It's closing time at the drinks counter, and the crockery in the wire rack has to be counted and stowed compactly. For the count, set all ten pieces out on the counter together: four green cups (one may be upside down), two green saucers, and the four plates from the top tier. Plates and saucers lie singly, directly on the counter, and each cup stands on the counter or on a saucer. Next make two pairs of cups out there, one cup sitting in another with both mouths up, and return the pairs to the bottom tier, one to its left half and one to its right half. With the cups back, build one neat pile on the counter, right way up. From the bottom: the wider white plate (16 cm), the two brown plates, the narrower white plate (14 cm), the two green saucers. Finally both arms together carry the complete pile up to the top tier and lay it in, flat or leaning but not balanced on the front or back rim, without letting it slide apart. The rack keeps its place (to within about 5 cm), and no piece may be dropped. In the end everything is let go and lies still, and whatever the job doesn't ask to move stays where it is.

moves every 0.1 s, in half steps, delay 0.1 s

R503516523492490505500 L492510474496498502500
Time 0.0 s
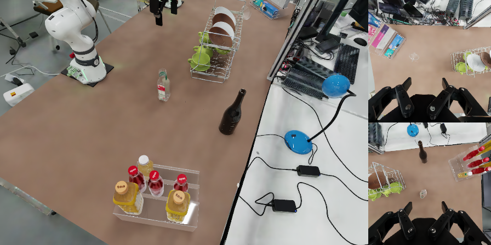C556 R492598417504600496451498413089e386554474 L613596641503600493457495410089e512557704

R505534545487482511500 L483520450493498508500
R507548565480474514500 L475530424489496510494
R506556576475470515500 L471536408488496512494
R501556575472468516500 L472538404488494512492
R496554572470468515500 L470538403487494513500
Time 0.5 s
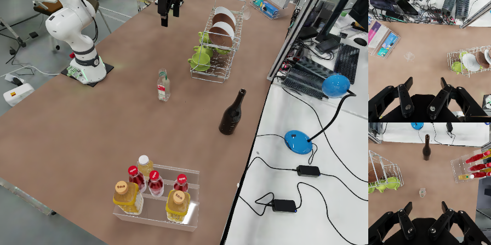C556 R495606428497599487464487408089e385554476 L609600631498599490457490410083e514558702

R493552570471468513500 L471536405486492512494
R494550569471470513500 L471534405486492512500
R494550569471470513500 L471532408486492512493
R495550567471470513500 L470534407486492512500
R497550566471470513500 L470534407486494512495
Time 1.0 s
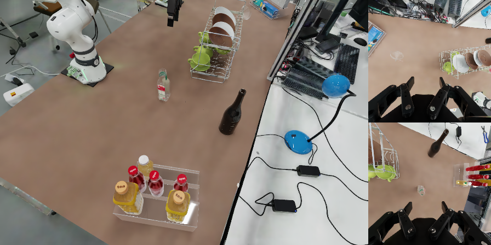C556 R496616441492596472484471406089e384554480 L605606617492598483460481410075e517559698

R497550566471470513500 L468534406486494512500
R498548564471468513500 L467534408487492513494
R500548566471468513500 L467534408487492513500
R505550566472466511500 L469532409487492513494
R509552566472466511500 L470532407487492513500
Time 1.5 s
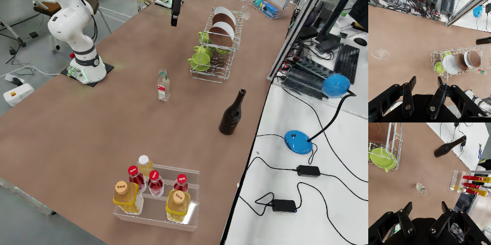C556 R496626455490589455507456411089e384554483 L600613601485596476464472411067e520561694

R512552566474464512500 L470532407486492512494
R512552566473464514500 L471530405486492512500
R514552567473462514500 L471530405487492513494
R514552567471462513500 L470530407486492515500
R515552568472462511500 L471530405486494515494
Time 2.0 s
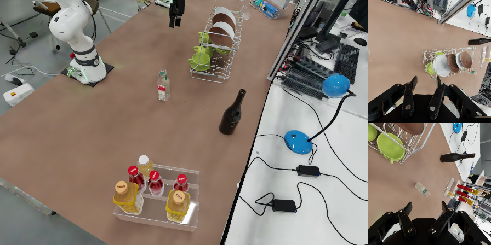C556 R497637471495579439535444425089e388555485 L594620584478592468469463412058e523564690

R514550569472460511500 L472528404486494515500
R514550569474458512500 L475526403487492513494
R516550570474458512500 L474524400487492513500
R516550570474456512500 L474524400486492512495
R516550570473456514500 L474524400485494514500
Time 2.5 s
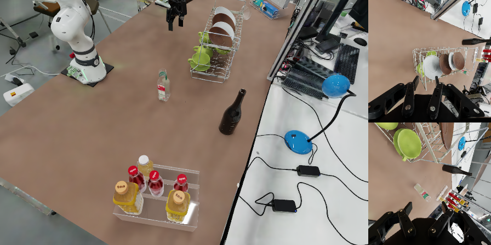C556 R499646483505569428556438445089e393556487 L589626570473589462474456414051e527568685

R516550570473454514500 L476524401486494515494
R515548572472454516500 L476524401486492515500
R514546569472454516500 L477524399486492515493
R515542568471454517500 L477522399486492515500
R514540562471454517500 L475522398486494515495
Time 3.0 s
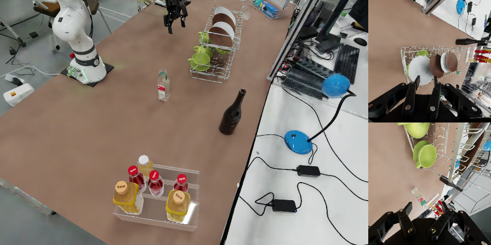C556 R501657498521558422573437473089e401558490 L584633555468583455479448417043e530573679

R515538560471452517500 L477522399486494515500
R514536558471452517494 L477524399486492515495
R515534556469452516494 L478528400487492513500
R516532554470452515493 L481536404488494512495
R517532553470452515500 L480542409488494512500
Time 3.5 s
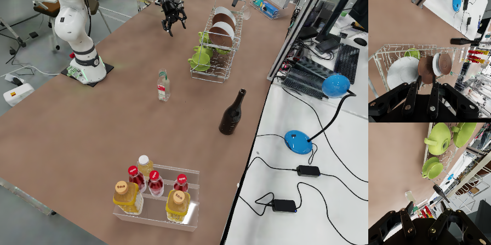C556 R503666510540549422583444507083e408562493 L579639539463578449485441421036e534580672

R517530550472452516494 L486554419492494509500
R517530550472452516500 L491562427493496508500
R518530548474452517491 L495542446497496505500
R520530547475450515500 L499520462495496504500
R520530545475450515491 L503498476
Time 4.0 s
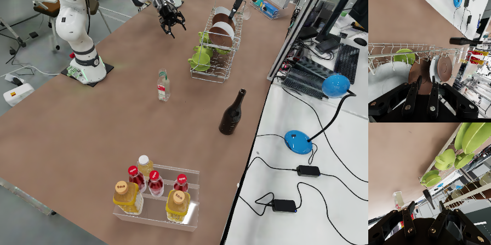C556 R506673520559540430580457543072e413564496 L576652528461575447488438422034e537588665

R519528542475448515495 L503488483
R518528539476448516490 L501484487
R519526537476448516494 L500488488
R519526535476450516490 L497492489
R520526529475450515494 L498498492
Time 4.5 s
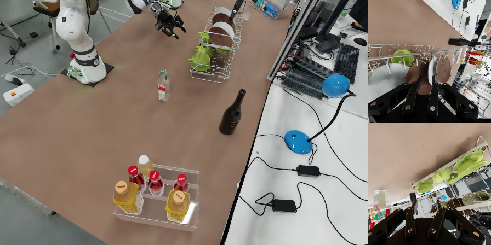C556 R509679527574538444566471569060e415565496 L577650527462574445488437423034e537590664

R521526527475450515490 L499500495
R521528527475450518494 L499502497
R525532524475450518490
R528534524475450518494
R536540514480458514493
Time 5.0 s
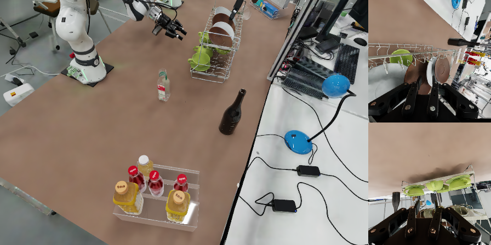C556 R513686534586538466540491591043e416566495 L576650526461574445490437423034e537590664

R540546508484468511500
R540546503488476509500
R531536502493486508500
R530530504497492505500
R532524505500494504500
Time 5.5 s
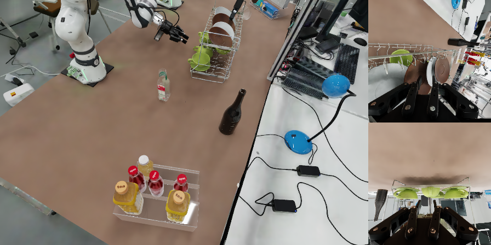C556 R517693534588540474528500596040e420568494 L577650526461574445490437423034e537590664

R533520504
R532518501
R529518499
R528518500
R526518499
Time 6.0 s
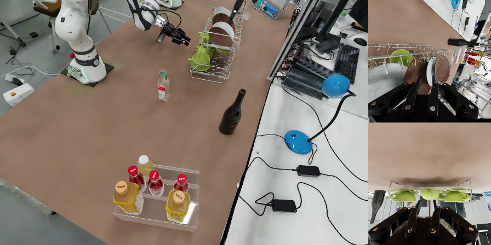C556 R520695534588540475527500596040e424570493 L577650526461574445490437423034e537590664

R525518501
R522512502
R518508501
R515504502
R513502501
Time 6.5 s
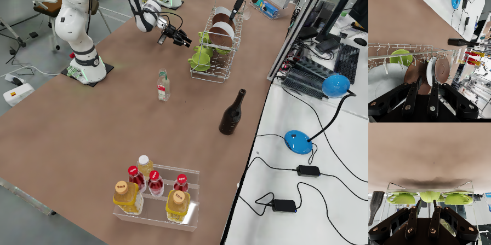C556 R522698533588541475527500596040e426572493 L577650526461574445490437423034e537590664

R513500501
R513500501
R511502502
R506502501
R503502502
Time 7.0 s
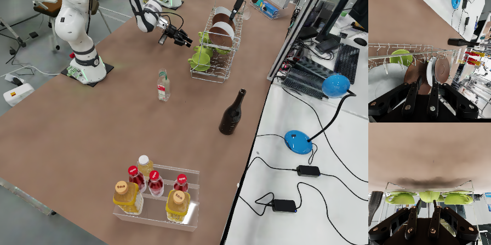C556 R524698533588541476526500597040e427572493 L577650526461574445490437423034e537590664

hold
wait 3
R515510498502500501500 L498504496504502498500
R534522495502502504500 L495510492
R547532491501502505500 L494514487506502494500
R556538489503502507500 L493518484507502492500
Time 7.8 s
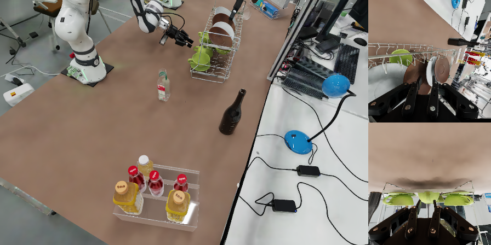C556 R526699533588542477526500597040e428573493 L576650526461574445489437423034e537590663

R546534493501502505500 L495522481509502494500
R534528495 L498524480509502494500
R524520498 L503522483506502494500
R518514501 L506520490506502494500
R511508502 L506520490505502496500
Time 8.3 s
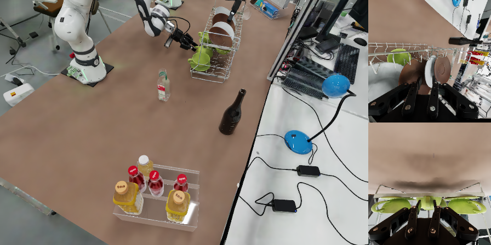C556 R533704531586544476527500596040e433578491 L574652523462576447487439422034e536592661

R506504501 L504522489505500496500
L501526487
L500530484
L501530482
L502530480
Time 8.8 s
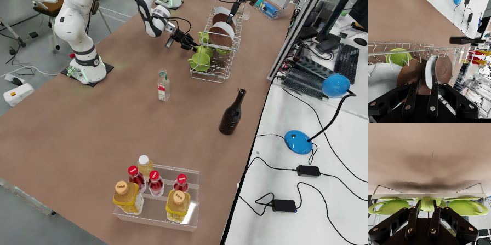C556 R534704531586545476527500596040e434579491 L572654522462576448486439422034e536593660

L503530479
L503530479
L506526483
L508520486
L511514490
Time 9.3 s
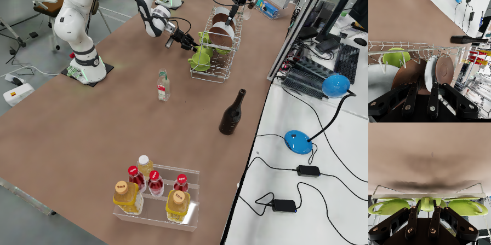C556 R534705531586545476527500596040e434579491 L571657520462576448486439422034e535595658

L512512491
L512510491
L508510491
L504508493
L502506497
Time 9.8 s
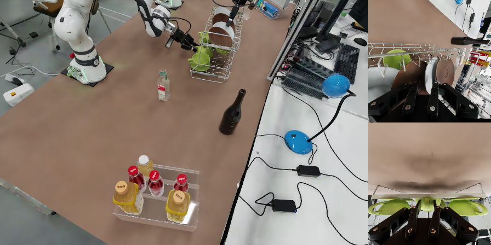C556 R534705531586545476527500596040e434579491 L572658519464577448486440421034e536596658

R500500500500500500460 L501502498500500500466
R500500500500500500460 L502498501500500500466
R500500500500500500463 L501498503500500500469
R500500500500500500472 L498498503502502501479
R500500500500500500482 L498498503502502501489
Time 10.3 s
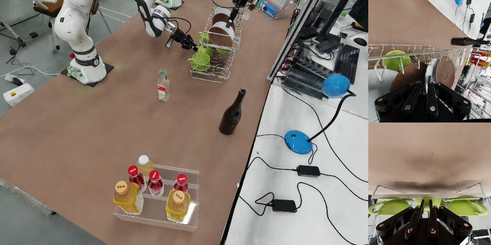C556 R534705531586545476527500596016e434579491 L572659519464578448486440421010e536597657

R500500500500500500486 L497502505502502501493
R500500500500500500486 L497502505502502501493
R500500500500500500486 L497502505502502501493
L497502505
L497502505
L497504505
L497504505
R500488500 L499498509501500503493
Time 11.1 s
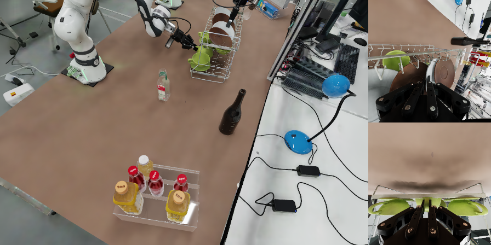C556 R534705531586545476527500596014e434579491 L572658519464578448485441421008e536598657

R500476500 L501492514500500504493
R497460501 L500488519499500506493
R493444500 L503482523498500508493
R483426501 L502476527498500508493
R474412501 L502470532495500509493
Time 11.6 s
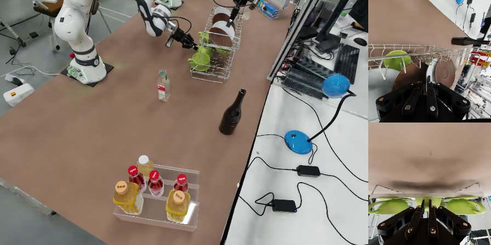C556 R535703533586546478525499597014e432577491 L573658520463578449486441420008e536597657

R463402499 L500466535496500507493
R455400496 L500462539495500504493
R461418491 L501460545
R467438485 L502458548
R474458482 L500454551495502501493
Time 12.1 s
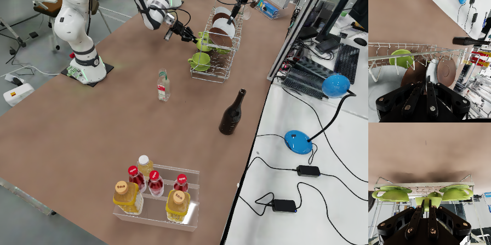C556 R532692535587545479525499597014e426572491 L575656525461578450488442419008e537594660

R479472480 L495452551
R482476484 L492448551495502501493
R483476485 L492446551495500501493
R486474489 L495444555492500502493
R491478492 L493442559492500502493
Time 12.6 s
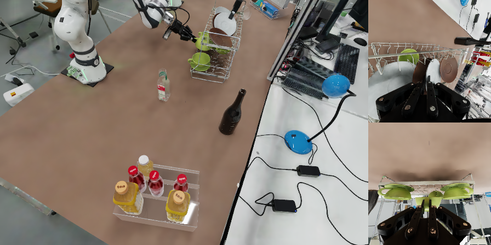C556 R531690534586546477526499597014e424570491 L577652533461579452487444418007e537588665

R494484494 L488432556492502502493
R498492496 L482428550492502502493
L476430539490502501493
R503504499 L474434528490500501493
R504504500 L473442521490500501493
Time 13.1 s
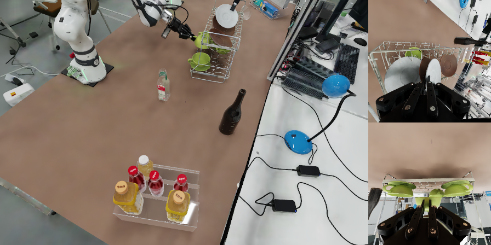C556 R529687533586545476526500596014e421568490 L578644541462579452487444418007e535581671

R503504502 L475448515490502501493
R503506502 L477454512491502504493
R502506504 L478456510491500504493
R502506504 L479458508491500504493
R502506504 L480456506491500504493
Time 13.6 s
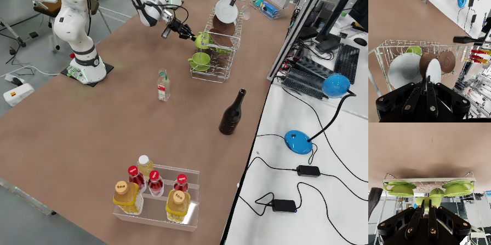C556 R529687532586544476527500596014e421568490 L577639543461579452487444418007e533578673

R502506504 L480456506491500504493
R503506502 L481460505491498504493
R505504503 L482466503491498504493
R505502503 L483470501491498504493
R505500503 L483474501491498504493
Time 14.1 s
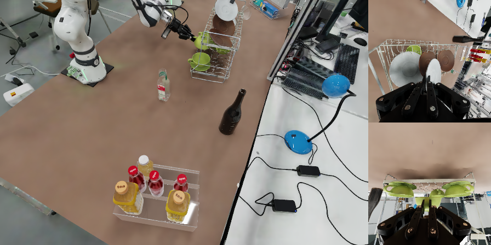C556 R529688532586545476527500596014e421568490 L576637544461579452486444418007e532577674

R505498503 L483474501491498504493
R503498502 L484474500491498504493
L487478502493498500493
L493488500494500499493
L497498501
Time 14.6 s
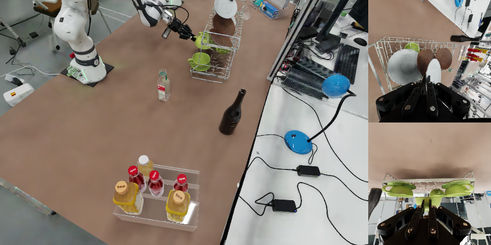C556 R530688533586545476527500596014e422568491 L574633544460577450488441420007e532576675

L501504498
L504506498
L505504496
L503502495
L503498495
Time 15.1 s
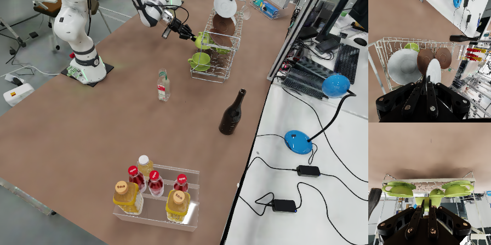C556 R530688533586545476527500596014e422568491 L574634545461577449487441421007e531574676

L501498494
L501498494
L501498494
L503498495
L503500495
L503500495
L502500497
L502500497
L502502497
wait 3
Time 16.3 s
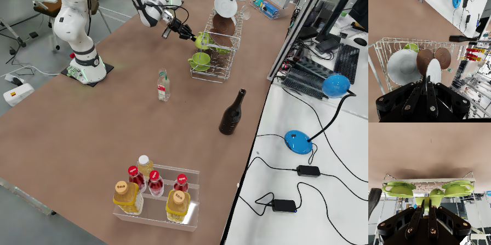C556 R530688533586545476527500596014e422568491 L575634544461576449487440421007e531575676

hold
hold
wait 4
R479492499514508497490 L475500518501498498493
R456482499527516490490 L452498534498498496493
R436472498538524488490 L428498550496496495493
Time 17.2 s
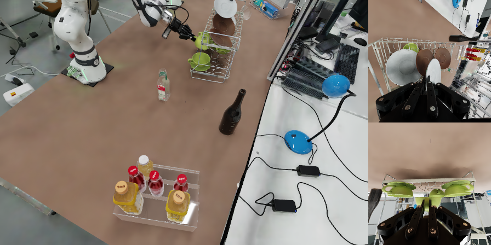C556 R529688533586545476529495596014e420567491 L573634544460576449487440421007e529573677

R421462495543530486490 L412496564494494494493
R415452486544534485490 L409498578495494492493
R417446478544536482490 L410502588496492491493
R423448470543538479490 L414506593496492488493
R428452461541538478490 L415508594496492488493
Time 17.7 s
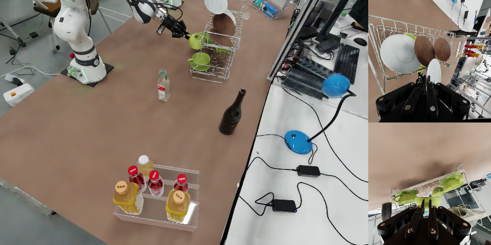C556 R518686534585546475541470586014e414564491 L559632549461574446488437423007e520565684

R436458455542538476490 L416510592496492488493
R442464449542538476490 L418510593496490488493
R452468443541540475490 L423514596494490487493
R457470439540540477490 L427518598494490487493
R463472438541540475490 L439528605494490487493
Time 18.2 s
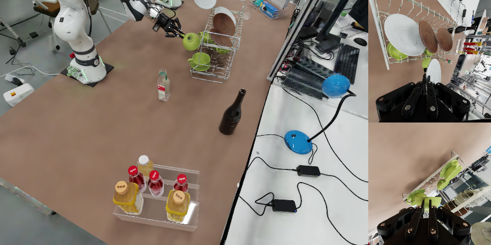C556 R510682529584544470552444565014e406560491 L544631559464573442488435425007e505557695

R467476435541540475490 L450536610492490486493
R469476432539540474490 L470546612492490486493
R472478427538540476490 L486554613492490486493
R473480425538540476490 L506560611492490486493
R474480423540540477490 L521562608492490486493
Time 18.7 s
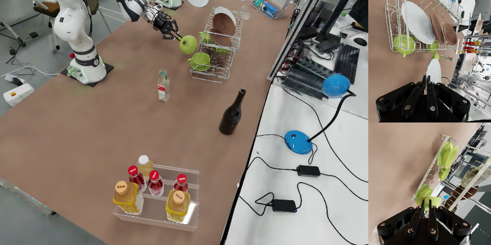C556 R505682519582543463555423533014e401558491 L536638575469572438488432428007e490554707

R474480423540540477490 L532562601494490487493
R474478423540540477490 L535562596493490489493
R473480425540540477490 L539562591493492489493
R472480427540540477490 L540562589493492489493
R473482428540538477490 L540562589495492490493
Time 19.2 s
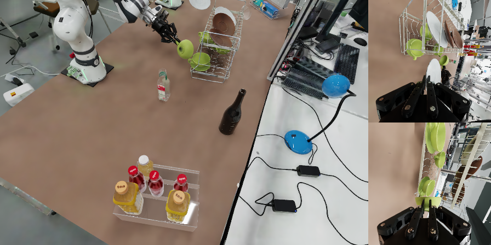C556 R503681509579542455547412501014e397557490 L542650588474570434487429430007e486554711

R472484430541538478490 L538560588495492490493
R477486430542538476490 L538560588495494490493
R477488430542538476490 L538558588493494489493
R481490430542538476490 L541558588493494489493
R486492431540538477490 L539560587495492490493
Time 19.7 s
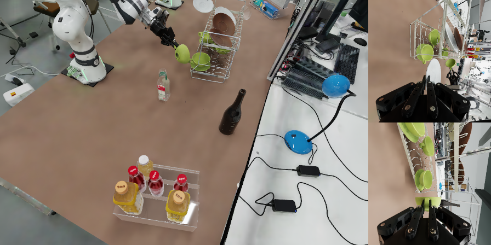C556 R501681498575543450531410469014e394556489 L549660601478568431487427433007e488554712

R490494431541538475490 L539562587494492491493
R495496431541536475490 L538564584495494492493
R501500433539536474490 L538566584495494492493
R505500433538534472490 L538568581495494492493
R513502436536532471490 L537568578495494492493
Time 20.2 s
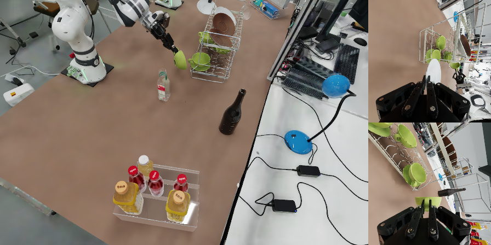C556 R501682489571545446511417445014e394556487 L557670612482567428486426435007e490554712

R517508438536532471490 L534568579494496494493
R523514439536530471490 L532566578494496494493
R529520440536530471490 L531566577494496494493
R536524440536532471490 L529564576493496496493
R542526441536532471490 L528564573493496496493
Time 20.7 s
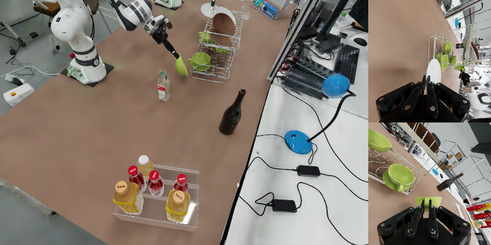C556 R504684477568544442481434427014e397557485 L565682626488565425485424436007e499554710

R547526442536532471490 L528564573493498496493
R548526440535532470490 L528564573491498495493
R548528440535532470490 L529564571491496495493
R548528440534532467490 L532564571491496495493
R548526440534532467490 L534562567491496495493
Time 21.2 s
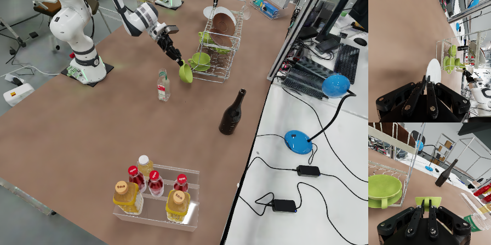C556 R511688467565546439456458421014e405559482 L572693639491563423484423439007e510556708

R548526440533534469490 L535562566492496498493
R546526439533534469490 L535564566492496498493
R546526439533534469490 L535564566492496498493
R544534442530530469490 L530566558493498496493
R539542447529530471490 L524566549493498496493
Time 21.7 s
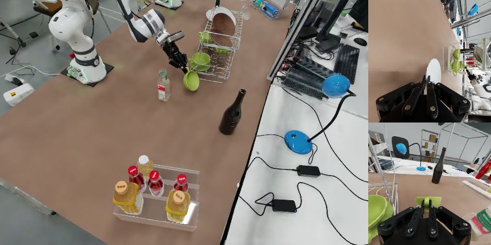C556 R517691458562546437436483425014e412562478 L579703650494560421483421441007e522560706

R527550463522522478490 L514562532495498497493
R517554480514514485490 L505560519
R510554492507508492490 L498556508
R503552499502504497490 L493552503
R500548504 L492536502
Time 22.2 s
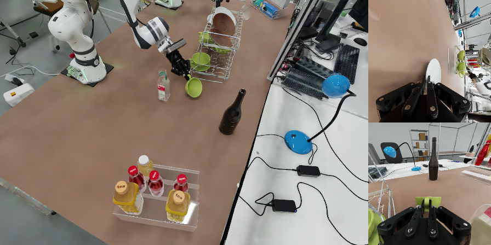C556 R520701453560548436428499431014e420566475 L582714655496559420483420442007e534566705

R498544508 L492520502
R488546516 L492508502
R482554522e539530486 L490498501
R475560527e541532483 L489498503
R472566527 L486498503
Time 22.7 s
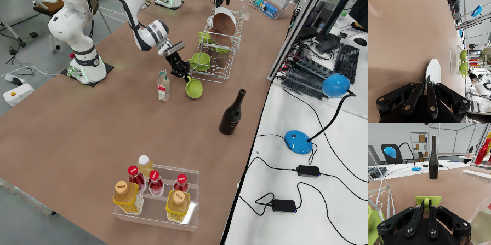C556 R519704455561545435428500431015e425569474 L583717655496559419482420442007e538569703

R468568525 L486498503
R466570522505504503490 L485498505
R473560514505504503490 L488498504
R474558512 L492496502
R475556511e534532471 L497496501
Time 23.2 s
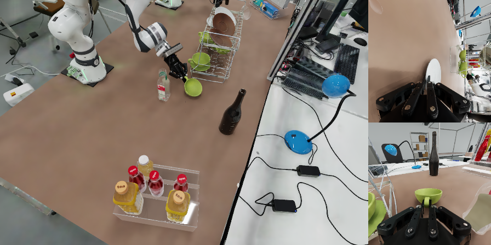C556 R516710459561545435427500431015e429573473 L581718656496558419483420443007e538569704

R476554509e534534467 L498496499
R478548505 L500496500
R479548504504502505490 L500496500
R482544503 L500496500
R482542503 L500496500
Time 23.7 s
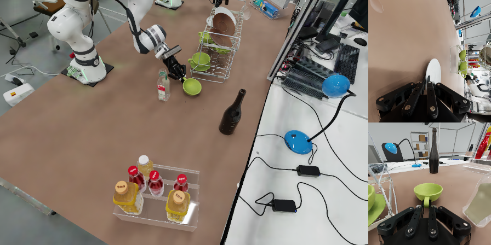C556 R515714461562545435428500431014e432576471 L581718656496558419483420443007e538569704

R482544503e527532463 L500496500
R484542504e526534457
R485538502502504504490
R486534501504504505490
R487528499504504505490
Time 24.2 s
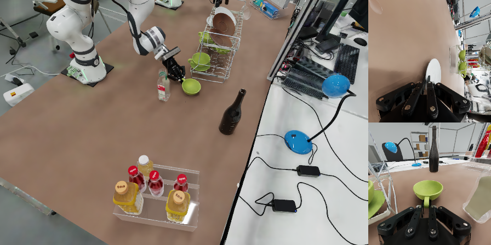C556 R514717462562545435428501431014e434578468 L581717655496558419483419443007e537568704

R488524500502502504490
R489522498
R489520498
R489520498
R490516497
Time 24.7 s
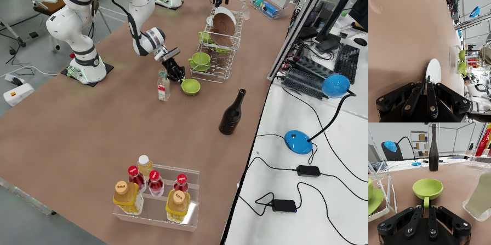C556 R513718462561546436427501431014e435579467 L581717655496558419483419443007e537568704

R494510499
R495508497
R495506497
R497504498
R497504498
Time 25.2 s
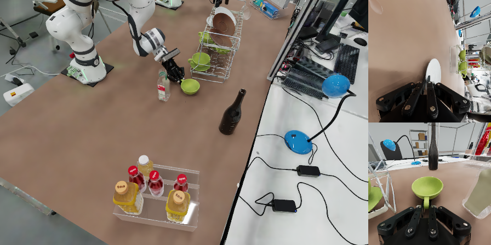C556 R513719462561546436427501431014e436580466 L581717656496558419483420443007e537568704

R497502498
hold
hold
hold
R499500497499502502523
R499500497499502502523
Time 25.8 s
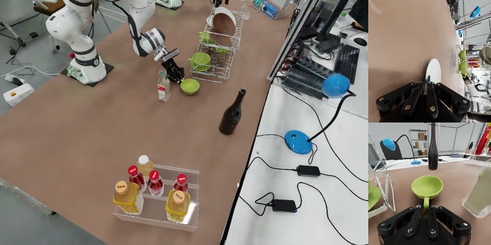C556 R513720462561547436427500432014e436580466 L581717656496558419483420443007e537568704

R499500497499502502523
R502498501502500501514
R501498505502500501506
R503496507
R503496507
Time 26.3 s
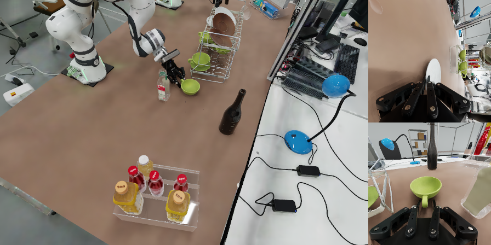C556 R512720461560547435427500432037e436581465 L581717656496558419483420443007e537568704

R503496507
R503496507
R503496507
R503496507
R503496507
R489486522 L501498498499502502514
R476474537 L501498498500502500512
R465456547502498504500 L501498498500502500511
R457436551504494505500e438438518
R463408538508492510500e400410522
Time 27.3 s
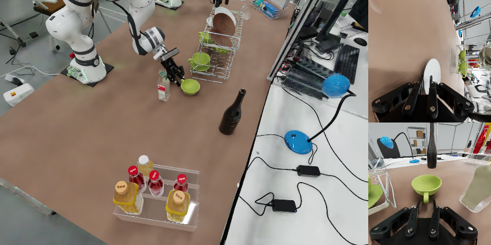C556 R509720466558550436426500433037e433577466 L581717655496558419483420443019e537568704

R471386517512490512500
R480368495513488513500 L502484520
R482358484511488513500 L502470539
R481356481511488513500 L500448535502498501500
R480358486509488512500 L496428526
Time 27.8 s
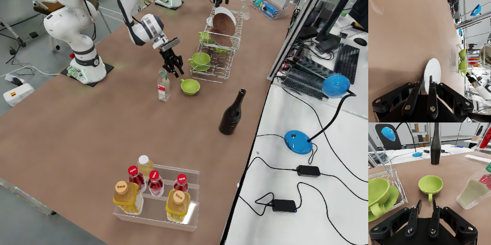C556 R507705471554566447430500429037e416565470 L582715658495559420483420442019e534566705

R484362488509488512500 L481414496502496504500
R487366487506488513500 L470408472504496505500
R490370485508488514500 L464410459507494504500
R495376481508488514500 L461414453507494504500
R499380478509488512500 L459416452510496503500
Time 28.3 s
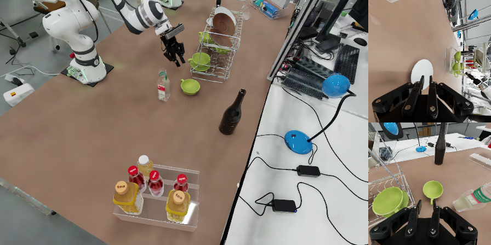C556 R508687472549577459435501424037e396556480 L581702655496560420486420441019e523560708

R499384478508490514500 L461418453510496503500
R498390485508490514500 L461420456510496503500
R497394493509488517500 L461420456507494504500
R496398500512488519500 L461422456507494504500
R496400500511488521500 L463422457509494505500
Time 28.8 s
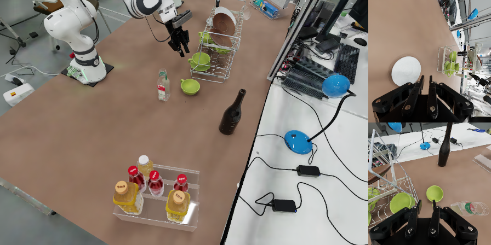C556 R513666469543586473440504420037e384554485 L576686644496564423491423437019e503555712

R499402502512490523500 L463422457510494503500
R500402504512490526500 L466422456510494503500
R501404505516490528500 L464424455508494502500
R502404508518488527500 L466424456507496504500
R504406509518488527500 L466426456507496504500
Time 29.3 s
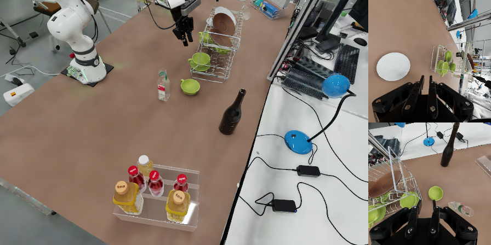C556 R516650468535592483445505417037e379554483 L572673635496567426495426433019e489554716

R508408510518488527500 L468428457509494505500
R512410512520488529500 L470428454509494505500
R515412514519488530500 L472426450507494504500
R511440513516492524500 L475424448507496504500
R506468513510496518500 L478424447507496504500
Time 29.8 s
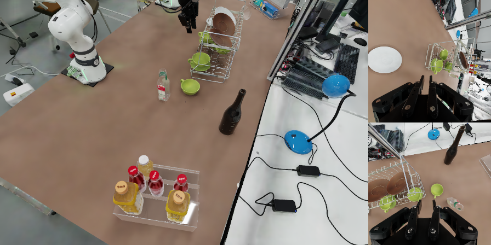C556 R518633467524597495450508414037e382554481 L567659626496570429499429430019e477555719

R497492512506498513500 L478424447507496504500
R489502514503498511500 L476424443506496506500
R485502514501500510500 L474424442506496509500
R483498513501500510500 L472426441506498509500
R485494510500500507500 L474428438506498509500
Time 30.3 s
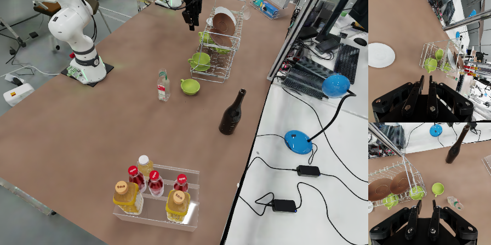C556 R520631468519598498451508413037e387554479 L563643615497574432504432426019e470557721

R491496504 L476432434506498509500
R494498499 L481440428507498511500
R497502498 L485446423507498511500
L492458416507498511500
L501468409509498512500
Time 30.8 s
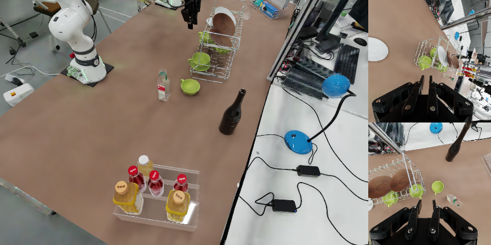C556 R519630469517599499451507413037e387554479 L559632605498576435508435424019e469557719

L509482403511498513505
L517490398511498513505
L525500393509498512506
L530508392507498511500
L536516391507498511500
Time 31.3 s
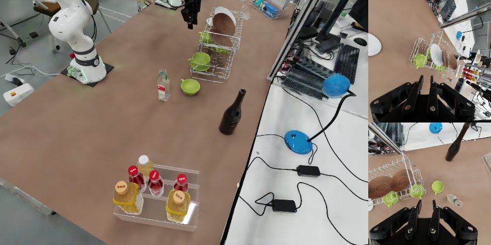C556 R519630469517599499451507413037e387554479 L558627590497580439513440421025e477555713

L538522390504498512500
L541524389504498512500
L542526388504498512500
L542528388505498510506
L540528387504498512506
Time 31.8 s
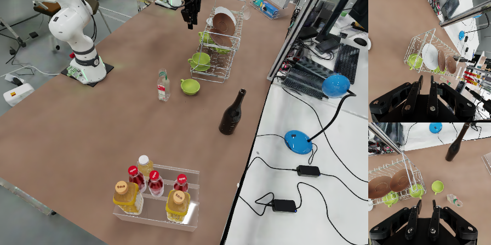C556 R519630469517599499451507413037e387554479 L562629571495583444517445418027e494555702

L540530387504498512507
L539534388503498511500
L534530413501498510500
L529540422499500509500
L524546433500500507500
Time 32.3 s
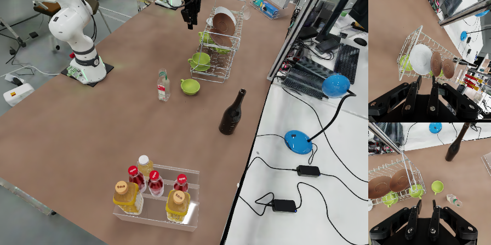C556 R519630469517599498451507413037e387554479 L566632558494584446520448417034e508558694

L523548439500500507500
L517540452
L517542461
L517542468
L517542473
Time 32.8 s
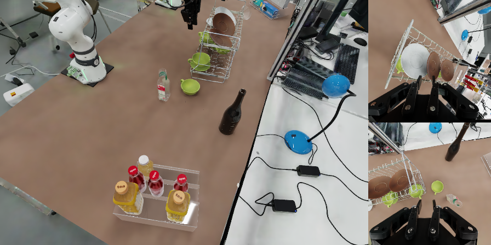C556 R518630469517599498451507413037e387554479 L567637550492584446522449417034e516561689

L517540475
L516540477
L517538480
L516538482
L516538482
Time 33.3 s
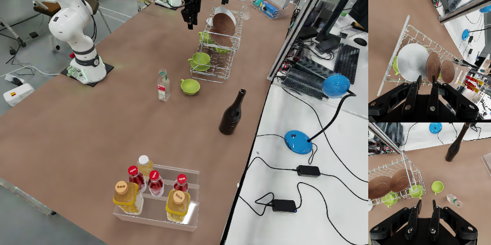C556 R519630469517598498451507413037e387554479 L568641548492584446522449417034e519563687

L517534484
L515528486
L515524490
L515522490
L514522492
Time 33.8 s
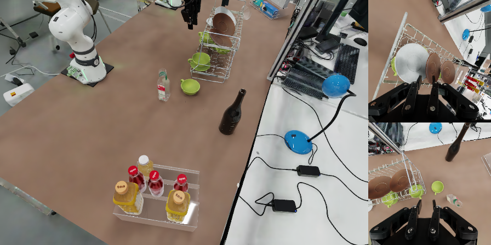C556 R519630469517598498451507413037e387554479 L568642547492584446522449417034e520564686

L514522492
L511522493
L507516492
L503508495
hold
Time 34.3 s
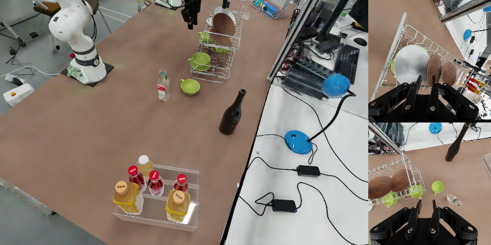C556 R519630469517598498451507413037e387554479 L570645546491584446523449417034e521565684

L500496500
L501494503
L500496504
L499498506
L499500506
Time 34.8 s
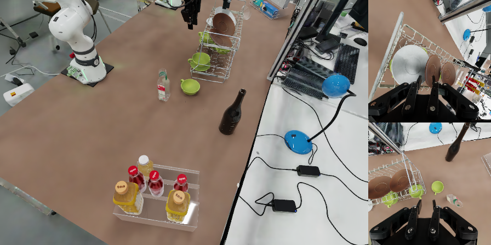C556 R519630469517598498451507413037e387554479 L570645545491584446522449417034e522566684

L499500506
L499500506
L499500506
L499500506
L499500506
L499500506
L499500506
L499500506
L497500505
L497500505
L498502503
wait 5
L499506497
L500514493
L502522489501500503500
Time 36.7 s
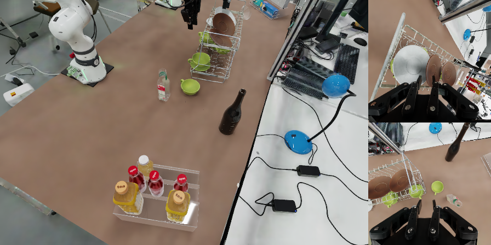C556 R519630469517598498451507413037e387554479 L570646546491584447522449417034e522566684

L502528485
L503524483
L503520483
L502520478
L502520473
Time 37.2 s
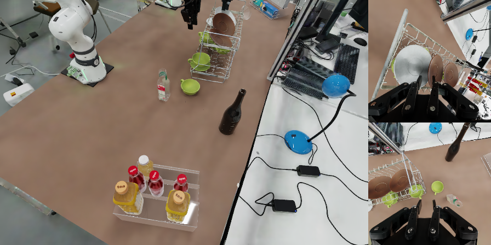C556 R519630469517598498451507413037e387554479 L570648546490585448523451416034e522566684

L501524471
L502526466
L503528464
L504528463
L505526461
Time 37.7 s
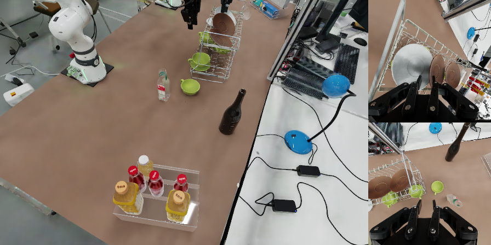C556 R519630469517598498451507413037e387554479 L569652545490585448522451416034e523567682

L508526460
L508518463
L509512466
L510506468
L509504470
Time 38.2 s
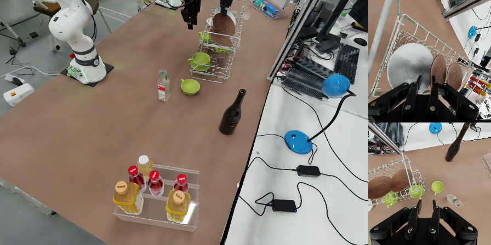C556 R519630469517598498451507413037e387554479 L568655544490585448522451416034e525568681

L507504474
L505504480
L503502488
L502500497
L502498501502500501466
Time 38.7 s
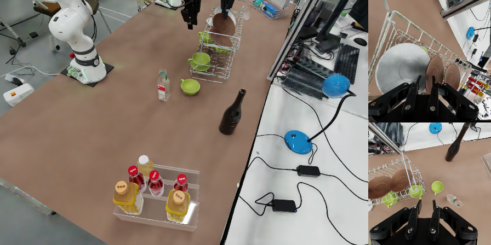C556 R519630469517598498451507413037e387554479 L569655540490584447523450417034e526570679

L500496504502500501466
L497498505503500499469
L496500507502500501479
L496500507502500501489
L496500507502500501493
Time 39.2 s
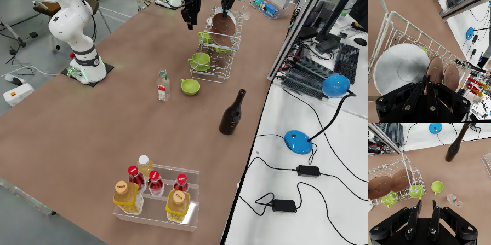C556 R519630469517598498451507413037e387554479 L570655539490584446523450417008e527571678

L496500507502500501493
L496500507502500501493
L496500507
L496500507
L496500507
L496500507
L497496512
L500494516
L501490522
L503486525
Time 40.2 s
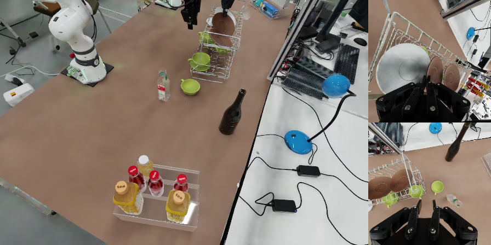C556 R519630469517598498451507413037e387554479 L570654540490584447523451416008e526570679

L503482530
L503478534498500503493
L499468532
L496458530
L491444523494504499493
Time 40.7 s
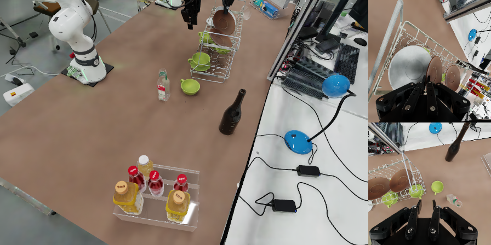C556 R519630469517598498451507413037e387554479 L571652545489585449526453416007e524568682

L485434517494504499493
L481420512494504499493
L480408506492504498493
L480400502492504498493
L480396498491502499493
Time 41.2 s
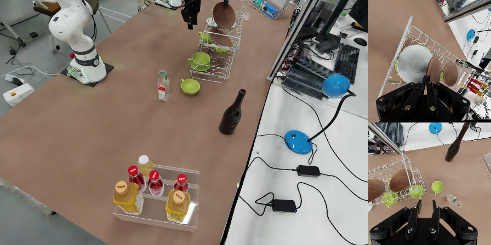C556 R519630469517598498451507413037e387554479 L569641549490586450524453415007e520564685

L488418493493502500493
L493444489492500502493
L498466485492500502493
L500480484492500502493
L501484482492500502493
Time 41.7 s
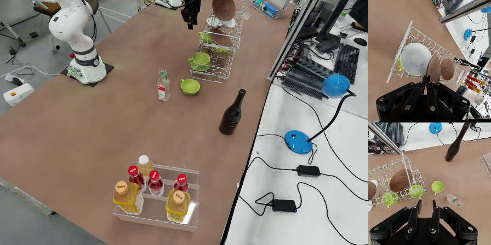C556 R519630469517598498451507413037e387554479 L567633550490586450523453415007e516562688

L501482482492500502493
L503484483492500502493
L503486483493502500493
L504492486494502499493
L504498489
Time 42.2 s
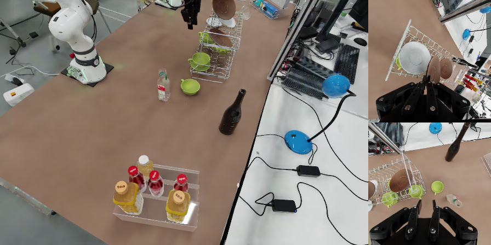C556 R519630469517598498451507413037e387554479 L567630549490585448525451416007e516562688

L503502490
L503504495
L502504497
hold
hold
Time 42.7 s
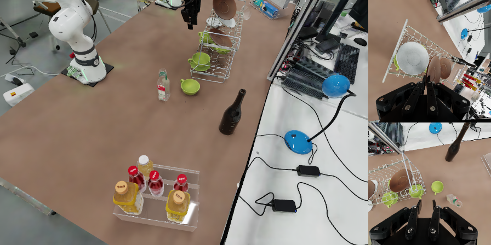C556 R519630469517598498451507413037e387554479 L567631548490584447523450417007e517562688

hold
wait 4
L472498509497506501493
L442498514495512501493
L418498523493518500493
L406502536492518498493
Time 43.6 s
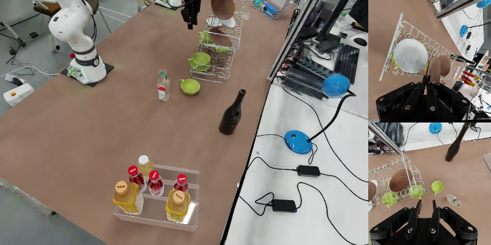C556 R519630469517598498451507413037e387554479 L562630546484582444520447417007e515561688

L402502546494518494493
L403502552494518494493
L406504555495518492493
L409504555494516491493
L410508556494516491493
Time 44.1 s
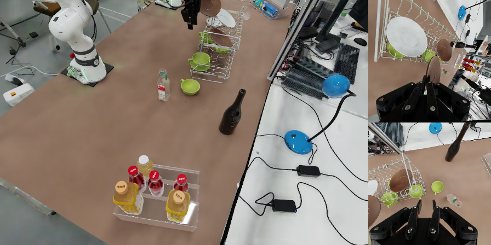C556 R519630469517598498451507413037e387554479 L545629549476578442509442419007e507558692

L410510553492516493493
L410516553492518493493
L409520550492518493493
L410528548492518493493
L409534546492520493493
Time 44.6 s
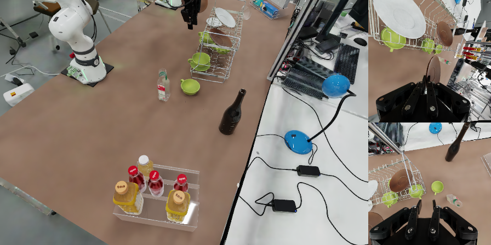C556 R519630469517598498451507413037e387554479 L525630554468574440497436423007e496555697

L413542543491520495493
L417548541491520495493
L423556538491518495493
L427562535491518495493
L431568533491518495493
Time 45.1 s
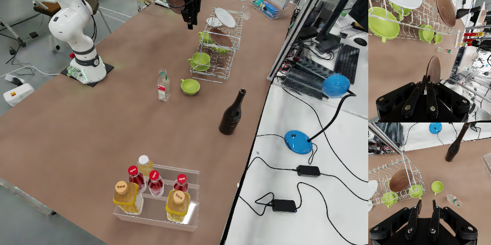C556 R519630469517598498451507413037e387554479 L509639557460570441486431429007e492555700

L433570530491518495493
L434572528491518495493
L434574524491520495493
L434576521492520498493
L433578518492520498493
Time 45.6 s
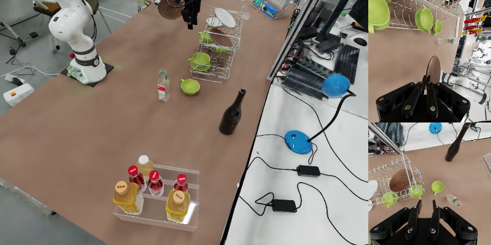C556 R519630469517598498451507413037e387554479 L498649560454567441477428435007e491555699

L434578516491520499493
L434578516491520499493
L432578515491520499493
L432578515491522499493
L431578514491522499493
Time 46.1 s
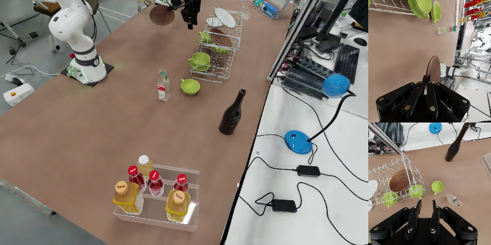C556 R519630469517598498451507413037e387554479 L486663563447563444469424444007e496556694

L431576514491522499493
L431576514491522499493
L428576515491522499493
L428576515491522499493
L427576512491522499493
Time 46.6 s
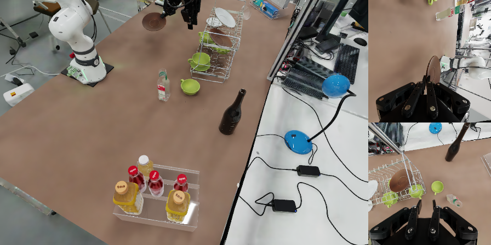C556 R519630469517598498451507413037e387554479 L474676565440560447461421454007e502560686

L428574510491522499493
L428572508490520501493
L427572505490520501493
L426572502490522501493
L426572502492522502493
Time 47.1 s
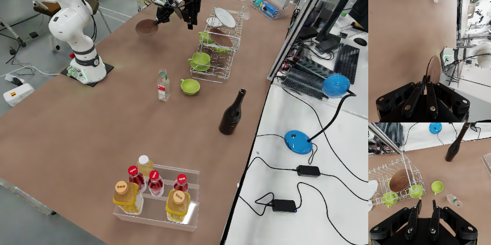C556 R519630469517598498451507413037e387554479 L462689568434558452454419464007e509565676

L425572501491522504493
L426574502489520503493
L429574502490520501493
L449556500493514500493
L459552499495512501493
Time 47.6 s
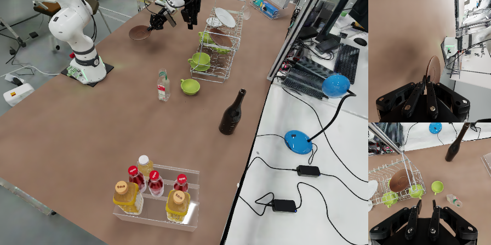C556 R519630469517598498451507413037e387554479 L448703570427555459451416476007e515575664

L467548496495510501493
L475542499497508501493
L479542499
L483538501
L486534501
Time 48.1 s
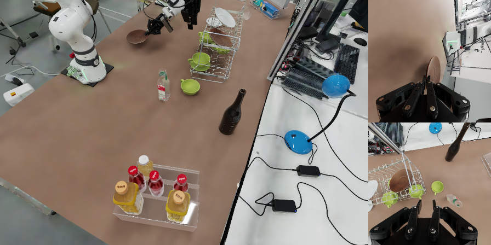C556 R519630469517598498451507413037e387554479 L445710569425553461450416480007e517582658

L490526501
L490522501
L492520502
L492522502
L491524504
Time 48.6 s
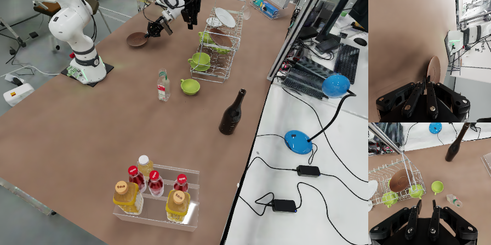C556 R519630469517598498451507413037e387554479 L444714569425553461450416480007e519585656

L491522504
L491516504
L493510503
L493506503
L492504505
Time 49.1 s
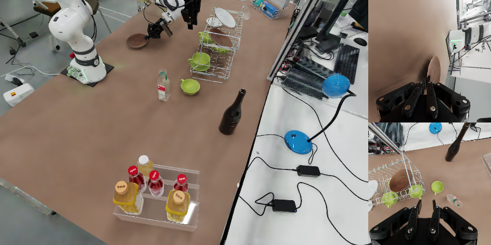C556 R519630469517598498451507413037e387554479 L444717569425553461450415480007e519587654

L492504505
L491504506
L493504508
L496504507
L498502508
L502502508
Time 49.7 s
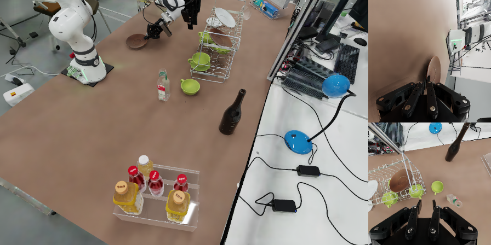C556 R519630469517598498451507413037e387554479 L443717568425553461450416480007e518587654

L502502508
L502500508
L502500508
L502500508
L502500508501502498514
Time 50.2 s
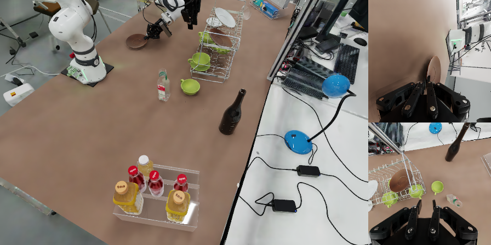C556 R519630469517598498451507413037e387554479 L443717568425553461450415481007e518587653

L502498508500502500512
L503498507500502500512
L502492501
L500488496
L499490495
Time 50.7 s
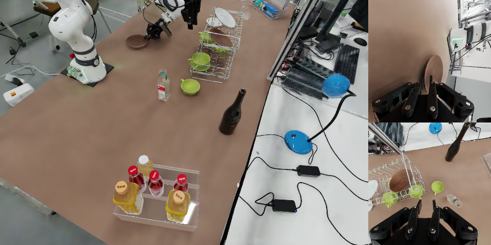C556 R519630469517598498451507413037e387554479 L444718570425554462450416480020e517587654

L516480505
L534468513
L551452512501498503500
L564438510502494504500
L569428497507488504500
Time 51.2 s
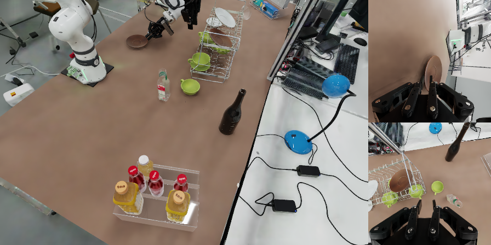C556 R519630469517598498451507413037e387554479 L448715570425554461449416481020e518584657

L566424491510484506500
L561424483513482506500
L559424480515480507500
L557426479515480507500
L559428480514480508500
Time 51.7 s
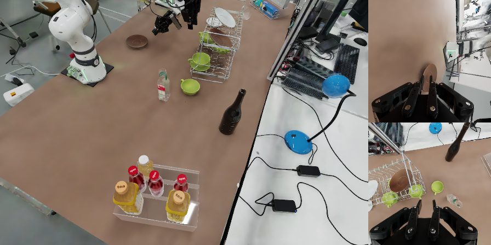C556 R519630469517598498451507413037e387554479 L461702567429554455454416471020e516575666

L560428478514480508500
L562430479514480508500
L563432477514480508500
L563432477514480508500
L563432477514480508500
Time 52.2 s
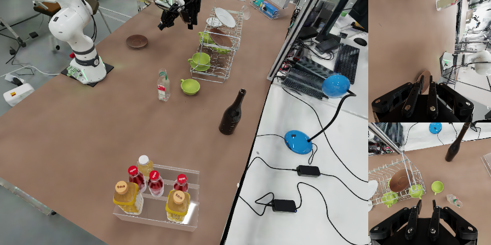C556 R519630469517598498451507413037e387554479 L473689561435555448462417459020e513567674

L564432475515480507500
L565432474515480507500
L565432469514480508500
L567432466514480508500
L568432464514480508500
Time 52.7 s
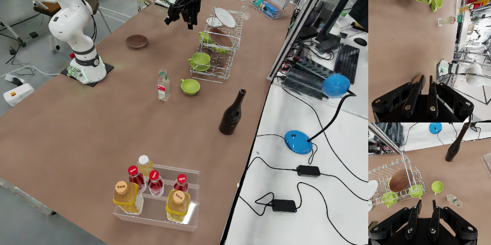C556 R519630469517598498451507413037e387554479 L485676556440557444471419449020e509563680

L568434464514480508500
L567434463512478507500
L567436463512478507500
L569436462512478507500
L572440462514478508500
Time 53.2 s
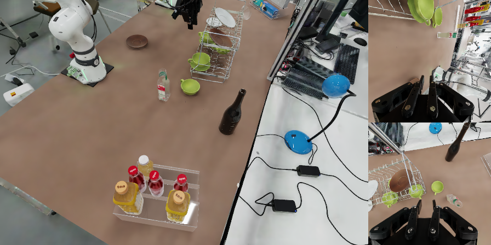C556 R519630469517598498451507413037e387554479 L495665551446559440479422441020e506561684

L578444460514478508500
L581450458514478508500
L584454457514478508500
L585460456513478510500
L589466453513478510500
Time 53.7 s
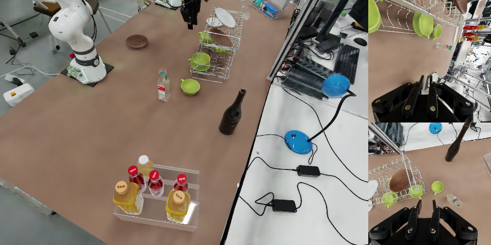C556 R519630469517598498451507413037e387554479 L508654546453562437491426434020e506560686

L592474453513478510505
L594480449514478508505
L597490444513478510507
L599496441513478510500
L600504439513478510506
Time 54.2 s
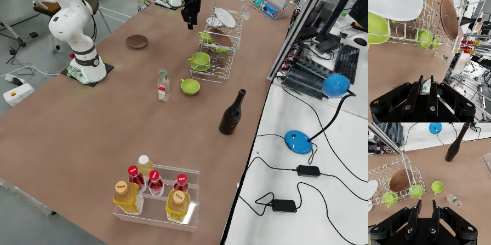C556 R519630469517598498451507413037e387554479 L523646541460565435502430428026e508561685

L601508437513478510500
L602510435513478510506
L601512433513478510500
L603512434513478510505
L603514434513478510500
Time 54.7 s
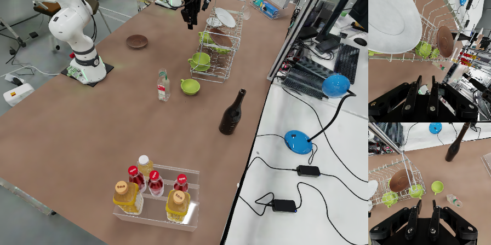C556 R519630469517598498451507413037e387554479 L541643534467569435516436425034e515565680

L606516433512478507505
L606520433512478507500
L581524444509484505500
L570536442508488507500
L561548441508488507500
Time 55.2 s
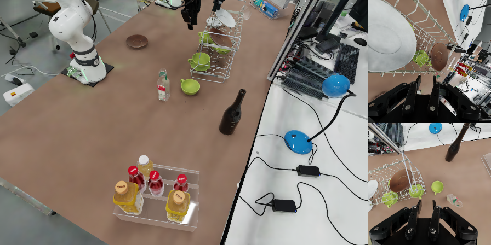C556 R519630469517598498451507413037e387554479 L554641527473571435527441424039e520570674

L558552442507490504500
L551548451505492503500
L540552457503494502500
L532552463503496502500
L528554465
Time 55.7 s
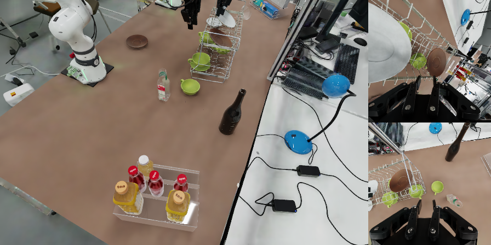C556 R519630469517598498451507413037e387554479 L558645522473572436530443424039e523575668

L527552467
L528550470
L529550471
L531550472
L531548472
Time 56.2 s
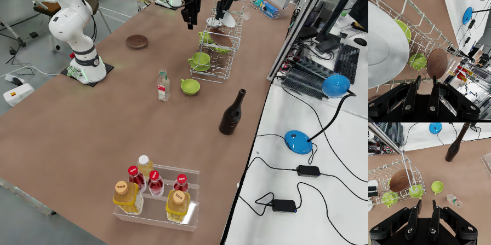C556 R519630469517598498451507413037e387554479 L558648519473572436530443423039e524578666

L529544475
L530540478
L530536481
L529534483503494499500
L531532484503494499500
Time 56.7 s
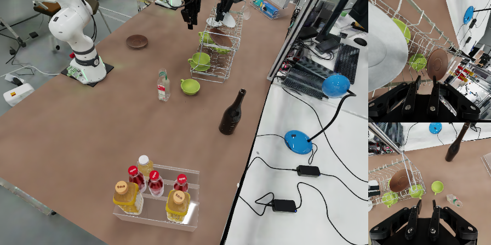C556 R519630469517598498451507413037e387554479 L558650518472572436530444423039e525580664

L529532483
L525532485
L517526487
L511518490
L503506495
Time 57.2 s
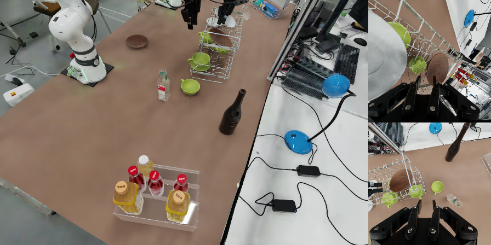C556 R519630469517598498451507413037e387554479 L562654516474573437532445423039e526582662

L498496499
L495492501
L495492504
L494496506
L496498507
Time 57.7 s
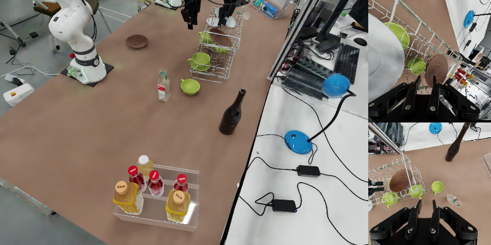C556 R519630469517598498451507413037e387554479 L562654515474573436532444423039e527584662

L496498507
L498498508
L498498508
L499498509
L499500509
L499502509
L499502506
L500502504
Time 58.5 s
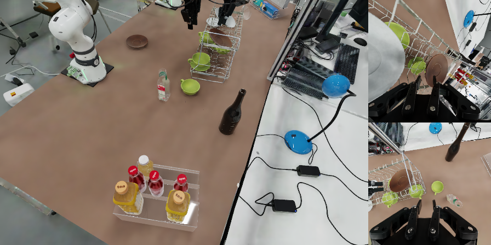C556 R519630469517598498451507413037e387554479 L562654516474573436532444423039e527583662

hold
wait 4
L499504495
L497510489
L495516485
L494520480
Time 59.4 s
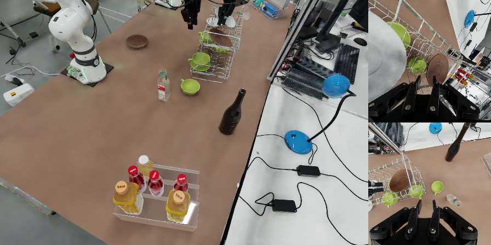C556 R519630469517598498451507413037e387554479 L561654516474573437532445423039e527583662

L495520481
L498516480
L499518478
L499520474
L499524471
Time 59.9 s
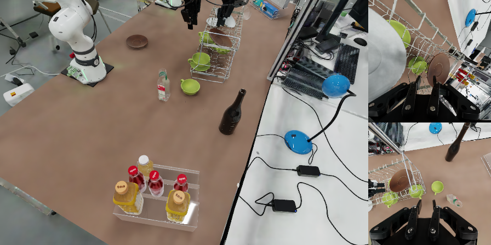C556 R519630469517598498451507413037e387554479 L560655516474573437532445423039e526583662

L496526467
L498526464
L499526462
L500524461
L501524459
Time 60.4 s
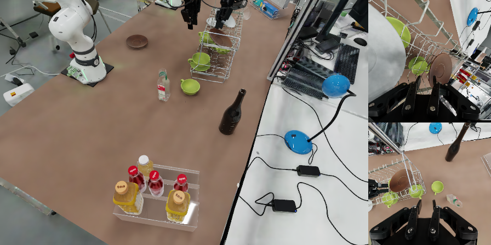C556 R519630469517598498451507413037e387554479 L559659514474573437532445423039e526585660

L504518463
L505514468
L508510472
L508510475
L507508476
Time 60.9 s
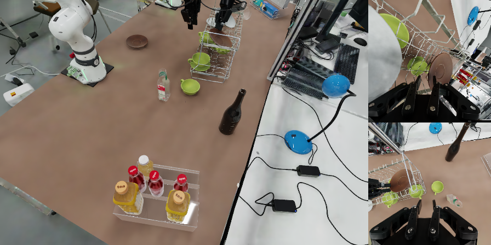C556 R519630469517598498451507413037e387554479 L558660512474573437532445423039e527587658

L507508476
L506508478
L506504483
L506500490498500499461
L505496496498500499461
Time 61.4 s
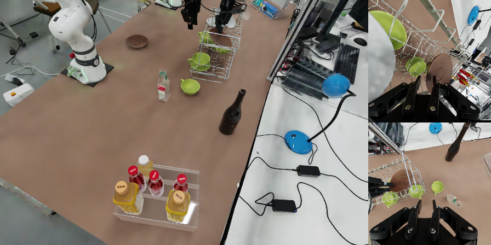C556 R519630469517598498451507413037e387554479 L558662509474573437532444423036e527589657

L504494500498500499464
L502494504500500500474
L500496504500500500484
L496502507500500500488
L496504507502500501489
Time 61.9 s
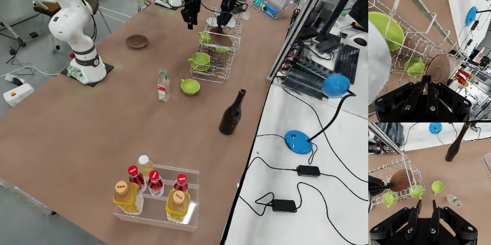C556 R519630469517598498451507413037e387554479 L559661508474572436532444424012e527590656

L496504507502500501489
L496504507
L496504507
L496504507
L496504507
L496500511
L495494516
L495490520
L494484525
L494482529
L492482533
L490484536
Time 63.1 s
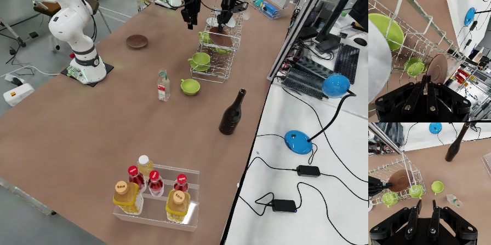C556 R519630469517598498451507413037e387554479 L560659509475572436532443424010e527589657

L490482536
L490478536
L489476538
L489470538
L487464537
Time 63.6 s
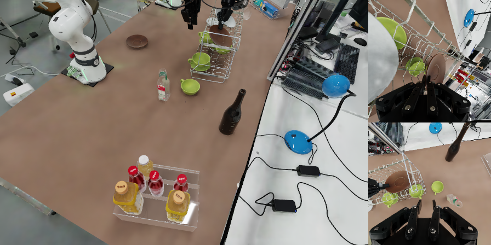C556 R519630469517598498451507413037e387554479 L560657512476573436531443424009e526586659

L487456537
L486450538
L486446538
L487438537
L488420532
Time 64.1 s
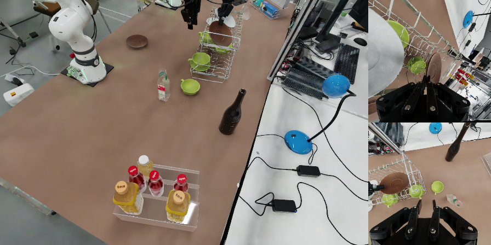C556 R519630469517598498451507413037e387554479 L560653515476573437531444423007e525582662

L487406529
L488394528
L489388526
L491414523
L492440516
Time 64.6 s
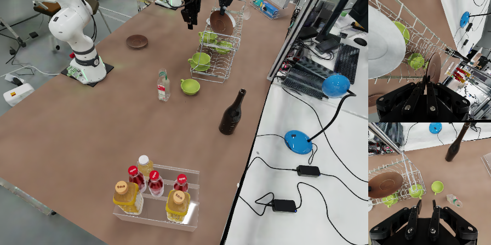C556 R519630469517598498451507413037e387554479 L559638519475573436532444423007e523577666

L494464510
L496480507
L494484506
L497482505
L496482502
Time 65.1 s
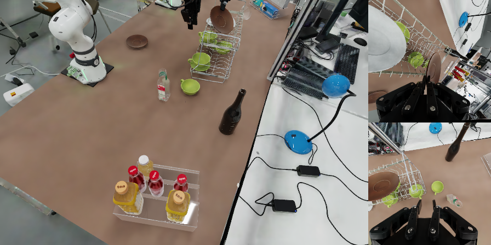C556 R519630469517598498451507413037e387554479 L559635520475573437532445423007e522575668

L496486502
L496490500
L497498498
hold
L498504499
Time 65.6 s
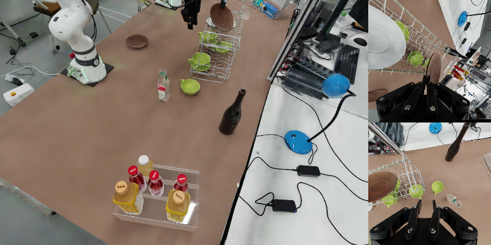C556 R519630469517598498451507413037e387554479 L559633520474573436532444423007e522575669

L500504500
L501504498
L501504498
L501504498
L501504498
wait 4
L478500517497506498494
L456498534493512496494
L436496552491516495494
L426490568490518494494
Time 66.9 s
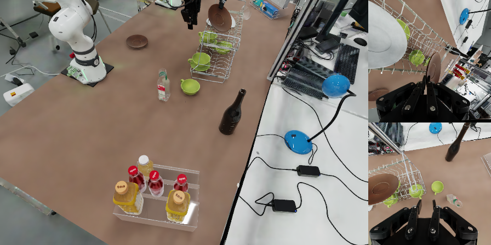C556 R519630469517598498451507413037e387554479 L556634521472572437530444423007e522574670

L422488579488518493494
L422488586486518492494
L424490587487516490494
L426492588487516490494
L426492588487516490494
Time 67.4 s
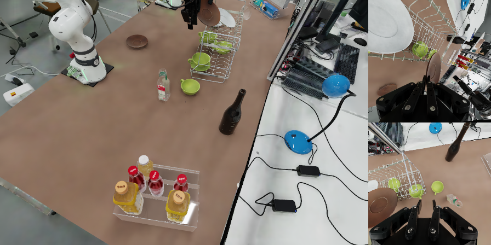C556 R519630469517598498451507413037e387554479 L540633532464568437519439423007e515565680

L427492587487516490494
L429494586487516490494
L429496586487516490494
L429502586487518490494
L429506586486518492494
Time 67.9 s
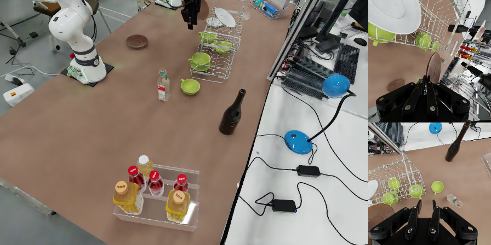C556 R519630469517598498451507413037e387554479 L527634543460566437510435425007e506559689

L432514585486520492494
L433520584485520493494
L439528582485520493494
L441532579485520493494
L446538575485520493494
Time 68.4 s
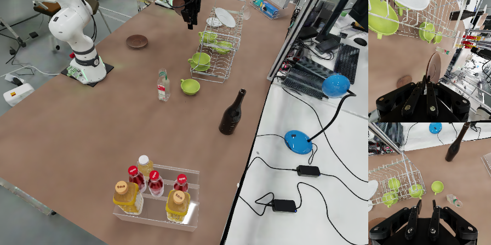C556 R519630469517598498451507413037e387554479 L514641557454564438498430429007e498556697

L446542570485520493494
L449546565484520495494
L451548562484520495494
L452548560483518494494
L451548557483518494494
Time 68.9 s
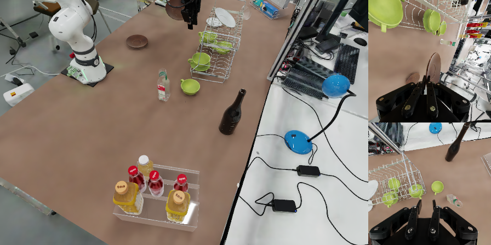C556 R519630469517598498451507413037e387554479 L507652567449562441489427433007e495555700

L453546555483518494494
L453546555484520495494
L453546555483520497494
L452546553483518497494
L453548551483518497494
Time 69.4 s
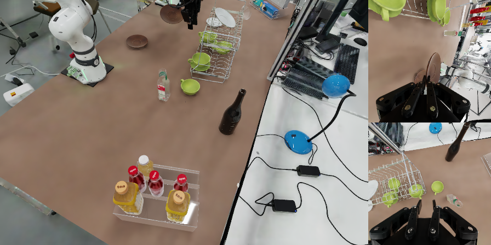C556 R519630469517598498451507413037e387554479 L498667578443560444479423439007e495555700

L452550548483518497494
L452552546483520497494
L453554544482520499494
L451556543482520499494
L452558541482518499494
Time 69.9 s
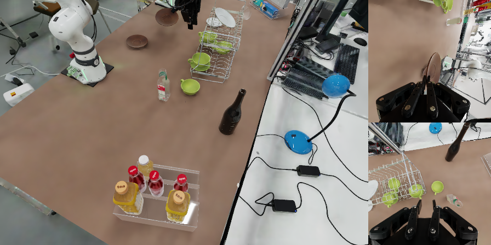C556 R519630469517598498451507413037e387554479 L491679589438559448470421447007e496555698

L450558540482518499494
L450558540484518500494
L450558540484518500494
L450558540484518500494
L450560540482518499494
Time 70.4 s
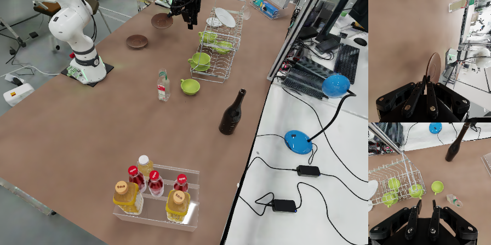C556 R519630469517598498451507413037e387554479 L484691597434557451463419455007e500557693

L450560540482518499494
L451562538485518498494
L452560537485518498494
L465542523487514499494
L472542516489510498494
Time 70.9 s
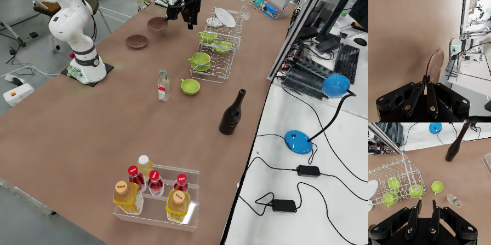C556 R519630469517598498451507413037e387554479 L475704607429555456457416465007e507560685

L478540510489508498494
L482536506490504497494
L488536500492502498494
L494536494495502497494
L496532491495502497494
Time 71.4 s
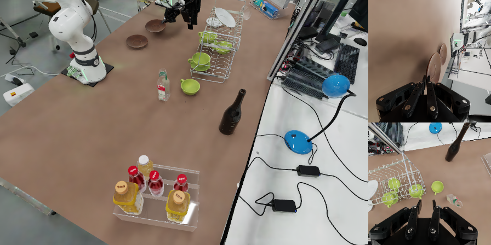C556 R519630469517598498451507413037e387554479 L472710611427554457456416469007e512564680

L499524486495500497494
L500522484494500499494
L502522485494498499494
L502522485495498497494
L503524488
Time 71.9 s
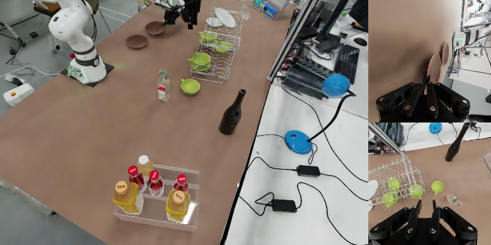C556 R519630469517598498451507413037e387554479 L471714611427553458456415470007e515567676

L503522488
L501516487
L501510487
L501506487
L503504488
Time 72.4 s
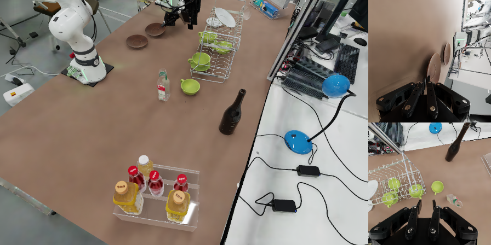C556 R519630469517598498451507413037e387554479 L471716611427553458456415469007e517569674

L503504488
L503504488
L501502491
L500502496
hold
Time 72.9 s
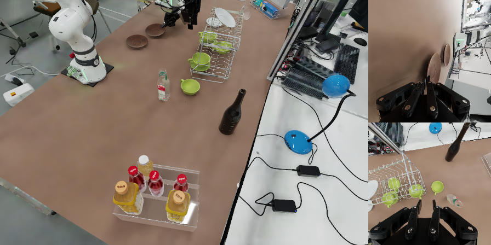C556 R519630469517598498451507413037e387554479 L471717609428553456455416471007e516569674

hold
hold
hold
R517506522509502501500 L502500501500500500514
R534512541518502501500 L502498501500500500512
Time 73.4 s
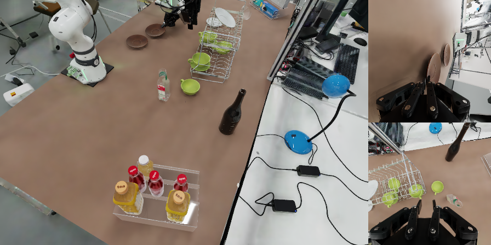C556 R519630469517598499451507413037e388554479 L471717609428554456455416471007e516569674

R549516562524502503500 L502498501500500500512
R562522572528500503500
R566522577528500503500 L497496501
R567522578528500503500 L497496501
R568522576528500503505 L514484511
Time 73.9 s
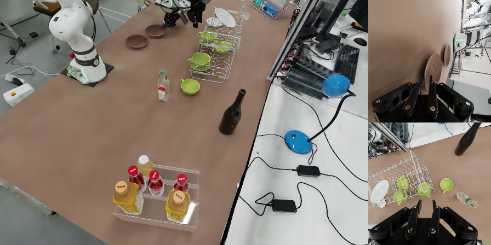C556 R526633479516598513449519416037e395556478 L472717609428554456455416471019e516569674

R567520578528500503505 L532470521
R567518575528500503500 L528454538507512500500
R567518575528500503500 L519436554515522498500
R567518575528502503500 L495426562525534497500
R567520575528502503500 L477424565532540494500
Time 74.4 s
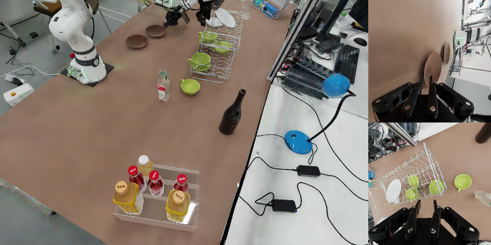C556 R538637494515594531448534422043e408560476 L475712613425555464452417472019e513566678

R567520575530502504500 L464428567536544491500
R567520575530502504500 L456434569538544490500
R569520575530502504500 L460438567539544486500
R569520575528500503500 L468444560538544483500
R568518574528502503500 L483448551537544478500
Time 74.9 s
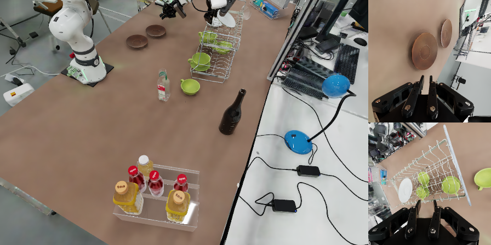C556 R548641507513587547447546429043e419566474 L468701623422562498441425472019e504560686

R569518572530502504500 L496454545534542474500
R567520571528502503500 L513460536531540467500
R568524569527502505500 L526466530530538462500
R564536564526502504500 L539472524528536458500
R562544561521504503500 L548476517525534454500
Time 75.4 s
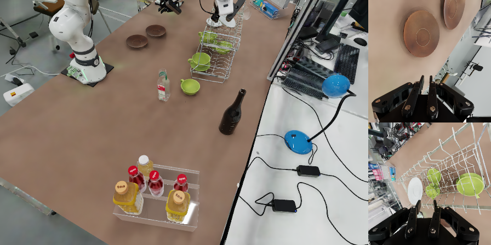C556 R558644519512580559446555436043e430574473 L468695628435571526424439477019e499558689

R554558554515504502500e559560510 L558480512522532452500
R551568547509504501500e552556515 L568484508519530449500
R540552534504506500500 L576488502516528447500
R532534521 L581492497514526445500
R524516510 L583494494512526444500
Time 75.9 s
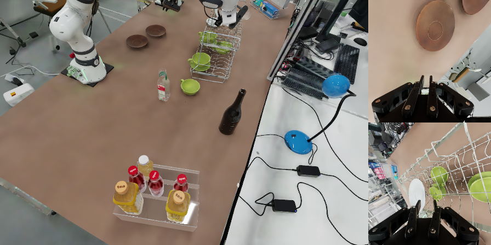C556 R564654528509575566445559441043e438582474 L477693630464582545407465489019e497558689

R520504502499506497500 L585496491511526446500
R516500500499506497500 L585500486511526446500
R513504501498506499500 L585502483510524445500
R511506502 L583502475507524446500
R505508503 L581502470505524445500
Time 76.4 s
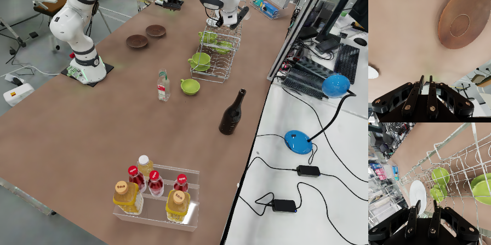C556 R566655528511574566445560442043e440584474 L492692629499585552400496505019e496559687

R503506502 L578502460501524444500
L576502452496524444500
L570504442491524445500
L568502434488524446500
L563504423483524447500
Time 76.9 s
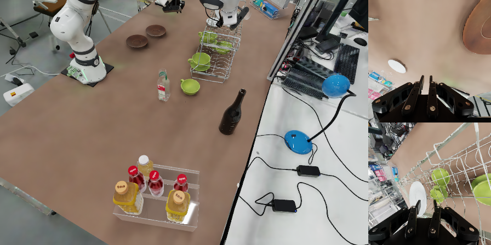C556 R566656529512575565444559442043e440584475 L505693623535581548406528521019e496561681

L559504414479524450500
L551506404475522452500
L546506397471522455500
L540508391469520458500
L537508389467520462500
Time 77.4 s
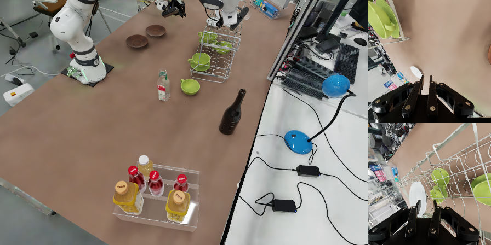C556 R566656529512575565444559442043e440584475 L513693608563572530422556529019e495564674

L532508389464520462500
L530510388463520464500
L529510387463522464500
L529510387463522464500
L529510387463522464500
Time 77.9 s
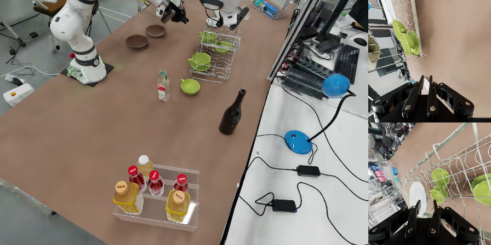C556 R566656529512575565444559442043e440584475 L518694590580560506441577525019e494569666

L526512387462522466500
L528514388464520467500
L529518389464520467500
L522516417472514476500
L526526429478512482500
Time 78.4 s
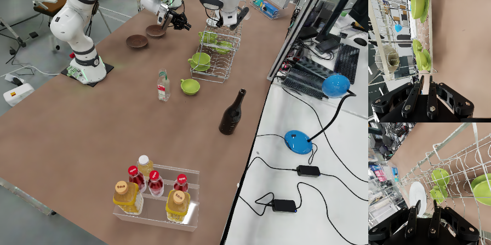C556 R566656529512575565444559442042e440584475 L523695573589542484460591515019e492577658

L532528440482510487500
L535528442482508487500
L529522457487506490500
L522524467490504494500
L518524474491504495500
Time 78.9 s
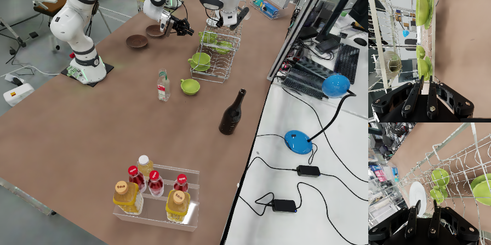C556 R566656528512575565444559442042e440584475 L529700565591534477468594509019e492583651

L519522476493504496500
L518520478493504496500
L517520480494504499500
L517520480494504499500
L517522480494504499500
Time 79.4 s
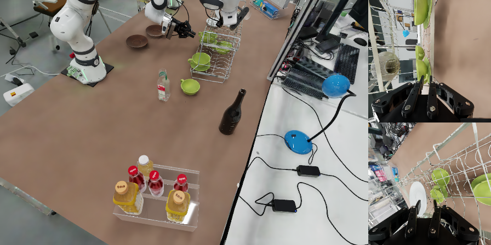C556 R566655529512575565444559442042e440584475 L531702564592532477469595509019e493586649

L517522480493504500500
L513520482495504501500
L508518484495504501500
L505514484495504501500
L505512484495504501500
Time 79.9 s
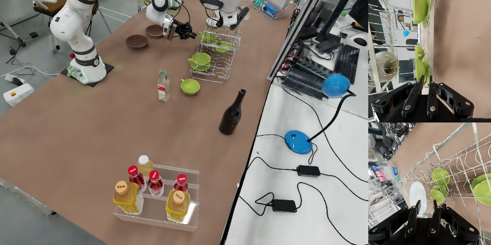C556 R566655529512575565444559442042e440584475 L533703563592531477470595509019e493587648

L505512484495504501500
L505512484495504501500
L504512489
L502512492
L502508497
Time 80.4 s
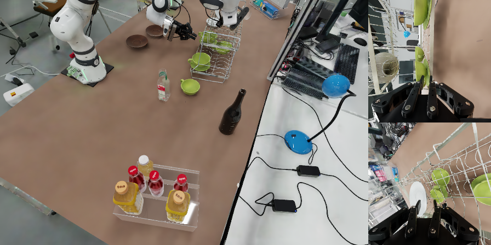C556 R566655529512575565444559442042e440584475 L534705562592531475470595507019e494588648

L499502497
hold
L496498500
L497498501
hold
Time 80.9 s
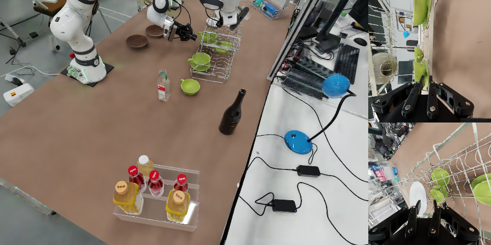C556 R566655529512575566444559442042e440584475 L533705561591531475469595507019e494589647

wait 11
R506496509496498500500 L507504497
R511494516491496499500 L513510494
R513500522491496499500 L519516488499500497500
R517508526493498500500 L524522484
R517510522 L519520484
R518512513 L514518485
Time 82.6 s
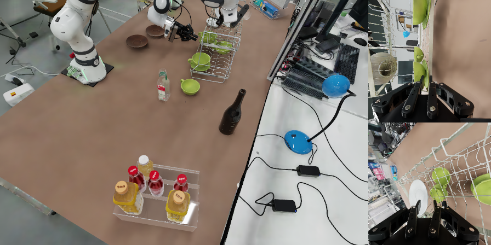C556 R566655531510576564446558439042e440584476 L536706561592531475470595507019e495589647

R520516510 L515516483
R521516512 L518514483
R521520515 L520514482
R521522520 L525516482
R523522521 L526518481
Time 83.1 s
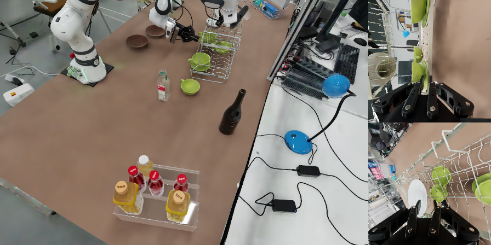C556 R566657533509576564446558439042e441585476 L538707560592530475470595507019e496591646

R524522522 L526520481
R527522521 L526520481
R530522520497506498500 L526520481
R530518516497506498500 L519516484
R528512512497506498500 L512514484
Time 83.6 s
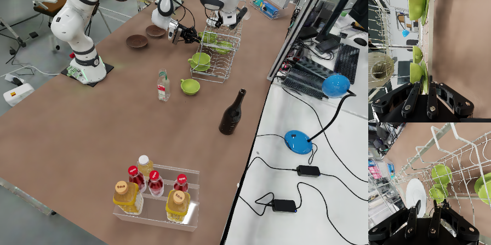C556 R565660535508576564446557439042e442587477 L542708559592530475470595506019e498592646

R528508508497506498500 L507512485
R526506507496506495500 L504512486
R526504507496506495500 L504510486
R525506506495504497500 L503510488
R519506507 L503510488
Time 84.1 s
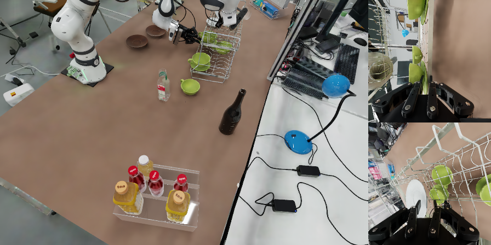C556 R567661536509576564445557439042e443587478 L543709558592531475470595506019e498592645

R516504505 L501506491
R512504500500502500460 L499504495498500499481
R505502496500502500460 L499500497499500497481
R501500494500500500461 L500500500498500499483
R498498496500500500470 L500508504499500502493
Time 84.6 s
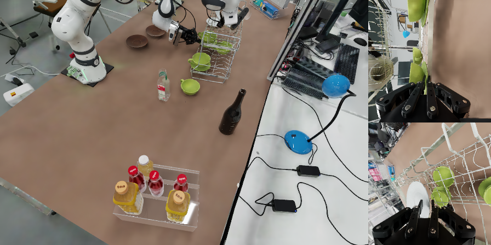C556 R569662537510577563445557439025e444589479 L543709556592529474471596506007e497593644

R496498500500500500480 L500508507501500503494
R495500501500498500486 L500508507501500503494
R489508503501498503488 L500508507
R489510503501498503488 L500508507
R489510503501498503488 L500508507
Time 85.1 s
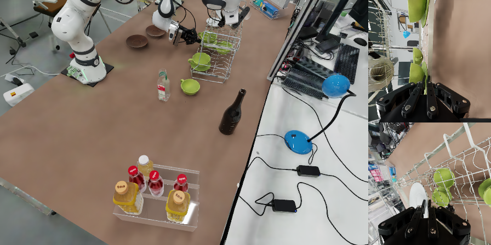C556 R570661536511577563445557439012e444590479 L543709556592529474471596506007e497593645

R489510503 L500508507
R489510503 L500508507
R489510503 L500508507
R489510503 L500508507
R487502502 L500496507
R488496500 L500482507
R488490500 L494468510
R487484499 L487454511
R488476497 L475442515
R488470497 L463430519
R485460493 L466434522
R485454491 L476438521
R483448485 L486444520
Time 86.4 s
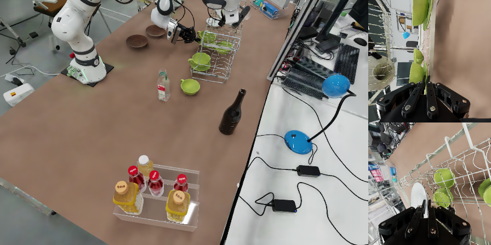C556 R570659536511577563445557440011e444589479 L539706556591532473469595505006e496590646

R484440481 L494448517503496495494
R483434478 L496452514501496494494
R482430475 L499456506501498494494
R482424475 L501468503
R482418473 L500482500
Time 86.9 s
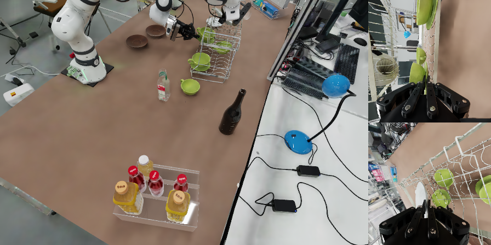C556 R569654534511577562445557439008e443587478 L538701558591531474469595506006e496587649

R484406476 L502496501
R491400480 L501506498
R494400482 L501508498
R498420485 L500508496
R499430486 L500506496
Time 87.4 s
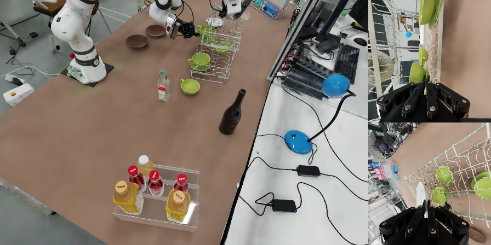C556 R567643532509577563445556438008e441585477 L538699559592530475471595507006e496586650

R499436486 L500506496
R501438487 L500506496
R501438487 L500506496
R501440487 L500506496
R499440486 L501504494
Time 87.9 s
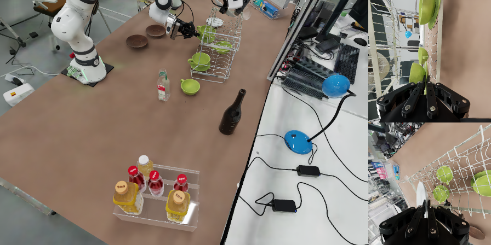C556 R567639531509577563445556438008e441585477 L538699559592530475471595507006e496586649

R499442486 L500502493
R499444486 L500500493
R499448486 L500500496
R501454487
R500458488
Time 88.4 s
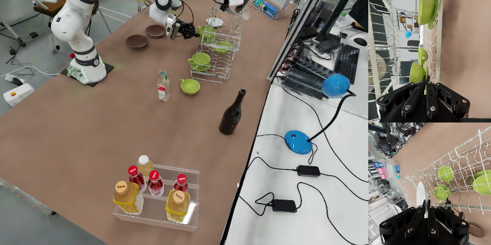C556 R567636531509577563445556438008e441585477 L538700559592530475470595507006e496586649

R500460488
R500462488
R500462488
R500464488
R498474492
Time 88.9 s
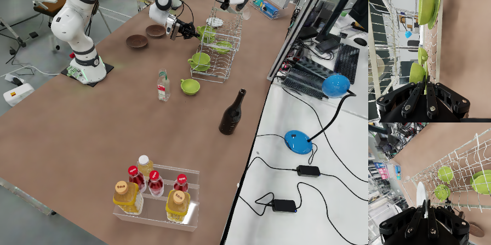C556 R567633529510577563445557439008e440584477 L538700559592530475471595507006e496587649

R498486499
R498498503
R499504506
R500506504
R501508503
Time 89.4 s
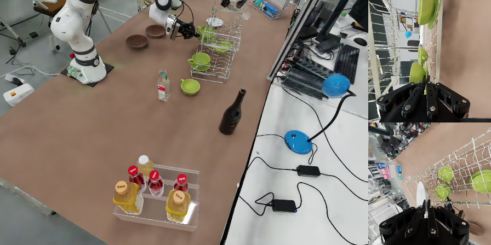C556 R567630529510577563445557439008e440584476 L538700559592530475471595507006e496587649

R502508501
R502508501
R503506499
R503504499
hold
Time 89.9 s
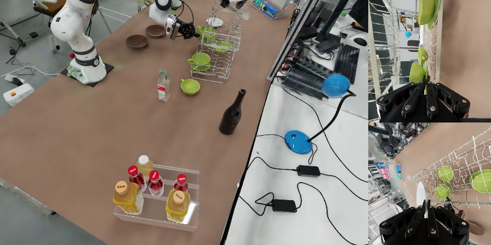C556 R566631529509577563444557439008e440583476 L538700559592530475470595506006e495587649

hold
R503498502
R503498502
R476498509501500494492 L473496507499500502494
R447496517502500492492 L447494515498500503494
R418496523503498490492 L423492523497498505494
R393490526504498489492 L408490533496496507494
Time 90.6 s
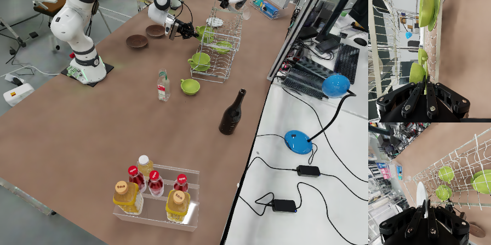C556 R565632532511576564446558439008e436579477 L533700559592530474470595505006e494586649

R381486524504498489492 L407488542496496507494
R374488520504500489492 L412486545497496510494
R372492514504500489492 L430486563497496510494
R376494512506502487492 L446486575496494511494
R379496511504502486492 L480490591496494511494
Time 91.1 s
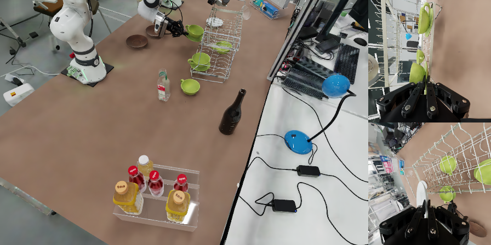C556 R547631539514574566452563440008e419566478 L516701564590533473466594502006e489584651

R382496510505502484492 L507494600496494511494
R383502511505502484492 L531496603497494510494
R386508511507502485492 L543502603497494512494
R394522509506502483492 L548504602499496513494
R403532507506504483492 L548506599498498515494
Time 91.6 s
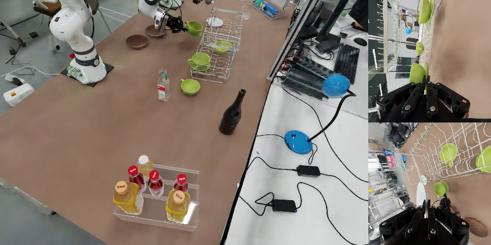C556 R531633544517571568457568441008e404558481 L519702578590534475464593498006e490579655

R417546506506504483492 L547504596496498514494
R426556507506504483492 L546502591496500514494
R440564506506502483492 L545500588496502511494
R452568506509502482492 L545502588496502511494
R464570506508502484492 L545502588494502513494
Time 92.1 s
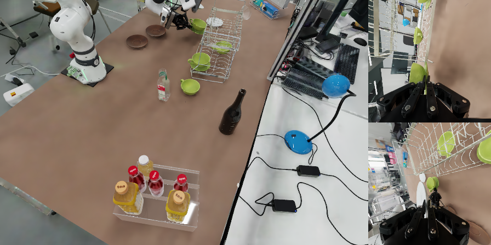C556 R516647547523567571463573443008e393556484 L528706596589539477459591496006e493573661

R474570505508502484492 L543504587494502513494
R480572506506502483492 L539508579496502511494
R485574510508502484492 L535514570496502511494
R488578512507502485492 L522524548497502510494
R488580512507502485492 L512532531498502508494
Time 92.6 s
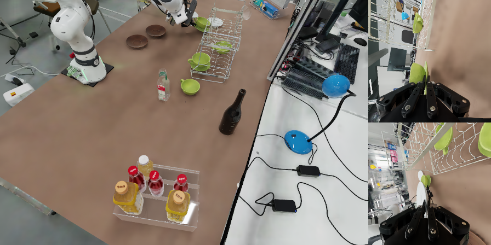C556 R510661549527563573469578445008e395556484 L535709609588541476457590494006e496570665

R491580511507502485492 L502536515498502508494
R493580512507502485492 L497544505500502507494
R493582512505502484492 L496538502500500507494
R494582513505502484492 L497530501501500505494
R494584513505502484492 L500518496
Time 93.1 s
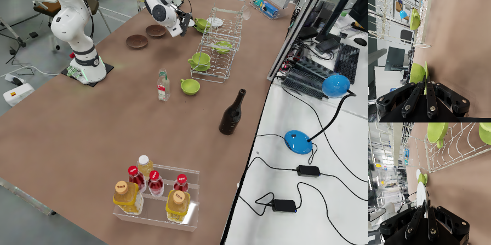C556 R506680551531557576476582448008e405559484 L536714612587542474455589493006e497572663

R493584512504502486492 L501510494
R493586512504500486492 L501506494
R493586515504500486492 L501506494
R493584515507500485492 L500506496
R498580515509502485492 L499508497
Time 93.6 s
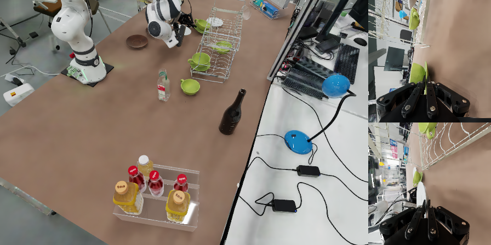C556 R501697553533554577482584449008e417565483 L536715612587542474455589493006e497573662

R505554510507502488492 L498506499
R513550506504504489492 L497506501
R520540502504504489492 L497506501
R524530503503504490492 L497506501
R522530502503504490492 L497506501
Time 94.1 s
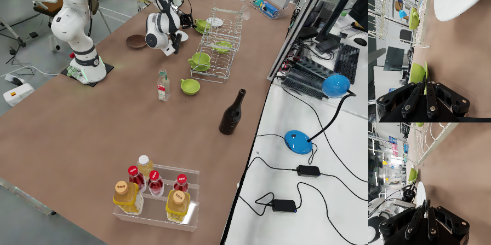C556 R498709555534551579486586451008e427571482 L537715611587543474454589493006e497573662

R522528502502504492492 L499506502
R522526502501504494492 L498506503
R522518499501504494492 L498506503
R522514499501504494492 L498506503
R522512499501504494492 L498504503
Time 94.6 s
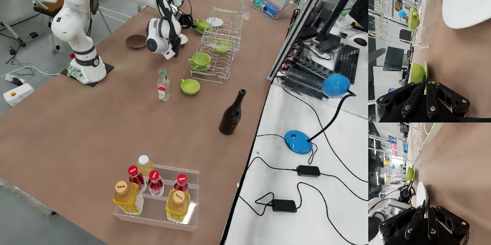C556 R498714555534550579487586451008e431575482 L536715611587543474454588493006e498573662

R522514499501504494492 L498504503
R520514498500504496492 L498504503
R520514498500504496492 L498504503
R521508496500504496492 L498502503
R521504496501504494492
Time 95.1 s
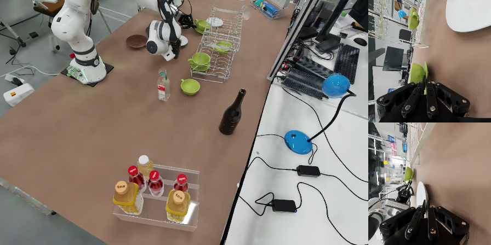C556 R498717555534550580486586452008e433577482 L536715611586543474454588493006e498573662

R521500496501504494492
R518498497499504495492
R518498497499504495492
R518498497499504495492
R514498497
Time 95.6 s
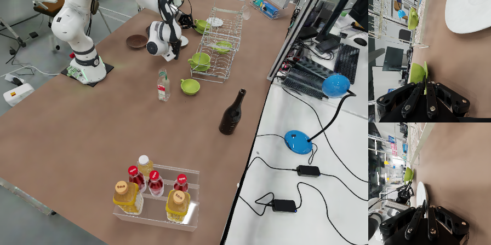C556 R500717555536549579487587452008e434577482 L536715611586544474453588493006e498573662

R509498496
R504498498
hold
hold
hold
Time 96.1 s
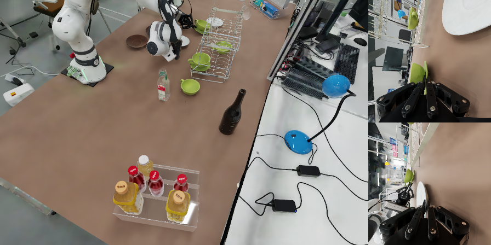C556 R501717555537549579488587452008e434577483 L536716611586544474453588493006e498573662

hold
R498494499500500500514 L499500502500498500514
R498490499500500500511 L499498502500498500513
R498490499500500500511 L499498502500498500513
R498494499 L505488499
R497494498 L508484495
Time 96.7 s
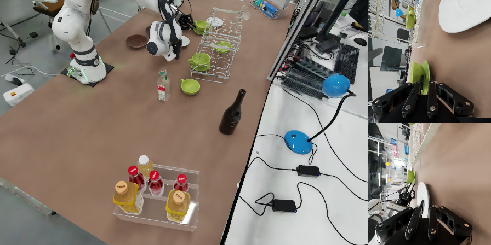C556 R501716555537548579489587452019e434577483 L535717612585546475452587494019e498573662

R497496498 L508484495
R487484478 L488474500
R478474459 L466464505
R464464439494492506500 L452450494491498499500
R453456423488484512500 L443438482486498501500
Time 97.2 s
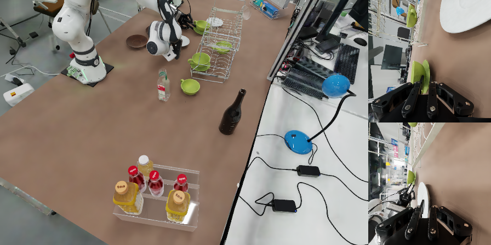C556 R501715553537549579489587451019e431575482 L533716613586545477452587492019e497572663

R445454418481472519500 L450424463475494503500
R443454417475466522500 L460420450468490506500
R440460417468462525500 L467420438463486508500
R440466417463460527500 L470424433461484511500
R440472417463460527500 L472430430459482513500
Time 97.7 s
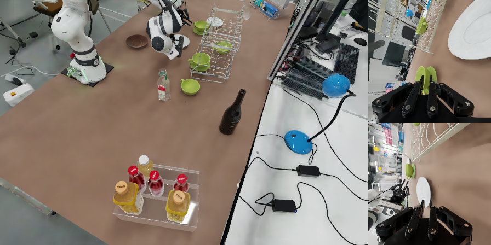C556 R493707541514561578492579440019e422567480 L526703604586544475450583475019e494567669

R441476415461462526500 L472436427458482515500
R441476415463462527500 L480448420456480515500
R442474418466460526500 L488458416455480517500
R446472419466460526500 L502474412455480517500
R453472420466460526500 L513486409456480518500
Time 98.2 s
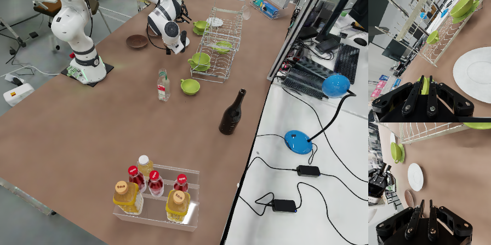C556 R485702529488575565499565424019e414563480 L523693592586544474449571451019e493565673

R456472422466460526500 L527502409458480519507
R459472421466460526500 L538518406459480517507
R459472421466458526500 L542528404459480517508
R460472420464458525500 L543534398460482516500
R462472419464458525500 L542534395458484515505
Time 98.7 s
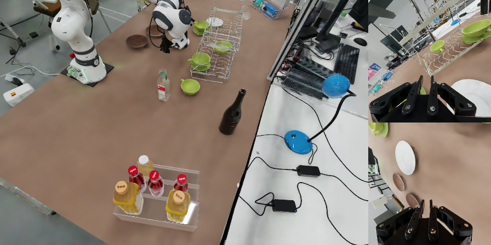C556 R476696517462581544512551415019e412562479 L528689578585546475452551429028e495567669

R465472418462458524500 L542532392459486513500
R466474417462458524500 L542532392459486513505
R469476416462458524500 L542530392459486513500
R483486436471470517500 L543530393459486513505
R497498454481482512500 L545530391459486513500
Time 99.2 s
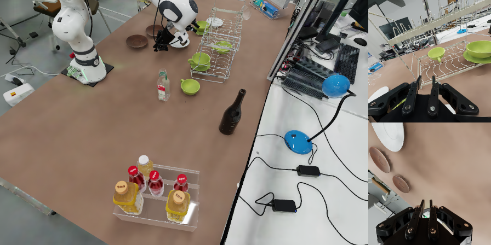C556 R467689504442580513530536412019e412562480 L537691561585546474459526413035e500575661

R507506469486492508500 L549532396461486511500
R509510473490496505500 L552536398461488511500
R510510476491496504500 L539534421473492507500
R511508478491496504500 L540540433478496505500
R509508485493498503500 L541540443484498504500
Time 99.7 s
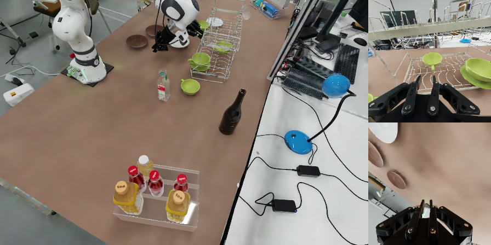C556 R467689502440579509532534412019e413562481 L544693549584547473466508406037e504581654

R508506491 L542540446485500502500
R505504496 L535534458490502501500
L532532463493502500500
L527530467494504499500
R498496499 L525528471494504499500
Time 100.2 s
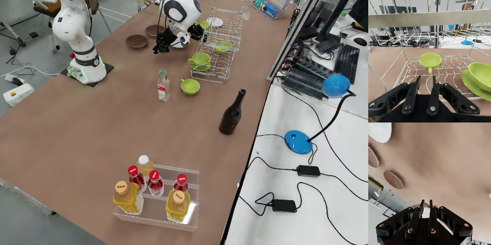C556 R468690500438579506532532411019e416564481 L550697544584547474468503405037e506586651

R497496501 L524528472494504499500
R497496501 L524528475494504499500
R497498501 L524528475496506500500
R497498501 L523528477496506500500
R497498501 L521526477496506500500
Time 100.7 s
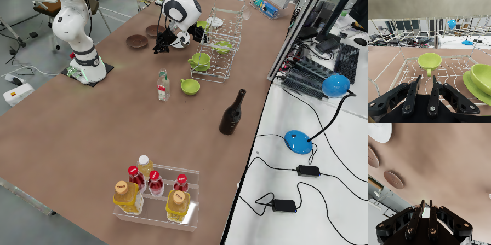C556 R468690500438579506532532411019e416564481 L554699542584547473468503405037e508588649

R497498501 L515524479497504498500
R497498501 L511520481497504498500
R497498501 L507518481497506498500
R497498501 L506516483497506498500
R497498501 L505516484497506498500
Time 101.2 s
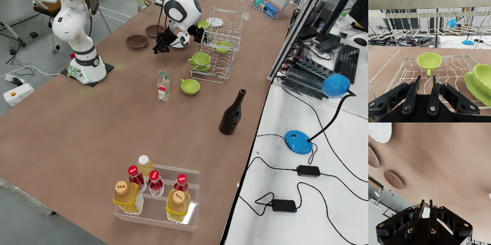C556 R468690500439579506532532411019e416564481 L555700542584548473469502405037e508590649

L505516484497506498500
R496500500 L506516487
R496500500 L503512490
R496500500 L501506494
hold
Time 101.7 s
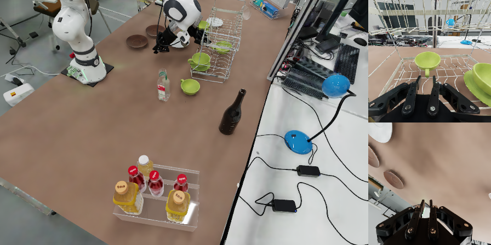C556 R468690500439579506532532411019e415563481 L556703540583547471466501406037e509591648

L497494498
L497494501
L499494502
L500496504
L501496505
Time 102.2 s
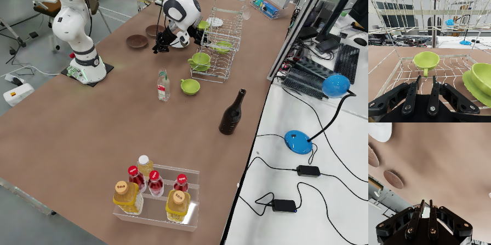C556 R467690500439579506532532411019e415563481 L556702539583546470466501406037e509592648

L501496505
L500496504
L500496504
L500496504
L500496504
L500496504
L500498504
L500498504
L499500506
L499500506
L499500506
hold
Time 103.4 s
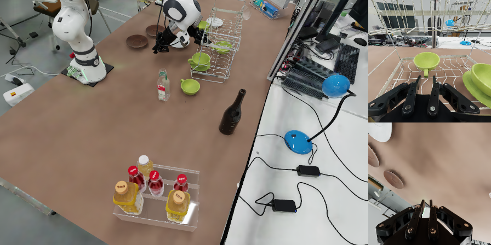C556 R467690500439579506532532411019e415563481 L556702540583546470466501406037e509591648

hold
hold
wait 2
L509502496500496500500
L519502492
L531508488
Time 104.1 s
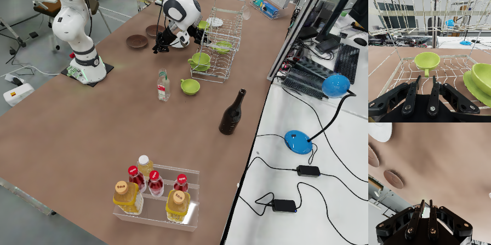C556 R467690500439579506532532411019e415563481 L556702540584546470466501406037e509591648

L541512483
L538516479
L532522477
L524526475
L520530475
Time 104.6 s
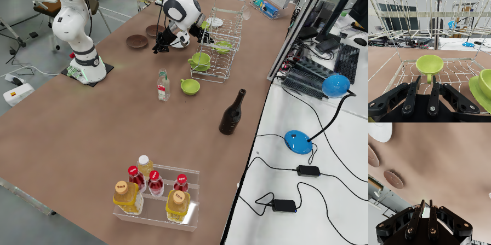C556 R468690500439579507532532411019e415563481 L561701540585545472468501405037e510591648

L514528473
L511524474
L508520475
L507518476
L506518478502502501463
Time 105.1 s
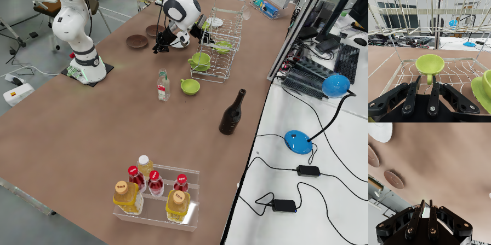C556 R468690500439579507532532411019e415563481 L563703540584546472469500405037e510593647

L505516480503502499463
L505514484503502499466
L502508489503502499476
L499502495500500500486
L498500499500500500486
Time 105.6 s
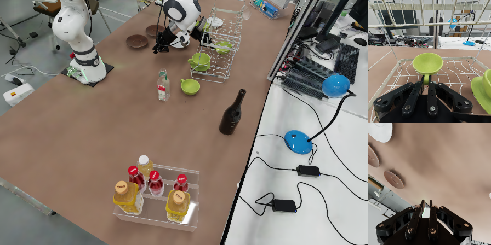C556 R468690500439579507532532411019e415563481 L564705537584546472468501405015e511596646

L497500501500500500486
hold
hold
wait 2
L496486502
L495470504
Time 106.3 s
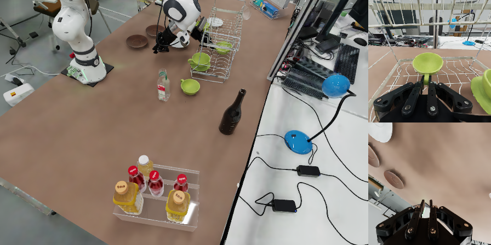C556 R468690500439579507532532411019e415563481 L564705537584546472468501405015e511596646

L483456509
L476442513
L481442516
L489446522
L500456528502494497490
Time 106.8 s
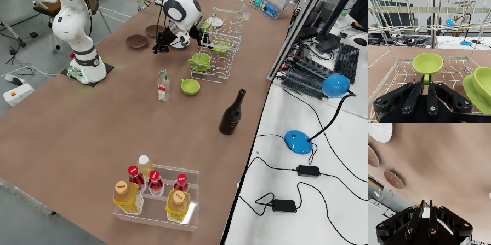C556 R468690500439579507532532411019e415563481 L559702534583547470466500406015e511594646

L505464531502494497490
L505468531502494497490
L502470527
L502474520
L501482510
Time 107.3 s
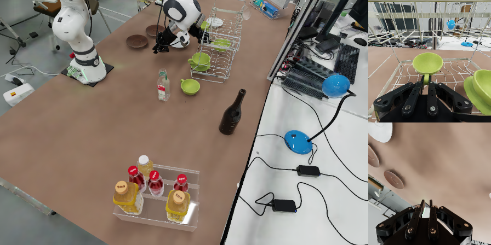C556 R468690500439579507532532411019e415563481 L560699538584546472468501405015e510592648

L501492503
L501500498
L500506496
L499506495
L499506495
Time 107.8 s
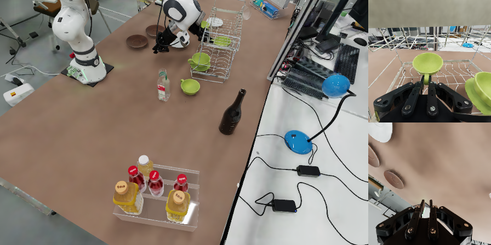C556 R468690500439579507532532411019e415563481 L560697539585546472468502405015e510590649

L500506493
L501506494
L501506494
L501506494
L501506494
L500506493
L500504493
L500502493
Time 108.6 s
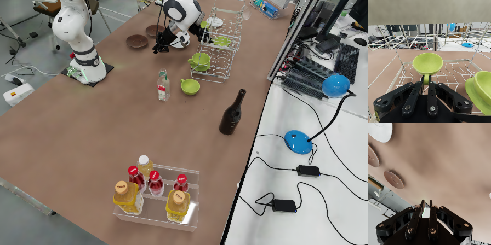C556 R468690500439579507532532411019e415563481 L560697539585546472468502405015e509590649

L501502494
L500500496
hold
hold
hold
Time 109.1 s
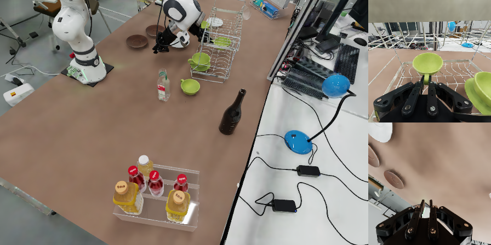C556 R468690500439579507532532411019e415563481 L560698538585546472468501405015e509590648

hold
L473498514
L447496529
L425494543
L414490558
L414480569
L415470575
L420466578
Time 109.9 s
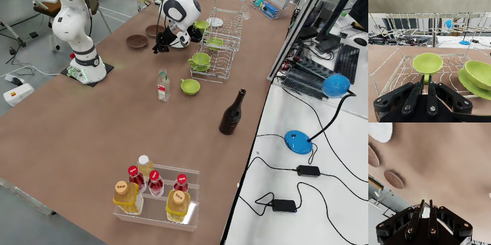C556 R468690500439579507532532411019e415563481 L547700542583547471467501406015e505588649

L424466580
L429466586
L433468592500496496490
L442466600499494497490
L452466607499492497490
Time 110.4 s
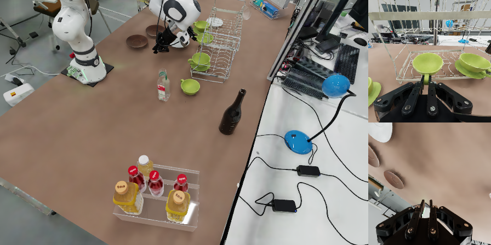C556 R468690500439579507532532411019e415563481 L530699553583548472468501405015e499582653

R510502480486492492500 L467464613499490497490
R518504462474486485500 L480464619499490497490
R525504443460480478500 L493464624499490497490
R525500436453478474500 L502464625498488496490
R525494436449478472500 L507462628498488496490
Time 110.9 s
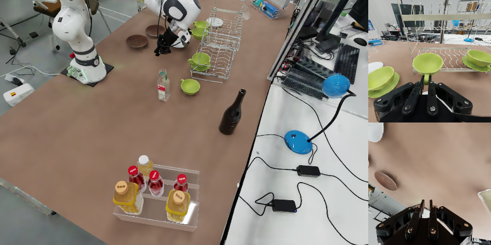C556 R472692494445583493540519410019e414563481 L525698569584549478474501403015e496575659

R523490435448478471500 L510462627498488496490
R521488434447476468500 L513464625499488497490
R522488432449476469500 L521464625499488497490
R524488433449476469500 L533466620499486497490
R525488431450478467500 L542470616498486496490
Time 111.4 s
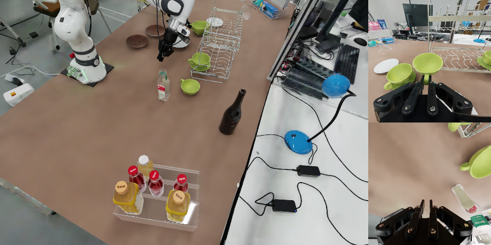C556 R476693483460584464552489415019e412562484 L526697586585550484481501402015e495570666

R528488435451476466500 L555476606498486499490
R530488439452476467500 L565480598498486499490
R531486449455474466500 L575486585497486501490
R533486457457472463500 L582490573496486502490
R536488471463468461500 L588494560498488503490
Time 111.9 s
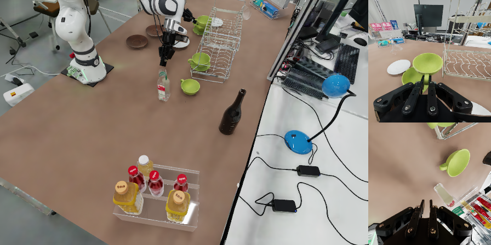C556 R482694472482575437559457431019e410561486 L536697601587549493491501400015e497566672

R537488481465464460500 L593494547497490501490
R540488496471462459500 L594494538497492501490
R541486506475460459500 L594496531497494501490
R542488523483456459500 L592498530497494501490
R542486535487454459500 L591500527498494499490
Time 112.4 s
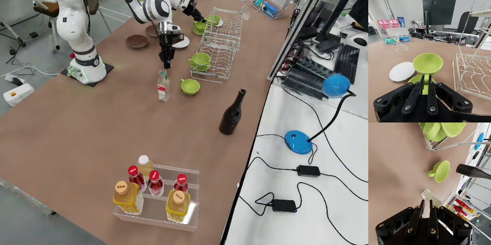C556 R489695470516561423558431457019e410561488 L555699608586552502503500400015e503565674

R542486551493452461500 L590502524498494499490
R541484560498450461500 L591506520498494499490
R541482571501450463500 L593510516499494502490
R540482578506448464500 L594514515499494502490
R538482584507448465500 L594516515500494500490
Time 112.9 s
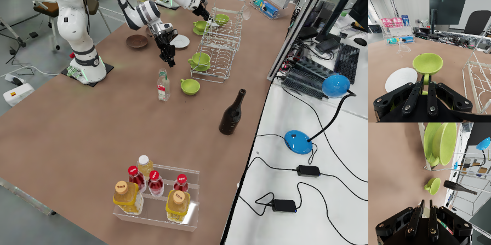C556 R496696478546554430553420474019e409561490 L570700613585552508510499400015e508566675

R536482587509448466500 L594516515502494501490
R535482589508448467500 L593518512502494501490
R536484592510448468500 L593518512502496501490
R540490592510448468500 L596518511503496502490
R542496593510448468500 L595518513503496502490
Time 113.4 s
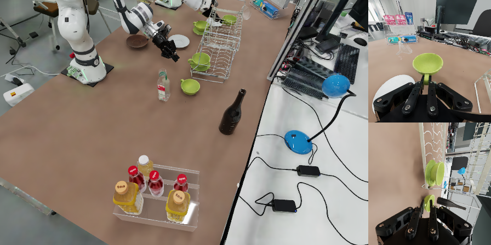C556 R503696492574545451544412485019e409561491 L587703617584553514518497402015e515569673

R552512580509454470500 L595518513503496502490
R563528570508458472500 L593518512503496502490
R565542546507472481500 L578526507503498502490
R568548527504484489500 L559530503
R565544511504492493500 L542532500504502500490
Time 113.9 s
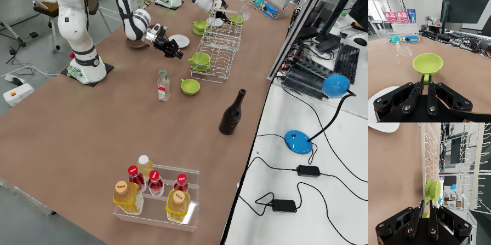C556 R510700503589536473535407491019e415565493 L603706620582554519525497403015e522572671

R556530508503494495500 L525524497504504500490
R541516509503494495500 L515526495504506500490
R530504509501496494500 L512526496504506500490
R523496512501496494500 L509526496503506499490
R520492510501496494500 L510520499
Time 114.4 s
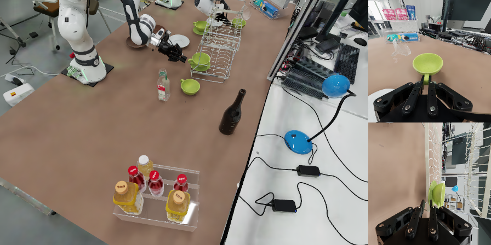C556 R515706503590536474535407491019e422570494 L606711621581555521526499403015e525576669

R519492511501496494500 L510518499
R517492510501496494500 L508516498
R515494509503496495500 L507516500
R510498506 L507518500
R505500503 L507518500
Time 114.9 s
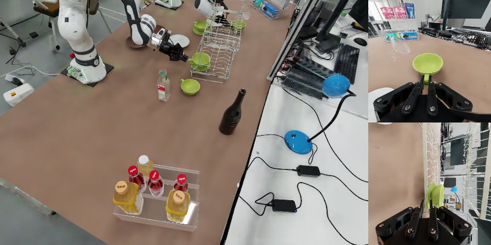C556 R517705504591534476533406491019e423570494 L606715620581555521525500403015e527579667

L507512500
L504508500
L503508502
L503508502
L503508502
L503508502
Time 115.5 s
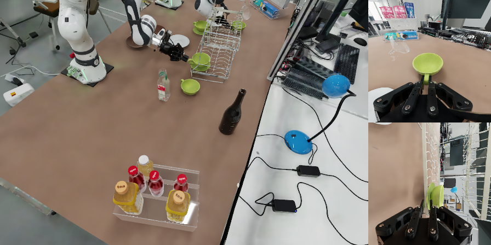C556 R518705504591534476532406491019e423570494 L607715620581554520525499403015e527579666

L503506502
L501506503
L498504503
L498504503
L498504503
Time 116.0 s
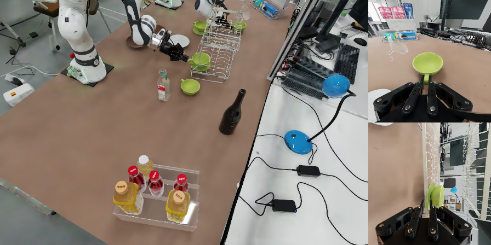C556 R518705504591534476532406491019e424570494 L608716620582554519523499403015e527580666

L496504502
R504502498 L496504502
R509506496499500497500 L496504502
R513510494 L496504502
R518516494500500496500 L496504502
R519522495 L496504502
R521524496500500496500 L496504502
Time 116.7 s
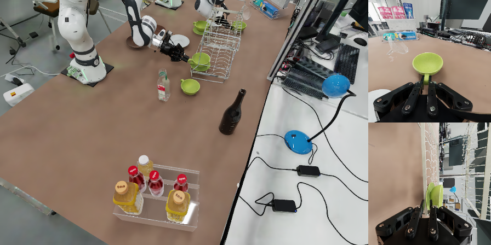C556 R519705503592532476530405491019e425571495 L608716620582554519523499403015e527580666

R515520498 L496504502
R512516500 L496504502
R514514499 L496504502
R520510498 L496504502
R524510496 L496502502
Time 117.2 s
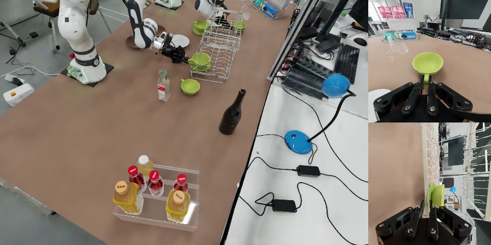C556 R521707502592530476529405491019e428574495 L608716620582554519523499403015e528580666

R526512495 L498502503
R525516494
R525518494
R525520494
R525520494
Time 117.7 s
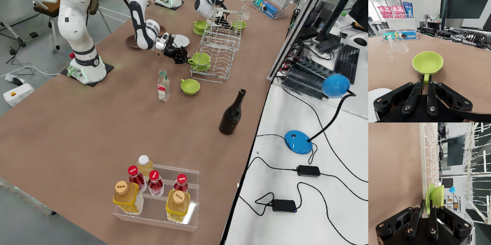C556 R525708502593529476527404491019e429575495 L607717620582554519523499403015e528580666

R519518495
R514518497
R509516496
R505514496
R505512496
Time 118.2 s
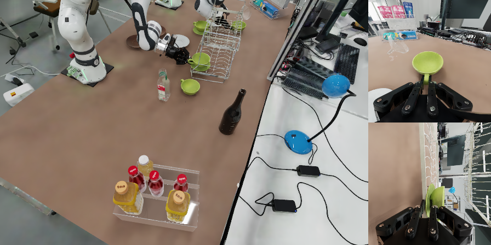C556 R527709502593528476527404492019e431577495 L607717620582554519523499403015e528580666

R503512495
R503512495
R502510497
R503506499502500501481
R502502501502500501481
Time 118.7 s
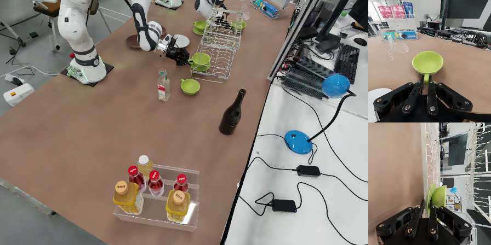C556 R527710501592530476529405491018e431577495 L607717620582554519523499403015e528580666

R502500504500500500484
R495510501501500503493
R493510503501500503493
R493510503501500503493
R493510503
R493510503
R493510503
R493510503
R493498503
R493484503
R486470503
R481456505
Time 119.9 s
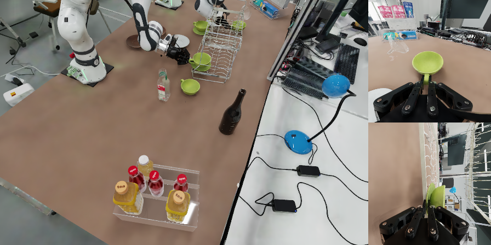C556 R529709501592530476528405490007e431576494 L607717620582554519524499403015e528580666

R467444508
R454432510
R458436507
R465442500495502497493
R475450494495502497493
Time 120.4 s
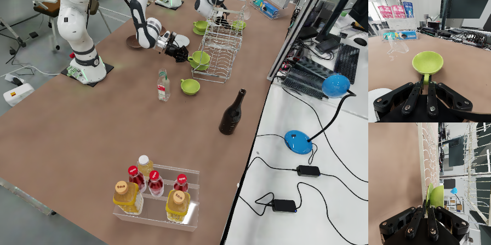C556 R525706503592533478531406489007e428573493 L607717620582554519524499403015e528580666

R485452491494504494493
R490452489494504494494
R494450491495504492493
R494452494495504492493
R497458498497502493493
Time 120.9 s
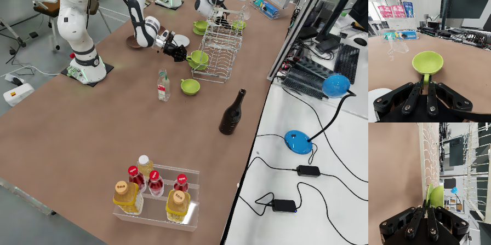C556 R523704502591533477532406490007e425571493 L607717620582554519524499403015e528580666

R497470501497500493493
R501482503
R501496503
R503504502
R503508502
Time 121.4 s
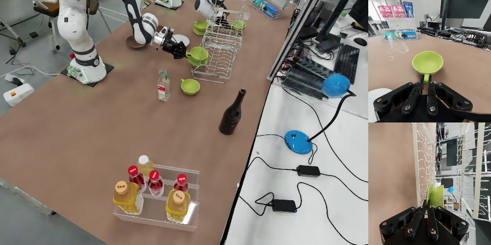C556 R522699502592530476529405491007e421569492 L607717620582554519524499403015e528580666

R504508500
R505510499
R505510499
R505510499 L500498500500500500523
R505508499 L500498500500500500523
R504506500 L500498500500500500523
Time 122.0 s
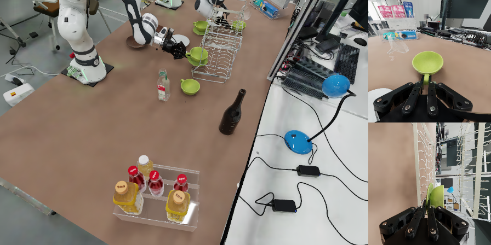C556 R522699502592530476529405491007e422569493 L607717620582554519524499403019e528580666

R506504501 L498498499500500500515
R505502503 L498500499502500501505
R503500502
hold
hold
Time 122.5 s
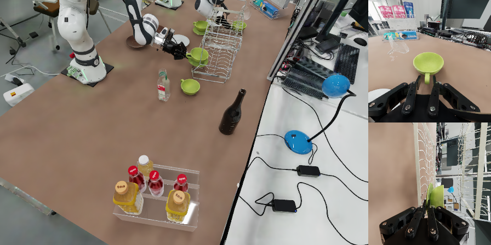C556 R523700502592530476529405491007e423569493 L607716621582554520524499403038e528580666

hold
L498502496
L498502496
L499502497
R478498505502508501494 L482488491
R454496510502514504493 L464476490
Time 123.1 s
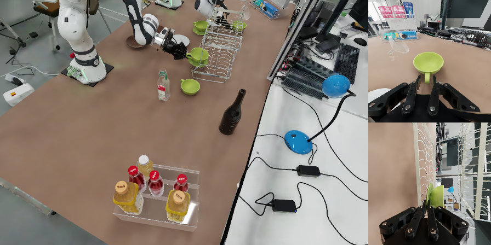C556 R523700502592530476529405491007e422569493 L607716621581554520524500403038e527579667

R434494516502520504493 L447462484499502502500
R419488521501522505494 L434452486500506500500
R414480518500522504494 L427444489501510503500
R415472514498522503494 L424440491501514505500
R416470512496522502494 L421440495502518508500
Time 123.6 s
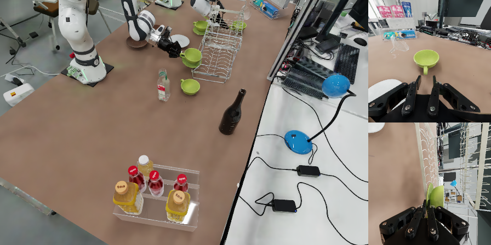C556 R511702506586535464530406482007e420569497 L595711616580557516520500402038e522574670

R417470510495522504494 L421440495502520513500
R420474517495522504494 L418444497502522513500
R422478521497522505494 L416448500502522515500
R427484528497522505494 L413454506501522514500
R431490533497524505494 L410460509501522514500
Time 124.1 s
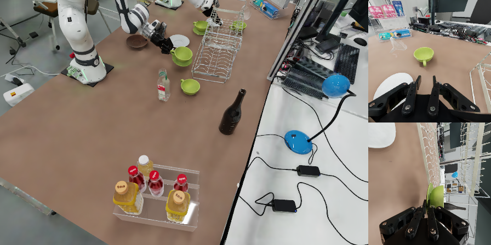C556 R497702510579538451530408476007e415567501 L580703613576565506506502400038e514566678

R440494541496524507494 L409464515502522513500
R448502548496524507494 L409468520502524513500
R455512552496522507494 L409472522502524513500
R456520553496524507494 L410474525502522513500
R458528554495524509494 L410476525502522513500
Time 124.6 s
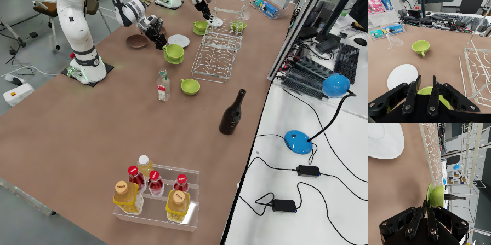C556 R487702517570540442528409470007e414568506 L565700614570572497492503400038e506560687

R458530554495524509494 L410476525502522513500
R463534550495520509494 L411476523500522512500
R467538543495518509494 L411476523500522512500
R478542529494514506494 L411476523500522512500
R487544518495510504494 L411474523500522512500
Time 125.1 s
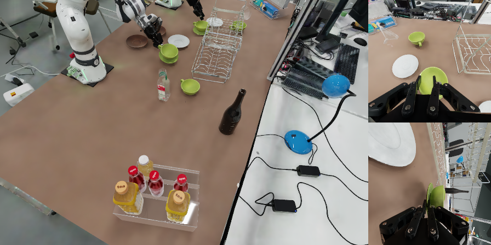C556 R480708526561543434527410466007e419575512 L547699618561579489478503402038e498556697

R493546508495508504494 L412476522500522512500
R495544501496506502494 L414478523500522512500
R497530501495504501494 L440480518499516506500
R500514500 L451496515500514504500
L461510511498512503500
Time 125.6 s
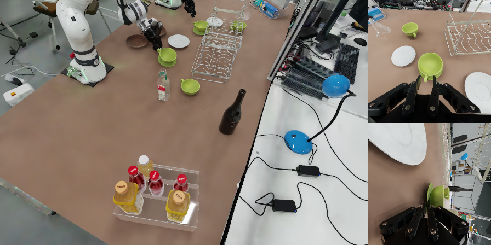C556 R478716528558544431528410466007e424581516 L531697621551584482465501406038e491554706

L461520507500512504500
L476526502499510502500
L489528496498506499500
L495530492
L499532490
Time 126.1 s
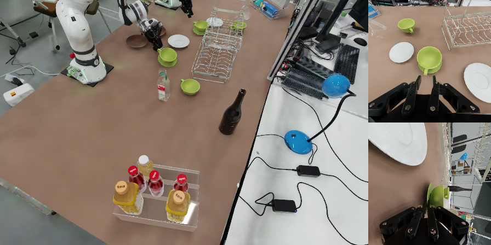C556 R479716528558543431528410467007e424582517 L526700624549585480460501408038e490554707

L501530487
L506528483
L508526479
L511524478
L511518478
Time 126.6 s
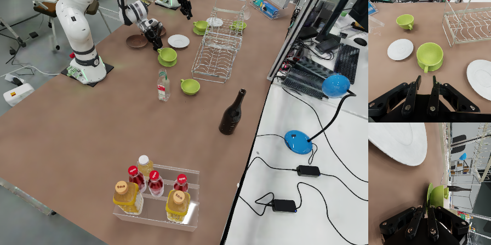C556 R479716528558542431527409467007e425582517 L525705625548585480460501409038e493554703

L511512478
L511508478
L511504478
L511504481
L511504481
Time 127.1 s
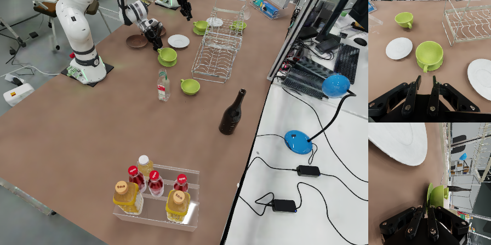C556 R479716528558542431528409468007e425582517 L525706624548586480460501408038e494555701

L509504485
L504504489
L501504494
hold
hold
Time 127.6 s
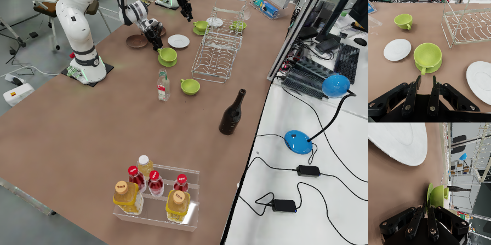C556 R479716528558542431528409468007e425582517 L526707622549585479460500408038e495555698

hold
L501496503
L501496503
L501496503
L501496503
L501496503
L501496503
L501496503
L501496503
L501496503
L501496503
L501498503
L501498503
L500500504
hold
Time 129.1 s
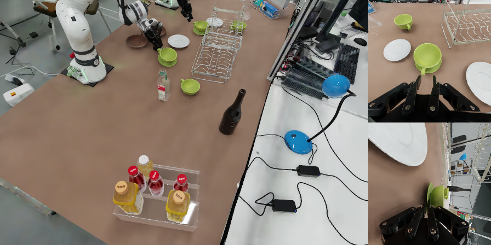C556 R479716528558542431528409468007e425582517 L527706622549584479460500408038e496555698

hold
hold
hold
hold
R499500497500500500514
R499498497500500500512
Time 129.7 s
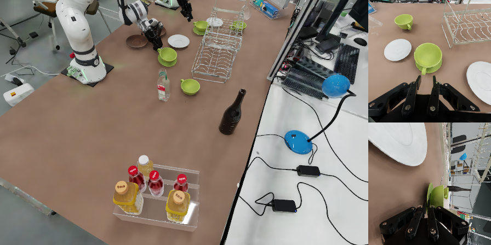C556 R479716528558542431527409468007e425582517 L527706622549584479460500408038e495555699

R498498499500500500512
R497504501
R496506500
R496508500
R483498516
R471488532
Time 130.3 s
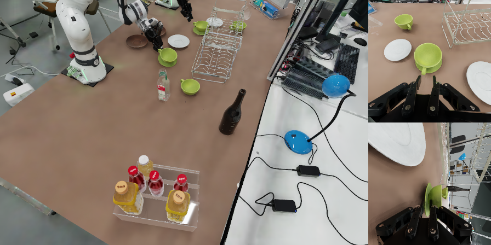C556 R479715528558542430527409468019e424581517 L527706622549584479460500408038e495555699

R460476546511504497500
R457466556518510494500
R461460556528516489500
R465462554535522484500
R467468550541526483500
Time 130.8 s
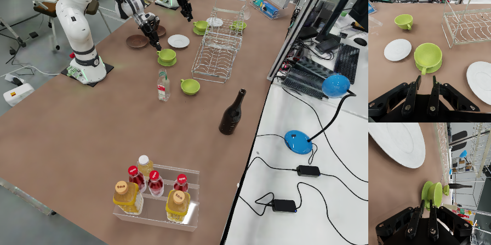C556 R471710535555547431524412460019e420578516 L527706622549584479460500408038e495555699

R467476550545528483500
R467480548548528482500
R469482544550528483500
R470482534550528483500
R473482526550530483500
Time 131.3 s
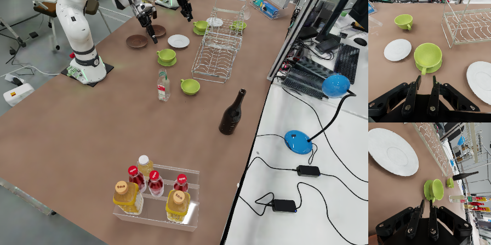C556 R465703545549560437505425434019e413570512 L527706622549584479460500408038e495555699

R478482513548530482500
R482482506548530482500
R489484496548528482505
R492484486550528483505
R497484475550528483508
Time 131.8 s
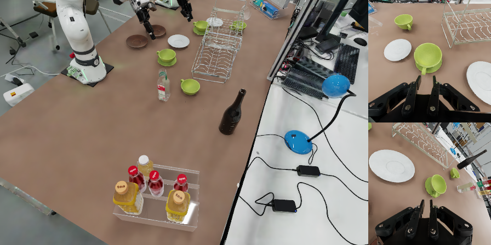C556 R462700546545570445487444418022e405564505 L527706622549584479460500408038e495555699

R500482465548530482500
R505482456548530482508
R509482450548530482500
R512484444548528482507
R512486442548528482500
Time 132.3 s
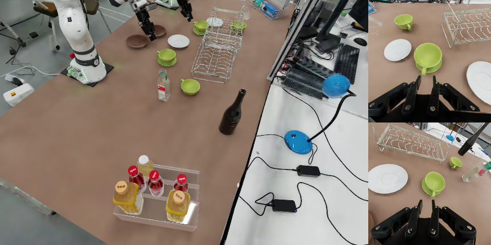C556 R463698540544580458468470410033e393557496 L527706622549584479460500408038e495555699

R512500444546526481508
R515512453543524484500
R513518466534516486500
R510526483522510490500
R508528498515504495500
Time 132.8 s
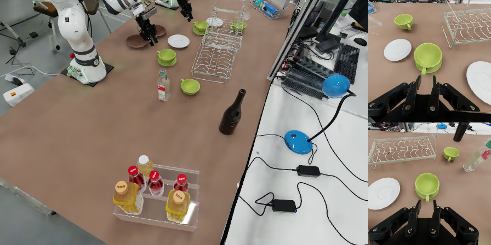C556 R465699529545584470452494412041e384555490 L527706622549584479460500408038e495555699

R506530509511502497500
R508532514507500500500
R508534514507500500500
R510536515506498501500
R511536516506498501500
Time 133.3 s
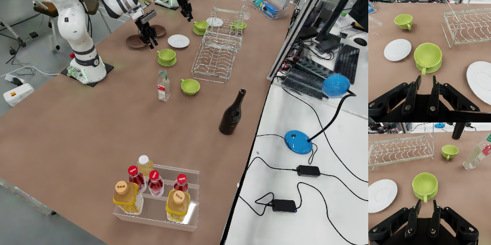C556 R465702527547583471451497413041e386555490 L527706622549584479460500408038e495555699

R513534517508500502500
R514526520508500502500
R515520521508500502500
R514516523507498500500
R514514523507498500500
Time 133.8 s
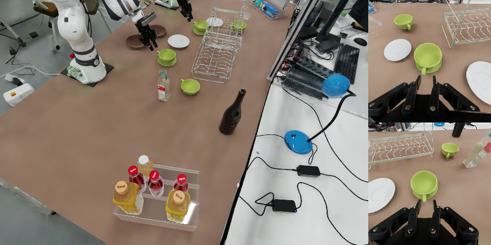C556 R465705526546584471451497413041e389556491 L527706622549584479460500408038e495555699

R514514520507498500500
R510514518506500501500
R507512511
R503508507
R500502504
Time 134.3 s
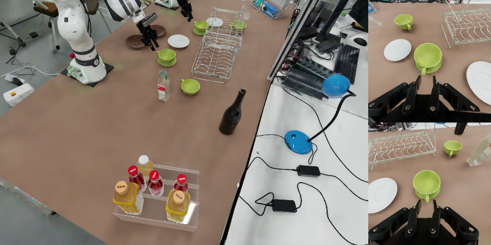C556 R466706529546585474451500413041e392556491 L527706622549584479460500408038e495555699

hold
R498494499
R498494499
R498494499
R498494499
R498494499
R498494499
R498494499
R498494499
R497496498
R497498498
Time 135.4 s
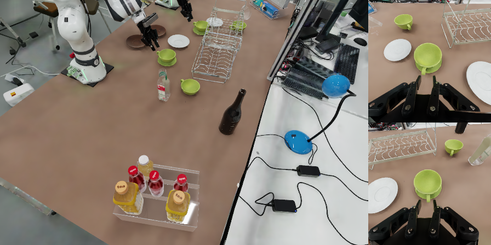C556 R467706529546585474451500413041e393556491 L527706622549584479460500408038e495555699

R495500497
R495500497
R497500498
hold
hold
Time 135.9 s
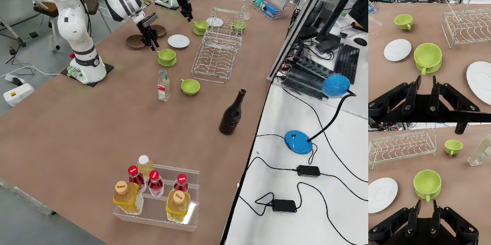C556 R466706529547585474451500413041e393556491 L527706622549584479460500408038e496555699

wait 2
R509516494500496500500 L503498511501516498500
R517532487501494498500 L506496520502530497500
R524542484502494497500 L520510521502536497500
R525552482 L533520520502534497500
R523550486 L537532508499520497500
R521544492 L535542496498510499500
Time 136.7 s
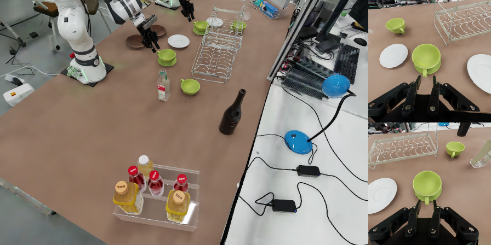C556 R468710526550583475454501411041e396557491 L531708624547584472444503417038e498556697

R524536498 L523540486
R525532501 L516536482
R522528502 L513530482
R519524500 L514524485
R516520500 L512514488
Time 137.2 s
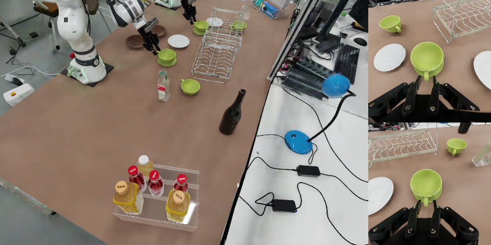C556 R469712526550583476454501411041e400558492 L533713623545585471442503419038e503557692

R516518500 L511508490
R517516499 L509504494
R517516499 L509500494
R514516499502500501460 L508500495494498499462
R509514501501500503460 L508500495494498499462
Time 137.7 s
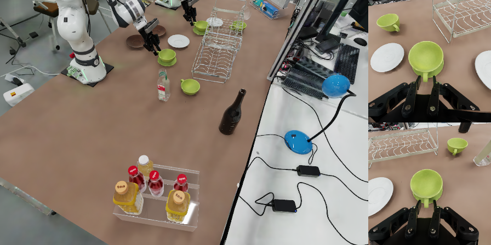C556 R470713526550583476454502411039e402559492 L533715622545585471442503419037e505558690

R503510502501500503463 L507500497497498498465
R501504503500500500472 L504500498498498499475
R499498502500498500481 L501500498498498499485
R497496501500498500485 L500500500500498500487
R497496501500498500485 L500500500500500500487
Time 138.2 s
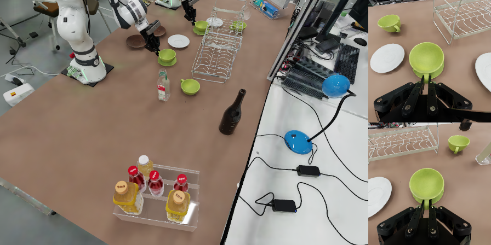C556 R472715526548584476454502411015e405560492 L534715622545584470443502418014e505558690

R497496501500498500485 L498500499500500500487
R497496501
R497496501
R498496499
R498496499
R498474499 L498478499
R498452499 L498456499
R498432496 L500434500
R499414490 L500414500
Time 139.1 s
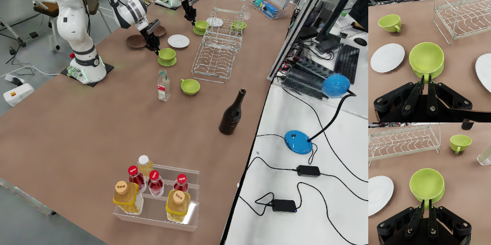C556 R471713528548585478455502410015e402559492 L534714621545585471444502417014e503558692

R499404486 L501400503
R498402485497504493490 L501392510
R496424484497502493490 L499414513
R492448486496502495490 L500436516
R490470489 L497458517
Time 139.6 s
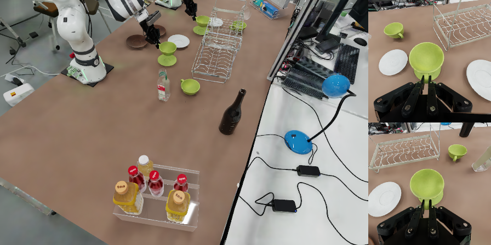C556 R473700527549584478456503410015e390555489 L535702620546584471444502417014e497555700

R489484491 L495472516
R491488495 L494478513
R493490496 L495480509
R495488497 L499480506
R498490496 L502482504
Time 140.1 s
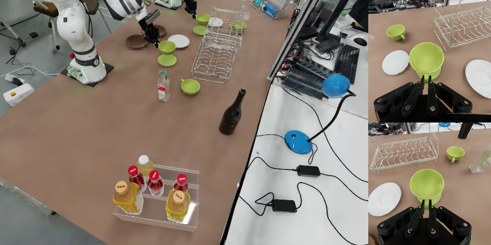C556 R471700526548585477455502411015e386555488 L534700621545584471444502417014e495554704

R500492496 L502488504
R500494496 L502494501
R502498497
hold
L499506497
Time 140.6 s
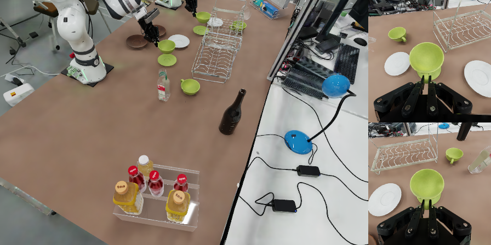C556 R471698526549584476455502411015e384555488 L534698622546584470443502418014e492554707

L499506497
L499506497
L499506497
L499506497
L499506497
L499504497
L499504497
L500502496
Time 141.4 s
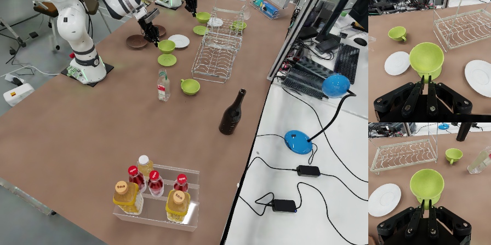C556 R471698526549584476454501411015e384555488 L534698623545584471443502418014e493554707

L501500494
L501498494
L501498494
L500498496
hold
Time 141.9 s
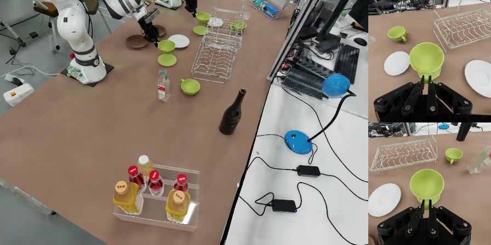C556 R471698526549584476455501411015e384555488 L534698622545584470443502418014e493554707

hold
hold
hold
hold
hold
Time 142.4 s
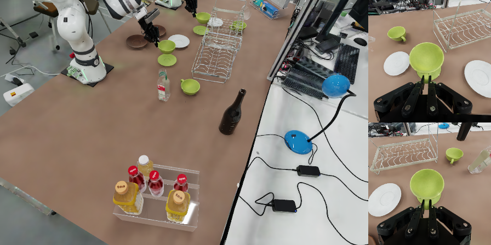C556 R471698526549584476455501411015e385555488 L534698622545584470443502418014e494554706

hold
R512496472503504502490 L527494493501492503490
R523492446506508506490 L553490485500482507490
R533488422506512509490 L576486478502474513490
R540484407509512512490 L592486476503472514490
R539480404512512512490 L594490475504472516490
R537476408512510512490 L592492476504472516490
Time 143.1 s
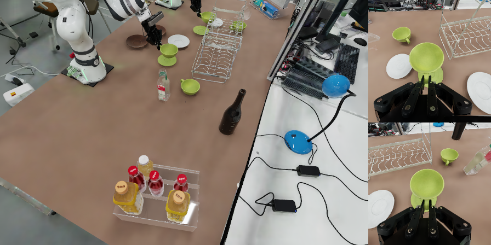C556 R476698516544586474449500414015e386554486 L544695619545586476454500411014e496554705

R534476409513510510490 L591494478501472517490
R532476412513510510490 L591496478502472515490
R537478412513510510490 L592496483502470515490
R540478414513510510490 L594498487504470516490
R546480416512510507490 L597500493505470515490
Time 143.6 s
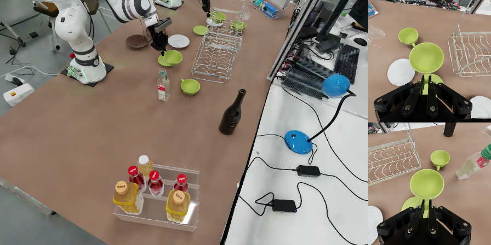C556 R484696498533591475441499419015e386554482 L562692614539591485473495404014e502555700

R552482417512510507490 L599500499505470515490
R556486419512510507490 L598502503507470516490
R561492422511510509490 L598504508507470516490
R565498423511510509490 L598506512507470516490
R571502421511510509490 L596508516507470516490
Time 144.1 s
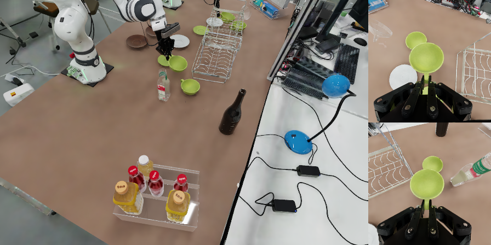C556 R492692484526594478435500424015e390555480 L580691614533594493493495400014e509558696

R572504420510512511490 L595510520506470518490
R574506416507512511490 L594510522504470516490
R573508418507512511490 L590514521504470516490
R571512421505512510490 L585518521505472515490
R553512439505508508490 L559518515504480512490
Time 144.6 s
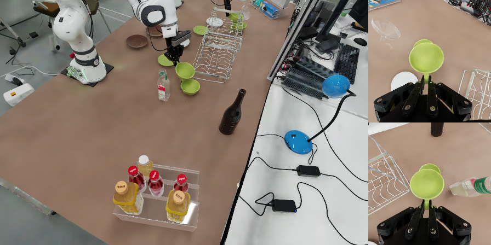C556 R504693472518597482429500429015e399557478 L597691618526597499512496401014e516561691

R543524449503506507490 L543530510504486512490
R532532459501504505490 L528538508504490509490
R523528465 L519534507504492509490
R518530471 L512536507503494507490
R513528475 L508534507501496505490
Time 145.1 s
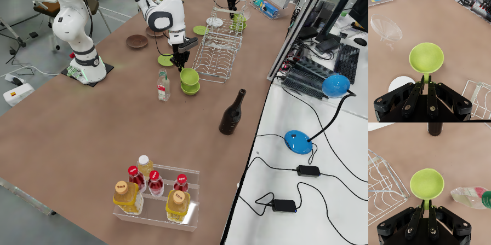C556 R509697467514597482428498431015e407559477 L603696618522597502519498402014e522564688

R510528476 L505532508
R509520477 L503524507
R512516477 L504522505
R511516478 L505520503
R511518478 L505522503
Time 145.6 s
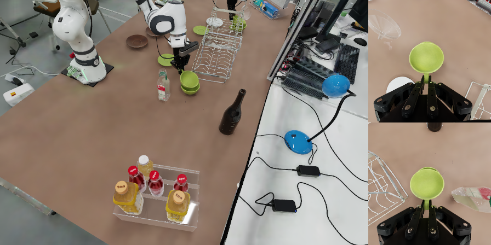C556 R509701467512598482428497431015e411561477 L603700619521598503519499402014e524566686

R510522480 L505524503
R510522480 L505524503
R510516480 L505520503
R510510480 L504514505
R511506478 L504510505
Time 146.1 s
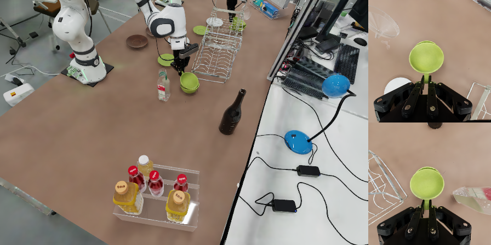C556 R509704467512598483428497431015e413562477 L603702619521598502519498402014e525567685

R510506480 L504508505
R507506481 L502508504
R504504486 L502508504
R502502492 L502508504
L502506504
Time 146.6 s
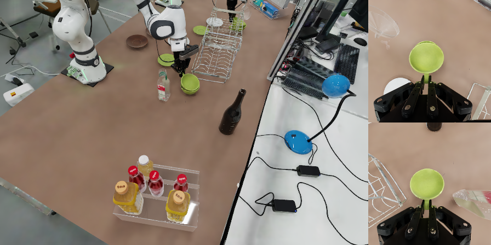C556 R510704464514597482427498431015e413562477 L603703619521598502519498402014e525567685

L501504503
hold
hold
hold
hold
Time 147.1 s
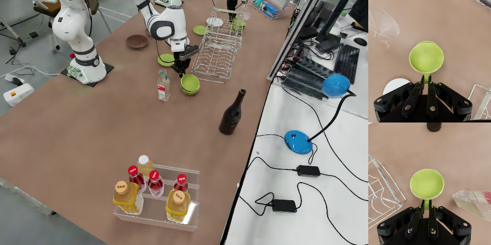C556 R510705464514597482427498431015e414562476 L603704619521598502520498402014e526567685

hold
hold
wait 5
R499498502502502501526 L499498502502500501527
R499498502502502501526 L499498502502500501527
R499498502502502501525 L499498502502500501526
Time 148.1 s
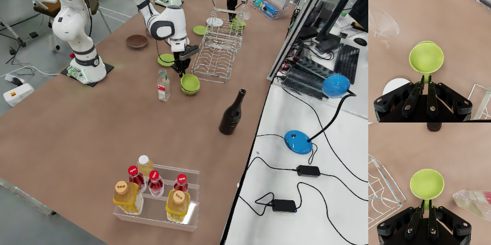C556 R510704464514597482427498431020e414562476 L603704619521598502520498402019e526567685

R497500498502502501516 L498500503502500501517
R495502497502502501507 L499502506502500501508
R493502496 L499502506
R494502499 L499502506
R495502501 L498502503
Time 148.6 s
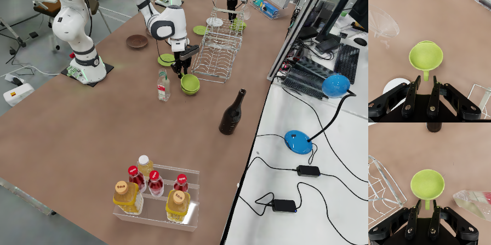C556 R511704464515597482427499432040e414562476 L603703619521598503520498402041e526567685

R493502503
R493502503
R495502501
R496500500
R488498509487498490500 L485500498505500484500
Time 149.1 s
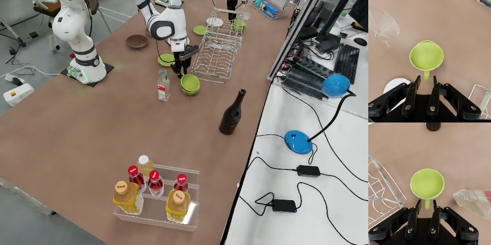C556 R510704465514597483426499432040e414562477 L603703619520598503520499402041e526567685

R481498519476498478500 L471500494507500469500
R474496528467498469500 L458500489508498456500
R471496536470500465500 L445498483507498450500
R478494533476500469500 L455496489502498466500
R486498527477500468500 L468502495500496465500
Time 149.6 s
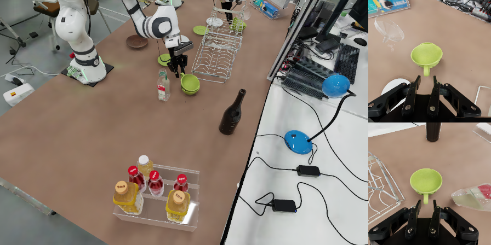C556 R506706468527590466427496432040e412562480 L598705617543590510519502402041e521567681

R492502516472500465500 L487508506505496461500
R499512506469500463500 L501516510505494456500
R504520505471500466500 L502526504506496459500
R510526503475498471500 L504534498505496465500
R511524502485498479500 L505530499505498477500
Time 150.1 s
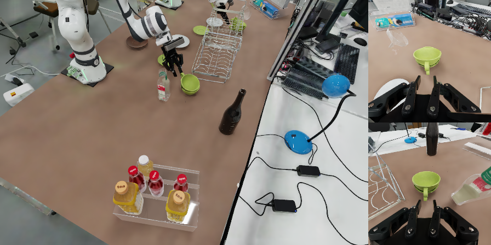C556 R505706469543576450426498433040e412562484 L597706618564576514521500402041e516568675

R512524503487498483500 L509528496502498480500
R512524503489496484500 L515522495502498480500
R516524505487496483500 L516522496503498479500
R514526508487494483500 L513524494503498479500
R514530511486494485500 L510528492503500479500
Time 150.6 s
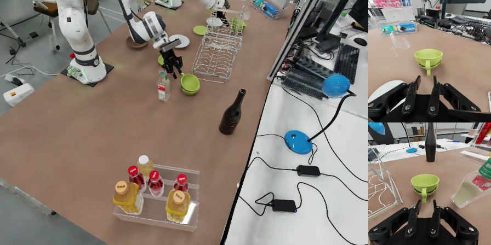C556 R505709467548568444425499434040e415564487 L599709619572568516522500402041e515571670

R513526513491494488500 L508524491503500483500
R513522513494494491500 L505518491502500489500
R513516513499494495500 L505512491
R516510512500494496500 L506508494
R516508512500494496500 L505506496
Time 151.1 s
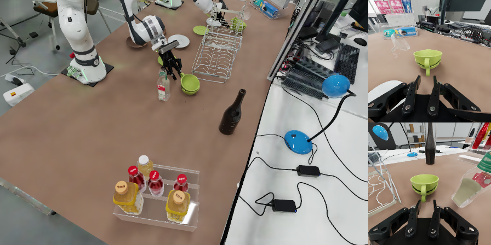C556 R505711467551562440425498434040e418566491 L599711618577562517522500402041e515574665

R516508512500494496500 L502506497
R513510510 L500508496
R508510507 L499508495
R504508500 L498508496
R502504497 L499504497
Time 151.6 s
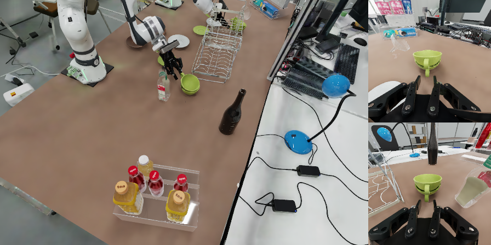C556 R507712469554561442427500432040e419567492 L600712618577561518522500402041e514575664

R500500496
R499498497
hold
hold
hold
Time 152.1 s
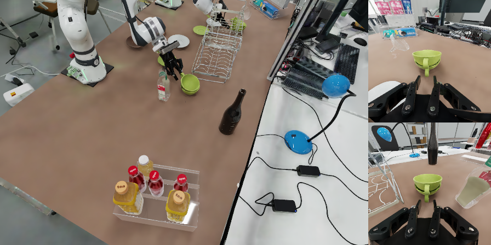C556 R507712468554561441426500432040e420568492 L600712618577561517522500402041e514575664

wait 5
R508510491502502501500 L515512507
R519524481502504501500 L529524510502498501500
R528534473502506501500 L541534513503496502500
R536544468502506501500 L548542513
R535542470 L544536508
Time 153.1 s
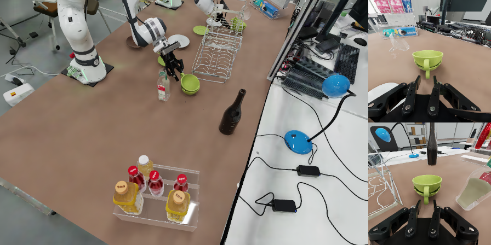C556 R509713466553560440425500433040e421568492 L603714620577562518523500403041e516576663

R530536474 L538528502
R526528476 L532518498
R522520478e528516477 L528510496
R517518484e521512477 L519508495
R511516490 L514508497
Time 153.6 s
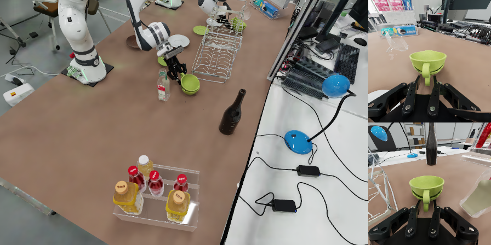C556 R513716461552560439424500435040e426572492 L609717621576562519524500403041e519579662

R508516495 L508508498
R505514499 L505508496
R505514499501500503460 L505508496503502502460
R505514499501500503460 L505508496503502502460
R505514499501500503463 L504508498503502502462
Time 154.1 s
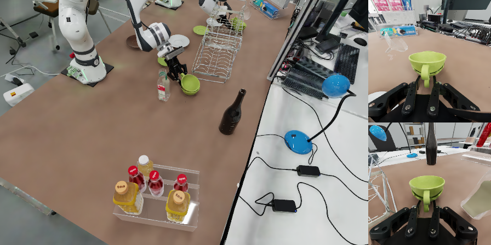C556 R514717461552561440424501435028e427572491 L610717621576562519524501403028e519580661

R502510497501500503472 L503506499502500501472
R502506497499500502482 L503504499502500501482
R500502500499500502486 L502502501500500500486
R499502502499500502487 L500502500500500500486
R499502502499500502487 L499502502500498500486
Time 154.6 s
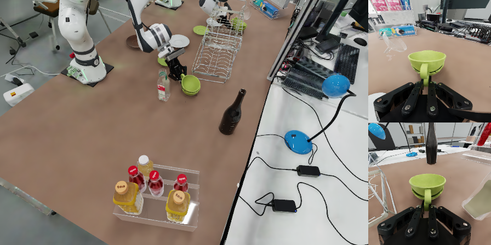C556 R514718461552561440424500435014e428573490 L610718621576562519523501403014e520580661

hold
hold
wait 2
R499480502 L499480502
R499456502 L497458501
R499434502 L497434501
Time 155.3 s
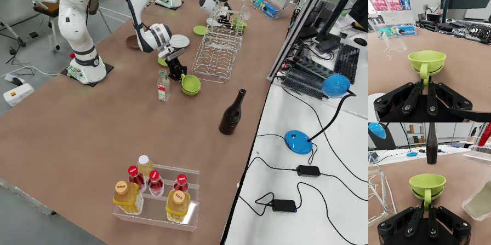C556 R514718461551561440425499434014e428573490 L610718620576562519523501403014e520580661

R499412502 L497412501
R498414499 L497414501
R496424495 L497424505
R488440493 L493438512
R485454491 L489452514
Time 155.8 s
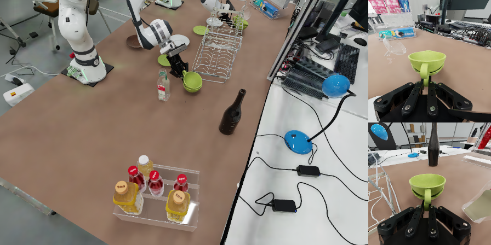C556 R516712462551562440425498434014e424570489 L611712619576563519523501403014e519577664

R485460491 L488458516
R486460492 L487460513
R491460492 L491458511
R496462495 L495462504
R500470496 L498470499
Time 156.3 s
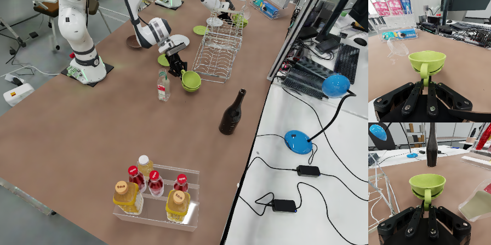C556 R514709461550562440424498435014e422568488 L610709621576562520524502403014e518575666

R503480499 L499484497
R504492500 L499496497
R503502502 L499506497
R503506502 L502510497
R503506502 L505508496
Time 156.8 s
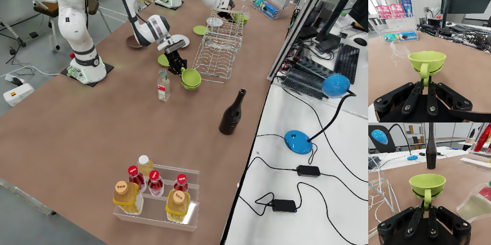C556 R514706461551562440424500435014e419566487 L609706621576562520524501403014e517573668

R504506500 L507508497
R504506500 L507506497
R504508500 L507506497
R504508500 L508506495
R504506500 L508504495
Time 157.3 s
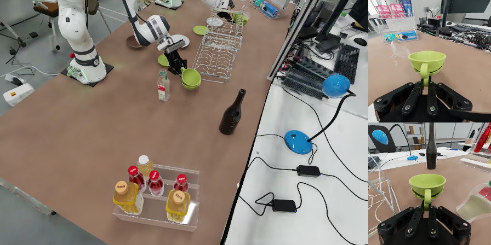C556 R513706461551561440424499435014e419566487 L609706621576562520524502403014e517573668

R507504500 L508502495
R507500500 L506500494
R507500500 L503500495
R504500500
hold
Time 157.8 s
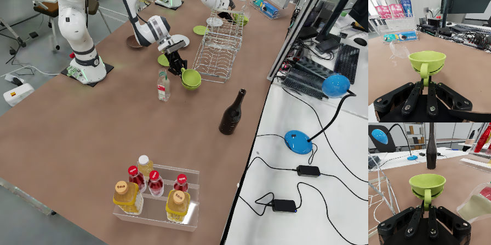C556 R514707461551561439424499435014e420566487 L610706621576562520524502403014e517574667

hold
hold
hold
R483494525502498501490 L470498496500504500490
R466486549502496501490 L441496490500506500490
R450480571503494502490 L413494485500508500490
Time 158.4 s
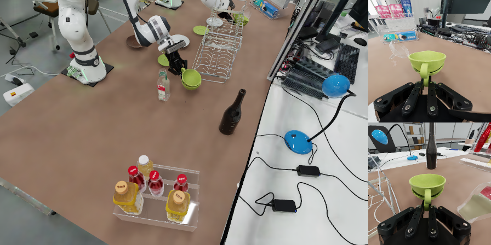C556 R514707462551561440424499435014e419566488 L609707619576562519523501403014e516573667

R436472583501494503490 L396490486498510499490
R431462584501492503490 L390482489498510499490
R430456581499490502490 L391474495498508499490
R436456578498486503490 L393468499499508497490
R444458578498482503490 L395466500499508497490
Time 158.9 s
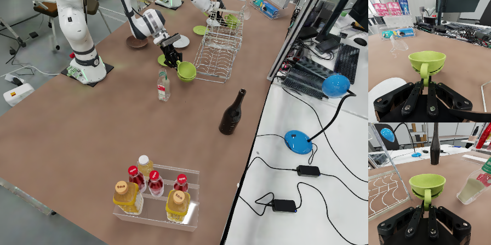C556 R506706478553563443427500432014e414564491 L593708614577562515518501402014e511572667

R456462581496478502490 L394468501498508499490
R465466584496474502490 L394470501498508499490
R480470588496468502490 L397470501498508499490
R490474590497464501490 L397470501499508497490
R512476584496460500490 L398468499499508497490
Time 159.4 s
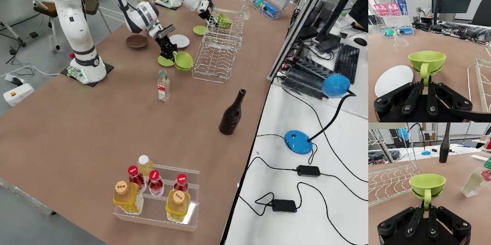C556 R501703495559564451437500423014e408561492 L575707611578562510513500401014e505568669

R533480581497458501490 L398468499499510497490
R559484561497460501490 L398468499499510497490
R583488545499464502490 L401468498499510497490
R596494518499470502490 L402468499499508497490
R604504498498476503490 L403470498499508497490
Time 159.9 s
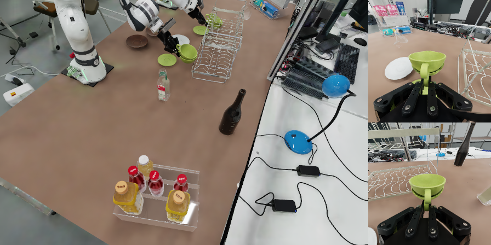C556 R510700508570562465455500411014e410562493 L554705607579561505507499400014e498566671

R606510480500480504490 L404470496499508497490
R606512475500482504490 L405470494499510497490
R603514476500482504490 L408470486498512496490
R604512479500484504490 L409470480498512496490
R603512480500484504490e565536478 L417470467498514496490
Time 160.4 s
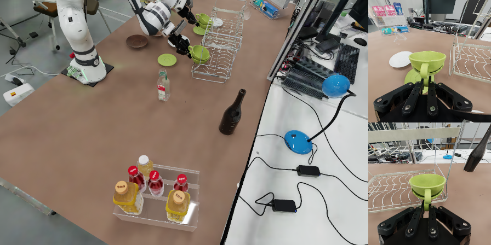C556 R528700503572562469461500408014e418567493 L536704603579561500500499400014e493566672

R603512480500482504490e565540474 L423470454498516496490
R595518482500482504490 L435472437499516497490
R584526485501484505490 L442476425499518497490
R556536496501486505490 L455484417502518497490
R534546506501488505490 L461490409504520498490
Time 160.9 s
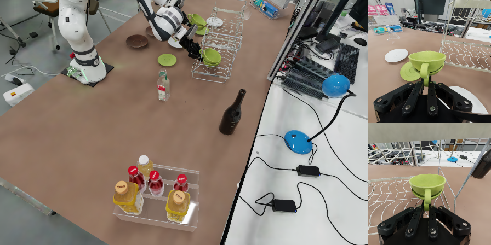C556 R543701498573562472465499406014e426572491 L524701594579561491492496400014e490566671

R516538512501490505490 L473494402505522496490
R507526516502492504490 L480496394505524496490
R504512512503492502490 L496498390503526495490
R504504509503494502490 L509498389503526495490
R500504507503494502490 L532500396504524498490
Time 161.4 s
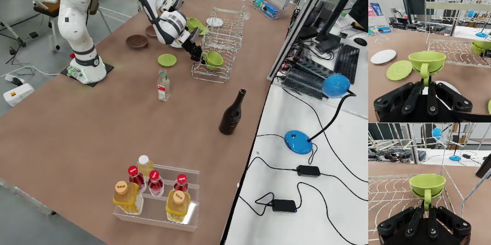C556 R546706498573562473467497406014e431576491 L519700578578561484482496402014e489570666

R501504505503494502490 L553502404503520499490
R500504504503494502490 L579502419503516499490
R499504502 L591502434503512499490
R497504501 L596502446503512499490
R496506502 L594502452503510499490
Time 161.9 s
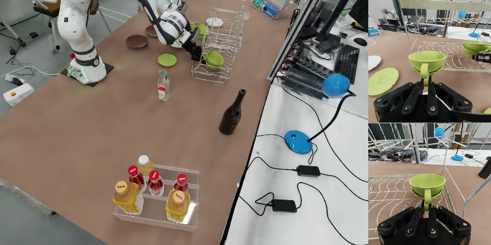C556 R546706499574563476470498405014e431576490 L532701564577560479476497403014e493574660

R496506502e502500489 L592502453503510499490
R496506502e502500489 L591502454503510499490
R496506502 L586502454503510499490
R496506500 L580502457503510499490
R496506500 L565500462503510499490
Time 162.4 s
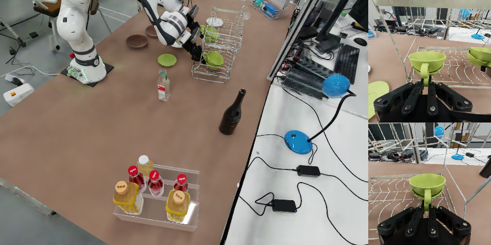C556 R546706499574564477470500405014e432576488 L549701559577560479476497403014e499577657

R496506500 L553504467503510499490
R496506500 L542508469503510499490
R494506499 L534510471501510498490
R494504499 L530510474501510498490
R495504497 L523508477503510499490
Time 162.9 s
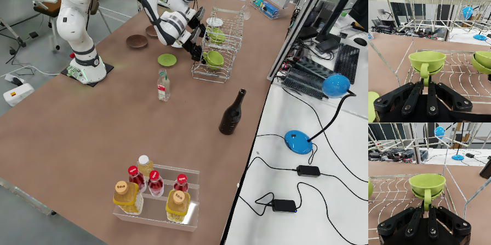C556 R546706500574563476470499404014e432576488 L556702557577560479476497403014e502580655

R495504497 L516510482502510501490
R495504497 L510512483502510501490
R495504497 L507514485500510500490
R495504497 L507518485501510498490
R495504497 L507514485500510500490
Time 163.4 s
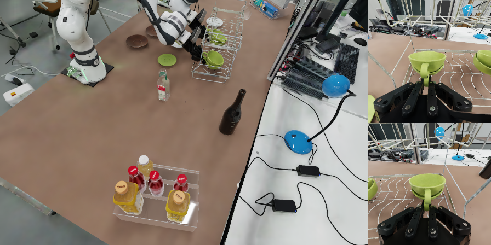C556 R546706500574563476471499404014e432576488 L558705556577560479475498403014e503582654

R495504497 L506508487500508500490
R495504497 L506504487499506502490
R495504497 L504504489499506502490
R497504498 L504504489499506502490
R497502498 L503504490499506502490
L503504490499506502490
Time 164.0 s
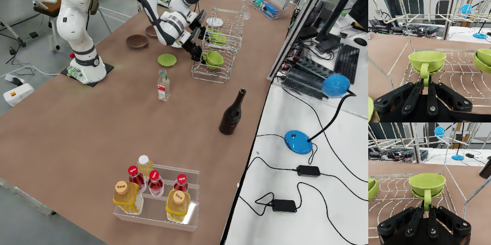C556 R546706499574563476471498404014e432576488 L559706555577560478474498404014e503582653

L501504494
L499504497
L497504498
L496504500
L494504499
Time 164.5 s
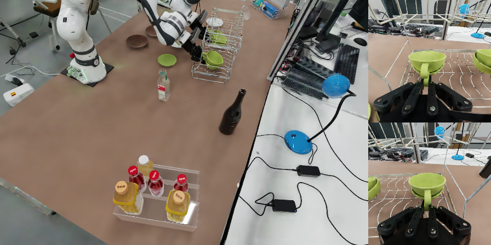C556 R546706499574563476471498404014e432576488 L560706554576560476472498404014e504582653

L494504499
L496504500
L496504500
L495504501
L495504501
L495504501
hold
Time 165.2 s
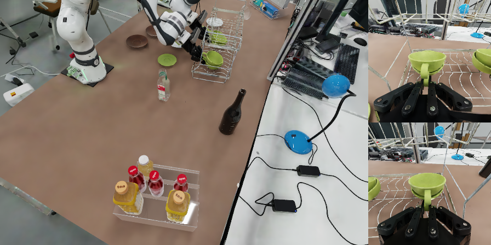C556 R546706499574563476470499405014e432576488 L559706554576560476471498404014e504582653

L501502503
L502502504
L502502504
L502502504
L502502504
L502502504
L502502504
R500500500500500500524 L502502504501498498524
R500500500500500500524 L502502504501498498524
R500500500500500500524 L502502504501498498523
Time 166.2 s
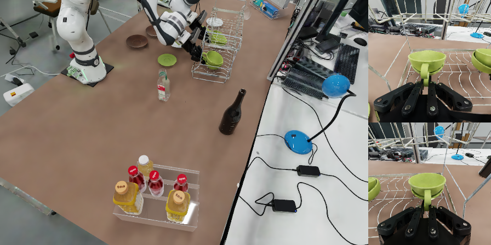C556 R545707499573564476470499405018e432576488 L559706554576560476471498404019e504583653

R505494503500500500515 L502500501501500498515
R508490510501500498506 L502494501501500498505
R510490511 L501492498
R510490511 L501492498
R508492510 L501494498
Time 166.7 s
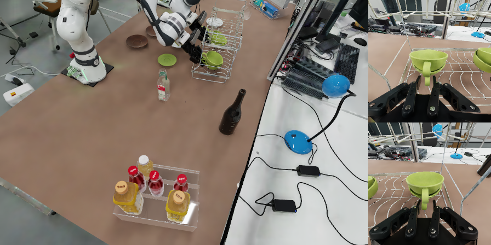C556 R545707498572564475469498405038e432576488 L559707554576560476472498404038e504583653

R506494509 L500494500
R503496507
R500498504
hold
R478492505 L479490508
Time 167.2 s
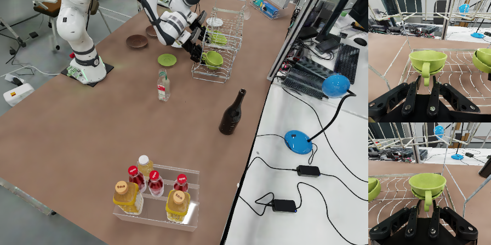C556 R546706499573564476470499405038e431576488 L559706554576560476472498404038e504583653

R458484512 L457480516
R436476517498500503500 L436472525503500502500
R419470519497502505500 L421466534506498506500
R408464517490504513500 L413462543516498512500
R402460516486506520500 L410460548525500517500
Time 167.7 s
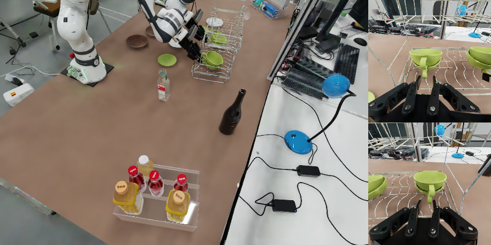C556 R539704503572566476470498405038e427572489 L551704554576561477472499404038e501581654

R398458506482506526500 L415460559532500524500
R396456498477506530500 L420460566537500527500
R404462465474506536500 L439466585540502531500
R412466437471508541500 L459472599541502532500
R427476412472508539500 L485480610540502531500
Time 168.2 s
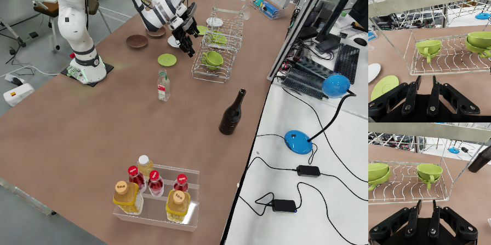C556 R523698506555577467468482407038e416565489 L535698563565575492471515406038e499573662

R441484397473506537500 L501484618538502530500
R441490392478504540500 L509486617536502529500
R437494392483504544500 L510488618535502528500
R421494410490500548500 L502488616531504530500
R406494432498496550500 L496486615529506534500
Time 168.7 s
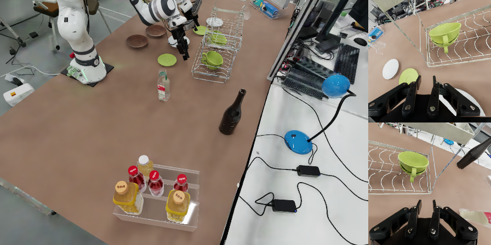C556 R515696492536583458472467410038e411562486 L536697580553584510468530410038e502568669

R392494458505492550500 L481486612526508539500
R383492476511492548500 L473484610523510544500
R380492490514490546500 L459484603518514548500
R377492498517490545500 L450484598513514552500
R379492504518490544500 L440484588507516554500
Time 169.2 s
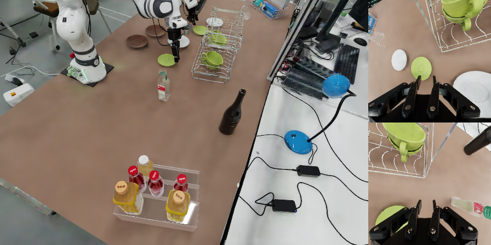C556 R500696488512594467487469406038e404559483 L533697599530592523456535417038e503563678

R379494507519490542500 L434486579500516554500
R382494510522490541500 L429486567496516553500
R381494512522490541500 L425488558490516555500
R382494513522490541500 L425490551487514553500
R381494515522490541500 L425492546485514552500
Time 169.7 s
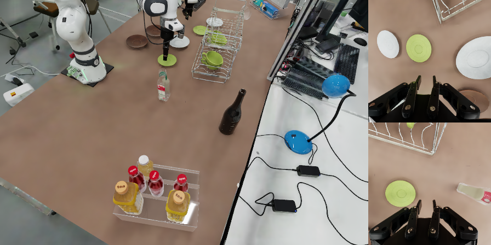C556 R480696493488598484501484401038e397556482 L518696613494596526438517423038e501558688

R384494519525490541500 L426494542483514551500
R386494522527490540500 L427494540481514551500
R391494530532490536500 L427494535477512549500
R395494535537490532500 L430494535474512550500
R402496542540492527500 L433494530469510547500
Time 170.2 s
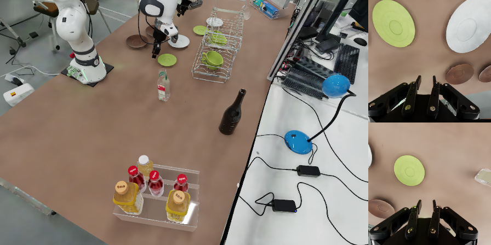C556 R465697499470595500509502400038e394555482 L504696618466592519432490427038e500557693

R406496548545492522500 L437496523466510545500
R414498558546492516500 L443498513460506539500
R420498564549492511500 L449500507456504534500
R428498569550494507495 L460502497450500528494
R435498573552496503495 L470506489447496522494
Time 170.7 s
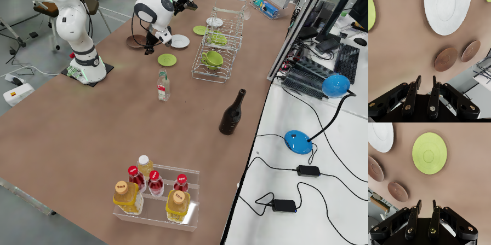C556 R452698511461588526513533406037e393555481 L490697621441580504436456437037e499556695

R444498574552498499494 L478508482444492515494
R450500575551498496500 L483510478443490513500
R456502576552498494500 L487514476444490511500
R459504576551498493500 L488518474444490511500
R461510577552498494500 L486536473448490508500
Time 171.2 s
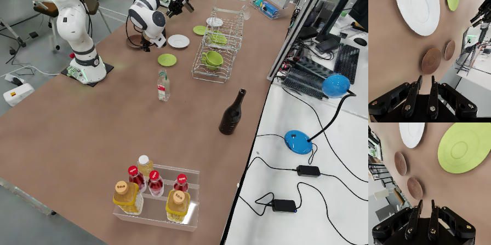C556 R445699525464577554517562423030e393555481 L482698616430567476447428454031e500557694

R461514579551498496500 L483552471452490511500
R464526574546498497500 L482568475467494508500
R469534563538498499500 L485574479481496505500
R472536553529498501500 L491570480489498503500
R477528538520498505500 L497552477495498501500
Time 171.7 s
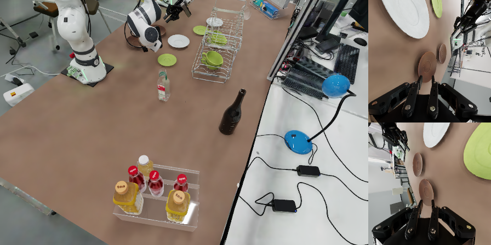C556 R441702538469561573523579444030e401557483 L477706613428555459453417471031e506560685

R484526530513498506500 L502534480
R490522524508498507500 L507520485
R493520524506498506500 L509510489
R493520524505498508500 L510506492
R491520523505498508500 L509506494
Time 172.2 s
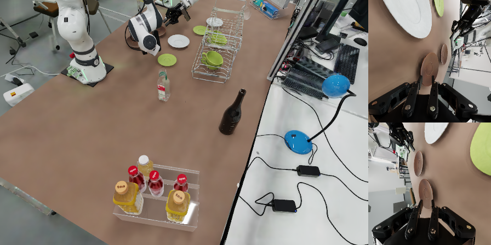C556 R439707541470557577524582449030e409561485 L476711611427554458454416472031e510564679

R492520521503498507500 L507506497
R490522520503500507500 L503506499
R490520520502500508500 L502504501
R491516515500500507500
R492512514500498507500
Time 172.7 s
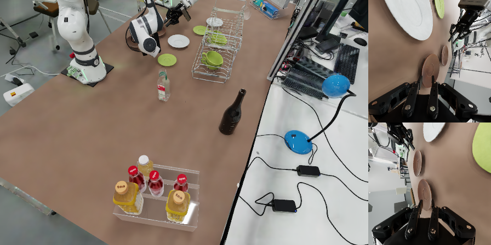C556 R438710543470555578523583450030e413563487 L477711610428554457453416472031e510564678

R494508513
R496504511
R496504511
R494504510
R492504509
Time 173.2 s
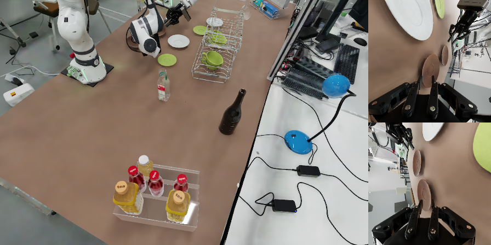C556 R438711543469555578523583450030e414563487 L477711610428554457453416472031e510564678

R496502507
R497500505
hold
R500496500
R500494500
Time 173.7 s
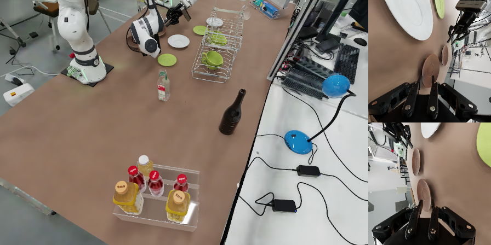C556 R438712544467555577521584450030e415564488 L477711610428554457453416472031e510564678

R498494499
R498496499
R499496497
R499496497
R499498497 L498506499
R499498497 L497512501
R499498497 L497514501
R499498497 L498520499
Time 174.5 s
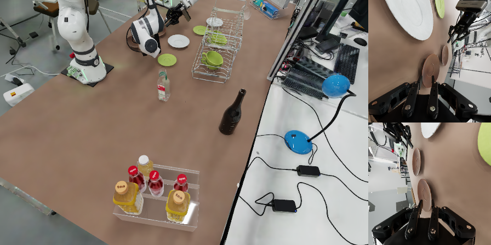C556 R438712545467554577521584450030e415564488 L477712611428555457453416472031e510564678

R499498497 L498522496
R499498497 L499520495
R499498497 L499522495
R499498497 L500524496
R499498497 L500520496
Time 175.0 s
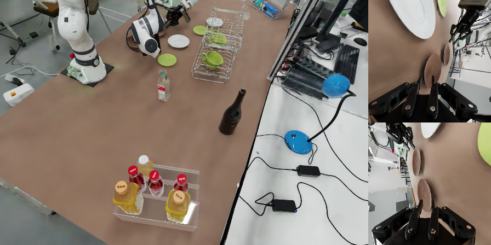C556 R438712545467554577521584450030e415564488 L477715611428555458453416472031e512566676

R499498497 L500522496
R499498497 L500522496
R499498497 L502520497
R499498497 L502522497
L502522497
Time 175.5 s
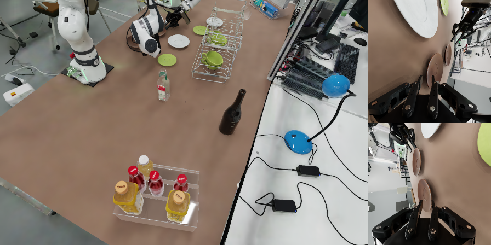C556 R438712545467554577521584450030e415564488 L476717611428555458453416472031e514568673

L502520497
R497498498 L504522498
L504528498
L500500500
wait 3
L495500497
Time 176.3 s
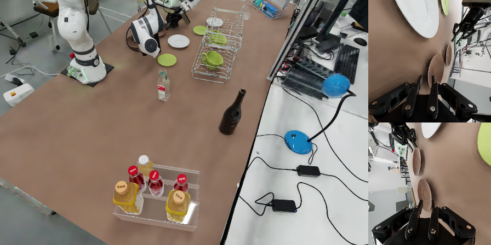C556 R437711544467554577521584450030e415564487 L476718610428554457453416472030e514569672

L490502494
L484502492
L479504492
L476504490
L477506488
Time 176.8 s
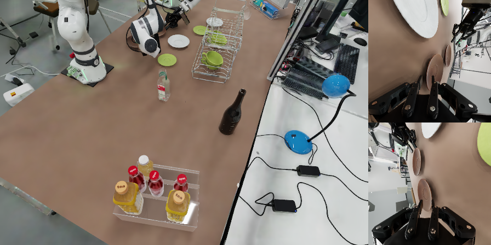C556 R437711544467554577521584450030e415564487 L475718609428554457454416472030e514569672

L483506490
L483506490
L483508490
L485508491
L488508493
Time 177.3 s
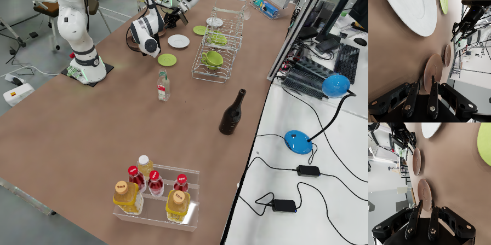C556 R437711544467554577521584450030e415564487 L472718608428554457454416472030e513569671

L491506495
L496506495
L496506495
L497506498
L497506498
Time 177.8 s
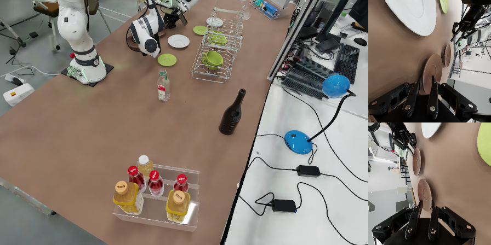C556 R437711544467554577521584450030e415564487 L471718607428554457454416472030e513569671

L497506501
L499504502
L501504503
L501504503
L501504503500502500470
L501504503500502500470
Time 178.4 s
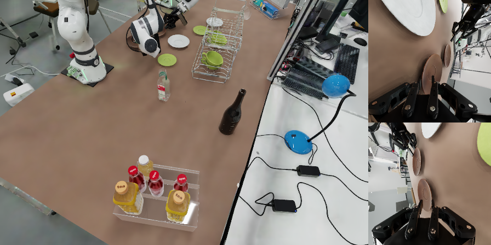C556 R437711544467554577521584450030e415564487 L471718607428554457453416472029e512569671

L501504503500502500472
L501498498499502502483
L502494497499500502492
L503494499500500500492
L502494501500500500492
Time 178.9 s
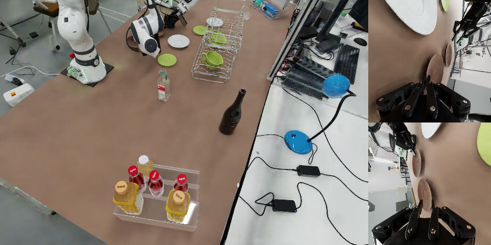C556 R437711544467554577521584450030e415564487 L471719607428555457453416472008e512570670

L502494501
L502494501
L502494501
L502494501
L502470501
L502448501
L501426503
L498410508
L493400512
L488396516
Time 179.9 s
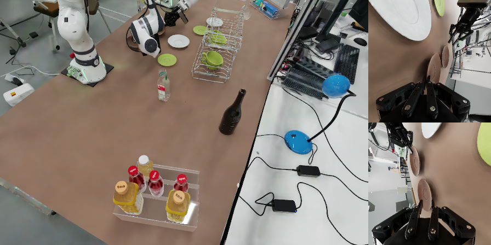C556 R437711544467554577521584450030e415564487 L473711605429555457452417473007e509565676

L487418518
L486444520
L486468520
L484482518
L486486515
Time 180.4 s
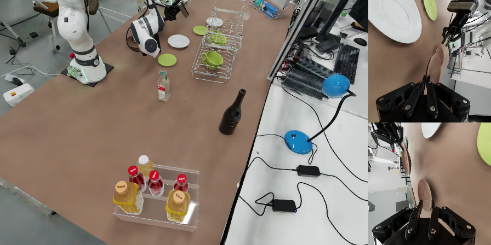C556 R437711544467554577521584450030e415564487 L473703606429555456452417473007e503560685

L486486512
L490486508
L495488504
L501492503
L504496500
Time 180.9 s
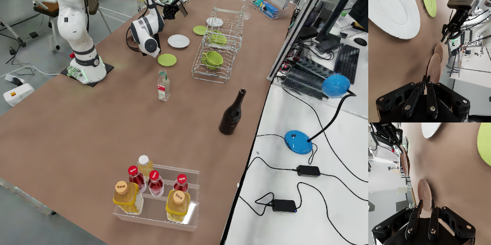C556 R437711544467554577521584450030e415564487 L470701607428555458453416472007e502559686

hold
hold
hold
hold
L497502498
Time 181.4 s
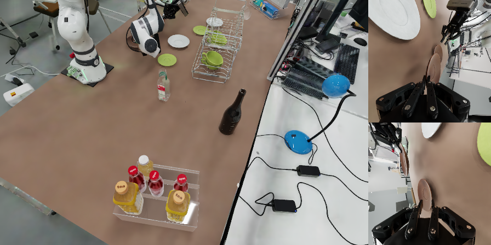C556 R437711544467554577521584450030e415564487 L471701607428555457453416472007e502559687

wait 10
L525506482500496500493
L548510466500492500493
L571514452500486500493
L587518445500484500493
L592522444502484501493
L592524444503484499493
L592526444503484499493
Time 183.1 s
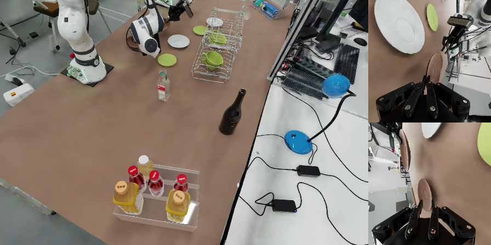C556 R437711544467554577521584450030e415564487 L484702598432553450456415469007e508561683

L591526443503484499493
L590526444504484498493
L591526445504484498493
L591526445504484498493
L593526446504484498493
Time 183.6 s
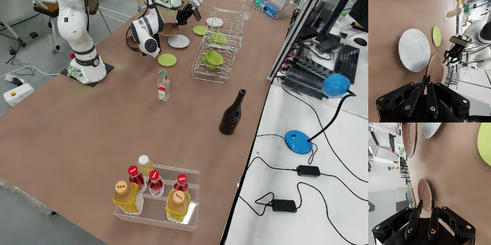C556 R437711544467554577521584450030e415564487 L499703588437553443460415465007e514565679

L586532451505486499493
L579538454505488499493
L559548468505492499493
L543556479504494498493
L527558490
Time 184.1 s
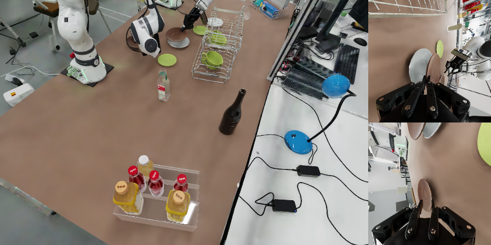C556 R437711544467554577521584450030e415564487 L510707581441553439463415462007e520570674

L518558497
L515544498
L515532498
L518520497
L517514499
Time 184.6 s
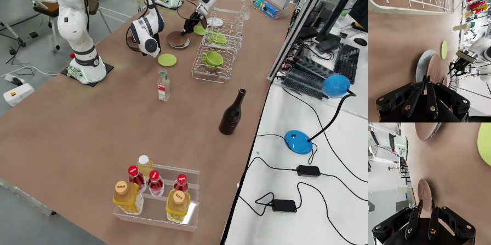C556 R437711544467554577521584450030e415564487 L510713580440553440464416460007e523574670

L516514500499498495514
L515514502499498495510
L513514501500498496510
L511512502
L505508499
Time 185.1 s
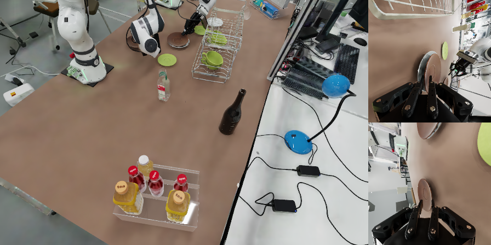C556 R437711544467554577521584450030e415564487 L512714580442554440463416461017e523574670

L504508500
L502508501
L502508501
L502508501
L501508503
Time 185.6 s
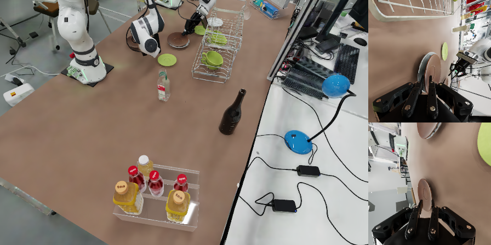C556 R437711544467554577521584450030e415564487 L512714580442554439463416461017e523574670

L504508505513500489500
L506510509525500478500
L504508512537500469500
L500500516544502466500
L497494521548502463500
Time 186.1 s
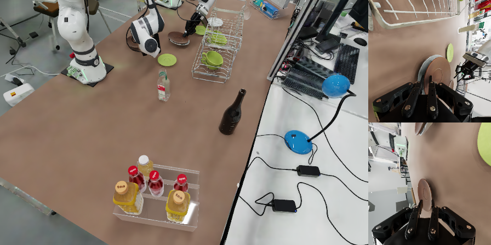C556 R437711544467554577521584450030e415564487 L514716580449565444455424453017e519573669

L500492523548500463500
L504494528547498465500
L508496533547498465500
L516498543536498475500
L525496552524496484500
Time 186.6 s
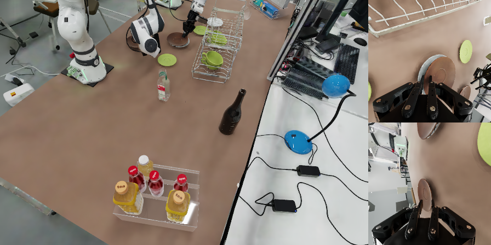C556 R437711544467554577521584450030e415564487 L514716579467589468439454436017e509569670

L531474561514496492500
L534452567509498496500
L530426570508498498508
L518404567506500501508
L500414554504500505506
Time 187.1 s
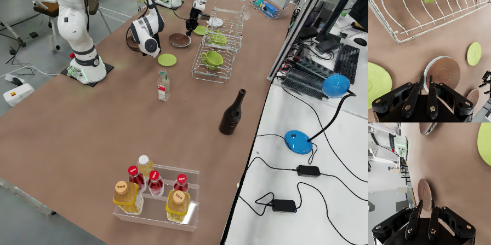C556 R437711544467554577521584450030e415564487 L522712585472591471438460433025e507566673

L488432544504500505500
L481458540506500506500
L478474536507502504500
L480482530507502504500
L481482528507502504500
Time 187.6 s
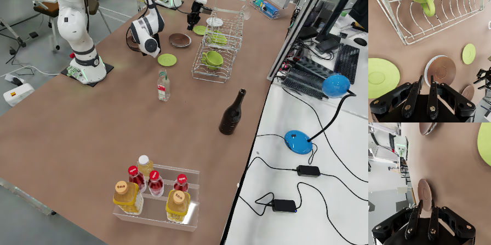C556 R437711544467554577521584450030e415564487 L522706587472591470438459433025e505562680

L487482522504500505500
L491482515
L497488510
L500494504
hold
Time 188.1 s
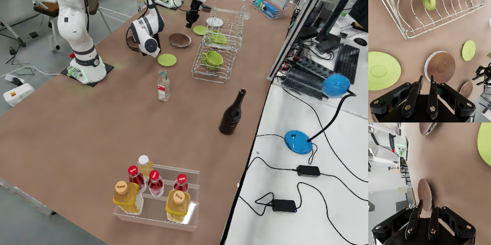C556 R437711544467554577521584450030e415564487 L520703590470591472439459432025e504561683

L502504497
L500506496
L500506496
L500506496
L500506496
L501506494
L500506496
L501506494
L501504494
L502502492
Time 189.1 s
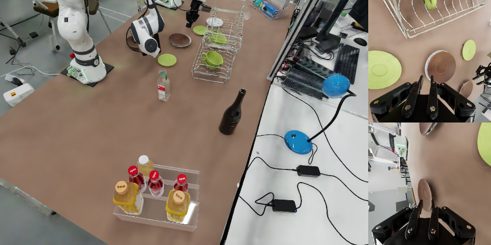C556 R437711544467554577521584450030e415564487 L520703591470591473439459432025e504561683

L502500492
L501500494
L500500496
hold
hold
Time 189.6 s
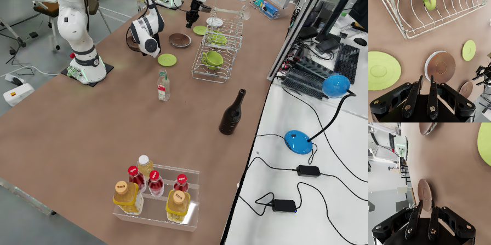C556 R437711544467554577521584450030e415564488 L520703590470591472439459432025e504561683

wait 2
R502508501
R501512503
R502516504
R502520504
R504522505
R504522505
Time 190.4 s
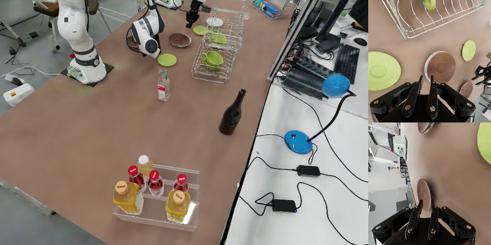C556 R437713545466554577520584450030e417565488 L521703590470591472439459432025e504561683

R505522503
R505524503
R505520503
R507522504501502494500
R507522504501504494500
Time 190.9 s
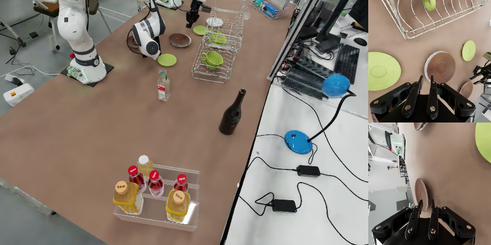C556 R437715544465554577520584450030e420567489 L521703590470591472439459432025e504561683

R507520504501504494500
R507522504503504495500
R507524504
R509522505
R500500500500500500500
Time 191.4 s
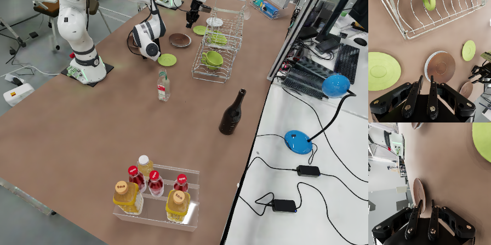C556 R437718545466554577520584450030e422568489 L521703590470591472439459432025e504561683

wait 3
R497500505
R496502511
R492502516
R492502521
R494504522
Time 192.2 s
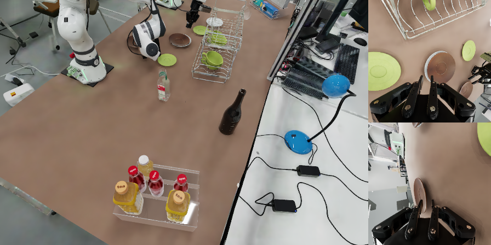C556 R436718546465553577520585451030e422568489 L521703590470591472439459432025e504561683

R494506525
R498506520
R497508521
R497508521
R496508519
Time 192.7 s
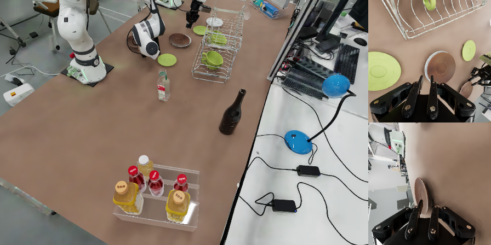C556 R435717548464553577520585451030e422568490 L521703590470591472439459432025e504561683

R498508515
R498506511
R500506507
R502506508
R502506508
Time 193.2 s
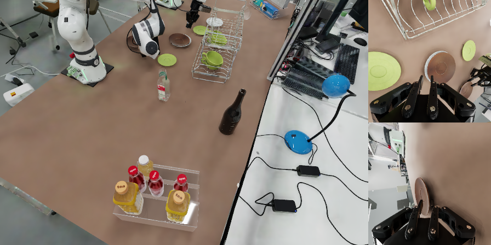C556 R434718549464553577520585451030e422568491 L521703590470591472439459432025e504561683

R499506506
R498506503
R498506499
R498506496
R498506496
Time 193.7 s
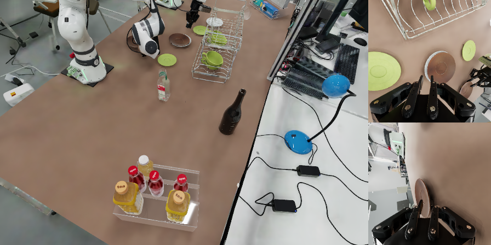C556 R435718551465553577519585450030e422568491 L521703590470591472439459432025e504561683

R498506496499500497470
R498506496499500497470
R498504496499500497473
R497502498501500498482
R498498499503500499491
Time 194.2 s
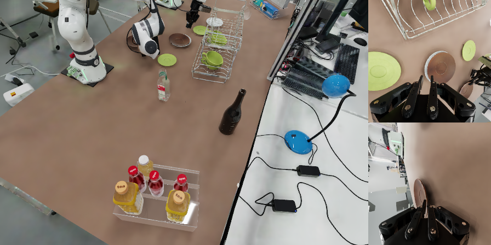C556 R435719551466554577520584449008e422569492 L521703590470591472439459432025e504561683

R498498496502500501492
R498498496502500501492
R498498496
R499498497
hold
hold
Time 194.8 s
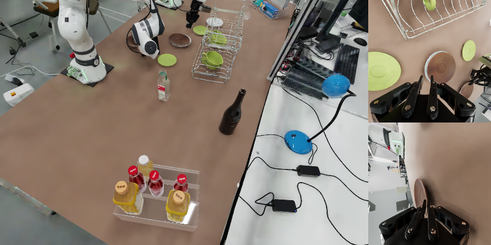C556 R434719550466554577520584450008e422568491 L521703590470591472439459432025e504561683

R498476499
R500452500
R500430500
R500408500
R497392501
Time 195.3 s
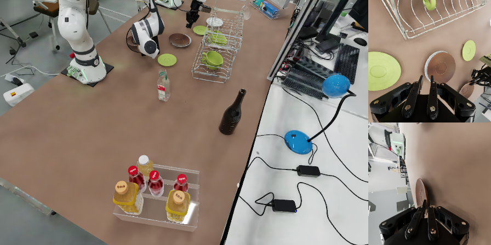C556 R435716550466554577520584450007e419567491 L521703590470591472439459432025e504561683

R496384500
R491406499
R489430498
R488454497
R488470497
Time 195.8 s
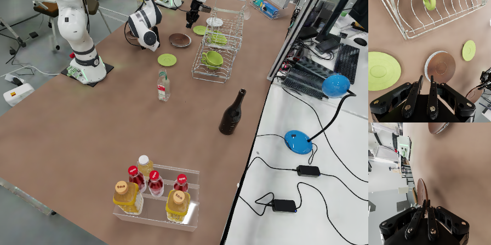C556 R436704551467554578521584450007e407560487 L521703590470591472439459432025e504561683

R489476498
R493476500
R497478501
R500480500
R501488498
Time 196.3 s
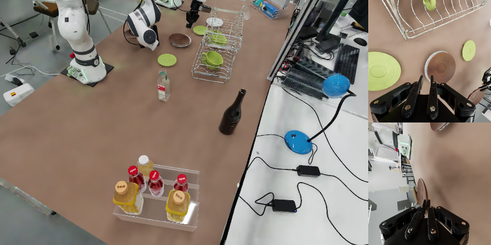C556 R434702551465554577520584450007e405559487 L521703590470591472439459432025e504561683

R499494497
hold
hold
R503504499
R503504499
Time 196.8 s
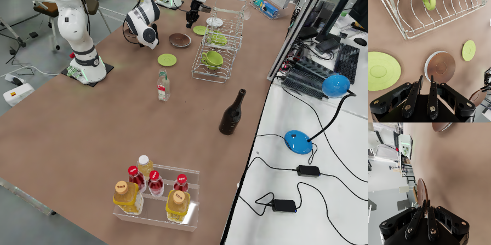C556 R434700550466554577520584450007e403558486 L520703590470591472439459432025e504561683

R504504500
R502504501
R502504501
R501504503
R501504503
R529504506498506499493 L517500522497494501500
R556506508499512497493 L534498544492490502500
R583506510499518497493 L550498565488484504500
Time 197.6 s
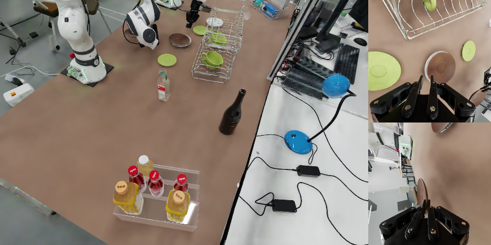C556 R436700550467554578520584450007e404559486 L521703591470591470440458432025e504560684

R601508514498524499493 L560496578487482506500
R609510517497528498493 L563494582485482505500
R612514516497530498493 L562492579485482505500
R612516516497530498493 L557490576485482505500
R610516515496530500493 L553490574484484507500
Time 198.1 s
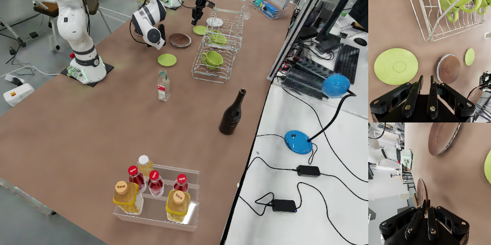C556 R450700552476554581515584448007e407560486 L532704604472588460449452429025e505558690

R610516515496530500493 L552488573484484507500
R611516513496530500493 L551488570483484509500
R611516513496530500493 L552486569482484510500
R611516513496530500493 L550486568480484509500
R611516513496530500493 L553486567480482509500
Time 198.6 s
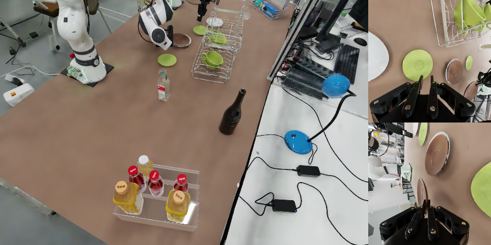C556 R469700554490555583507584446007e413563487 L543704620476583450460444428025e506557697

R611516513497530498493 L553486567481482508500
R609518512497530498493 L554486565481482508500
R608518514496530500493 L554486565480482506500
R608520514496530500493 L555486564479482508500
R607520516496530500493 L557486565479482508500
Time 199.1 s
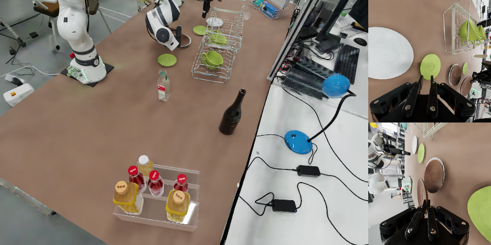C556 R487700555503555583500583445007e418565488 L553704634480577439471436429025e508556703

R598526515496528500493 L558488566480482506500
R588534516495526501493 L560488567480482506500
R564546513495520501493 L559490568481482508500
R544554512495514501493 L559494568481482508500
R526560511495510501493 L560498571484484507500
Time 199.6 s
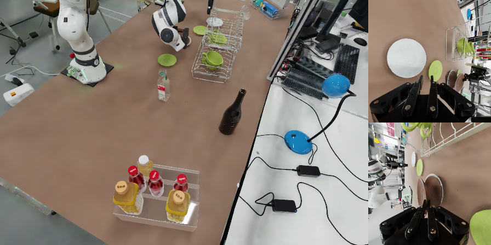C556 R500702556513555582494583445007e423569490 L563702646486569429482427434025e511556707

R518560509495508501493 L559504576484484507500
R515548507496506500493 L561508577486486508500
R515536507495506497493 L565510579486486508500
R513526506495506497493 L565526570488488509500
R513518506495506497493 L564542564488490509500
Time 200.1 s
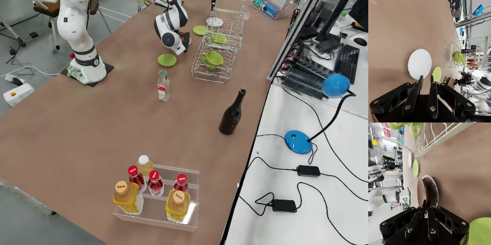C556 R501708556512556582492583445007e427573491 L572701658494561421492421439025e516557709

R510516506495506497514 L547570535491496506500
R510516506495506497510 L532592510496500507500
R506516506495504497510 L521580496
R502516504 L516560493
R497514501482500503500 L516536496
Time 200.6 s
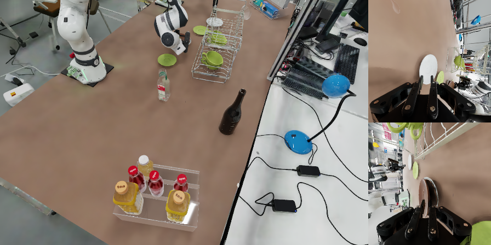C556 R502709557515556581492583444017e428573492 L577710663496558419496418442025e528563705

R498510496468500506500 L517518499
R498504496456500511500 L516510500
R493494496450498514500 L513508501
R489490491445498514500 L508508502
R489488487445500514500 L502506504
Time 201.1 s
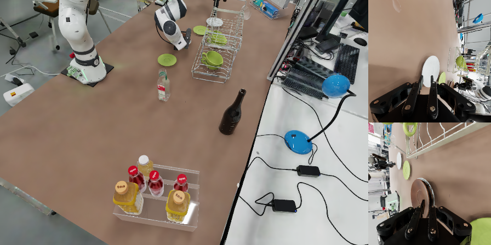C556 R503712557512576564489565425017e425572497 L579713662495558419496418442025e533566702

R490488485448502513500 L498502503
R492488479451502512500 L497500501
R492488467466502510500 L497496501
R490488454480502506500 L498496499
R487470443491502504500 L498496499
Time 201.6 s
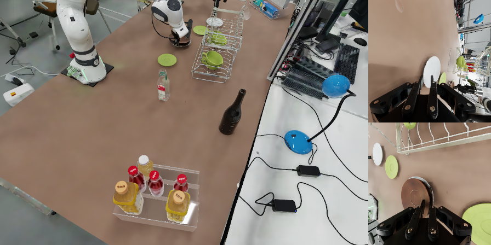C556 R502712557508590542486543411017e420570502 L579713662494558418497418443025e534566702

R485456440495502504500 L498496499
R479446443 L497496501
R471442452497500505508 L497496501
R464450459498498508508 L499496502
R462458463499498509506 L497496501
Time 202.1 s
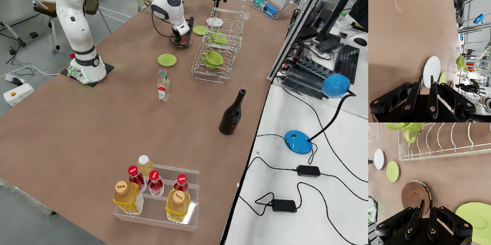C556 R505706552510591540486541410022e417568500 L579713662494558418497418443025e534566702

R463468464499498509500 L497496501
R465472465498498511500 L497496501
R467476466497498510500 L497496501
R469476467497498510500
R469476467498500508500
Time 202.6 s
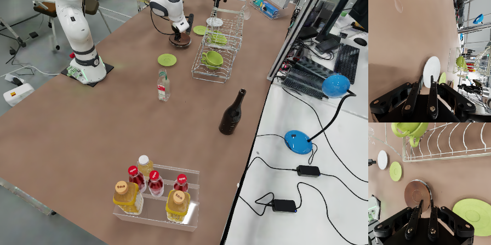C556 R504701550510591540486541410025e413565497 L579713662495557418497418443025e534566702

R467482469499500509500 L497498501
R467488469499498509500 L495500501
R468492471498498511500 L496500502
R470494472498498511500 L496502502
R472494474497498510500
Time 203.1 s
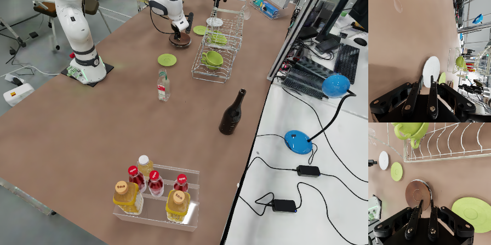C556 R503699549510591540486542410025e411564496 L579713662495557418497418443025e534566702

R473494475498498508500
R477492477499500506500
R483492482
R490494489
R497498498
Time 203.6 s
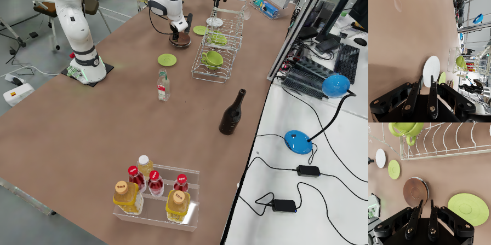C556 R500698546507592540485540410025e410563495 L579713662494557418497418443025e534566702

hold
R502504504
R504504505
R504504505
R504504505
R504504505
R504504505
R504504505
R504504505
R505504503
R505504503
R506504501
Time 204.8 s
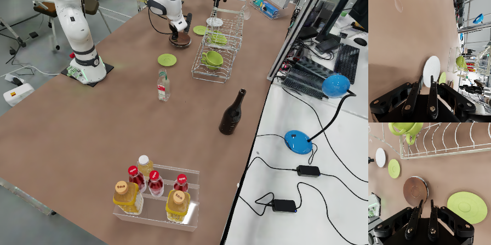C556 R499698546506592540485540410025e409562494 L579713662494558418497418443025e534566702

R506502501
R506500501
R504500500
hold
hold
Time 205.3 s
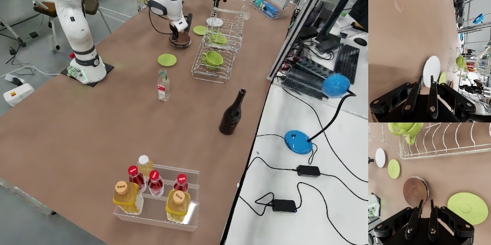C556 R500698546507592540485540410025e410562494 L579713662494558418496418443025e534566702

hold
L500506500
L500512500
L500516500
L500520500
L500526500
L502528501
L503532502
L506534501
L510530499
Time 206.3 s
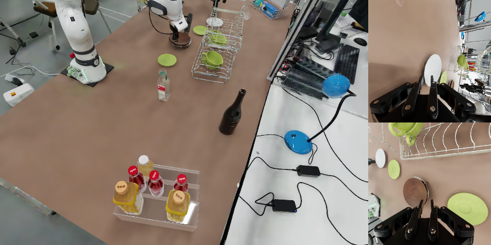C556 R500698546507592539485540410025e410562494 L577715662493558419497419442025e535567702

L513530498
L514532497
L515528498498496496500
L514530497498496496500
L514532497498496496500
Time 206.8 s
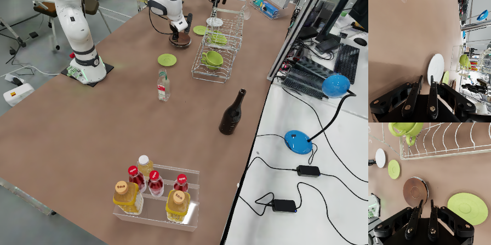C556 R500698546507592539485540410025e410562494 L577718663493559419496419441025e537569701

L514528497
L514532497
L513538498
L500500500500500500500
hold
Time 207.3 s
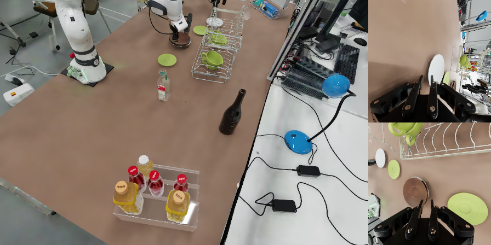C556 R500698546507592539485540410025e410562494 L577719663493558419496419442025e538569700

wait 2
L500500493
L499502486
L499502478
L499502474
L500504472
L503504472
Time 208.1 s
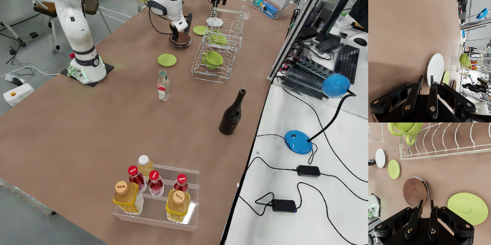C556 R500698546507592540484540410025e410562494 L576719660492558419494419442025e538569699

L507504474
L508504475500494500500
L508504475500494500500
L507504476500494500500
L510504480499494502500
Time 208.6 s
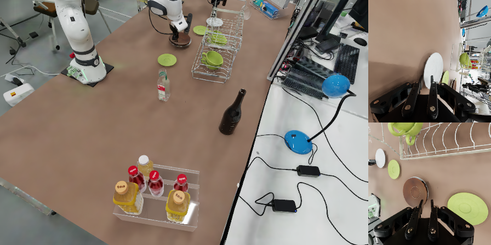C556 R500698546507592540484540410025e410562494 L576719657491558419494419442025e537569699

L509504485499492502500
L511504490499492502500
L511506490500492500500
L510506492500494500500
L510506492500494500500
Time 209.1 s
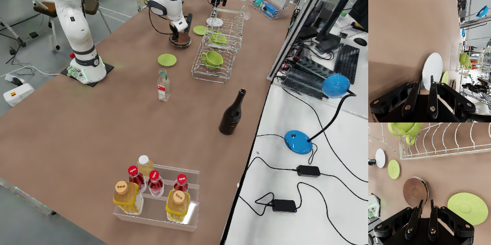C556 R500698546507592540484540410025e410562494 L576719656492558419494419442025e537569698

L507506492
L503506495
L499506497
L500504500
L499504502
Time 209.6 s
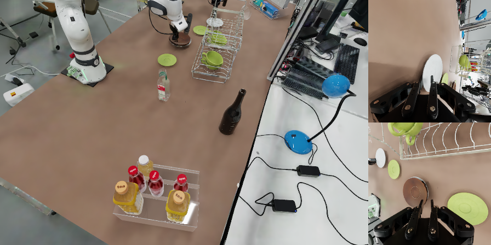C556 R500698546507592540484540410025e410562494 L577719655494558419495419442025e537569698

L499504502501500503476
L499504502501500503476
L499504502502500501478
L501500498500500500489
L503500499500500500492
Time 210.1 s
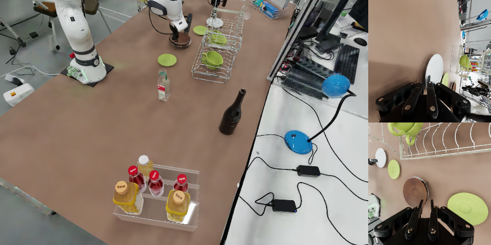C556 R500698546507592540484540410025e410562494 L576719655494558419496419442009e537569697

L503500499500500500492
L503500499500500500492
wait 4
L500476500
L500454500
L499430502
L498412503
L491400506
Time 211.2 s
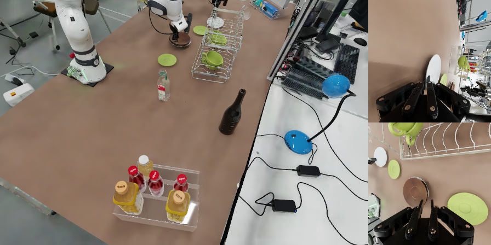C556 R500698546507592540485540410025e410562494 L578717655494558419497419442007e535568698

L485390505
L480408506
L477432507
L475454506
L475470506
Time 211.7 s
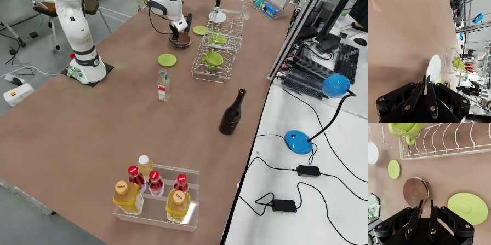C556 R500698546507592540485540410025e410562494 L580705655494559419497419441007e526562704

L480476506
L481478508
L485476505
L492478502
L496484500
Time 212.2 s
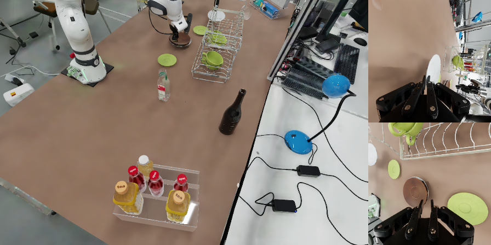C556 R500698546507592540485540410025e410562494 L577703656494559419496419441007e523560706

L498492499
hold
L501504498
L503506499
L503506499
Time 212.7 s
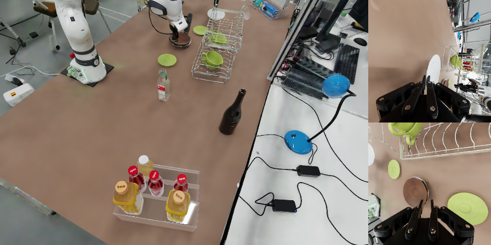C556 R500698546507592540485540410025e410562494 L576701655494558419496419442007e520559707

L503506499
L503506499
L503506499
L503506499
L503506499
L503506499
L505504499
L505502499
L505500499
hold
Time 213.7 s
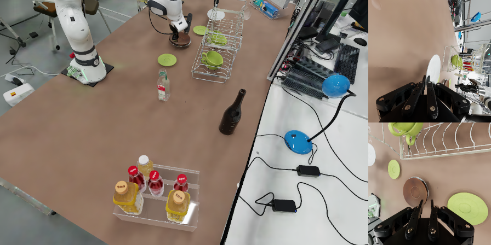C556 R500698546507592540485540410025e410562494 L576702656494559419496419442007e521559707

hold
hold
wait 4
R487502478505504499500 L480498479500506500494
R474504454512510496500 L461498456500512500494
R462506431518514494500 L443498435500516500494
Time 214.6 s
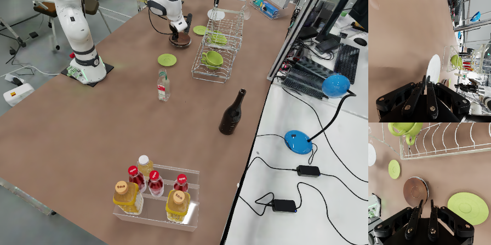C556 R499699545508590542483543411025e409562493 L576702654492558419495419442007e521560706

R456504415520516491500 L431498425502518501494
R453500411520518491500 L429498424502516501494
R452498413520518491500 L430498427503514499494
R452496417520518491500 L434498432505514499494
R451494422522516490500 L433496434505514499494
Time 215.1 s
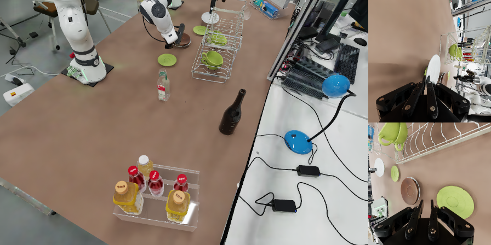C556 R491701530518584551475554420025e404559488 L563702639480557420488418444007e520560702

R452494424524516491500 L434494435505512499494
R455492424525516489500 L435492433505512499494
R459490421525516489500 L435492433505512499494
R460490422525518489500 L435490433505512499494
R460490422525518489500 L438490432505512499494
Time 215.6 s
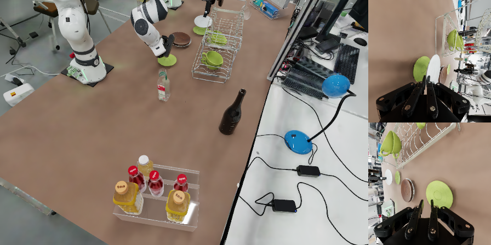C556 R481703515528576559470565430025e399557482 L550702625469558424482418445007e517560697

R460492422526518488500 L441490432504512498494
R467508431525518489500 L444492431504512498494
R472522439523518488500 L445494429504512498494
R490546466517512491500 L445496429505512499494
R506568490509508496500 L446500427505514499494
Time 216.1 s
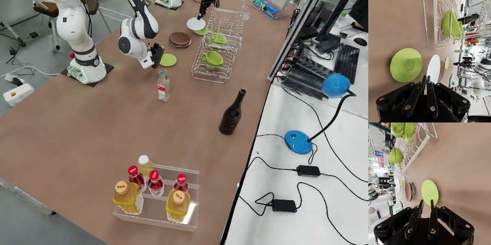C556 R474705504538566565468575443025e398556477 L539701614462558428477418447007e515560694

R515562502 L446504427505514499494
R517550503 L447506426505514499494
R521532501 L447510426505512499494
R522518499 L446510423505512499494
R522510499 L446510423505512499494
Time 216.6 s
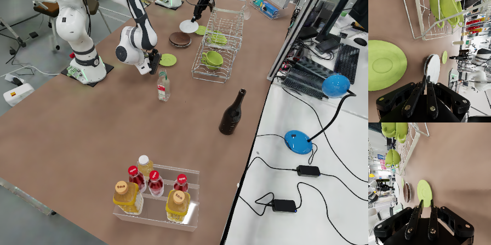C556 R473712504541563566467577446025e407559478 L527700600453558433471419450007e513561689

R519506500 L446510423505514499494
R513506501 L451514426505512499494
R507508500 L455522431505512499494
R503506499 L471534452505508499494
L485546467505504499494
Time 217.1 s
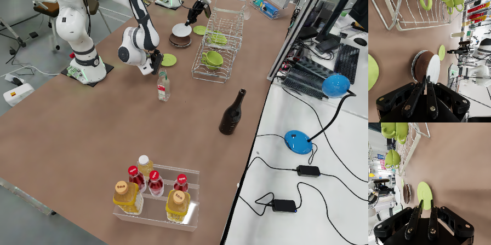C556 R476713504541563566468577445025e409560478 L515700586445558439466419453007e513564681

L498552485
L505554491
R500496500 L507540492
R500496500 L509526494
R500496500 L509514494499498495494
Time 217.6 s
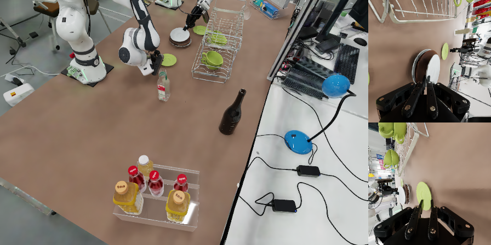C556 R476713504540564566467577445025e410561478 L513707585443558442467419451007e516567676

R498496499 L509506494499498495494
R498496499 L508504495499498495514
R498496499 L507504497499498495511
R498496499 L504504498499498495510
R498496499 L503504499
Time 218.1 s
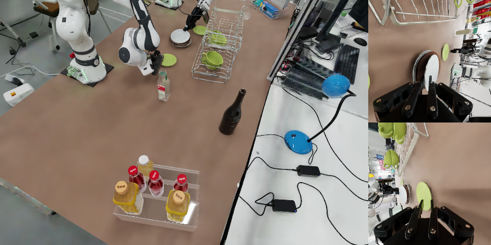C556 R476713504540564566467577446025e410561478 L514708584445559441466419451017e516568675

R498496499
R498496499
R498496499
R498496499
R497496501
hold
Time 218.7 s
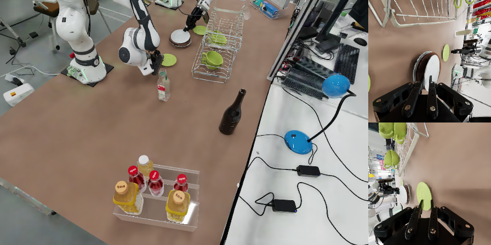C556 R476713504541563566467577446025e410561478 L515708584446560441465420451017e516568675

R497498501
R496500500 L500502504514500492500
R496500500 L500502504526500483500
L499500506538500476500
L496492502543500472500
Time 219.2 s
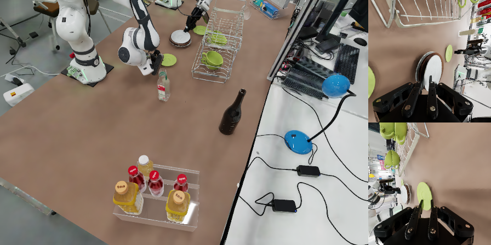C556 R476713504541563566467577446025e410561478 L515711585450568446461427445017e514567675

L498486499544500470500
L500486500544498470500
L503488502543498472500
L507488504540498473500
L516486512529496480500
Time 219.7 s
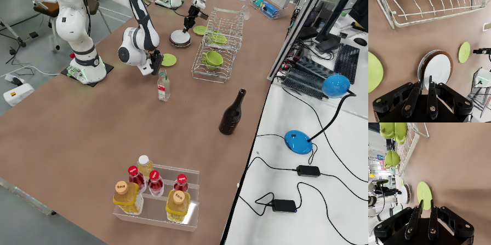C556 R476713504541563566467577446025e410560478 L514711586463587468448452429017e507565676

L525484520516496489500
L530466528509496494500
L530452532505498496500
L522442534
L511440532504498500508
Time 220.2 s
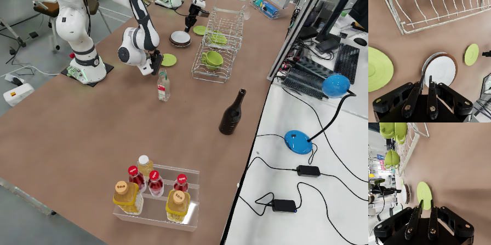C556 R476713504540563566467577446025e410560478 L518707587469591472447459426017e505563678

L506446532504498500508
L504454533506500501506
L503462530
L504468528506500501500
L505470526
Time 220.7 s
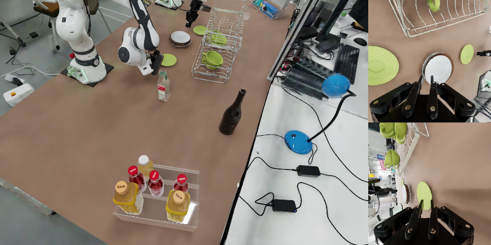C556 R475713504540563566467577446025e410560478 L519701589469591471447458426025e503560684

L505472526
L503472525506498501500
L503478523
L501482522
L502486520
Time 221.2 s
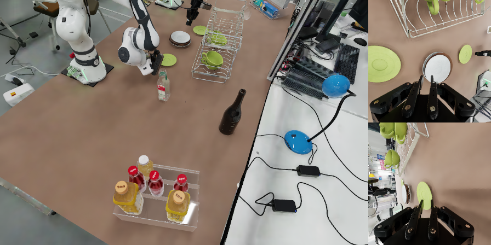C556 R475713504540563566467577446025e410560478 L520698590469591471447458426025e503559686

L502488520
L502488520
L503488518
L502488515
L499492509
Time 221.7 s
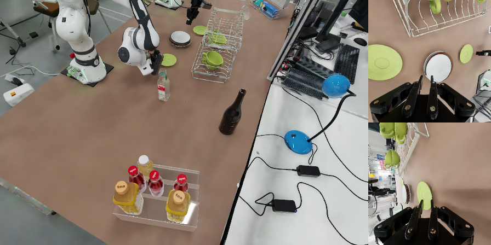C556 R475713504540563566467577446025e410560478 L520697592469591473447459425025e502559687

L497496505
L496500502
L497502498
L498504496
L500502496
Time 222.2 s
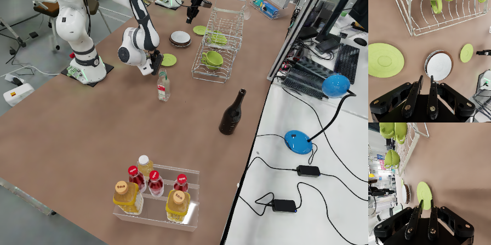C556 R475713504540563566467577446025e410561478 L520696593468591474448460425025e502558689

L502502497
L502502497
L502502497
L502502497
L502502497
L502502497
L502502497
L502502497
L502502497
L502502497
L502502497
L502502497
R501506498 L502502497
R501512498 L502502497
R501516498 L502502497
R502522497 L502502497
R502528497
R502530497
R504534498
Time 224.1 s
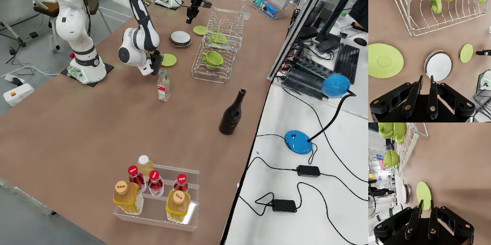C556 R475713503540564566467577446025e410561478 L520696592468591473448460425025e502558689

R504534500
R504532500
R506532501
R507532500
R509530501
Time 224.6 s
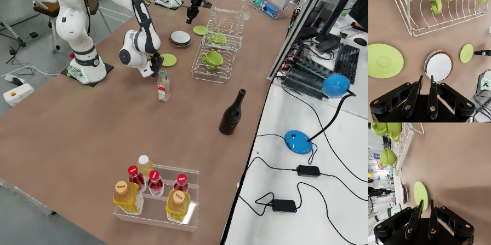C556 R475717503539565566466576445025e414563478 L520697592469591473448460425025e502558689

R509532501
R509532501
R509530501
R509532501
R507536500
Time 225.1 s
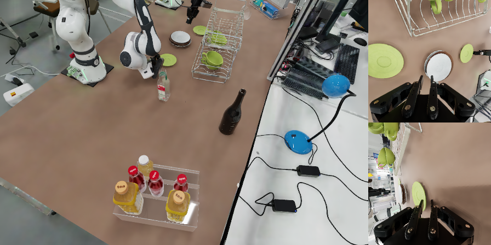C556 R475719503539564567467577446025e417564479 L520697592469591473448460425025e502558689

R505538499
R500500500500500500500
R500500500
hold
hold
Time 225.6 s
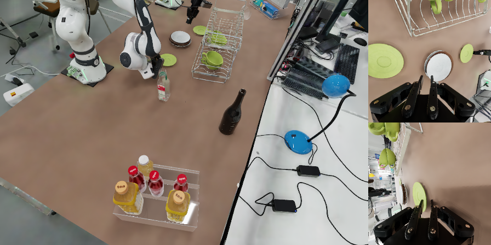C556 R476719504539563567467578446025e417564478 L520697592469591473448460425025e502558689

R503502507
R506502513
R510502518
R513504522
R515506521
R515508521
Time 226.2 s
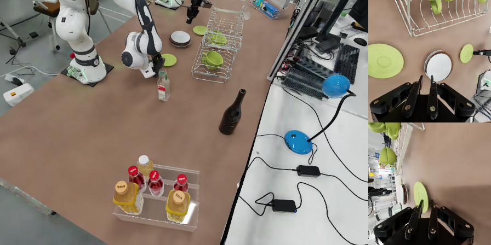C556 R477718506538563568468578446025e417564479 L520697592469591473448460425025e502558689

R513508517
R512510519
R512512519
R512512519
R511512513
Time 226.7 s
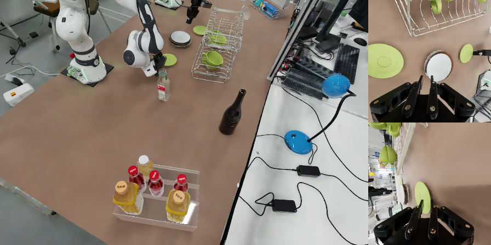C556 R478718509538563568468578446025e417564480 L520697592469591473448460425025e502558689

R510512511
R508514507
R506514506
R506514506
R506514506
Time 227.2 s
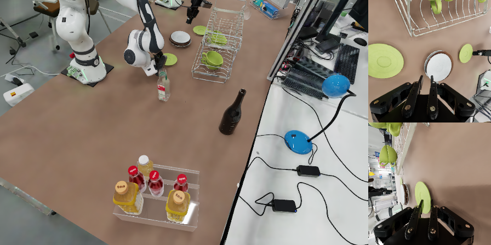C556 R479718509538563568468578446025e417565480 L520697592469591473448460425025e502558689

R504514505
R502512504
R501510498
R500506496
R500506493
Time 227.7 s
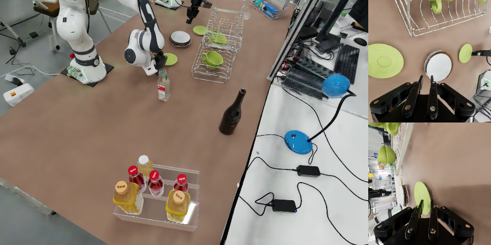C556 R480719511539563567466577446025e418565482 L520697592469591473448460425025e502558689

R500506493
R500504493
R500504493499500497475
R500504493501500498475
R499504495500500500478
R501498498501500498487
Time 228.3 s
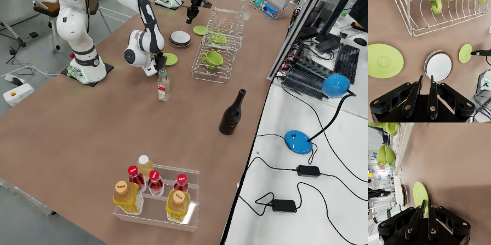C556 R479720510539564566467577446011e419565482 L520697592469591473448460425025e502558689

R502496501501500498490
R502496501501500498490
R502496501501500498490
R502496501
R502496501
R502496501
R500496500
R499472502
R499450502
R499428502
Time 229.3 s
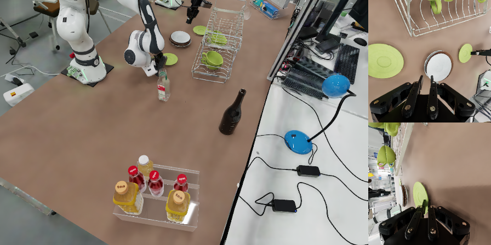C556 R480719510540563567468577446010e418565481 L520696592469591473448460425025e502558689

R495410501
R486400501
R481396500500500504493
R477418503500498504494
R476440504500498504494
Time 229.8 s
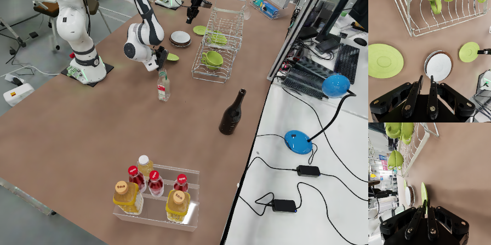C556 R482708509541562566468578447006e409560480 L520696592469591473448460425025e502558689

R475464506
R475480506
R478486505
R481488505
R486486503
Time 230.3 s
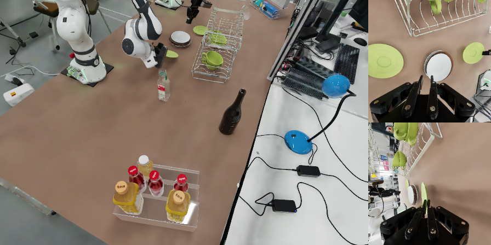C556 R481704510540563567467578447006e402557478 L520696592469591473448460425025e502558689

R491486504
R496490502
R497494501
hold
hold
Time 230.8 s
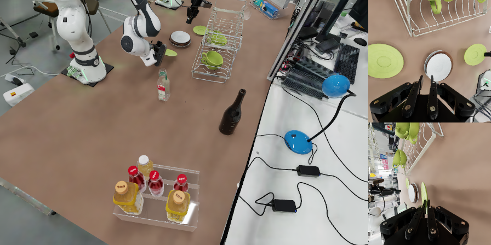C556 R479701510539563567467577446006e398556478 L520696592469591473448460425025e502558689

R503504499
R503504499
R503504499
R515504525503496499494 L517504522492496502500
R526502550505494496494 L535506542485492505500
R539500575508490495494 L553508560480488506500
R548500590510488495494 L564508572477486507500
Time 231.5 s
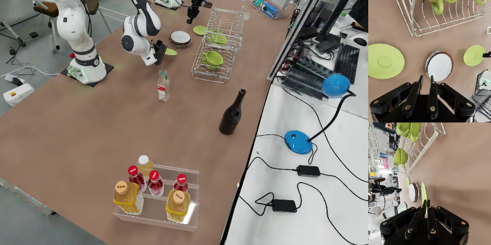C556 R480700514538562568469578446006e399557479 L523698596467589468450455426025e503558690

R557504595512490496494 L566504573476486509500
R560508594512490496494 L563502570476486509500
R560510594512492496494 L559500568475486511500
R561510593512492496494 L555498564474486512500
R560510594514492497494 L555498564471486513500
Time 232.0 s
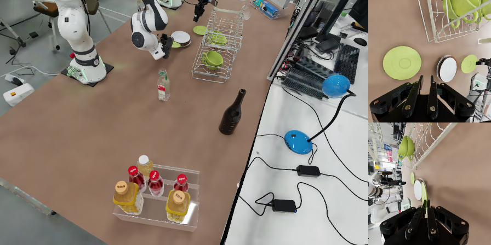C556 R487699530533558574476581447006e405559483 L535701610467583454458444429025e505557695

R560510594514492497494 L556496562471486513500
R560510594514492497494 L559496561471486513500
R560512594514492497494 L560496559472486511500
R560512594514492497494 L561500558470486510500
R560512594515492495494 L562504556470484510500
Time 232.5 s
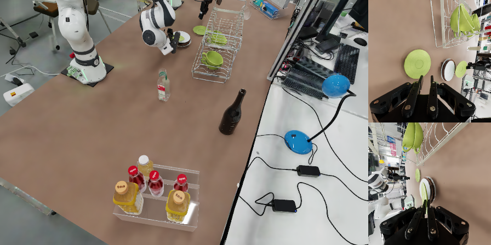C556 R494698546528553580482585450006e412563488 L546701623467572439468431436025e510557699

R557518588512494496494 L560524548473486510500
R554526581512494496494 L557544541475486511500
R544538562511496497494 L538570514483490509500
R534548544510500499494 L525588489490494505500
R527556525508502498494 L518574478495498504500
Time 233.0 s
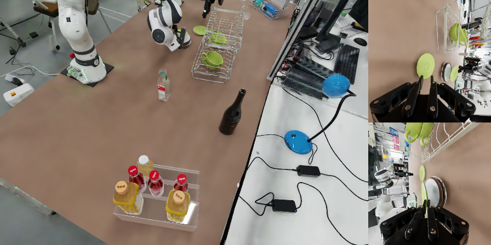C556 R500699558524550583487587452006e419567492 L552706632469562428475421444025e518560697

R521558515508504498494 L516552477
R519544511507502497494 L519530481
R519530511507502497494 L519516484
R520518510506502494494 L518508485
R518510509506504494494 L515506486
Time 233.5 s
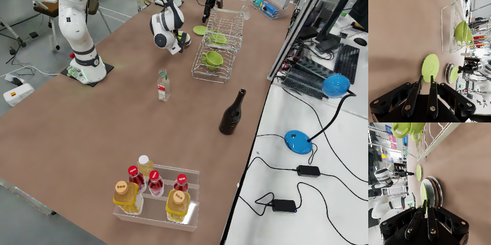C556 R501705559523550583485587452006e424571494 L552712630468561428476421444025e524564691

R516510508506504494514 L513508489
R515510507505504496511 L509508494
R510512506505502496511 L504508498
R508512502 L502504501
R504510500
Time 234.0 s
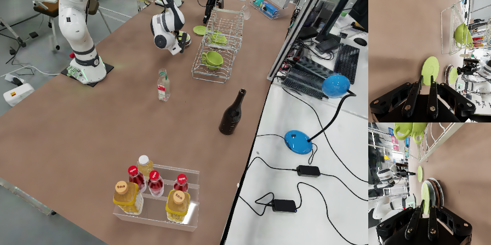C556 R502706560526547584487588454017e426572494 L554713628468560427477420444025e525565690

R504504498
L500496500
R501496498 L500496500
R498496499 L500496500
R497496501 L499496502
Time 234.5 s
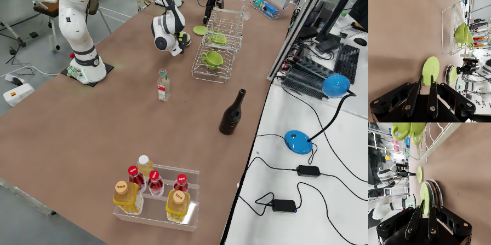C556 R503707560526547584487588455017e427573495 L554713628468560427477420444025e526565689

R496496500 L500496500
R496498500485500505500 L500496500
R497498498470500510500 L500496500
R497498498456500515500 L499496502
R493492503449498518500 L499496502
R492486505447498517500 L499496502
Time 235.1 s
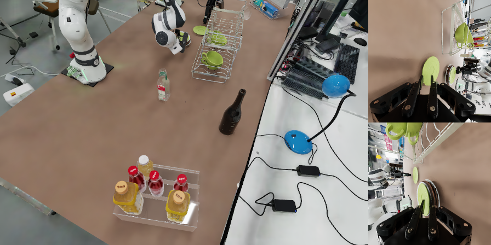C556 R504709559523560576483580442017e424572496 L554713628468560427477420444025e526565689

R493488503446500516500 L499496502
R497492498446502516500 L499496502
R499494495447502515500
R500496493448502513500
R502496489451504512500
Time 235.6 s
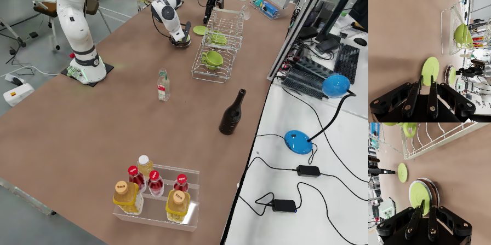C556 R502708560514582556477557421017e419569501 L554713628468560427476420445025e525565689

R499492478465504507500 L496500502
R499488467478506501500
R497468458489504498500
R493454454494504499500
R488444458
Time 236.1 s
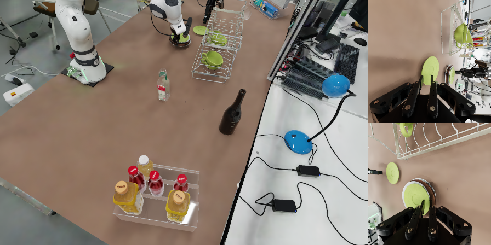C556 R503707557512590541474543413017e416568503 L554713629468560427477420444025e525565690

R480442467496500500508
R475448476496500502508
R475458480498498503506
R475466483
R477472484
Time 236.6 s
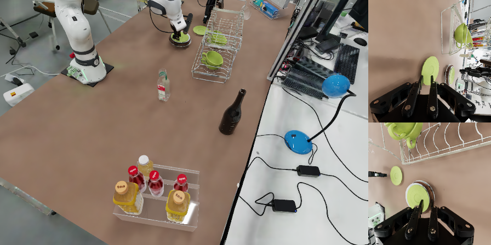C556 R503700553513591540474543413025e411565499 L554713629468560427477420445025e525565690

R478474482
R480472483
R479474485
R482478487
R481484489
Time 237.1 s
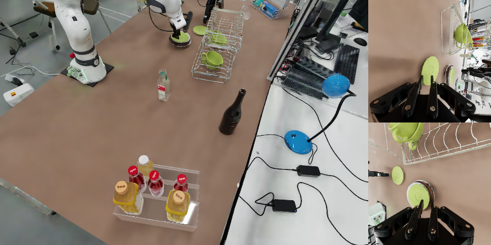C556 R502696552513590541475543413025e409563497 L554713629468560427477420445025e525565690

R482488491
R482492491
R484492492
R484492492
R487490494
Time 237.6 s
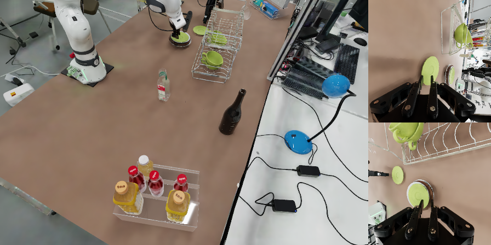C556 R501696551512591540474542413025e408562496 L554713629468560427477420445025e525565690

R490492497
R494494499
hold
hold
hold
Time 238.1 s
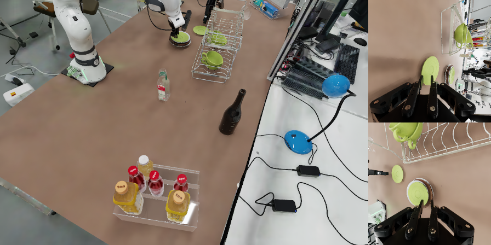C556 R500694551512591540474541413025e406561496 L554713629468560427477420445025e525565690

R503504502
R503504502
R503504502
R503504502
R503504502
R503504502
R503504502
R503504502
R504504500
R503502502
R503502502
R503500502
R505500503
R505498503
R503498502 L502506501
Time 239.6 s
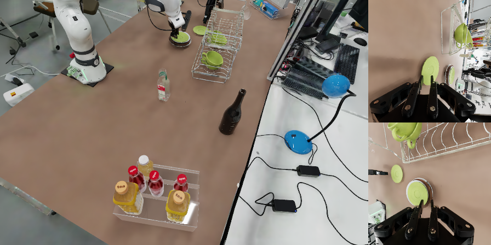C556 R500695550511591540474541413025e407561496 L554713629468560427477420445025e525565690

L503512499
L504516500
L504522500
L506528501
L507530500
L508532498
L509532496
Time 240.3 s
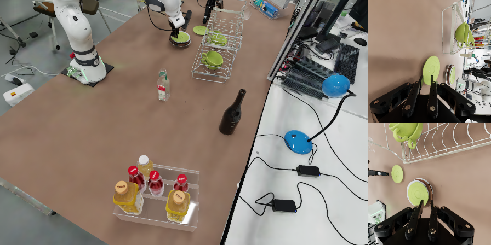C556 R500695551511591540474541413025e407561496 L553714629468561427476420444025e526566689

L509530496
L508530495
L508532495
L506528494
L506530494
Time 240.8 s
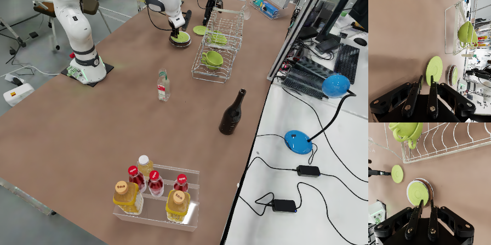C556 R500695551511591540474541413025e407561496 L554718630468561428476421444025e528567687

L506530494
L507528492
L507528492
L504534493
L503536495
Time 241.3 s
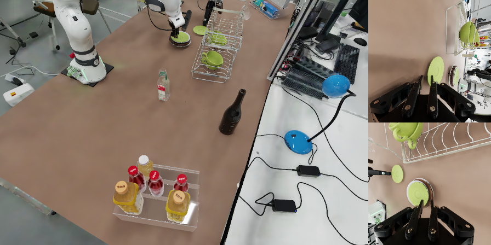C556 R500695551511591540474541413025e407561496 L554719629468561427476421444025e529569686

L500500500
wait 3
L497500493
L494502487
L491502480
L491502476
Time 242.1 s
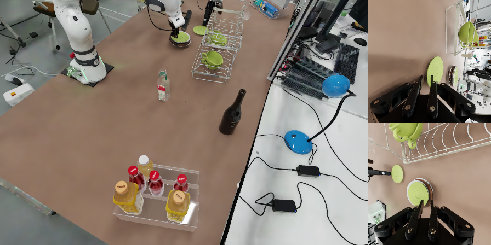C556 R500695551512591540474541413025e407561496 L554719628468560427476420445025e529569686

L495504474
L498504473
L498506476
L497506477
L497508477
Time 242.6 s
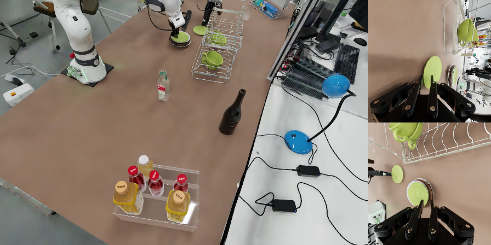C556 R500695551512591540474541413025e407561496 L552719625467560427475420446025e529569685

L497508477
L500508481
L500508484
L503508488
L503508490
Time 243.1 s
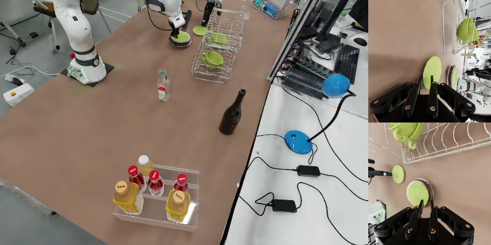C556 R500695551512591540474541413025e407561496 L551719623467560427475420446025e529569684

L503508490
L503508490
L501508491
L500508493
L500506496
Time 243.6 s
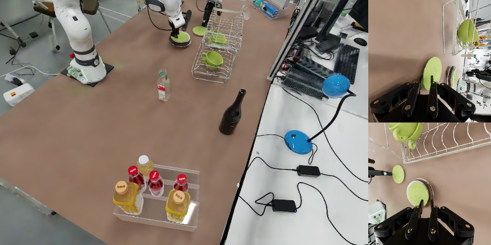C556 R500695551512591540474541413025e407561496 L551719622468560427476420445025e528569684

L500506500
L501506503
L501506503
L501504503
L501504503501500498476
L501504503501500498476
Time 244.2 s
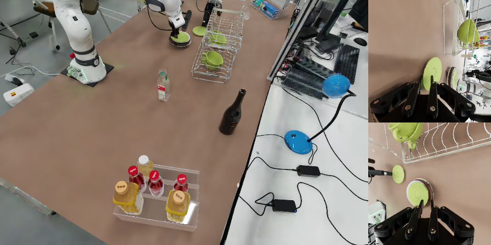C556 R500695551512591540474541413025e407561496 L551719622468560427476420444023e528569683

L501504503501500498478
L500498500498500499489
L499496497498500499493
L499496497498500499493
L499496497498500499493
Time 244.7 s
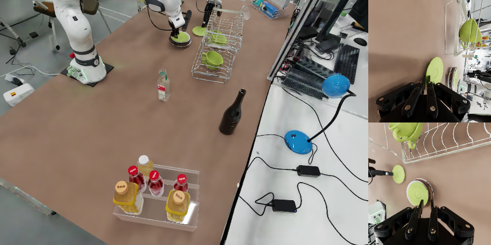C556 R500695551512591540474541413025e407561496 L551720622468561427477421444007e529569683

L500496500
hold
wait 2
L500472500
L500450500
L500426500
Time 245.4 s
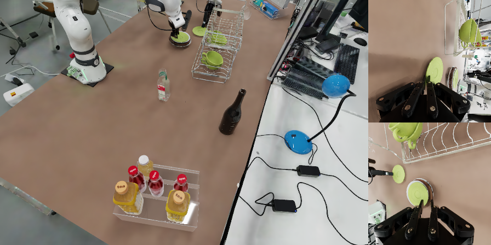C556 R500695551512591540474541413025e407561496 L552719622469561427476420444007e527568684

L495410504
L489400510
L486396515
L483418516
L483444516
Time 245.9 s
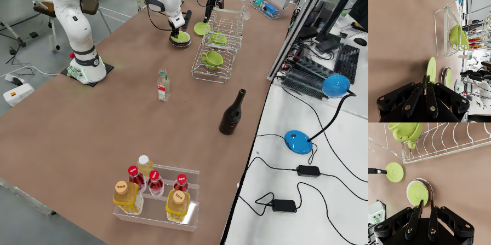C556 R500695551512591540474541413025e407561496 L553706620470560426475420445005e522563690

L484466518
L484482518
L488488516504502505496
L489488514
L493486512
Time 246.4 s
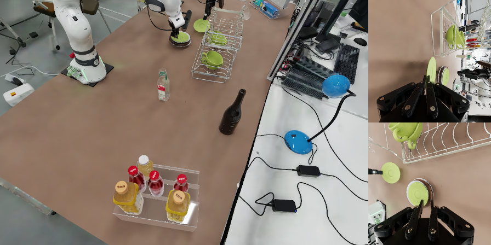C556 R500695551512591540474541413025e407561496 L552704621469560426476420445005e518561694

L496486507
L496490502
L497494501
hold
hold
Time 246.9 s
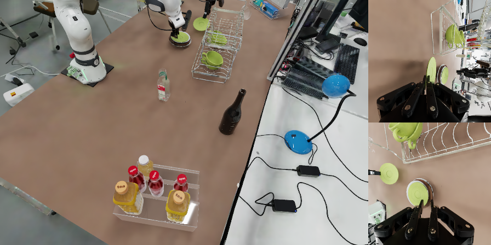C556 R500695551512591540474541413025e407561496 L551702622468560427476420444005e516560696

L501504498
L503504499
L503504499
L503504499
L503504499
L501504498
L501504498
L501504498
L501504498
L501504498
L501504498
L503502499
L504502498
L504500498
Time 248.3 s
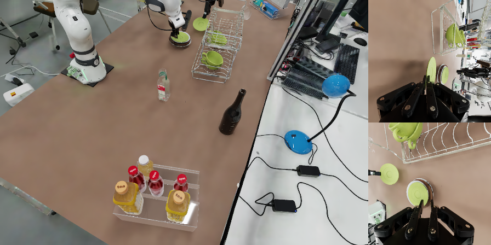C556 R500695551512591540474541413025e407561496 L551702622468561427477420444005e516560696

L504500498
hold
hold
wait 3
R494510491513506494513 L479496480497504501496
R484518483528512489513 L461494460495506501496
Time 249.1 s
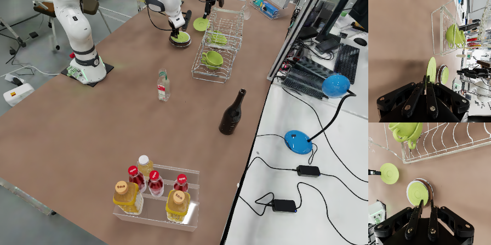C556 R500695551512591541474542413028e407561495 L551702622468561427476420444005e516560695

R478526475537514485524 L444490443493510500496
R480522471529510487515 L453492450495506501496
R482518468533510485513 L453492446493506500496
R483520478538512483519 L452492443492504502496
R482526484547512480514 L447490437492506502496
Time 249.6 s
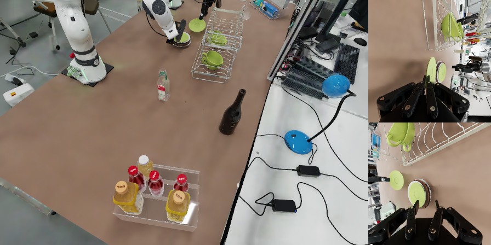C556 R496700546524579557470562427052e409562494 L542701614463558428474419448005e515560693

R492546498536510482516 L439490431492508502496
R506564509524508487511 L437490427492508502496
R515556514514504492500 L437490427489508503496
R517542518508500495500 L438492428489506503496
R523524512 L439492431491506504496
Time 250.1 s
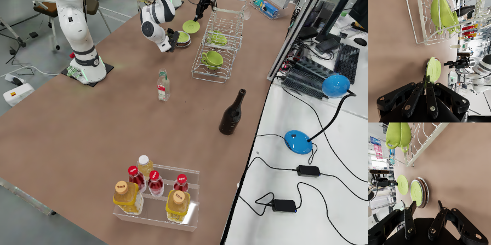C556 R492708546531566568472575440069e413564493 L530699602457554428472416454005e513560689

R526510507 L440492429491506504496
R527504505 L438492428492508502496
R524504503 L438492428491508504496
R519508500 L443500433492506502496
R513510498 L448508438492506502496
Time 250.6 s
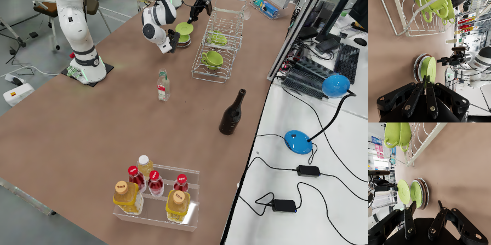C556 R494708547532565569473576441069e415565494 L520697591451551429471414459005e512562685

R505508499 L466522456493502500496
R502504501 L481534470
L494540482
R498496503 L498542487
R496496502 L500528488
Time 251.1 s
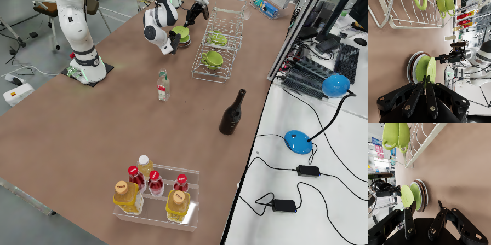C556 R496710547533565569473576441069e417566495 L514701586449549429469413462005e514565679

R496496502 L500516488
R496496502 L500504488
R496496502 L501498491
R496496502 L500498493497496501514
R496496500 L500498493497496501513
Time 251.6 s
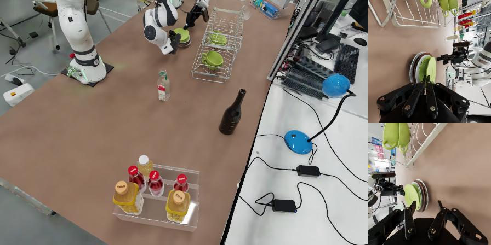C556 R496710547533565569473576441069e417566495 L514704585449549429469413462005e515567677

R496496500 L499498495497498501512
R497496498
R497496498
R498496496
R498498496
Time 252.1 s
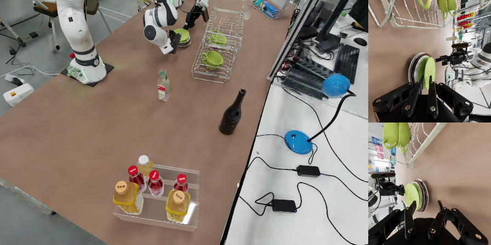C556 R496710548532565569473576441069e417566495 L514704584450548428470412462018e515567676

R498498496
R497500498
R497500498
hold
L500500500514500492500
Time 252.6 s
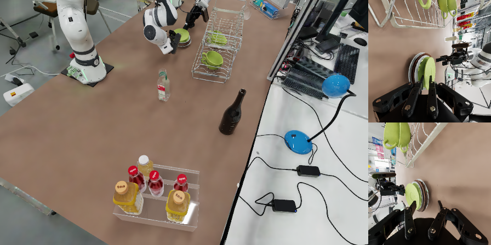C556 R495709547533565569473576441069e417566495 L514704584450548428470412462018e515567676

L500502500529500483500
L499502502542500474500
L495492501548500471500
L495482501549500469500
L498480503550500467500
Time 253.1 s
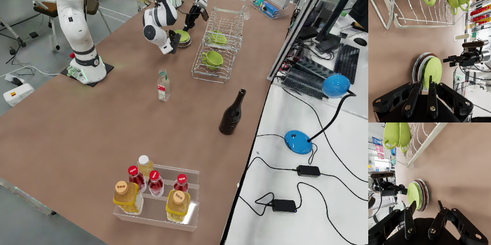C556 R495709547533565569473576441069e416566495 L514707584456568440459426446018e510565677

L502482504550498467500
L508486502548496466500
L511486504542494469500
L515486507533494473500
L522476518521494480500
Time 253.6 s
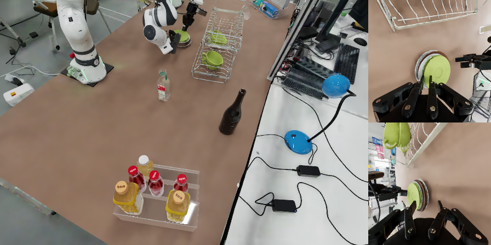C556 R495709547533565569473576441069e416566495 L513707585470588465447453429018e503563679

L529466529510494487500
L533440538502494492508
L531418545499494495508
L519426546485488505521
L506440544473484514514
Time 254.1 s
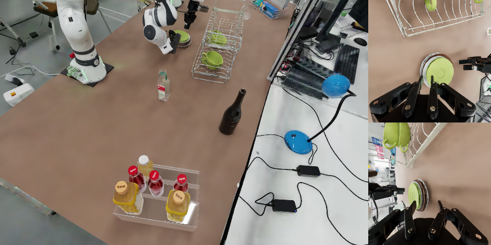C556 R495709547533565569473576441069e416566495 L518701587474590466448457426028e502560683

L497474540463480519525
L494500536457480521515
L493522524455480520526
L494530513458482519518
L500528507469486512511
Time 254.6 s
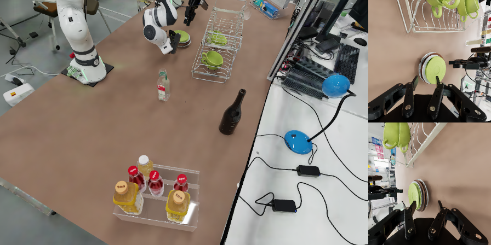C556 R495709547533565569473576441069e416566495 L516700592468575442465434433060e502559688

L505530499482492506500
L504528493490496501500
L501524491495498501500
L503522488
L504520489
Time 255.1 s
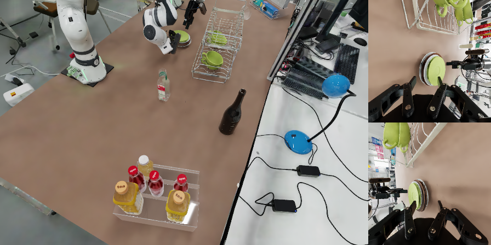C556 R495709547533565569473576441069e416566495 L515705592468567433471426439066e505561684

L506520490
L504520489498498499500
L504520489
L505516491
L506512494
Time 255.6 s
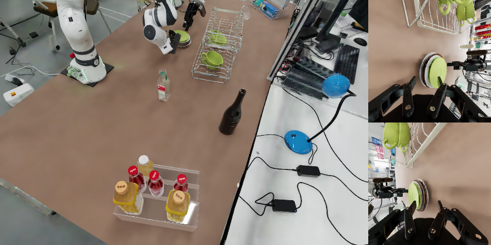C556 R495709547533565569473576441069e416566495 L514709591468566432472425440066e507562680

L505506496
L504502498
L505500499
L505500499
L504500500
L503502499
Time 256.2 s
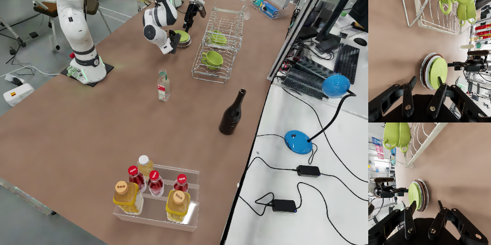C556 R495709547533565569473576441069e416566495 L515709590468566432472425440066e507563679

hold
hold
hold
hold
hold
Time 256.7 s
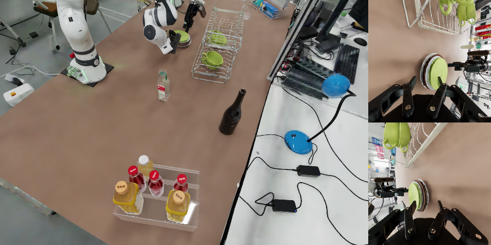C556 R495709547533565569473576441069e416566495 L515710590468566432471425440066e507563679

hold
R505506510
R511512521
R515520530
R518528536
R518536539 L499512495
R520540540 L497524489
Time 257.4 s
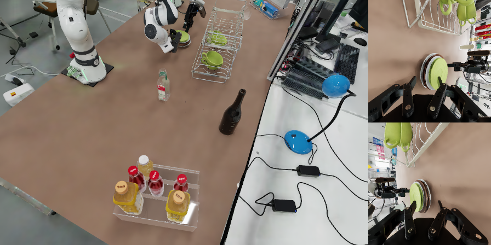C556 R497710551533564569473576441069e418567497 L515710590468566432471425440066e507564678

R521542538 L496536484
R521542538 L494544480
R517534526 L493536484
R511528516 L496524488
R511520513 L494510487
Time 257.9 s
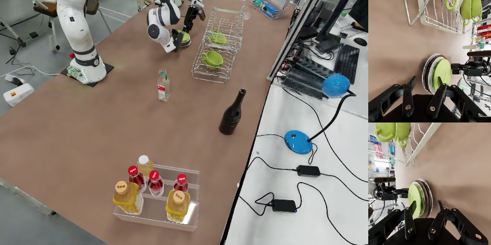C556 R500713557533565569473576441069e421571500 L515715588469567432471426440066e509566674

R511516516 L491502483
R511514521 L489498479
R511514525 L486498477
R511516525 L485500479
R511516525 L485502479
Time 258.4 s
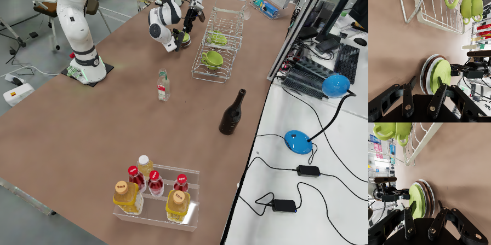C556 R501713560533565569473576441069e422572501 L514716585469566432471425440066e509568672

R509516517 L488502486
R505518510 L491502492
R503518507499500502460 L495502497502500501460
R502516504499500502460 L497502501502498501460
R502516504499500502460 L497502501502498501460
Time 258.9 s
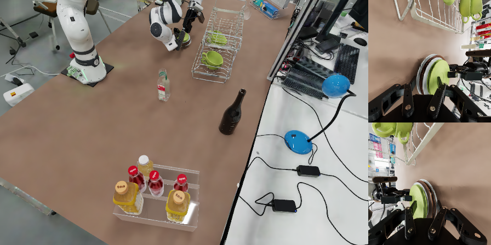C556 R502714561533565568473576441061e423572502 L512716582468566431471424441060e508568671

R502512508502500501460 L496502502503500499460
R503510511502498501460 L496502502503500499460
R503510511502498501460 L497502501502500501460
R503510511500498500460 L497502501
R503510511 L497502501
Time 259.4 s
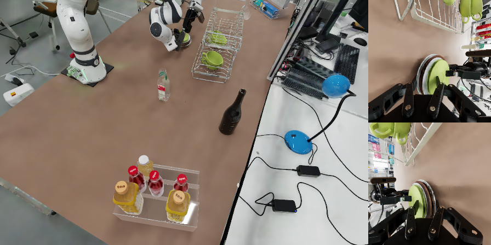C556 R502714561533566568472575440054e423573502 L512716582469566432471425441056e509568671

R503510511
R503510511
R503510511
R503510511
R503488511 L497480501
R503464511 L497458501
R503442511 L497434501
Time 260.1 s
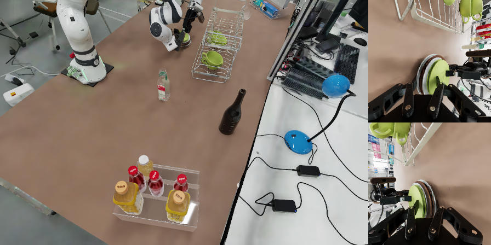C556 R502714561533566568472575440053e423572502 L512716582469566432471425441056e509568671

R503420511 L497412501
R503422511 L497414501
R501430510 L496424500
R497444510 L491438499
R493456508 L488452497
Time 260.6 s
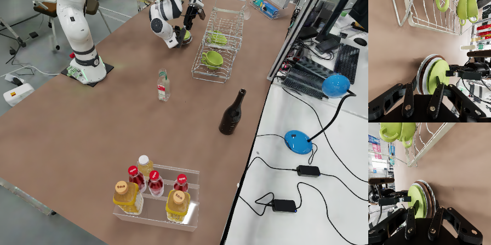C556 R503709561533567567471575440053e420570501 L513710583470568433471426439056e507565675

R493462508 L489458496
R494464506 L489458496
R496464507 L491460495
R497468505 L491464495
R497470505 L491466495
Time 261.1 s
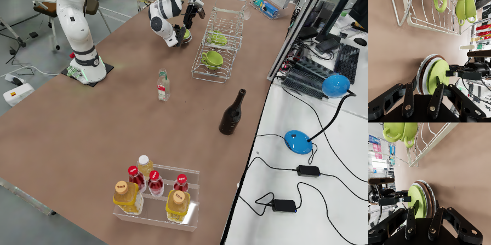C556 R503708561533567567471575440053e419569501 L513709583469568433471426439056e506564677

R497474505 L492470493
R497478505 L494474494
R499484506 L494478494
R499488506 L494482494
R499490506 L497486493
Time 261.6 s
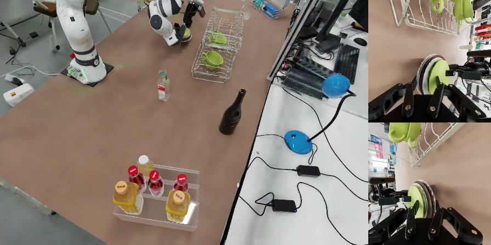C556 R503705561533567567472575439053e418568500 L512706583469567433472426439056e505563678

R500494504 L497488493
R500494504 L498490492
R500494504 L498490492
R502466497 L499462486496500500490
R503440490503496499490 L499434478496498500490
R505414484 L499410474
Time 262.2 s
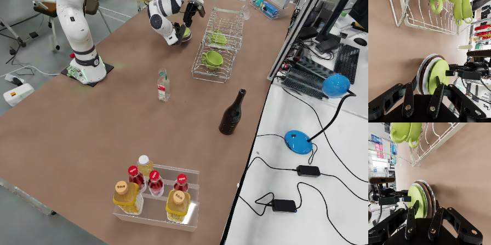C556 R503704561532567567472575439053e416567499 L512705583469567433472426439056e505562680

R506398483 L500392472497496498490
R503392483503496499490 L498386473
R500392484 L495388474497496501490
R499396483504496500490 L493392473
R499400483504496500490 L493394473497496501490
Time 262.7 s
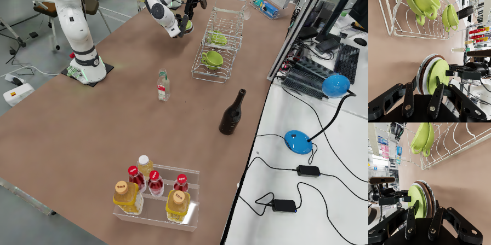C556 R505687557531567568474575438053e407561493 L514688579471567432473426439056e500558690

R499402483504496500490 L493398473
R499402483504494500490 L493398473497496501490
R499404483505494503490 L493398473
R500404481505494503490 L493398473499494502490
R500404481505494503490 L496400472499494502490
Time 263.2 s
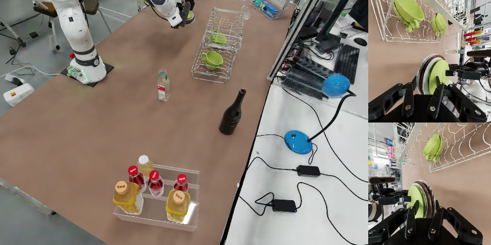C556 R506669553530567568476574437053e395556486 L514670575473567431474426439056e495555701

R501406479505494503490 L497402470
R506408475505494503490 L502404466499496502490
R510410471505494503490 L507406462499496502490
R522414467505494503490 L517410456498496503490
R533418461505494503490 L528414454498494503490
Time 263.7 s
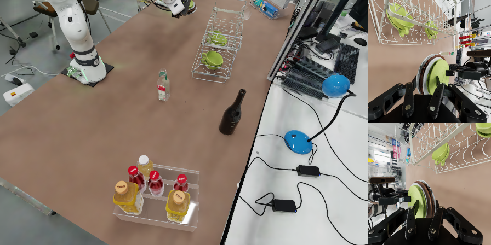C556 R506649549528566569479575437053e385554480 L514650571475567430475426438056e491554710

R549428457506494506490 L545424448498494503490
R563436454506494506490 L557432444500496504490
R577452450504496505490 L574448439500496504490
R588466448503496507490 L585464437
R599488445503496507490 L596486434501496503490
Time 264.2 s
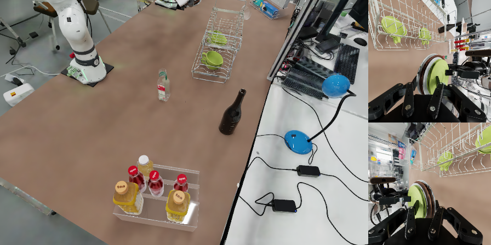C556 R512636542527565571482576437053e384554478 L519637565478566428477425438055e491554711

R605506442502494508490 L602504431
R612518442500494507490 L610516431502496504490
R615524441501494505490 L612522430
R617526442500494504490 L615524429
R617528442500494504490 L615526429502498504490
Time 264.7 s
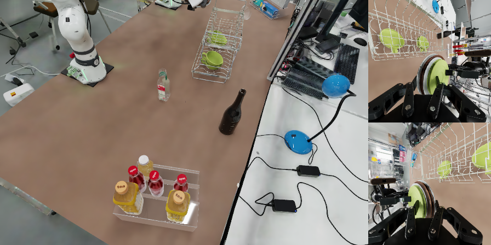C556 R528633533525565572481576438053e397556480 L535634556479566427479425438054e497555702

R617528442500492504490 L614526431502496504490
R617528442499492502490 L612526430
R617530442499492502490 L612526430
R617530442499492502490 L614528431502498501490
R614534443499492502490 L611530432501498503490
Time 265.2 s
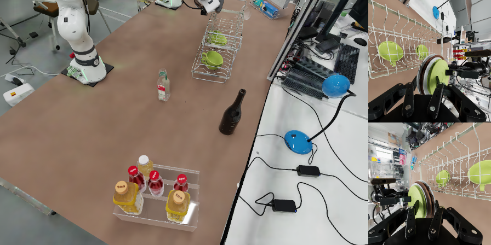C556 R544634524523565573482576438053e411562481 L550634547481566427481425437054e504558691

R606536447498492503490 L605534437
R585536460500494504490 L585534448
R575542468500494504490 L575538457502500504490
R566542476500494504490 L566538465
R561544481500496504490 L561538469
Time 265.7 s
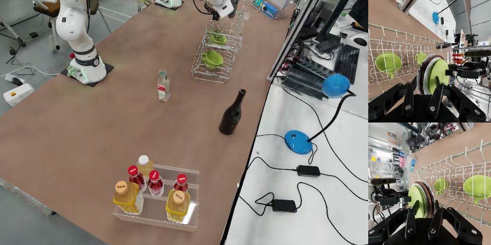C556 R556635517522565573484576437053e423568480 L562636540482565426482424437054e511562683

R550542486 L552536475
R544542489 L547538477
R540542492 L542538481
R536544494 L539538482
R536544494 L538540483
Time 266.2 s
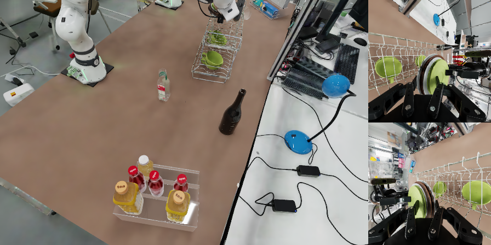C556 R561637515522566572484576437053e428572480 L567638538482565426483424437054e513564680

R535544496 L538540483
R535544496 L538540483
R532542498 L534538486
R526538499 L529534487
R522536502 L526530488
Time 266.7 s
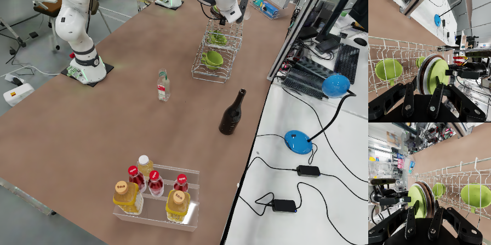C556 R564639514522566572483575436053e431575480 L569640537482566427484424436054e515566678

R518532501 L523528488
R518532501 L522528490
R517532503 L520526491
R513528506503496502490 L516524493
R509522508503494502490 L512516496
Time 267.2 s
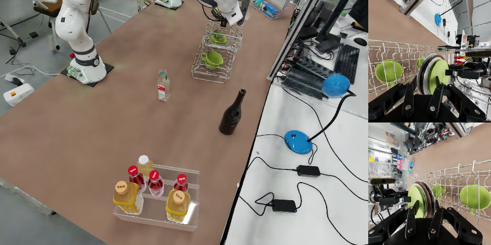C556 R566642513521566572482575436052e434577479 L572643536481566427483425436054e517568676

R504512509 L505506496
R498500511 L501498498
R496494511 L497490498
R494492510 L494488499
R491492511 L494488499
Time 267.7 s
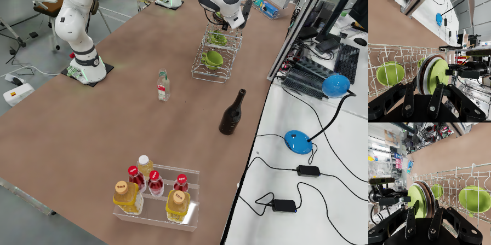C556 R568645513520566572482575436052e437580479 L573645536481566428483425436054e518569675

R491492511 L494490499
R491492511 L491490499
R493496512 L494494499
R493500512 L496498500
R496504511 L497502501
R497508512 L498504499
R497506512
R496502511
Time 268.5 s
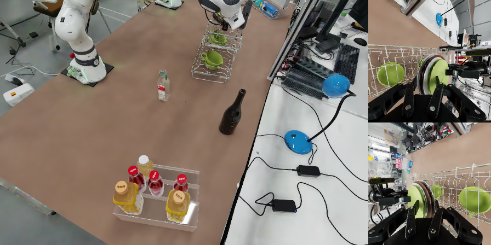C556 R568646513519566573482575436052e437580479 L574646536480567428482426436054e519569674

R494502510 L497500498
R494504510 L495502497
R494508510 L495506497
R494512510 L495510497
R494514510 L495512497
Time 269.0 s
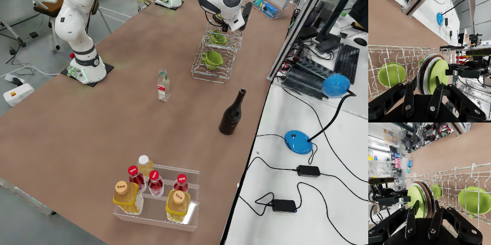C556 R568647513519566573482575436052e438581479 L574648536480567429482426435054e519570674

R495514509 L495512497
R495514509 L493512496
R495512509 L493512496496496500490
R495516509 L493516496496496500490
R495520509 L493520496
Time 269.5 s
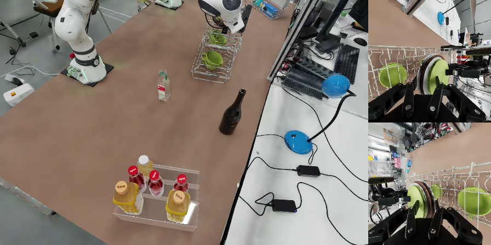C556 R568650513518566573482575437053e439582479 L574650536480567429482426435054e520570673

R500500500500500500490 L500500500500500500490
hold
hold
hold
hold
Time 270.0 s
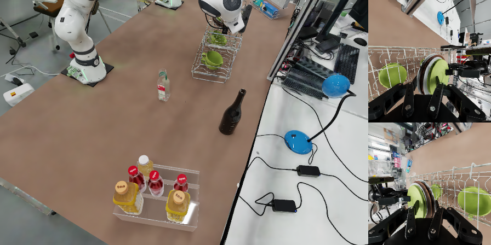C556 R568650513518566573482575437053e439582479 L574650536480567429481426435054e520570673

hold
hold
R500500500500502500516 L500500500500498500516
R500500500500502500516 L500500500500498500516
R500500500500502500516 L500500500500498500516
R498504496499502502510 L498506503500498500510
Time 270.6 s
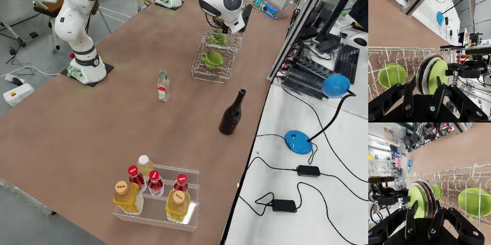C556 R569649514518565574483576437063e439583479 L574649536480567429481426436065e520571673

R496510491 L498512508
R496512488 L498512508
R496512488 L498512508
R495512490 L499512509
R495512492 L501508510
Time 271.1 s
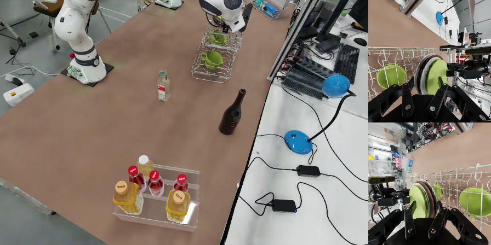C556 R569649514518565574482576437069e439583479 L574650535479567429481426436070e520571673

R496510495 L502506508
R497506498 L501500505
R497504498 L500496504
R496492491486500501500 L499486509511500497500
R495482485475500503500 L500476516523500493500
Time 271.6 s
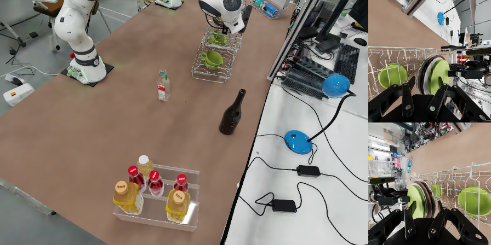C556 R568650512518566573481575436069e439582479 L575651536480568429481426435070e520570673

R496458488471500506500 L501456517527500493500
R497434493474500505500 L501436514527502493500
R498414496482500503500 L502418513518502497500
R496406495489500503500 L504412512513502498500
R490408482495498504500 L508414521508502498500
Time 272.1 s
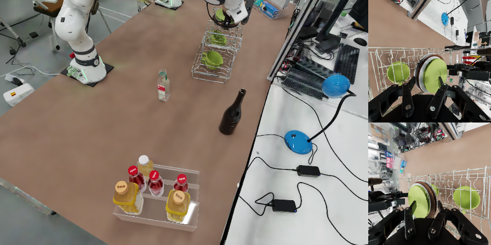C556 R569643511517576563480566427069e437581479 L574642538483576437479435427070e518569675

R487410471 L509418531507502500500
R483414459 L511422544507502500500
R480418448 L514424555507502500500
R482440461 L512446547507502500500
R486464477 L508468533507500500500
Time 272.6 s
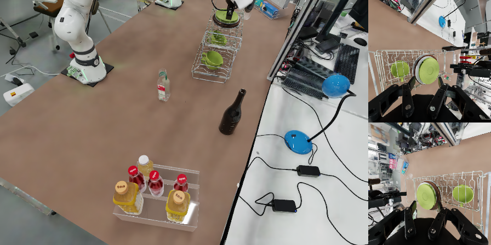C556 R567627505517576562479565427069e436580477 L576627542483576437479435427070e516566679

R490482494 L502490520507500500500
R491494504 L499504513507502500500
R490496505 L498508511507502500500
R492496505 L498508511507502500500
R495496504 L499504509507500500500
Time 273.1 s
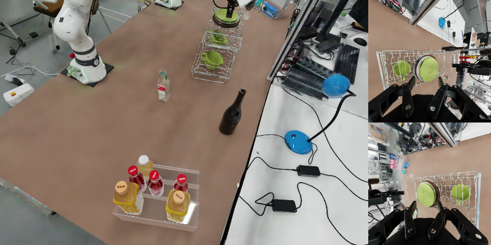C556 R566625503516576562479565427069e436579476 L577624545483577438479436426070e515564681

R499496502 L501502505
hold
R503502499 L499494497
R504504498 L499494497
R504504498 L500494496
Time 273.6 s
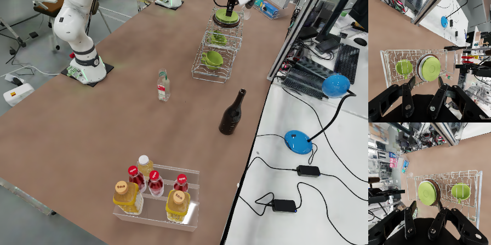C556 R566624503515577562479564426069e436580476 L577625546483578440479438425070e515564681

L501498498
hold
hold
hold
hold
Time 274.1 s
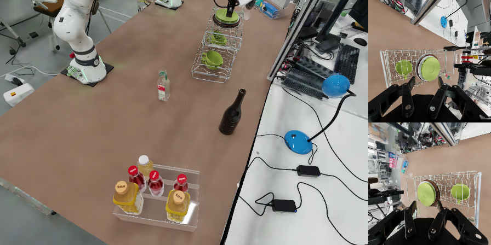C556 R566624503515577562479564426069e437580476 L577624546483578440479438425070e515564681

hold
hold
hold
hold
hold
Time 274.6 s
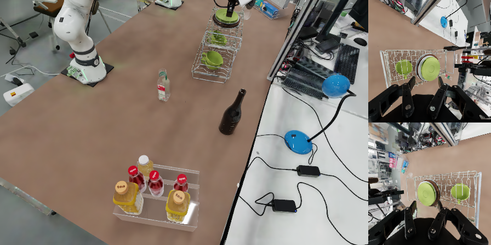C556 R566624503515577562479564426069e437580476 L577624546483578440479438425070e515564681

hold
hold
hold
hold
hold
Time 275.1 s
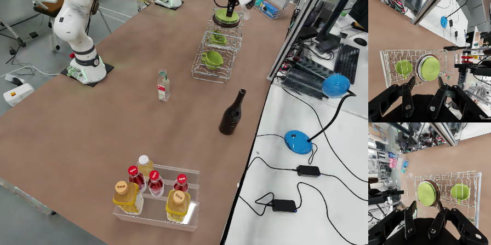C556 R566624503515577562479564426069e437580476 L577624546483578440479438425070e515564681

done
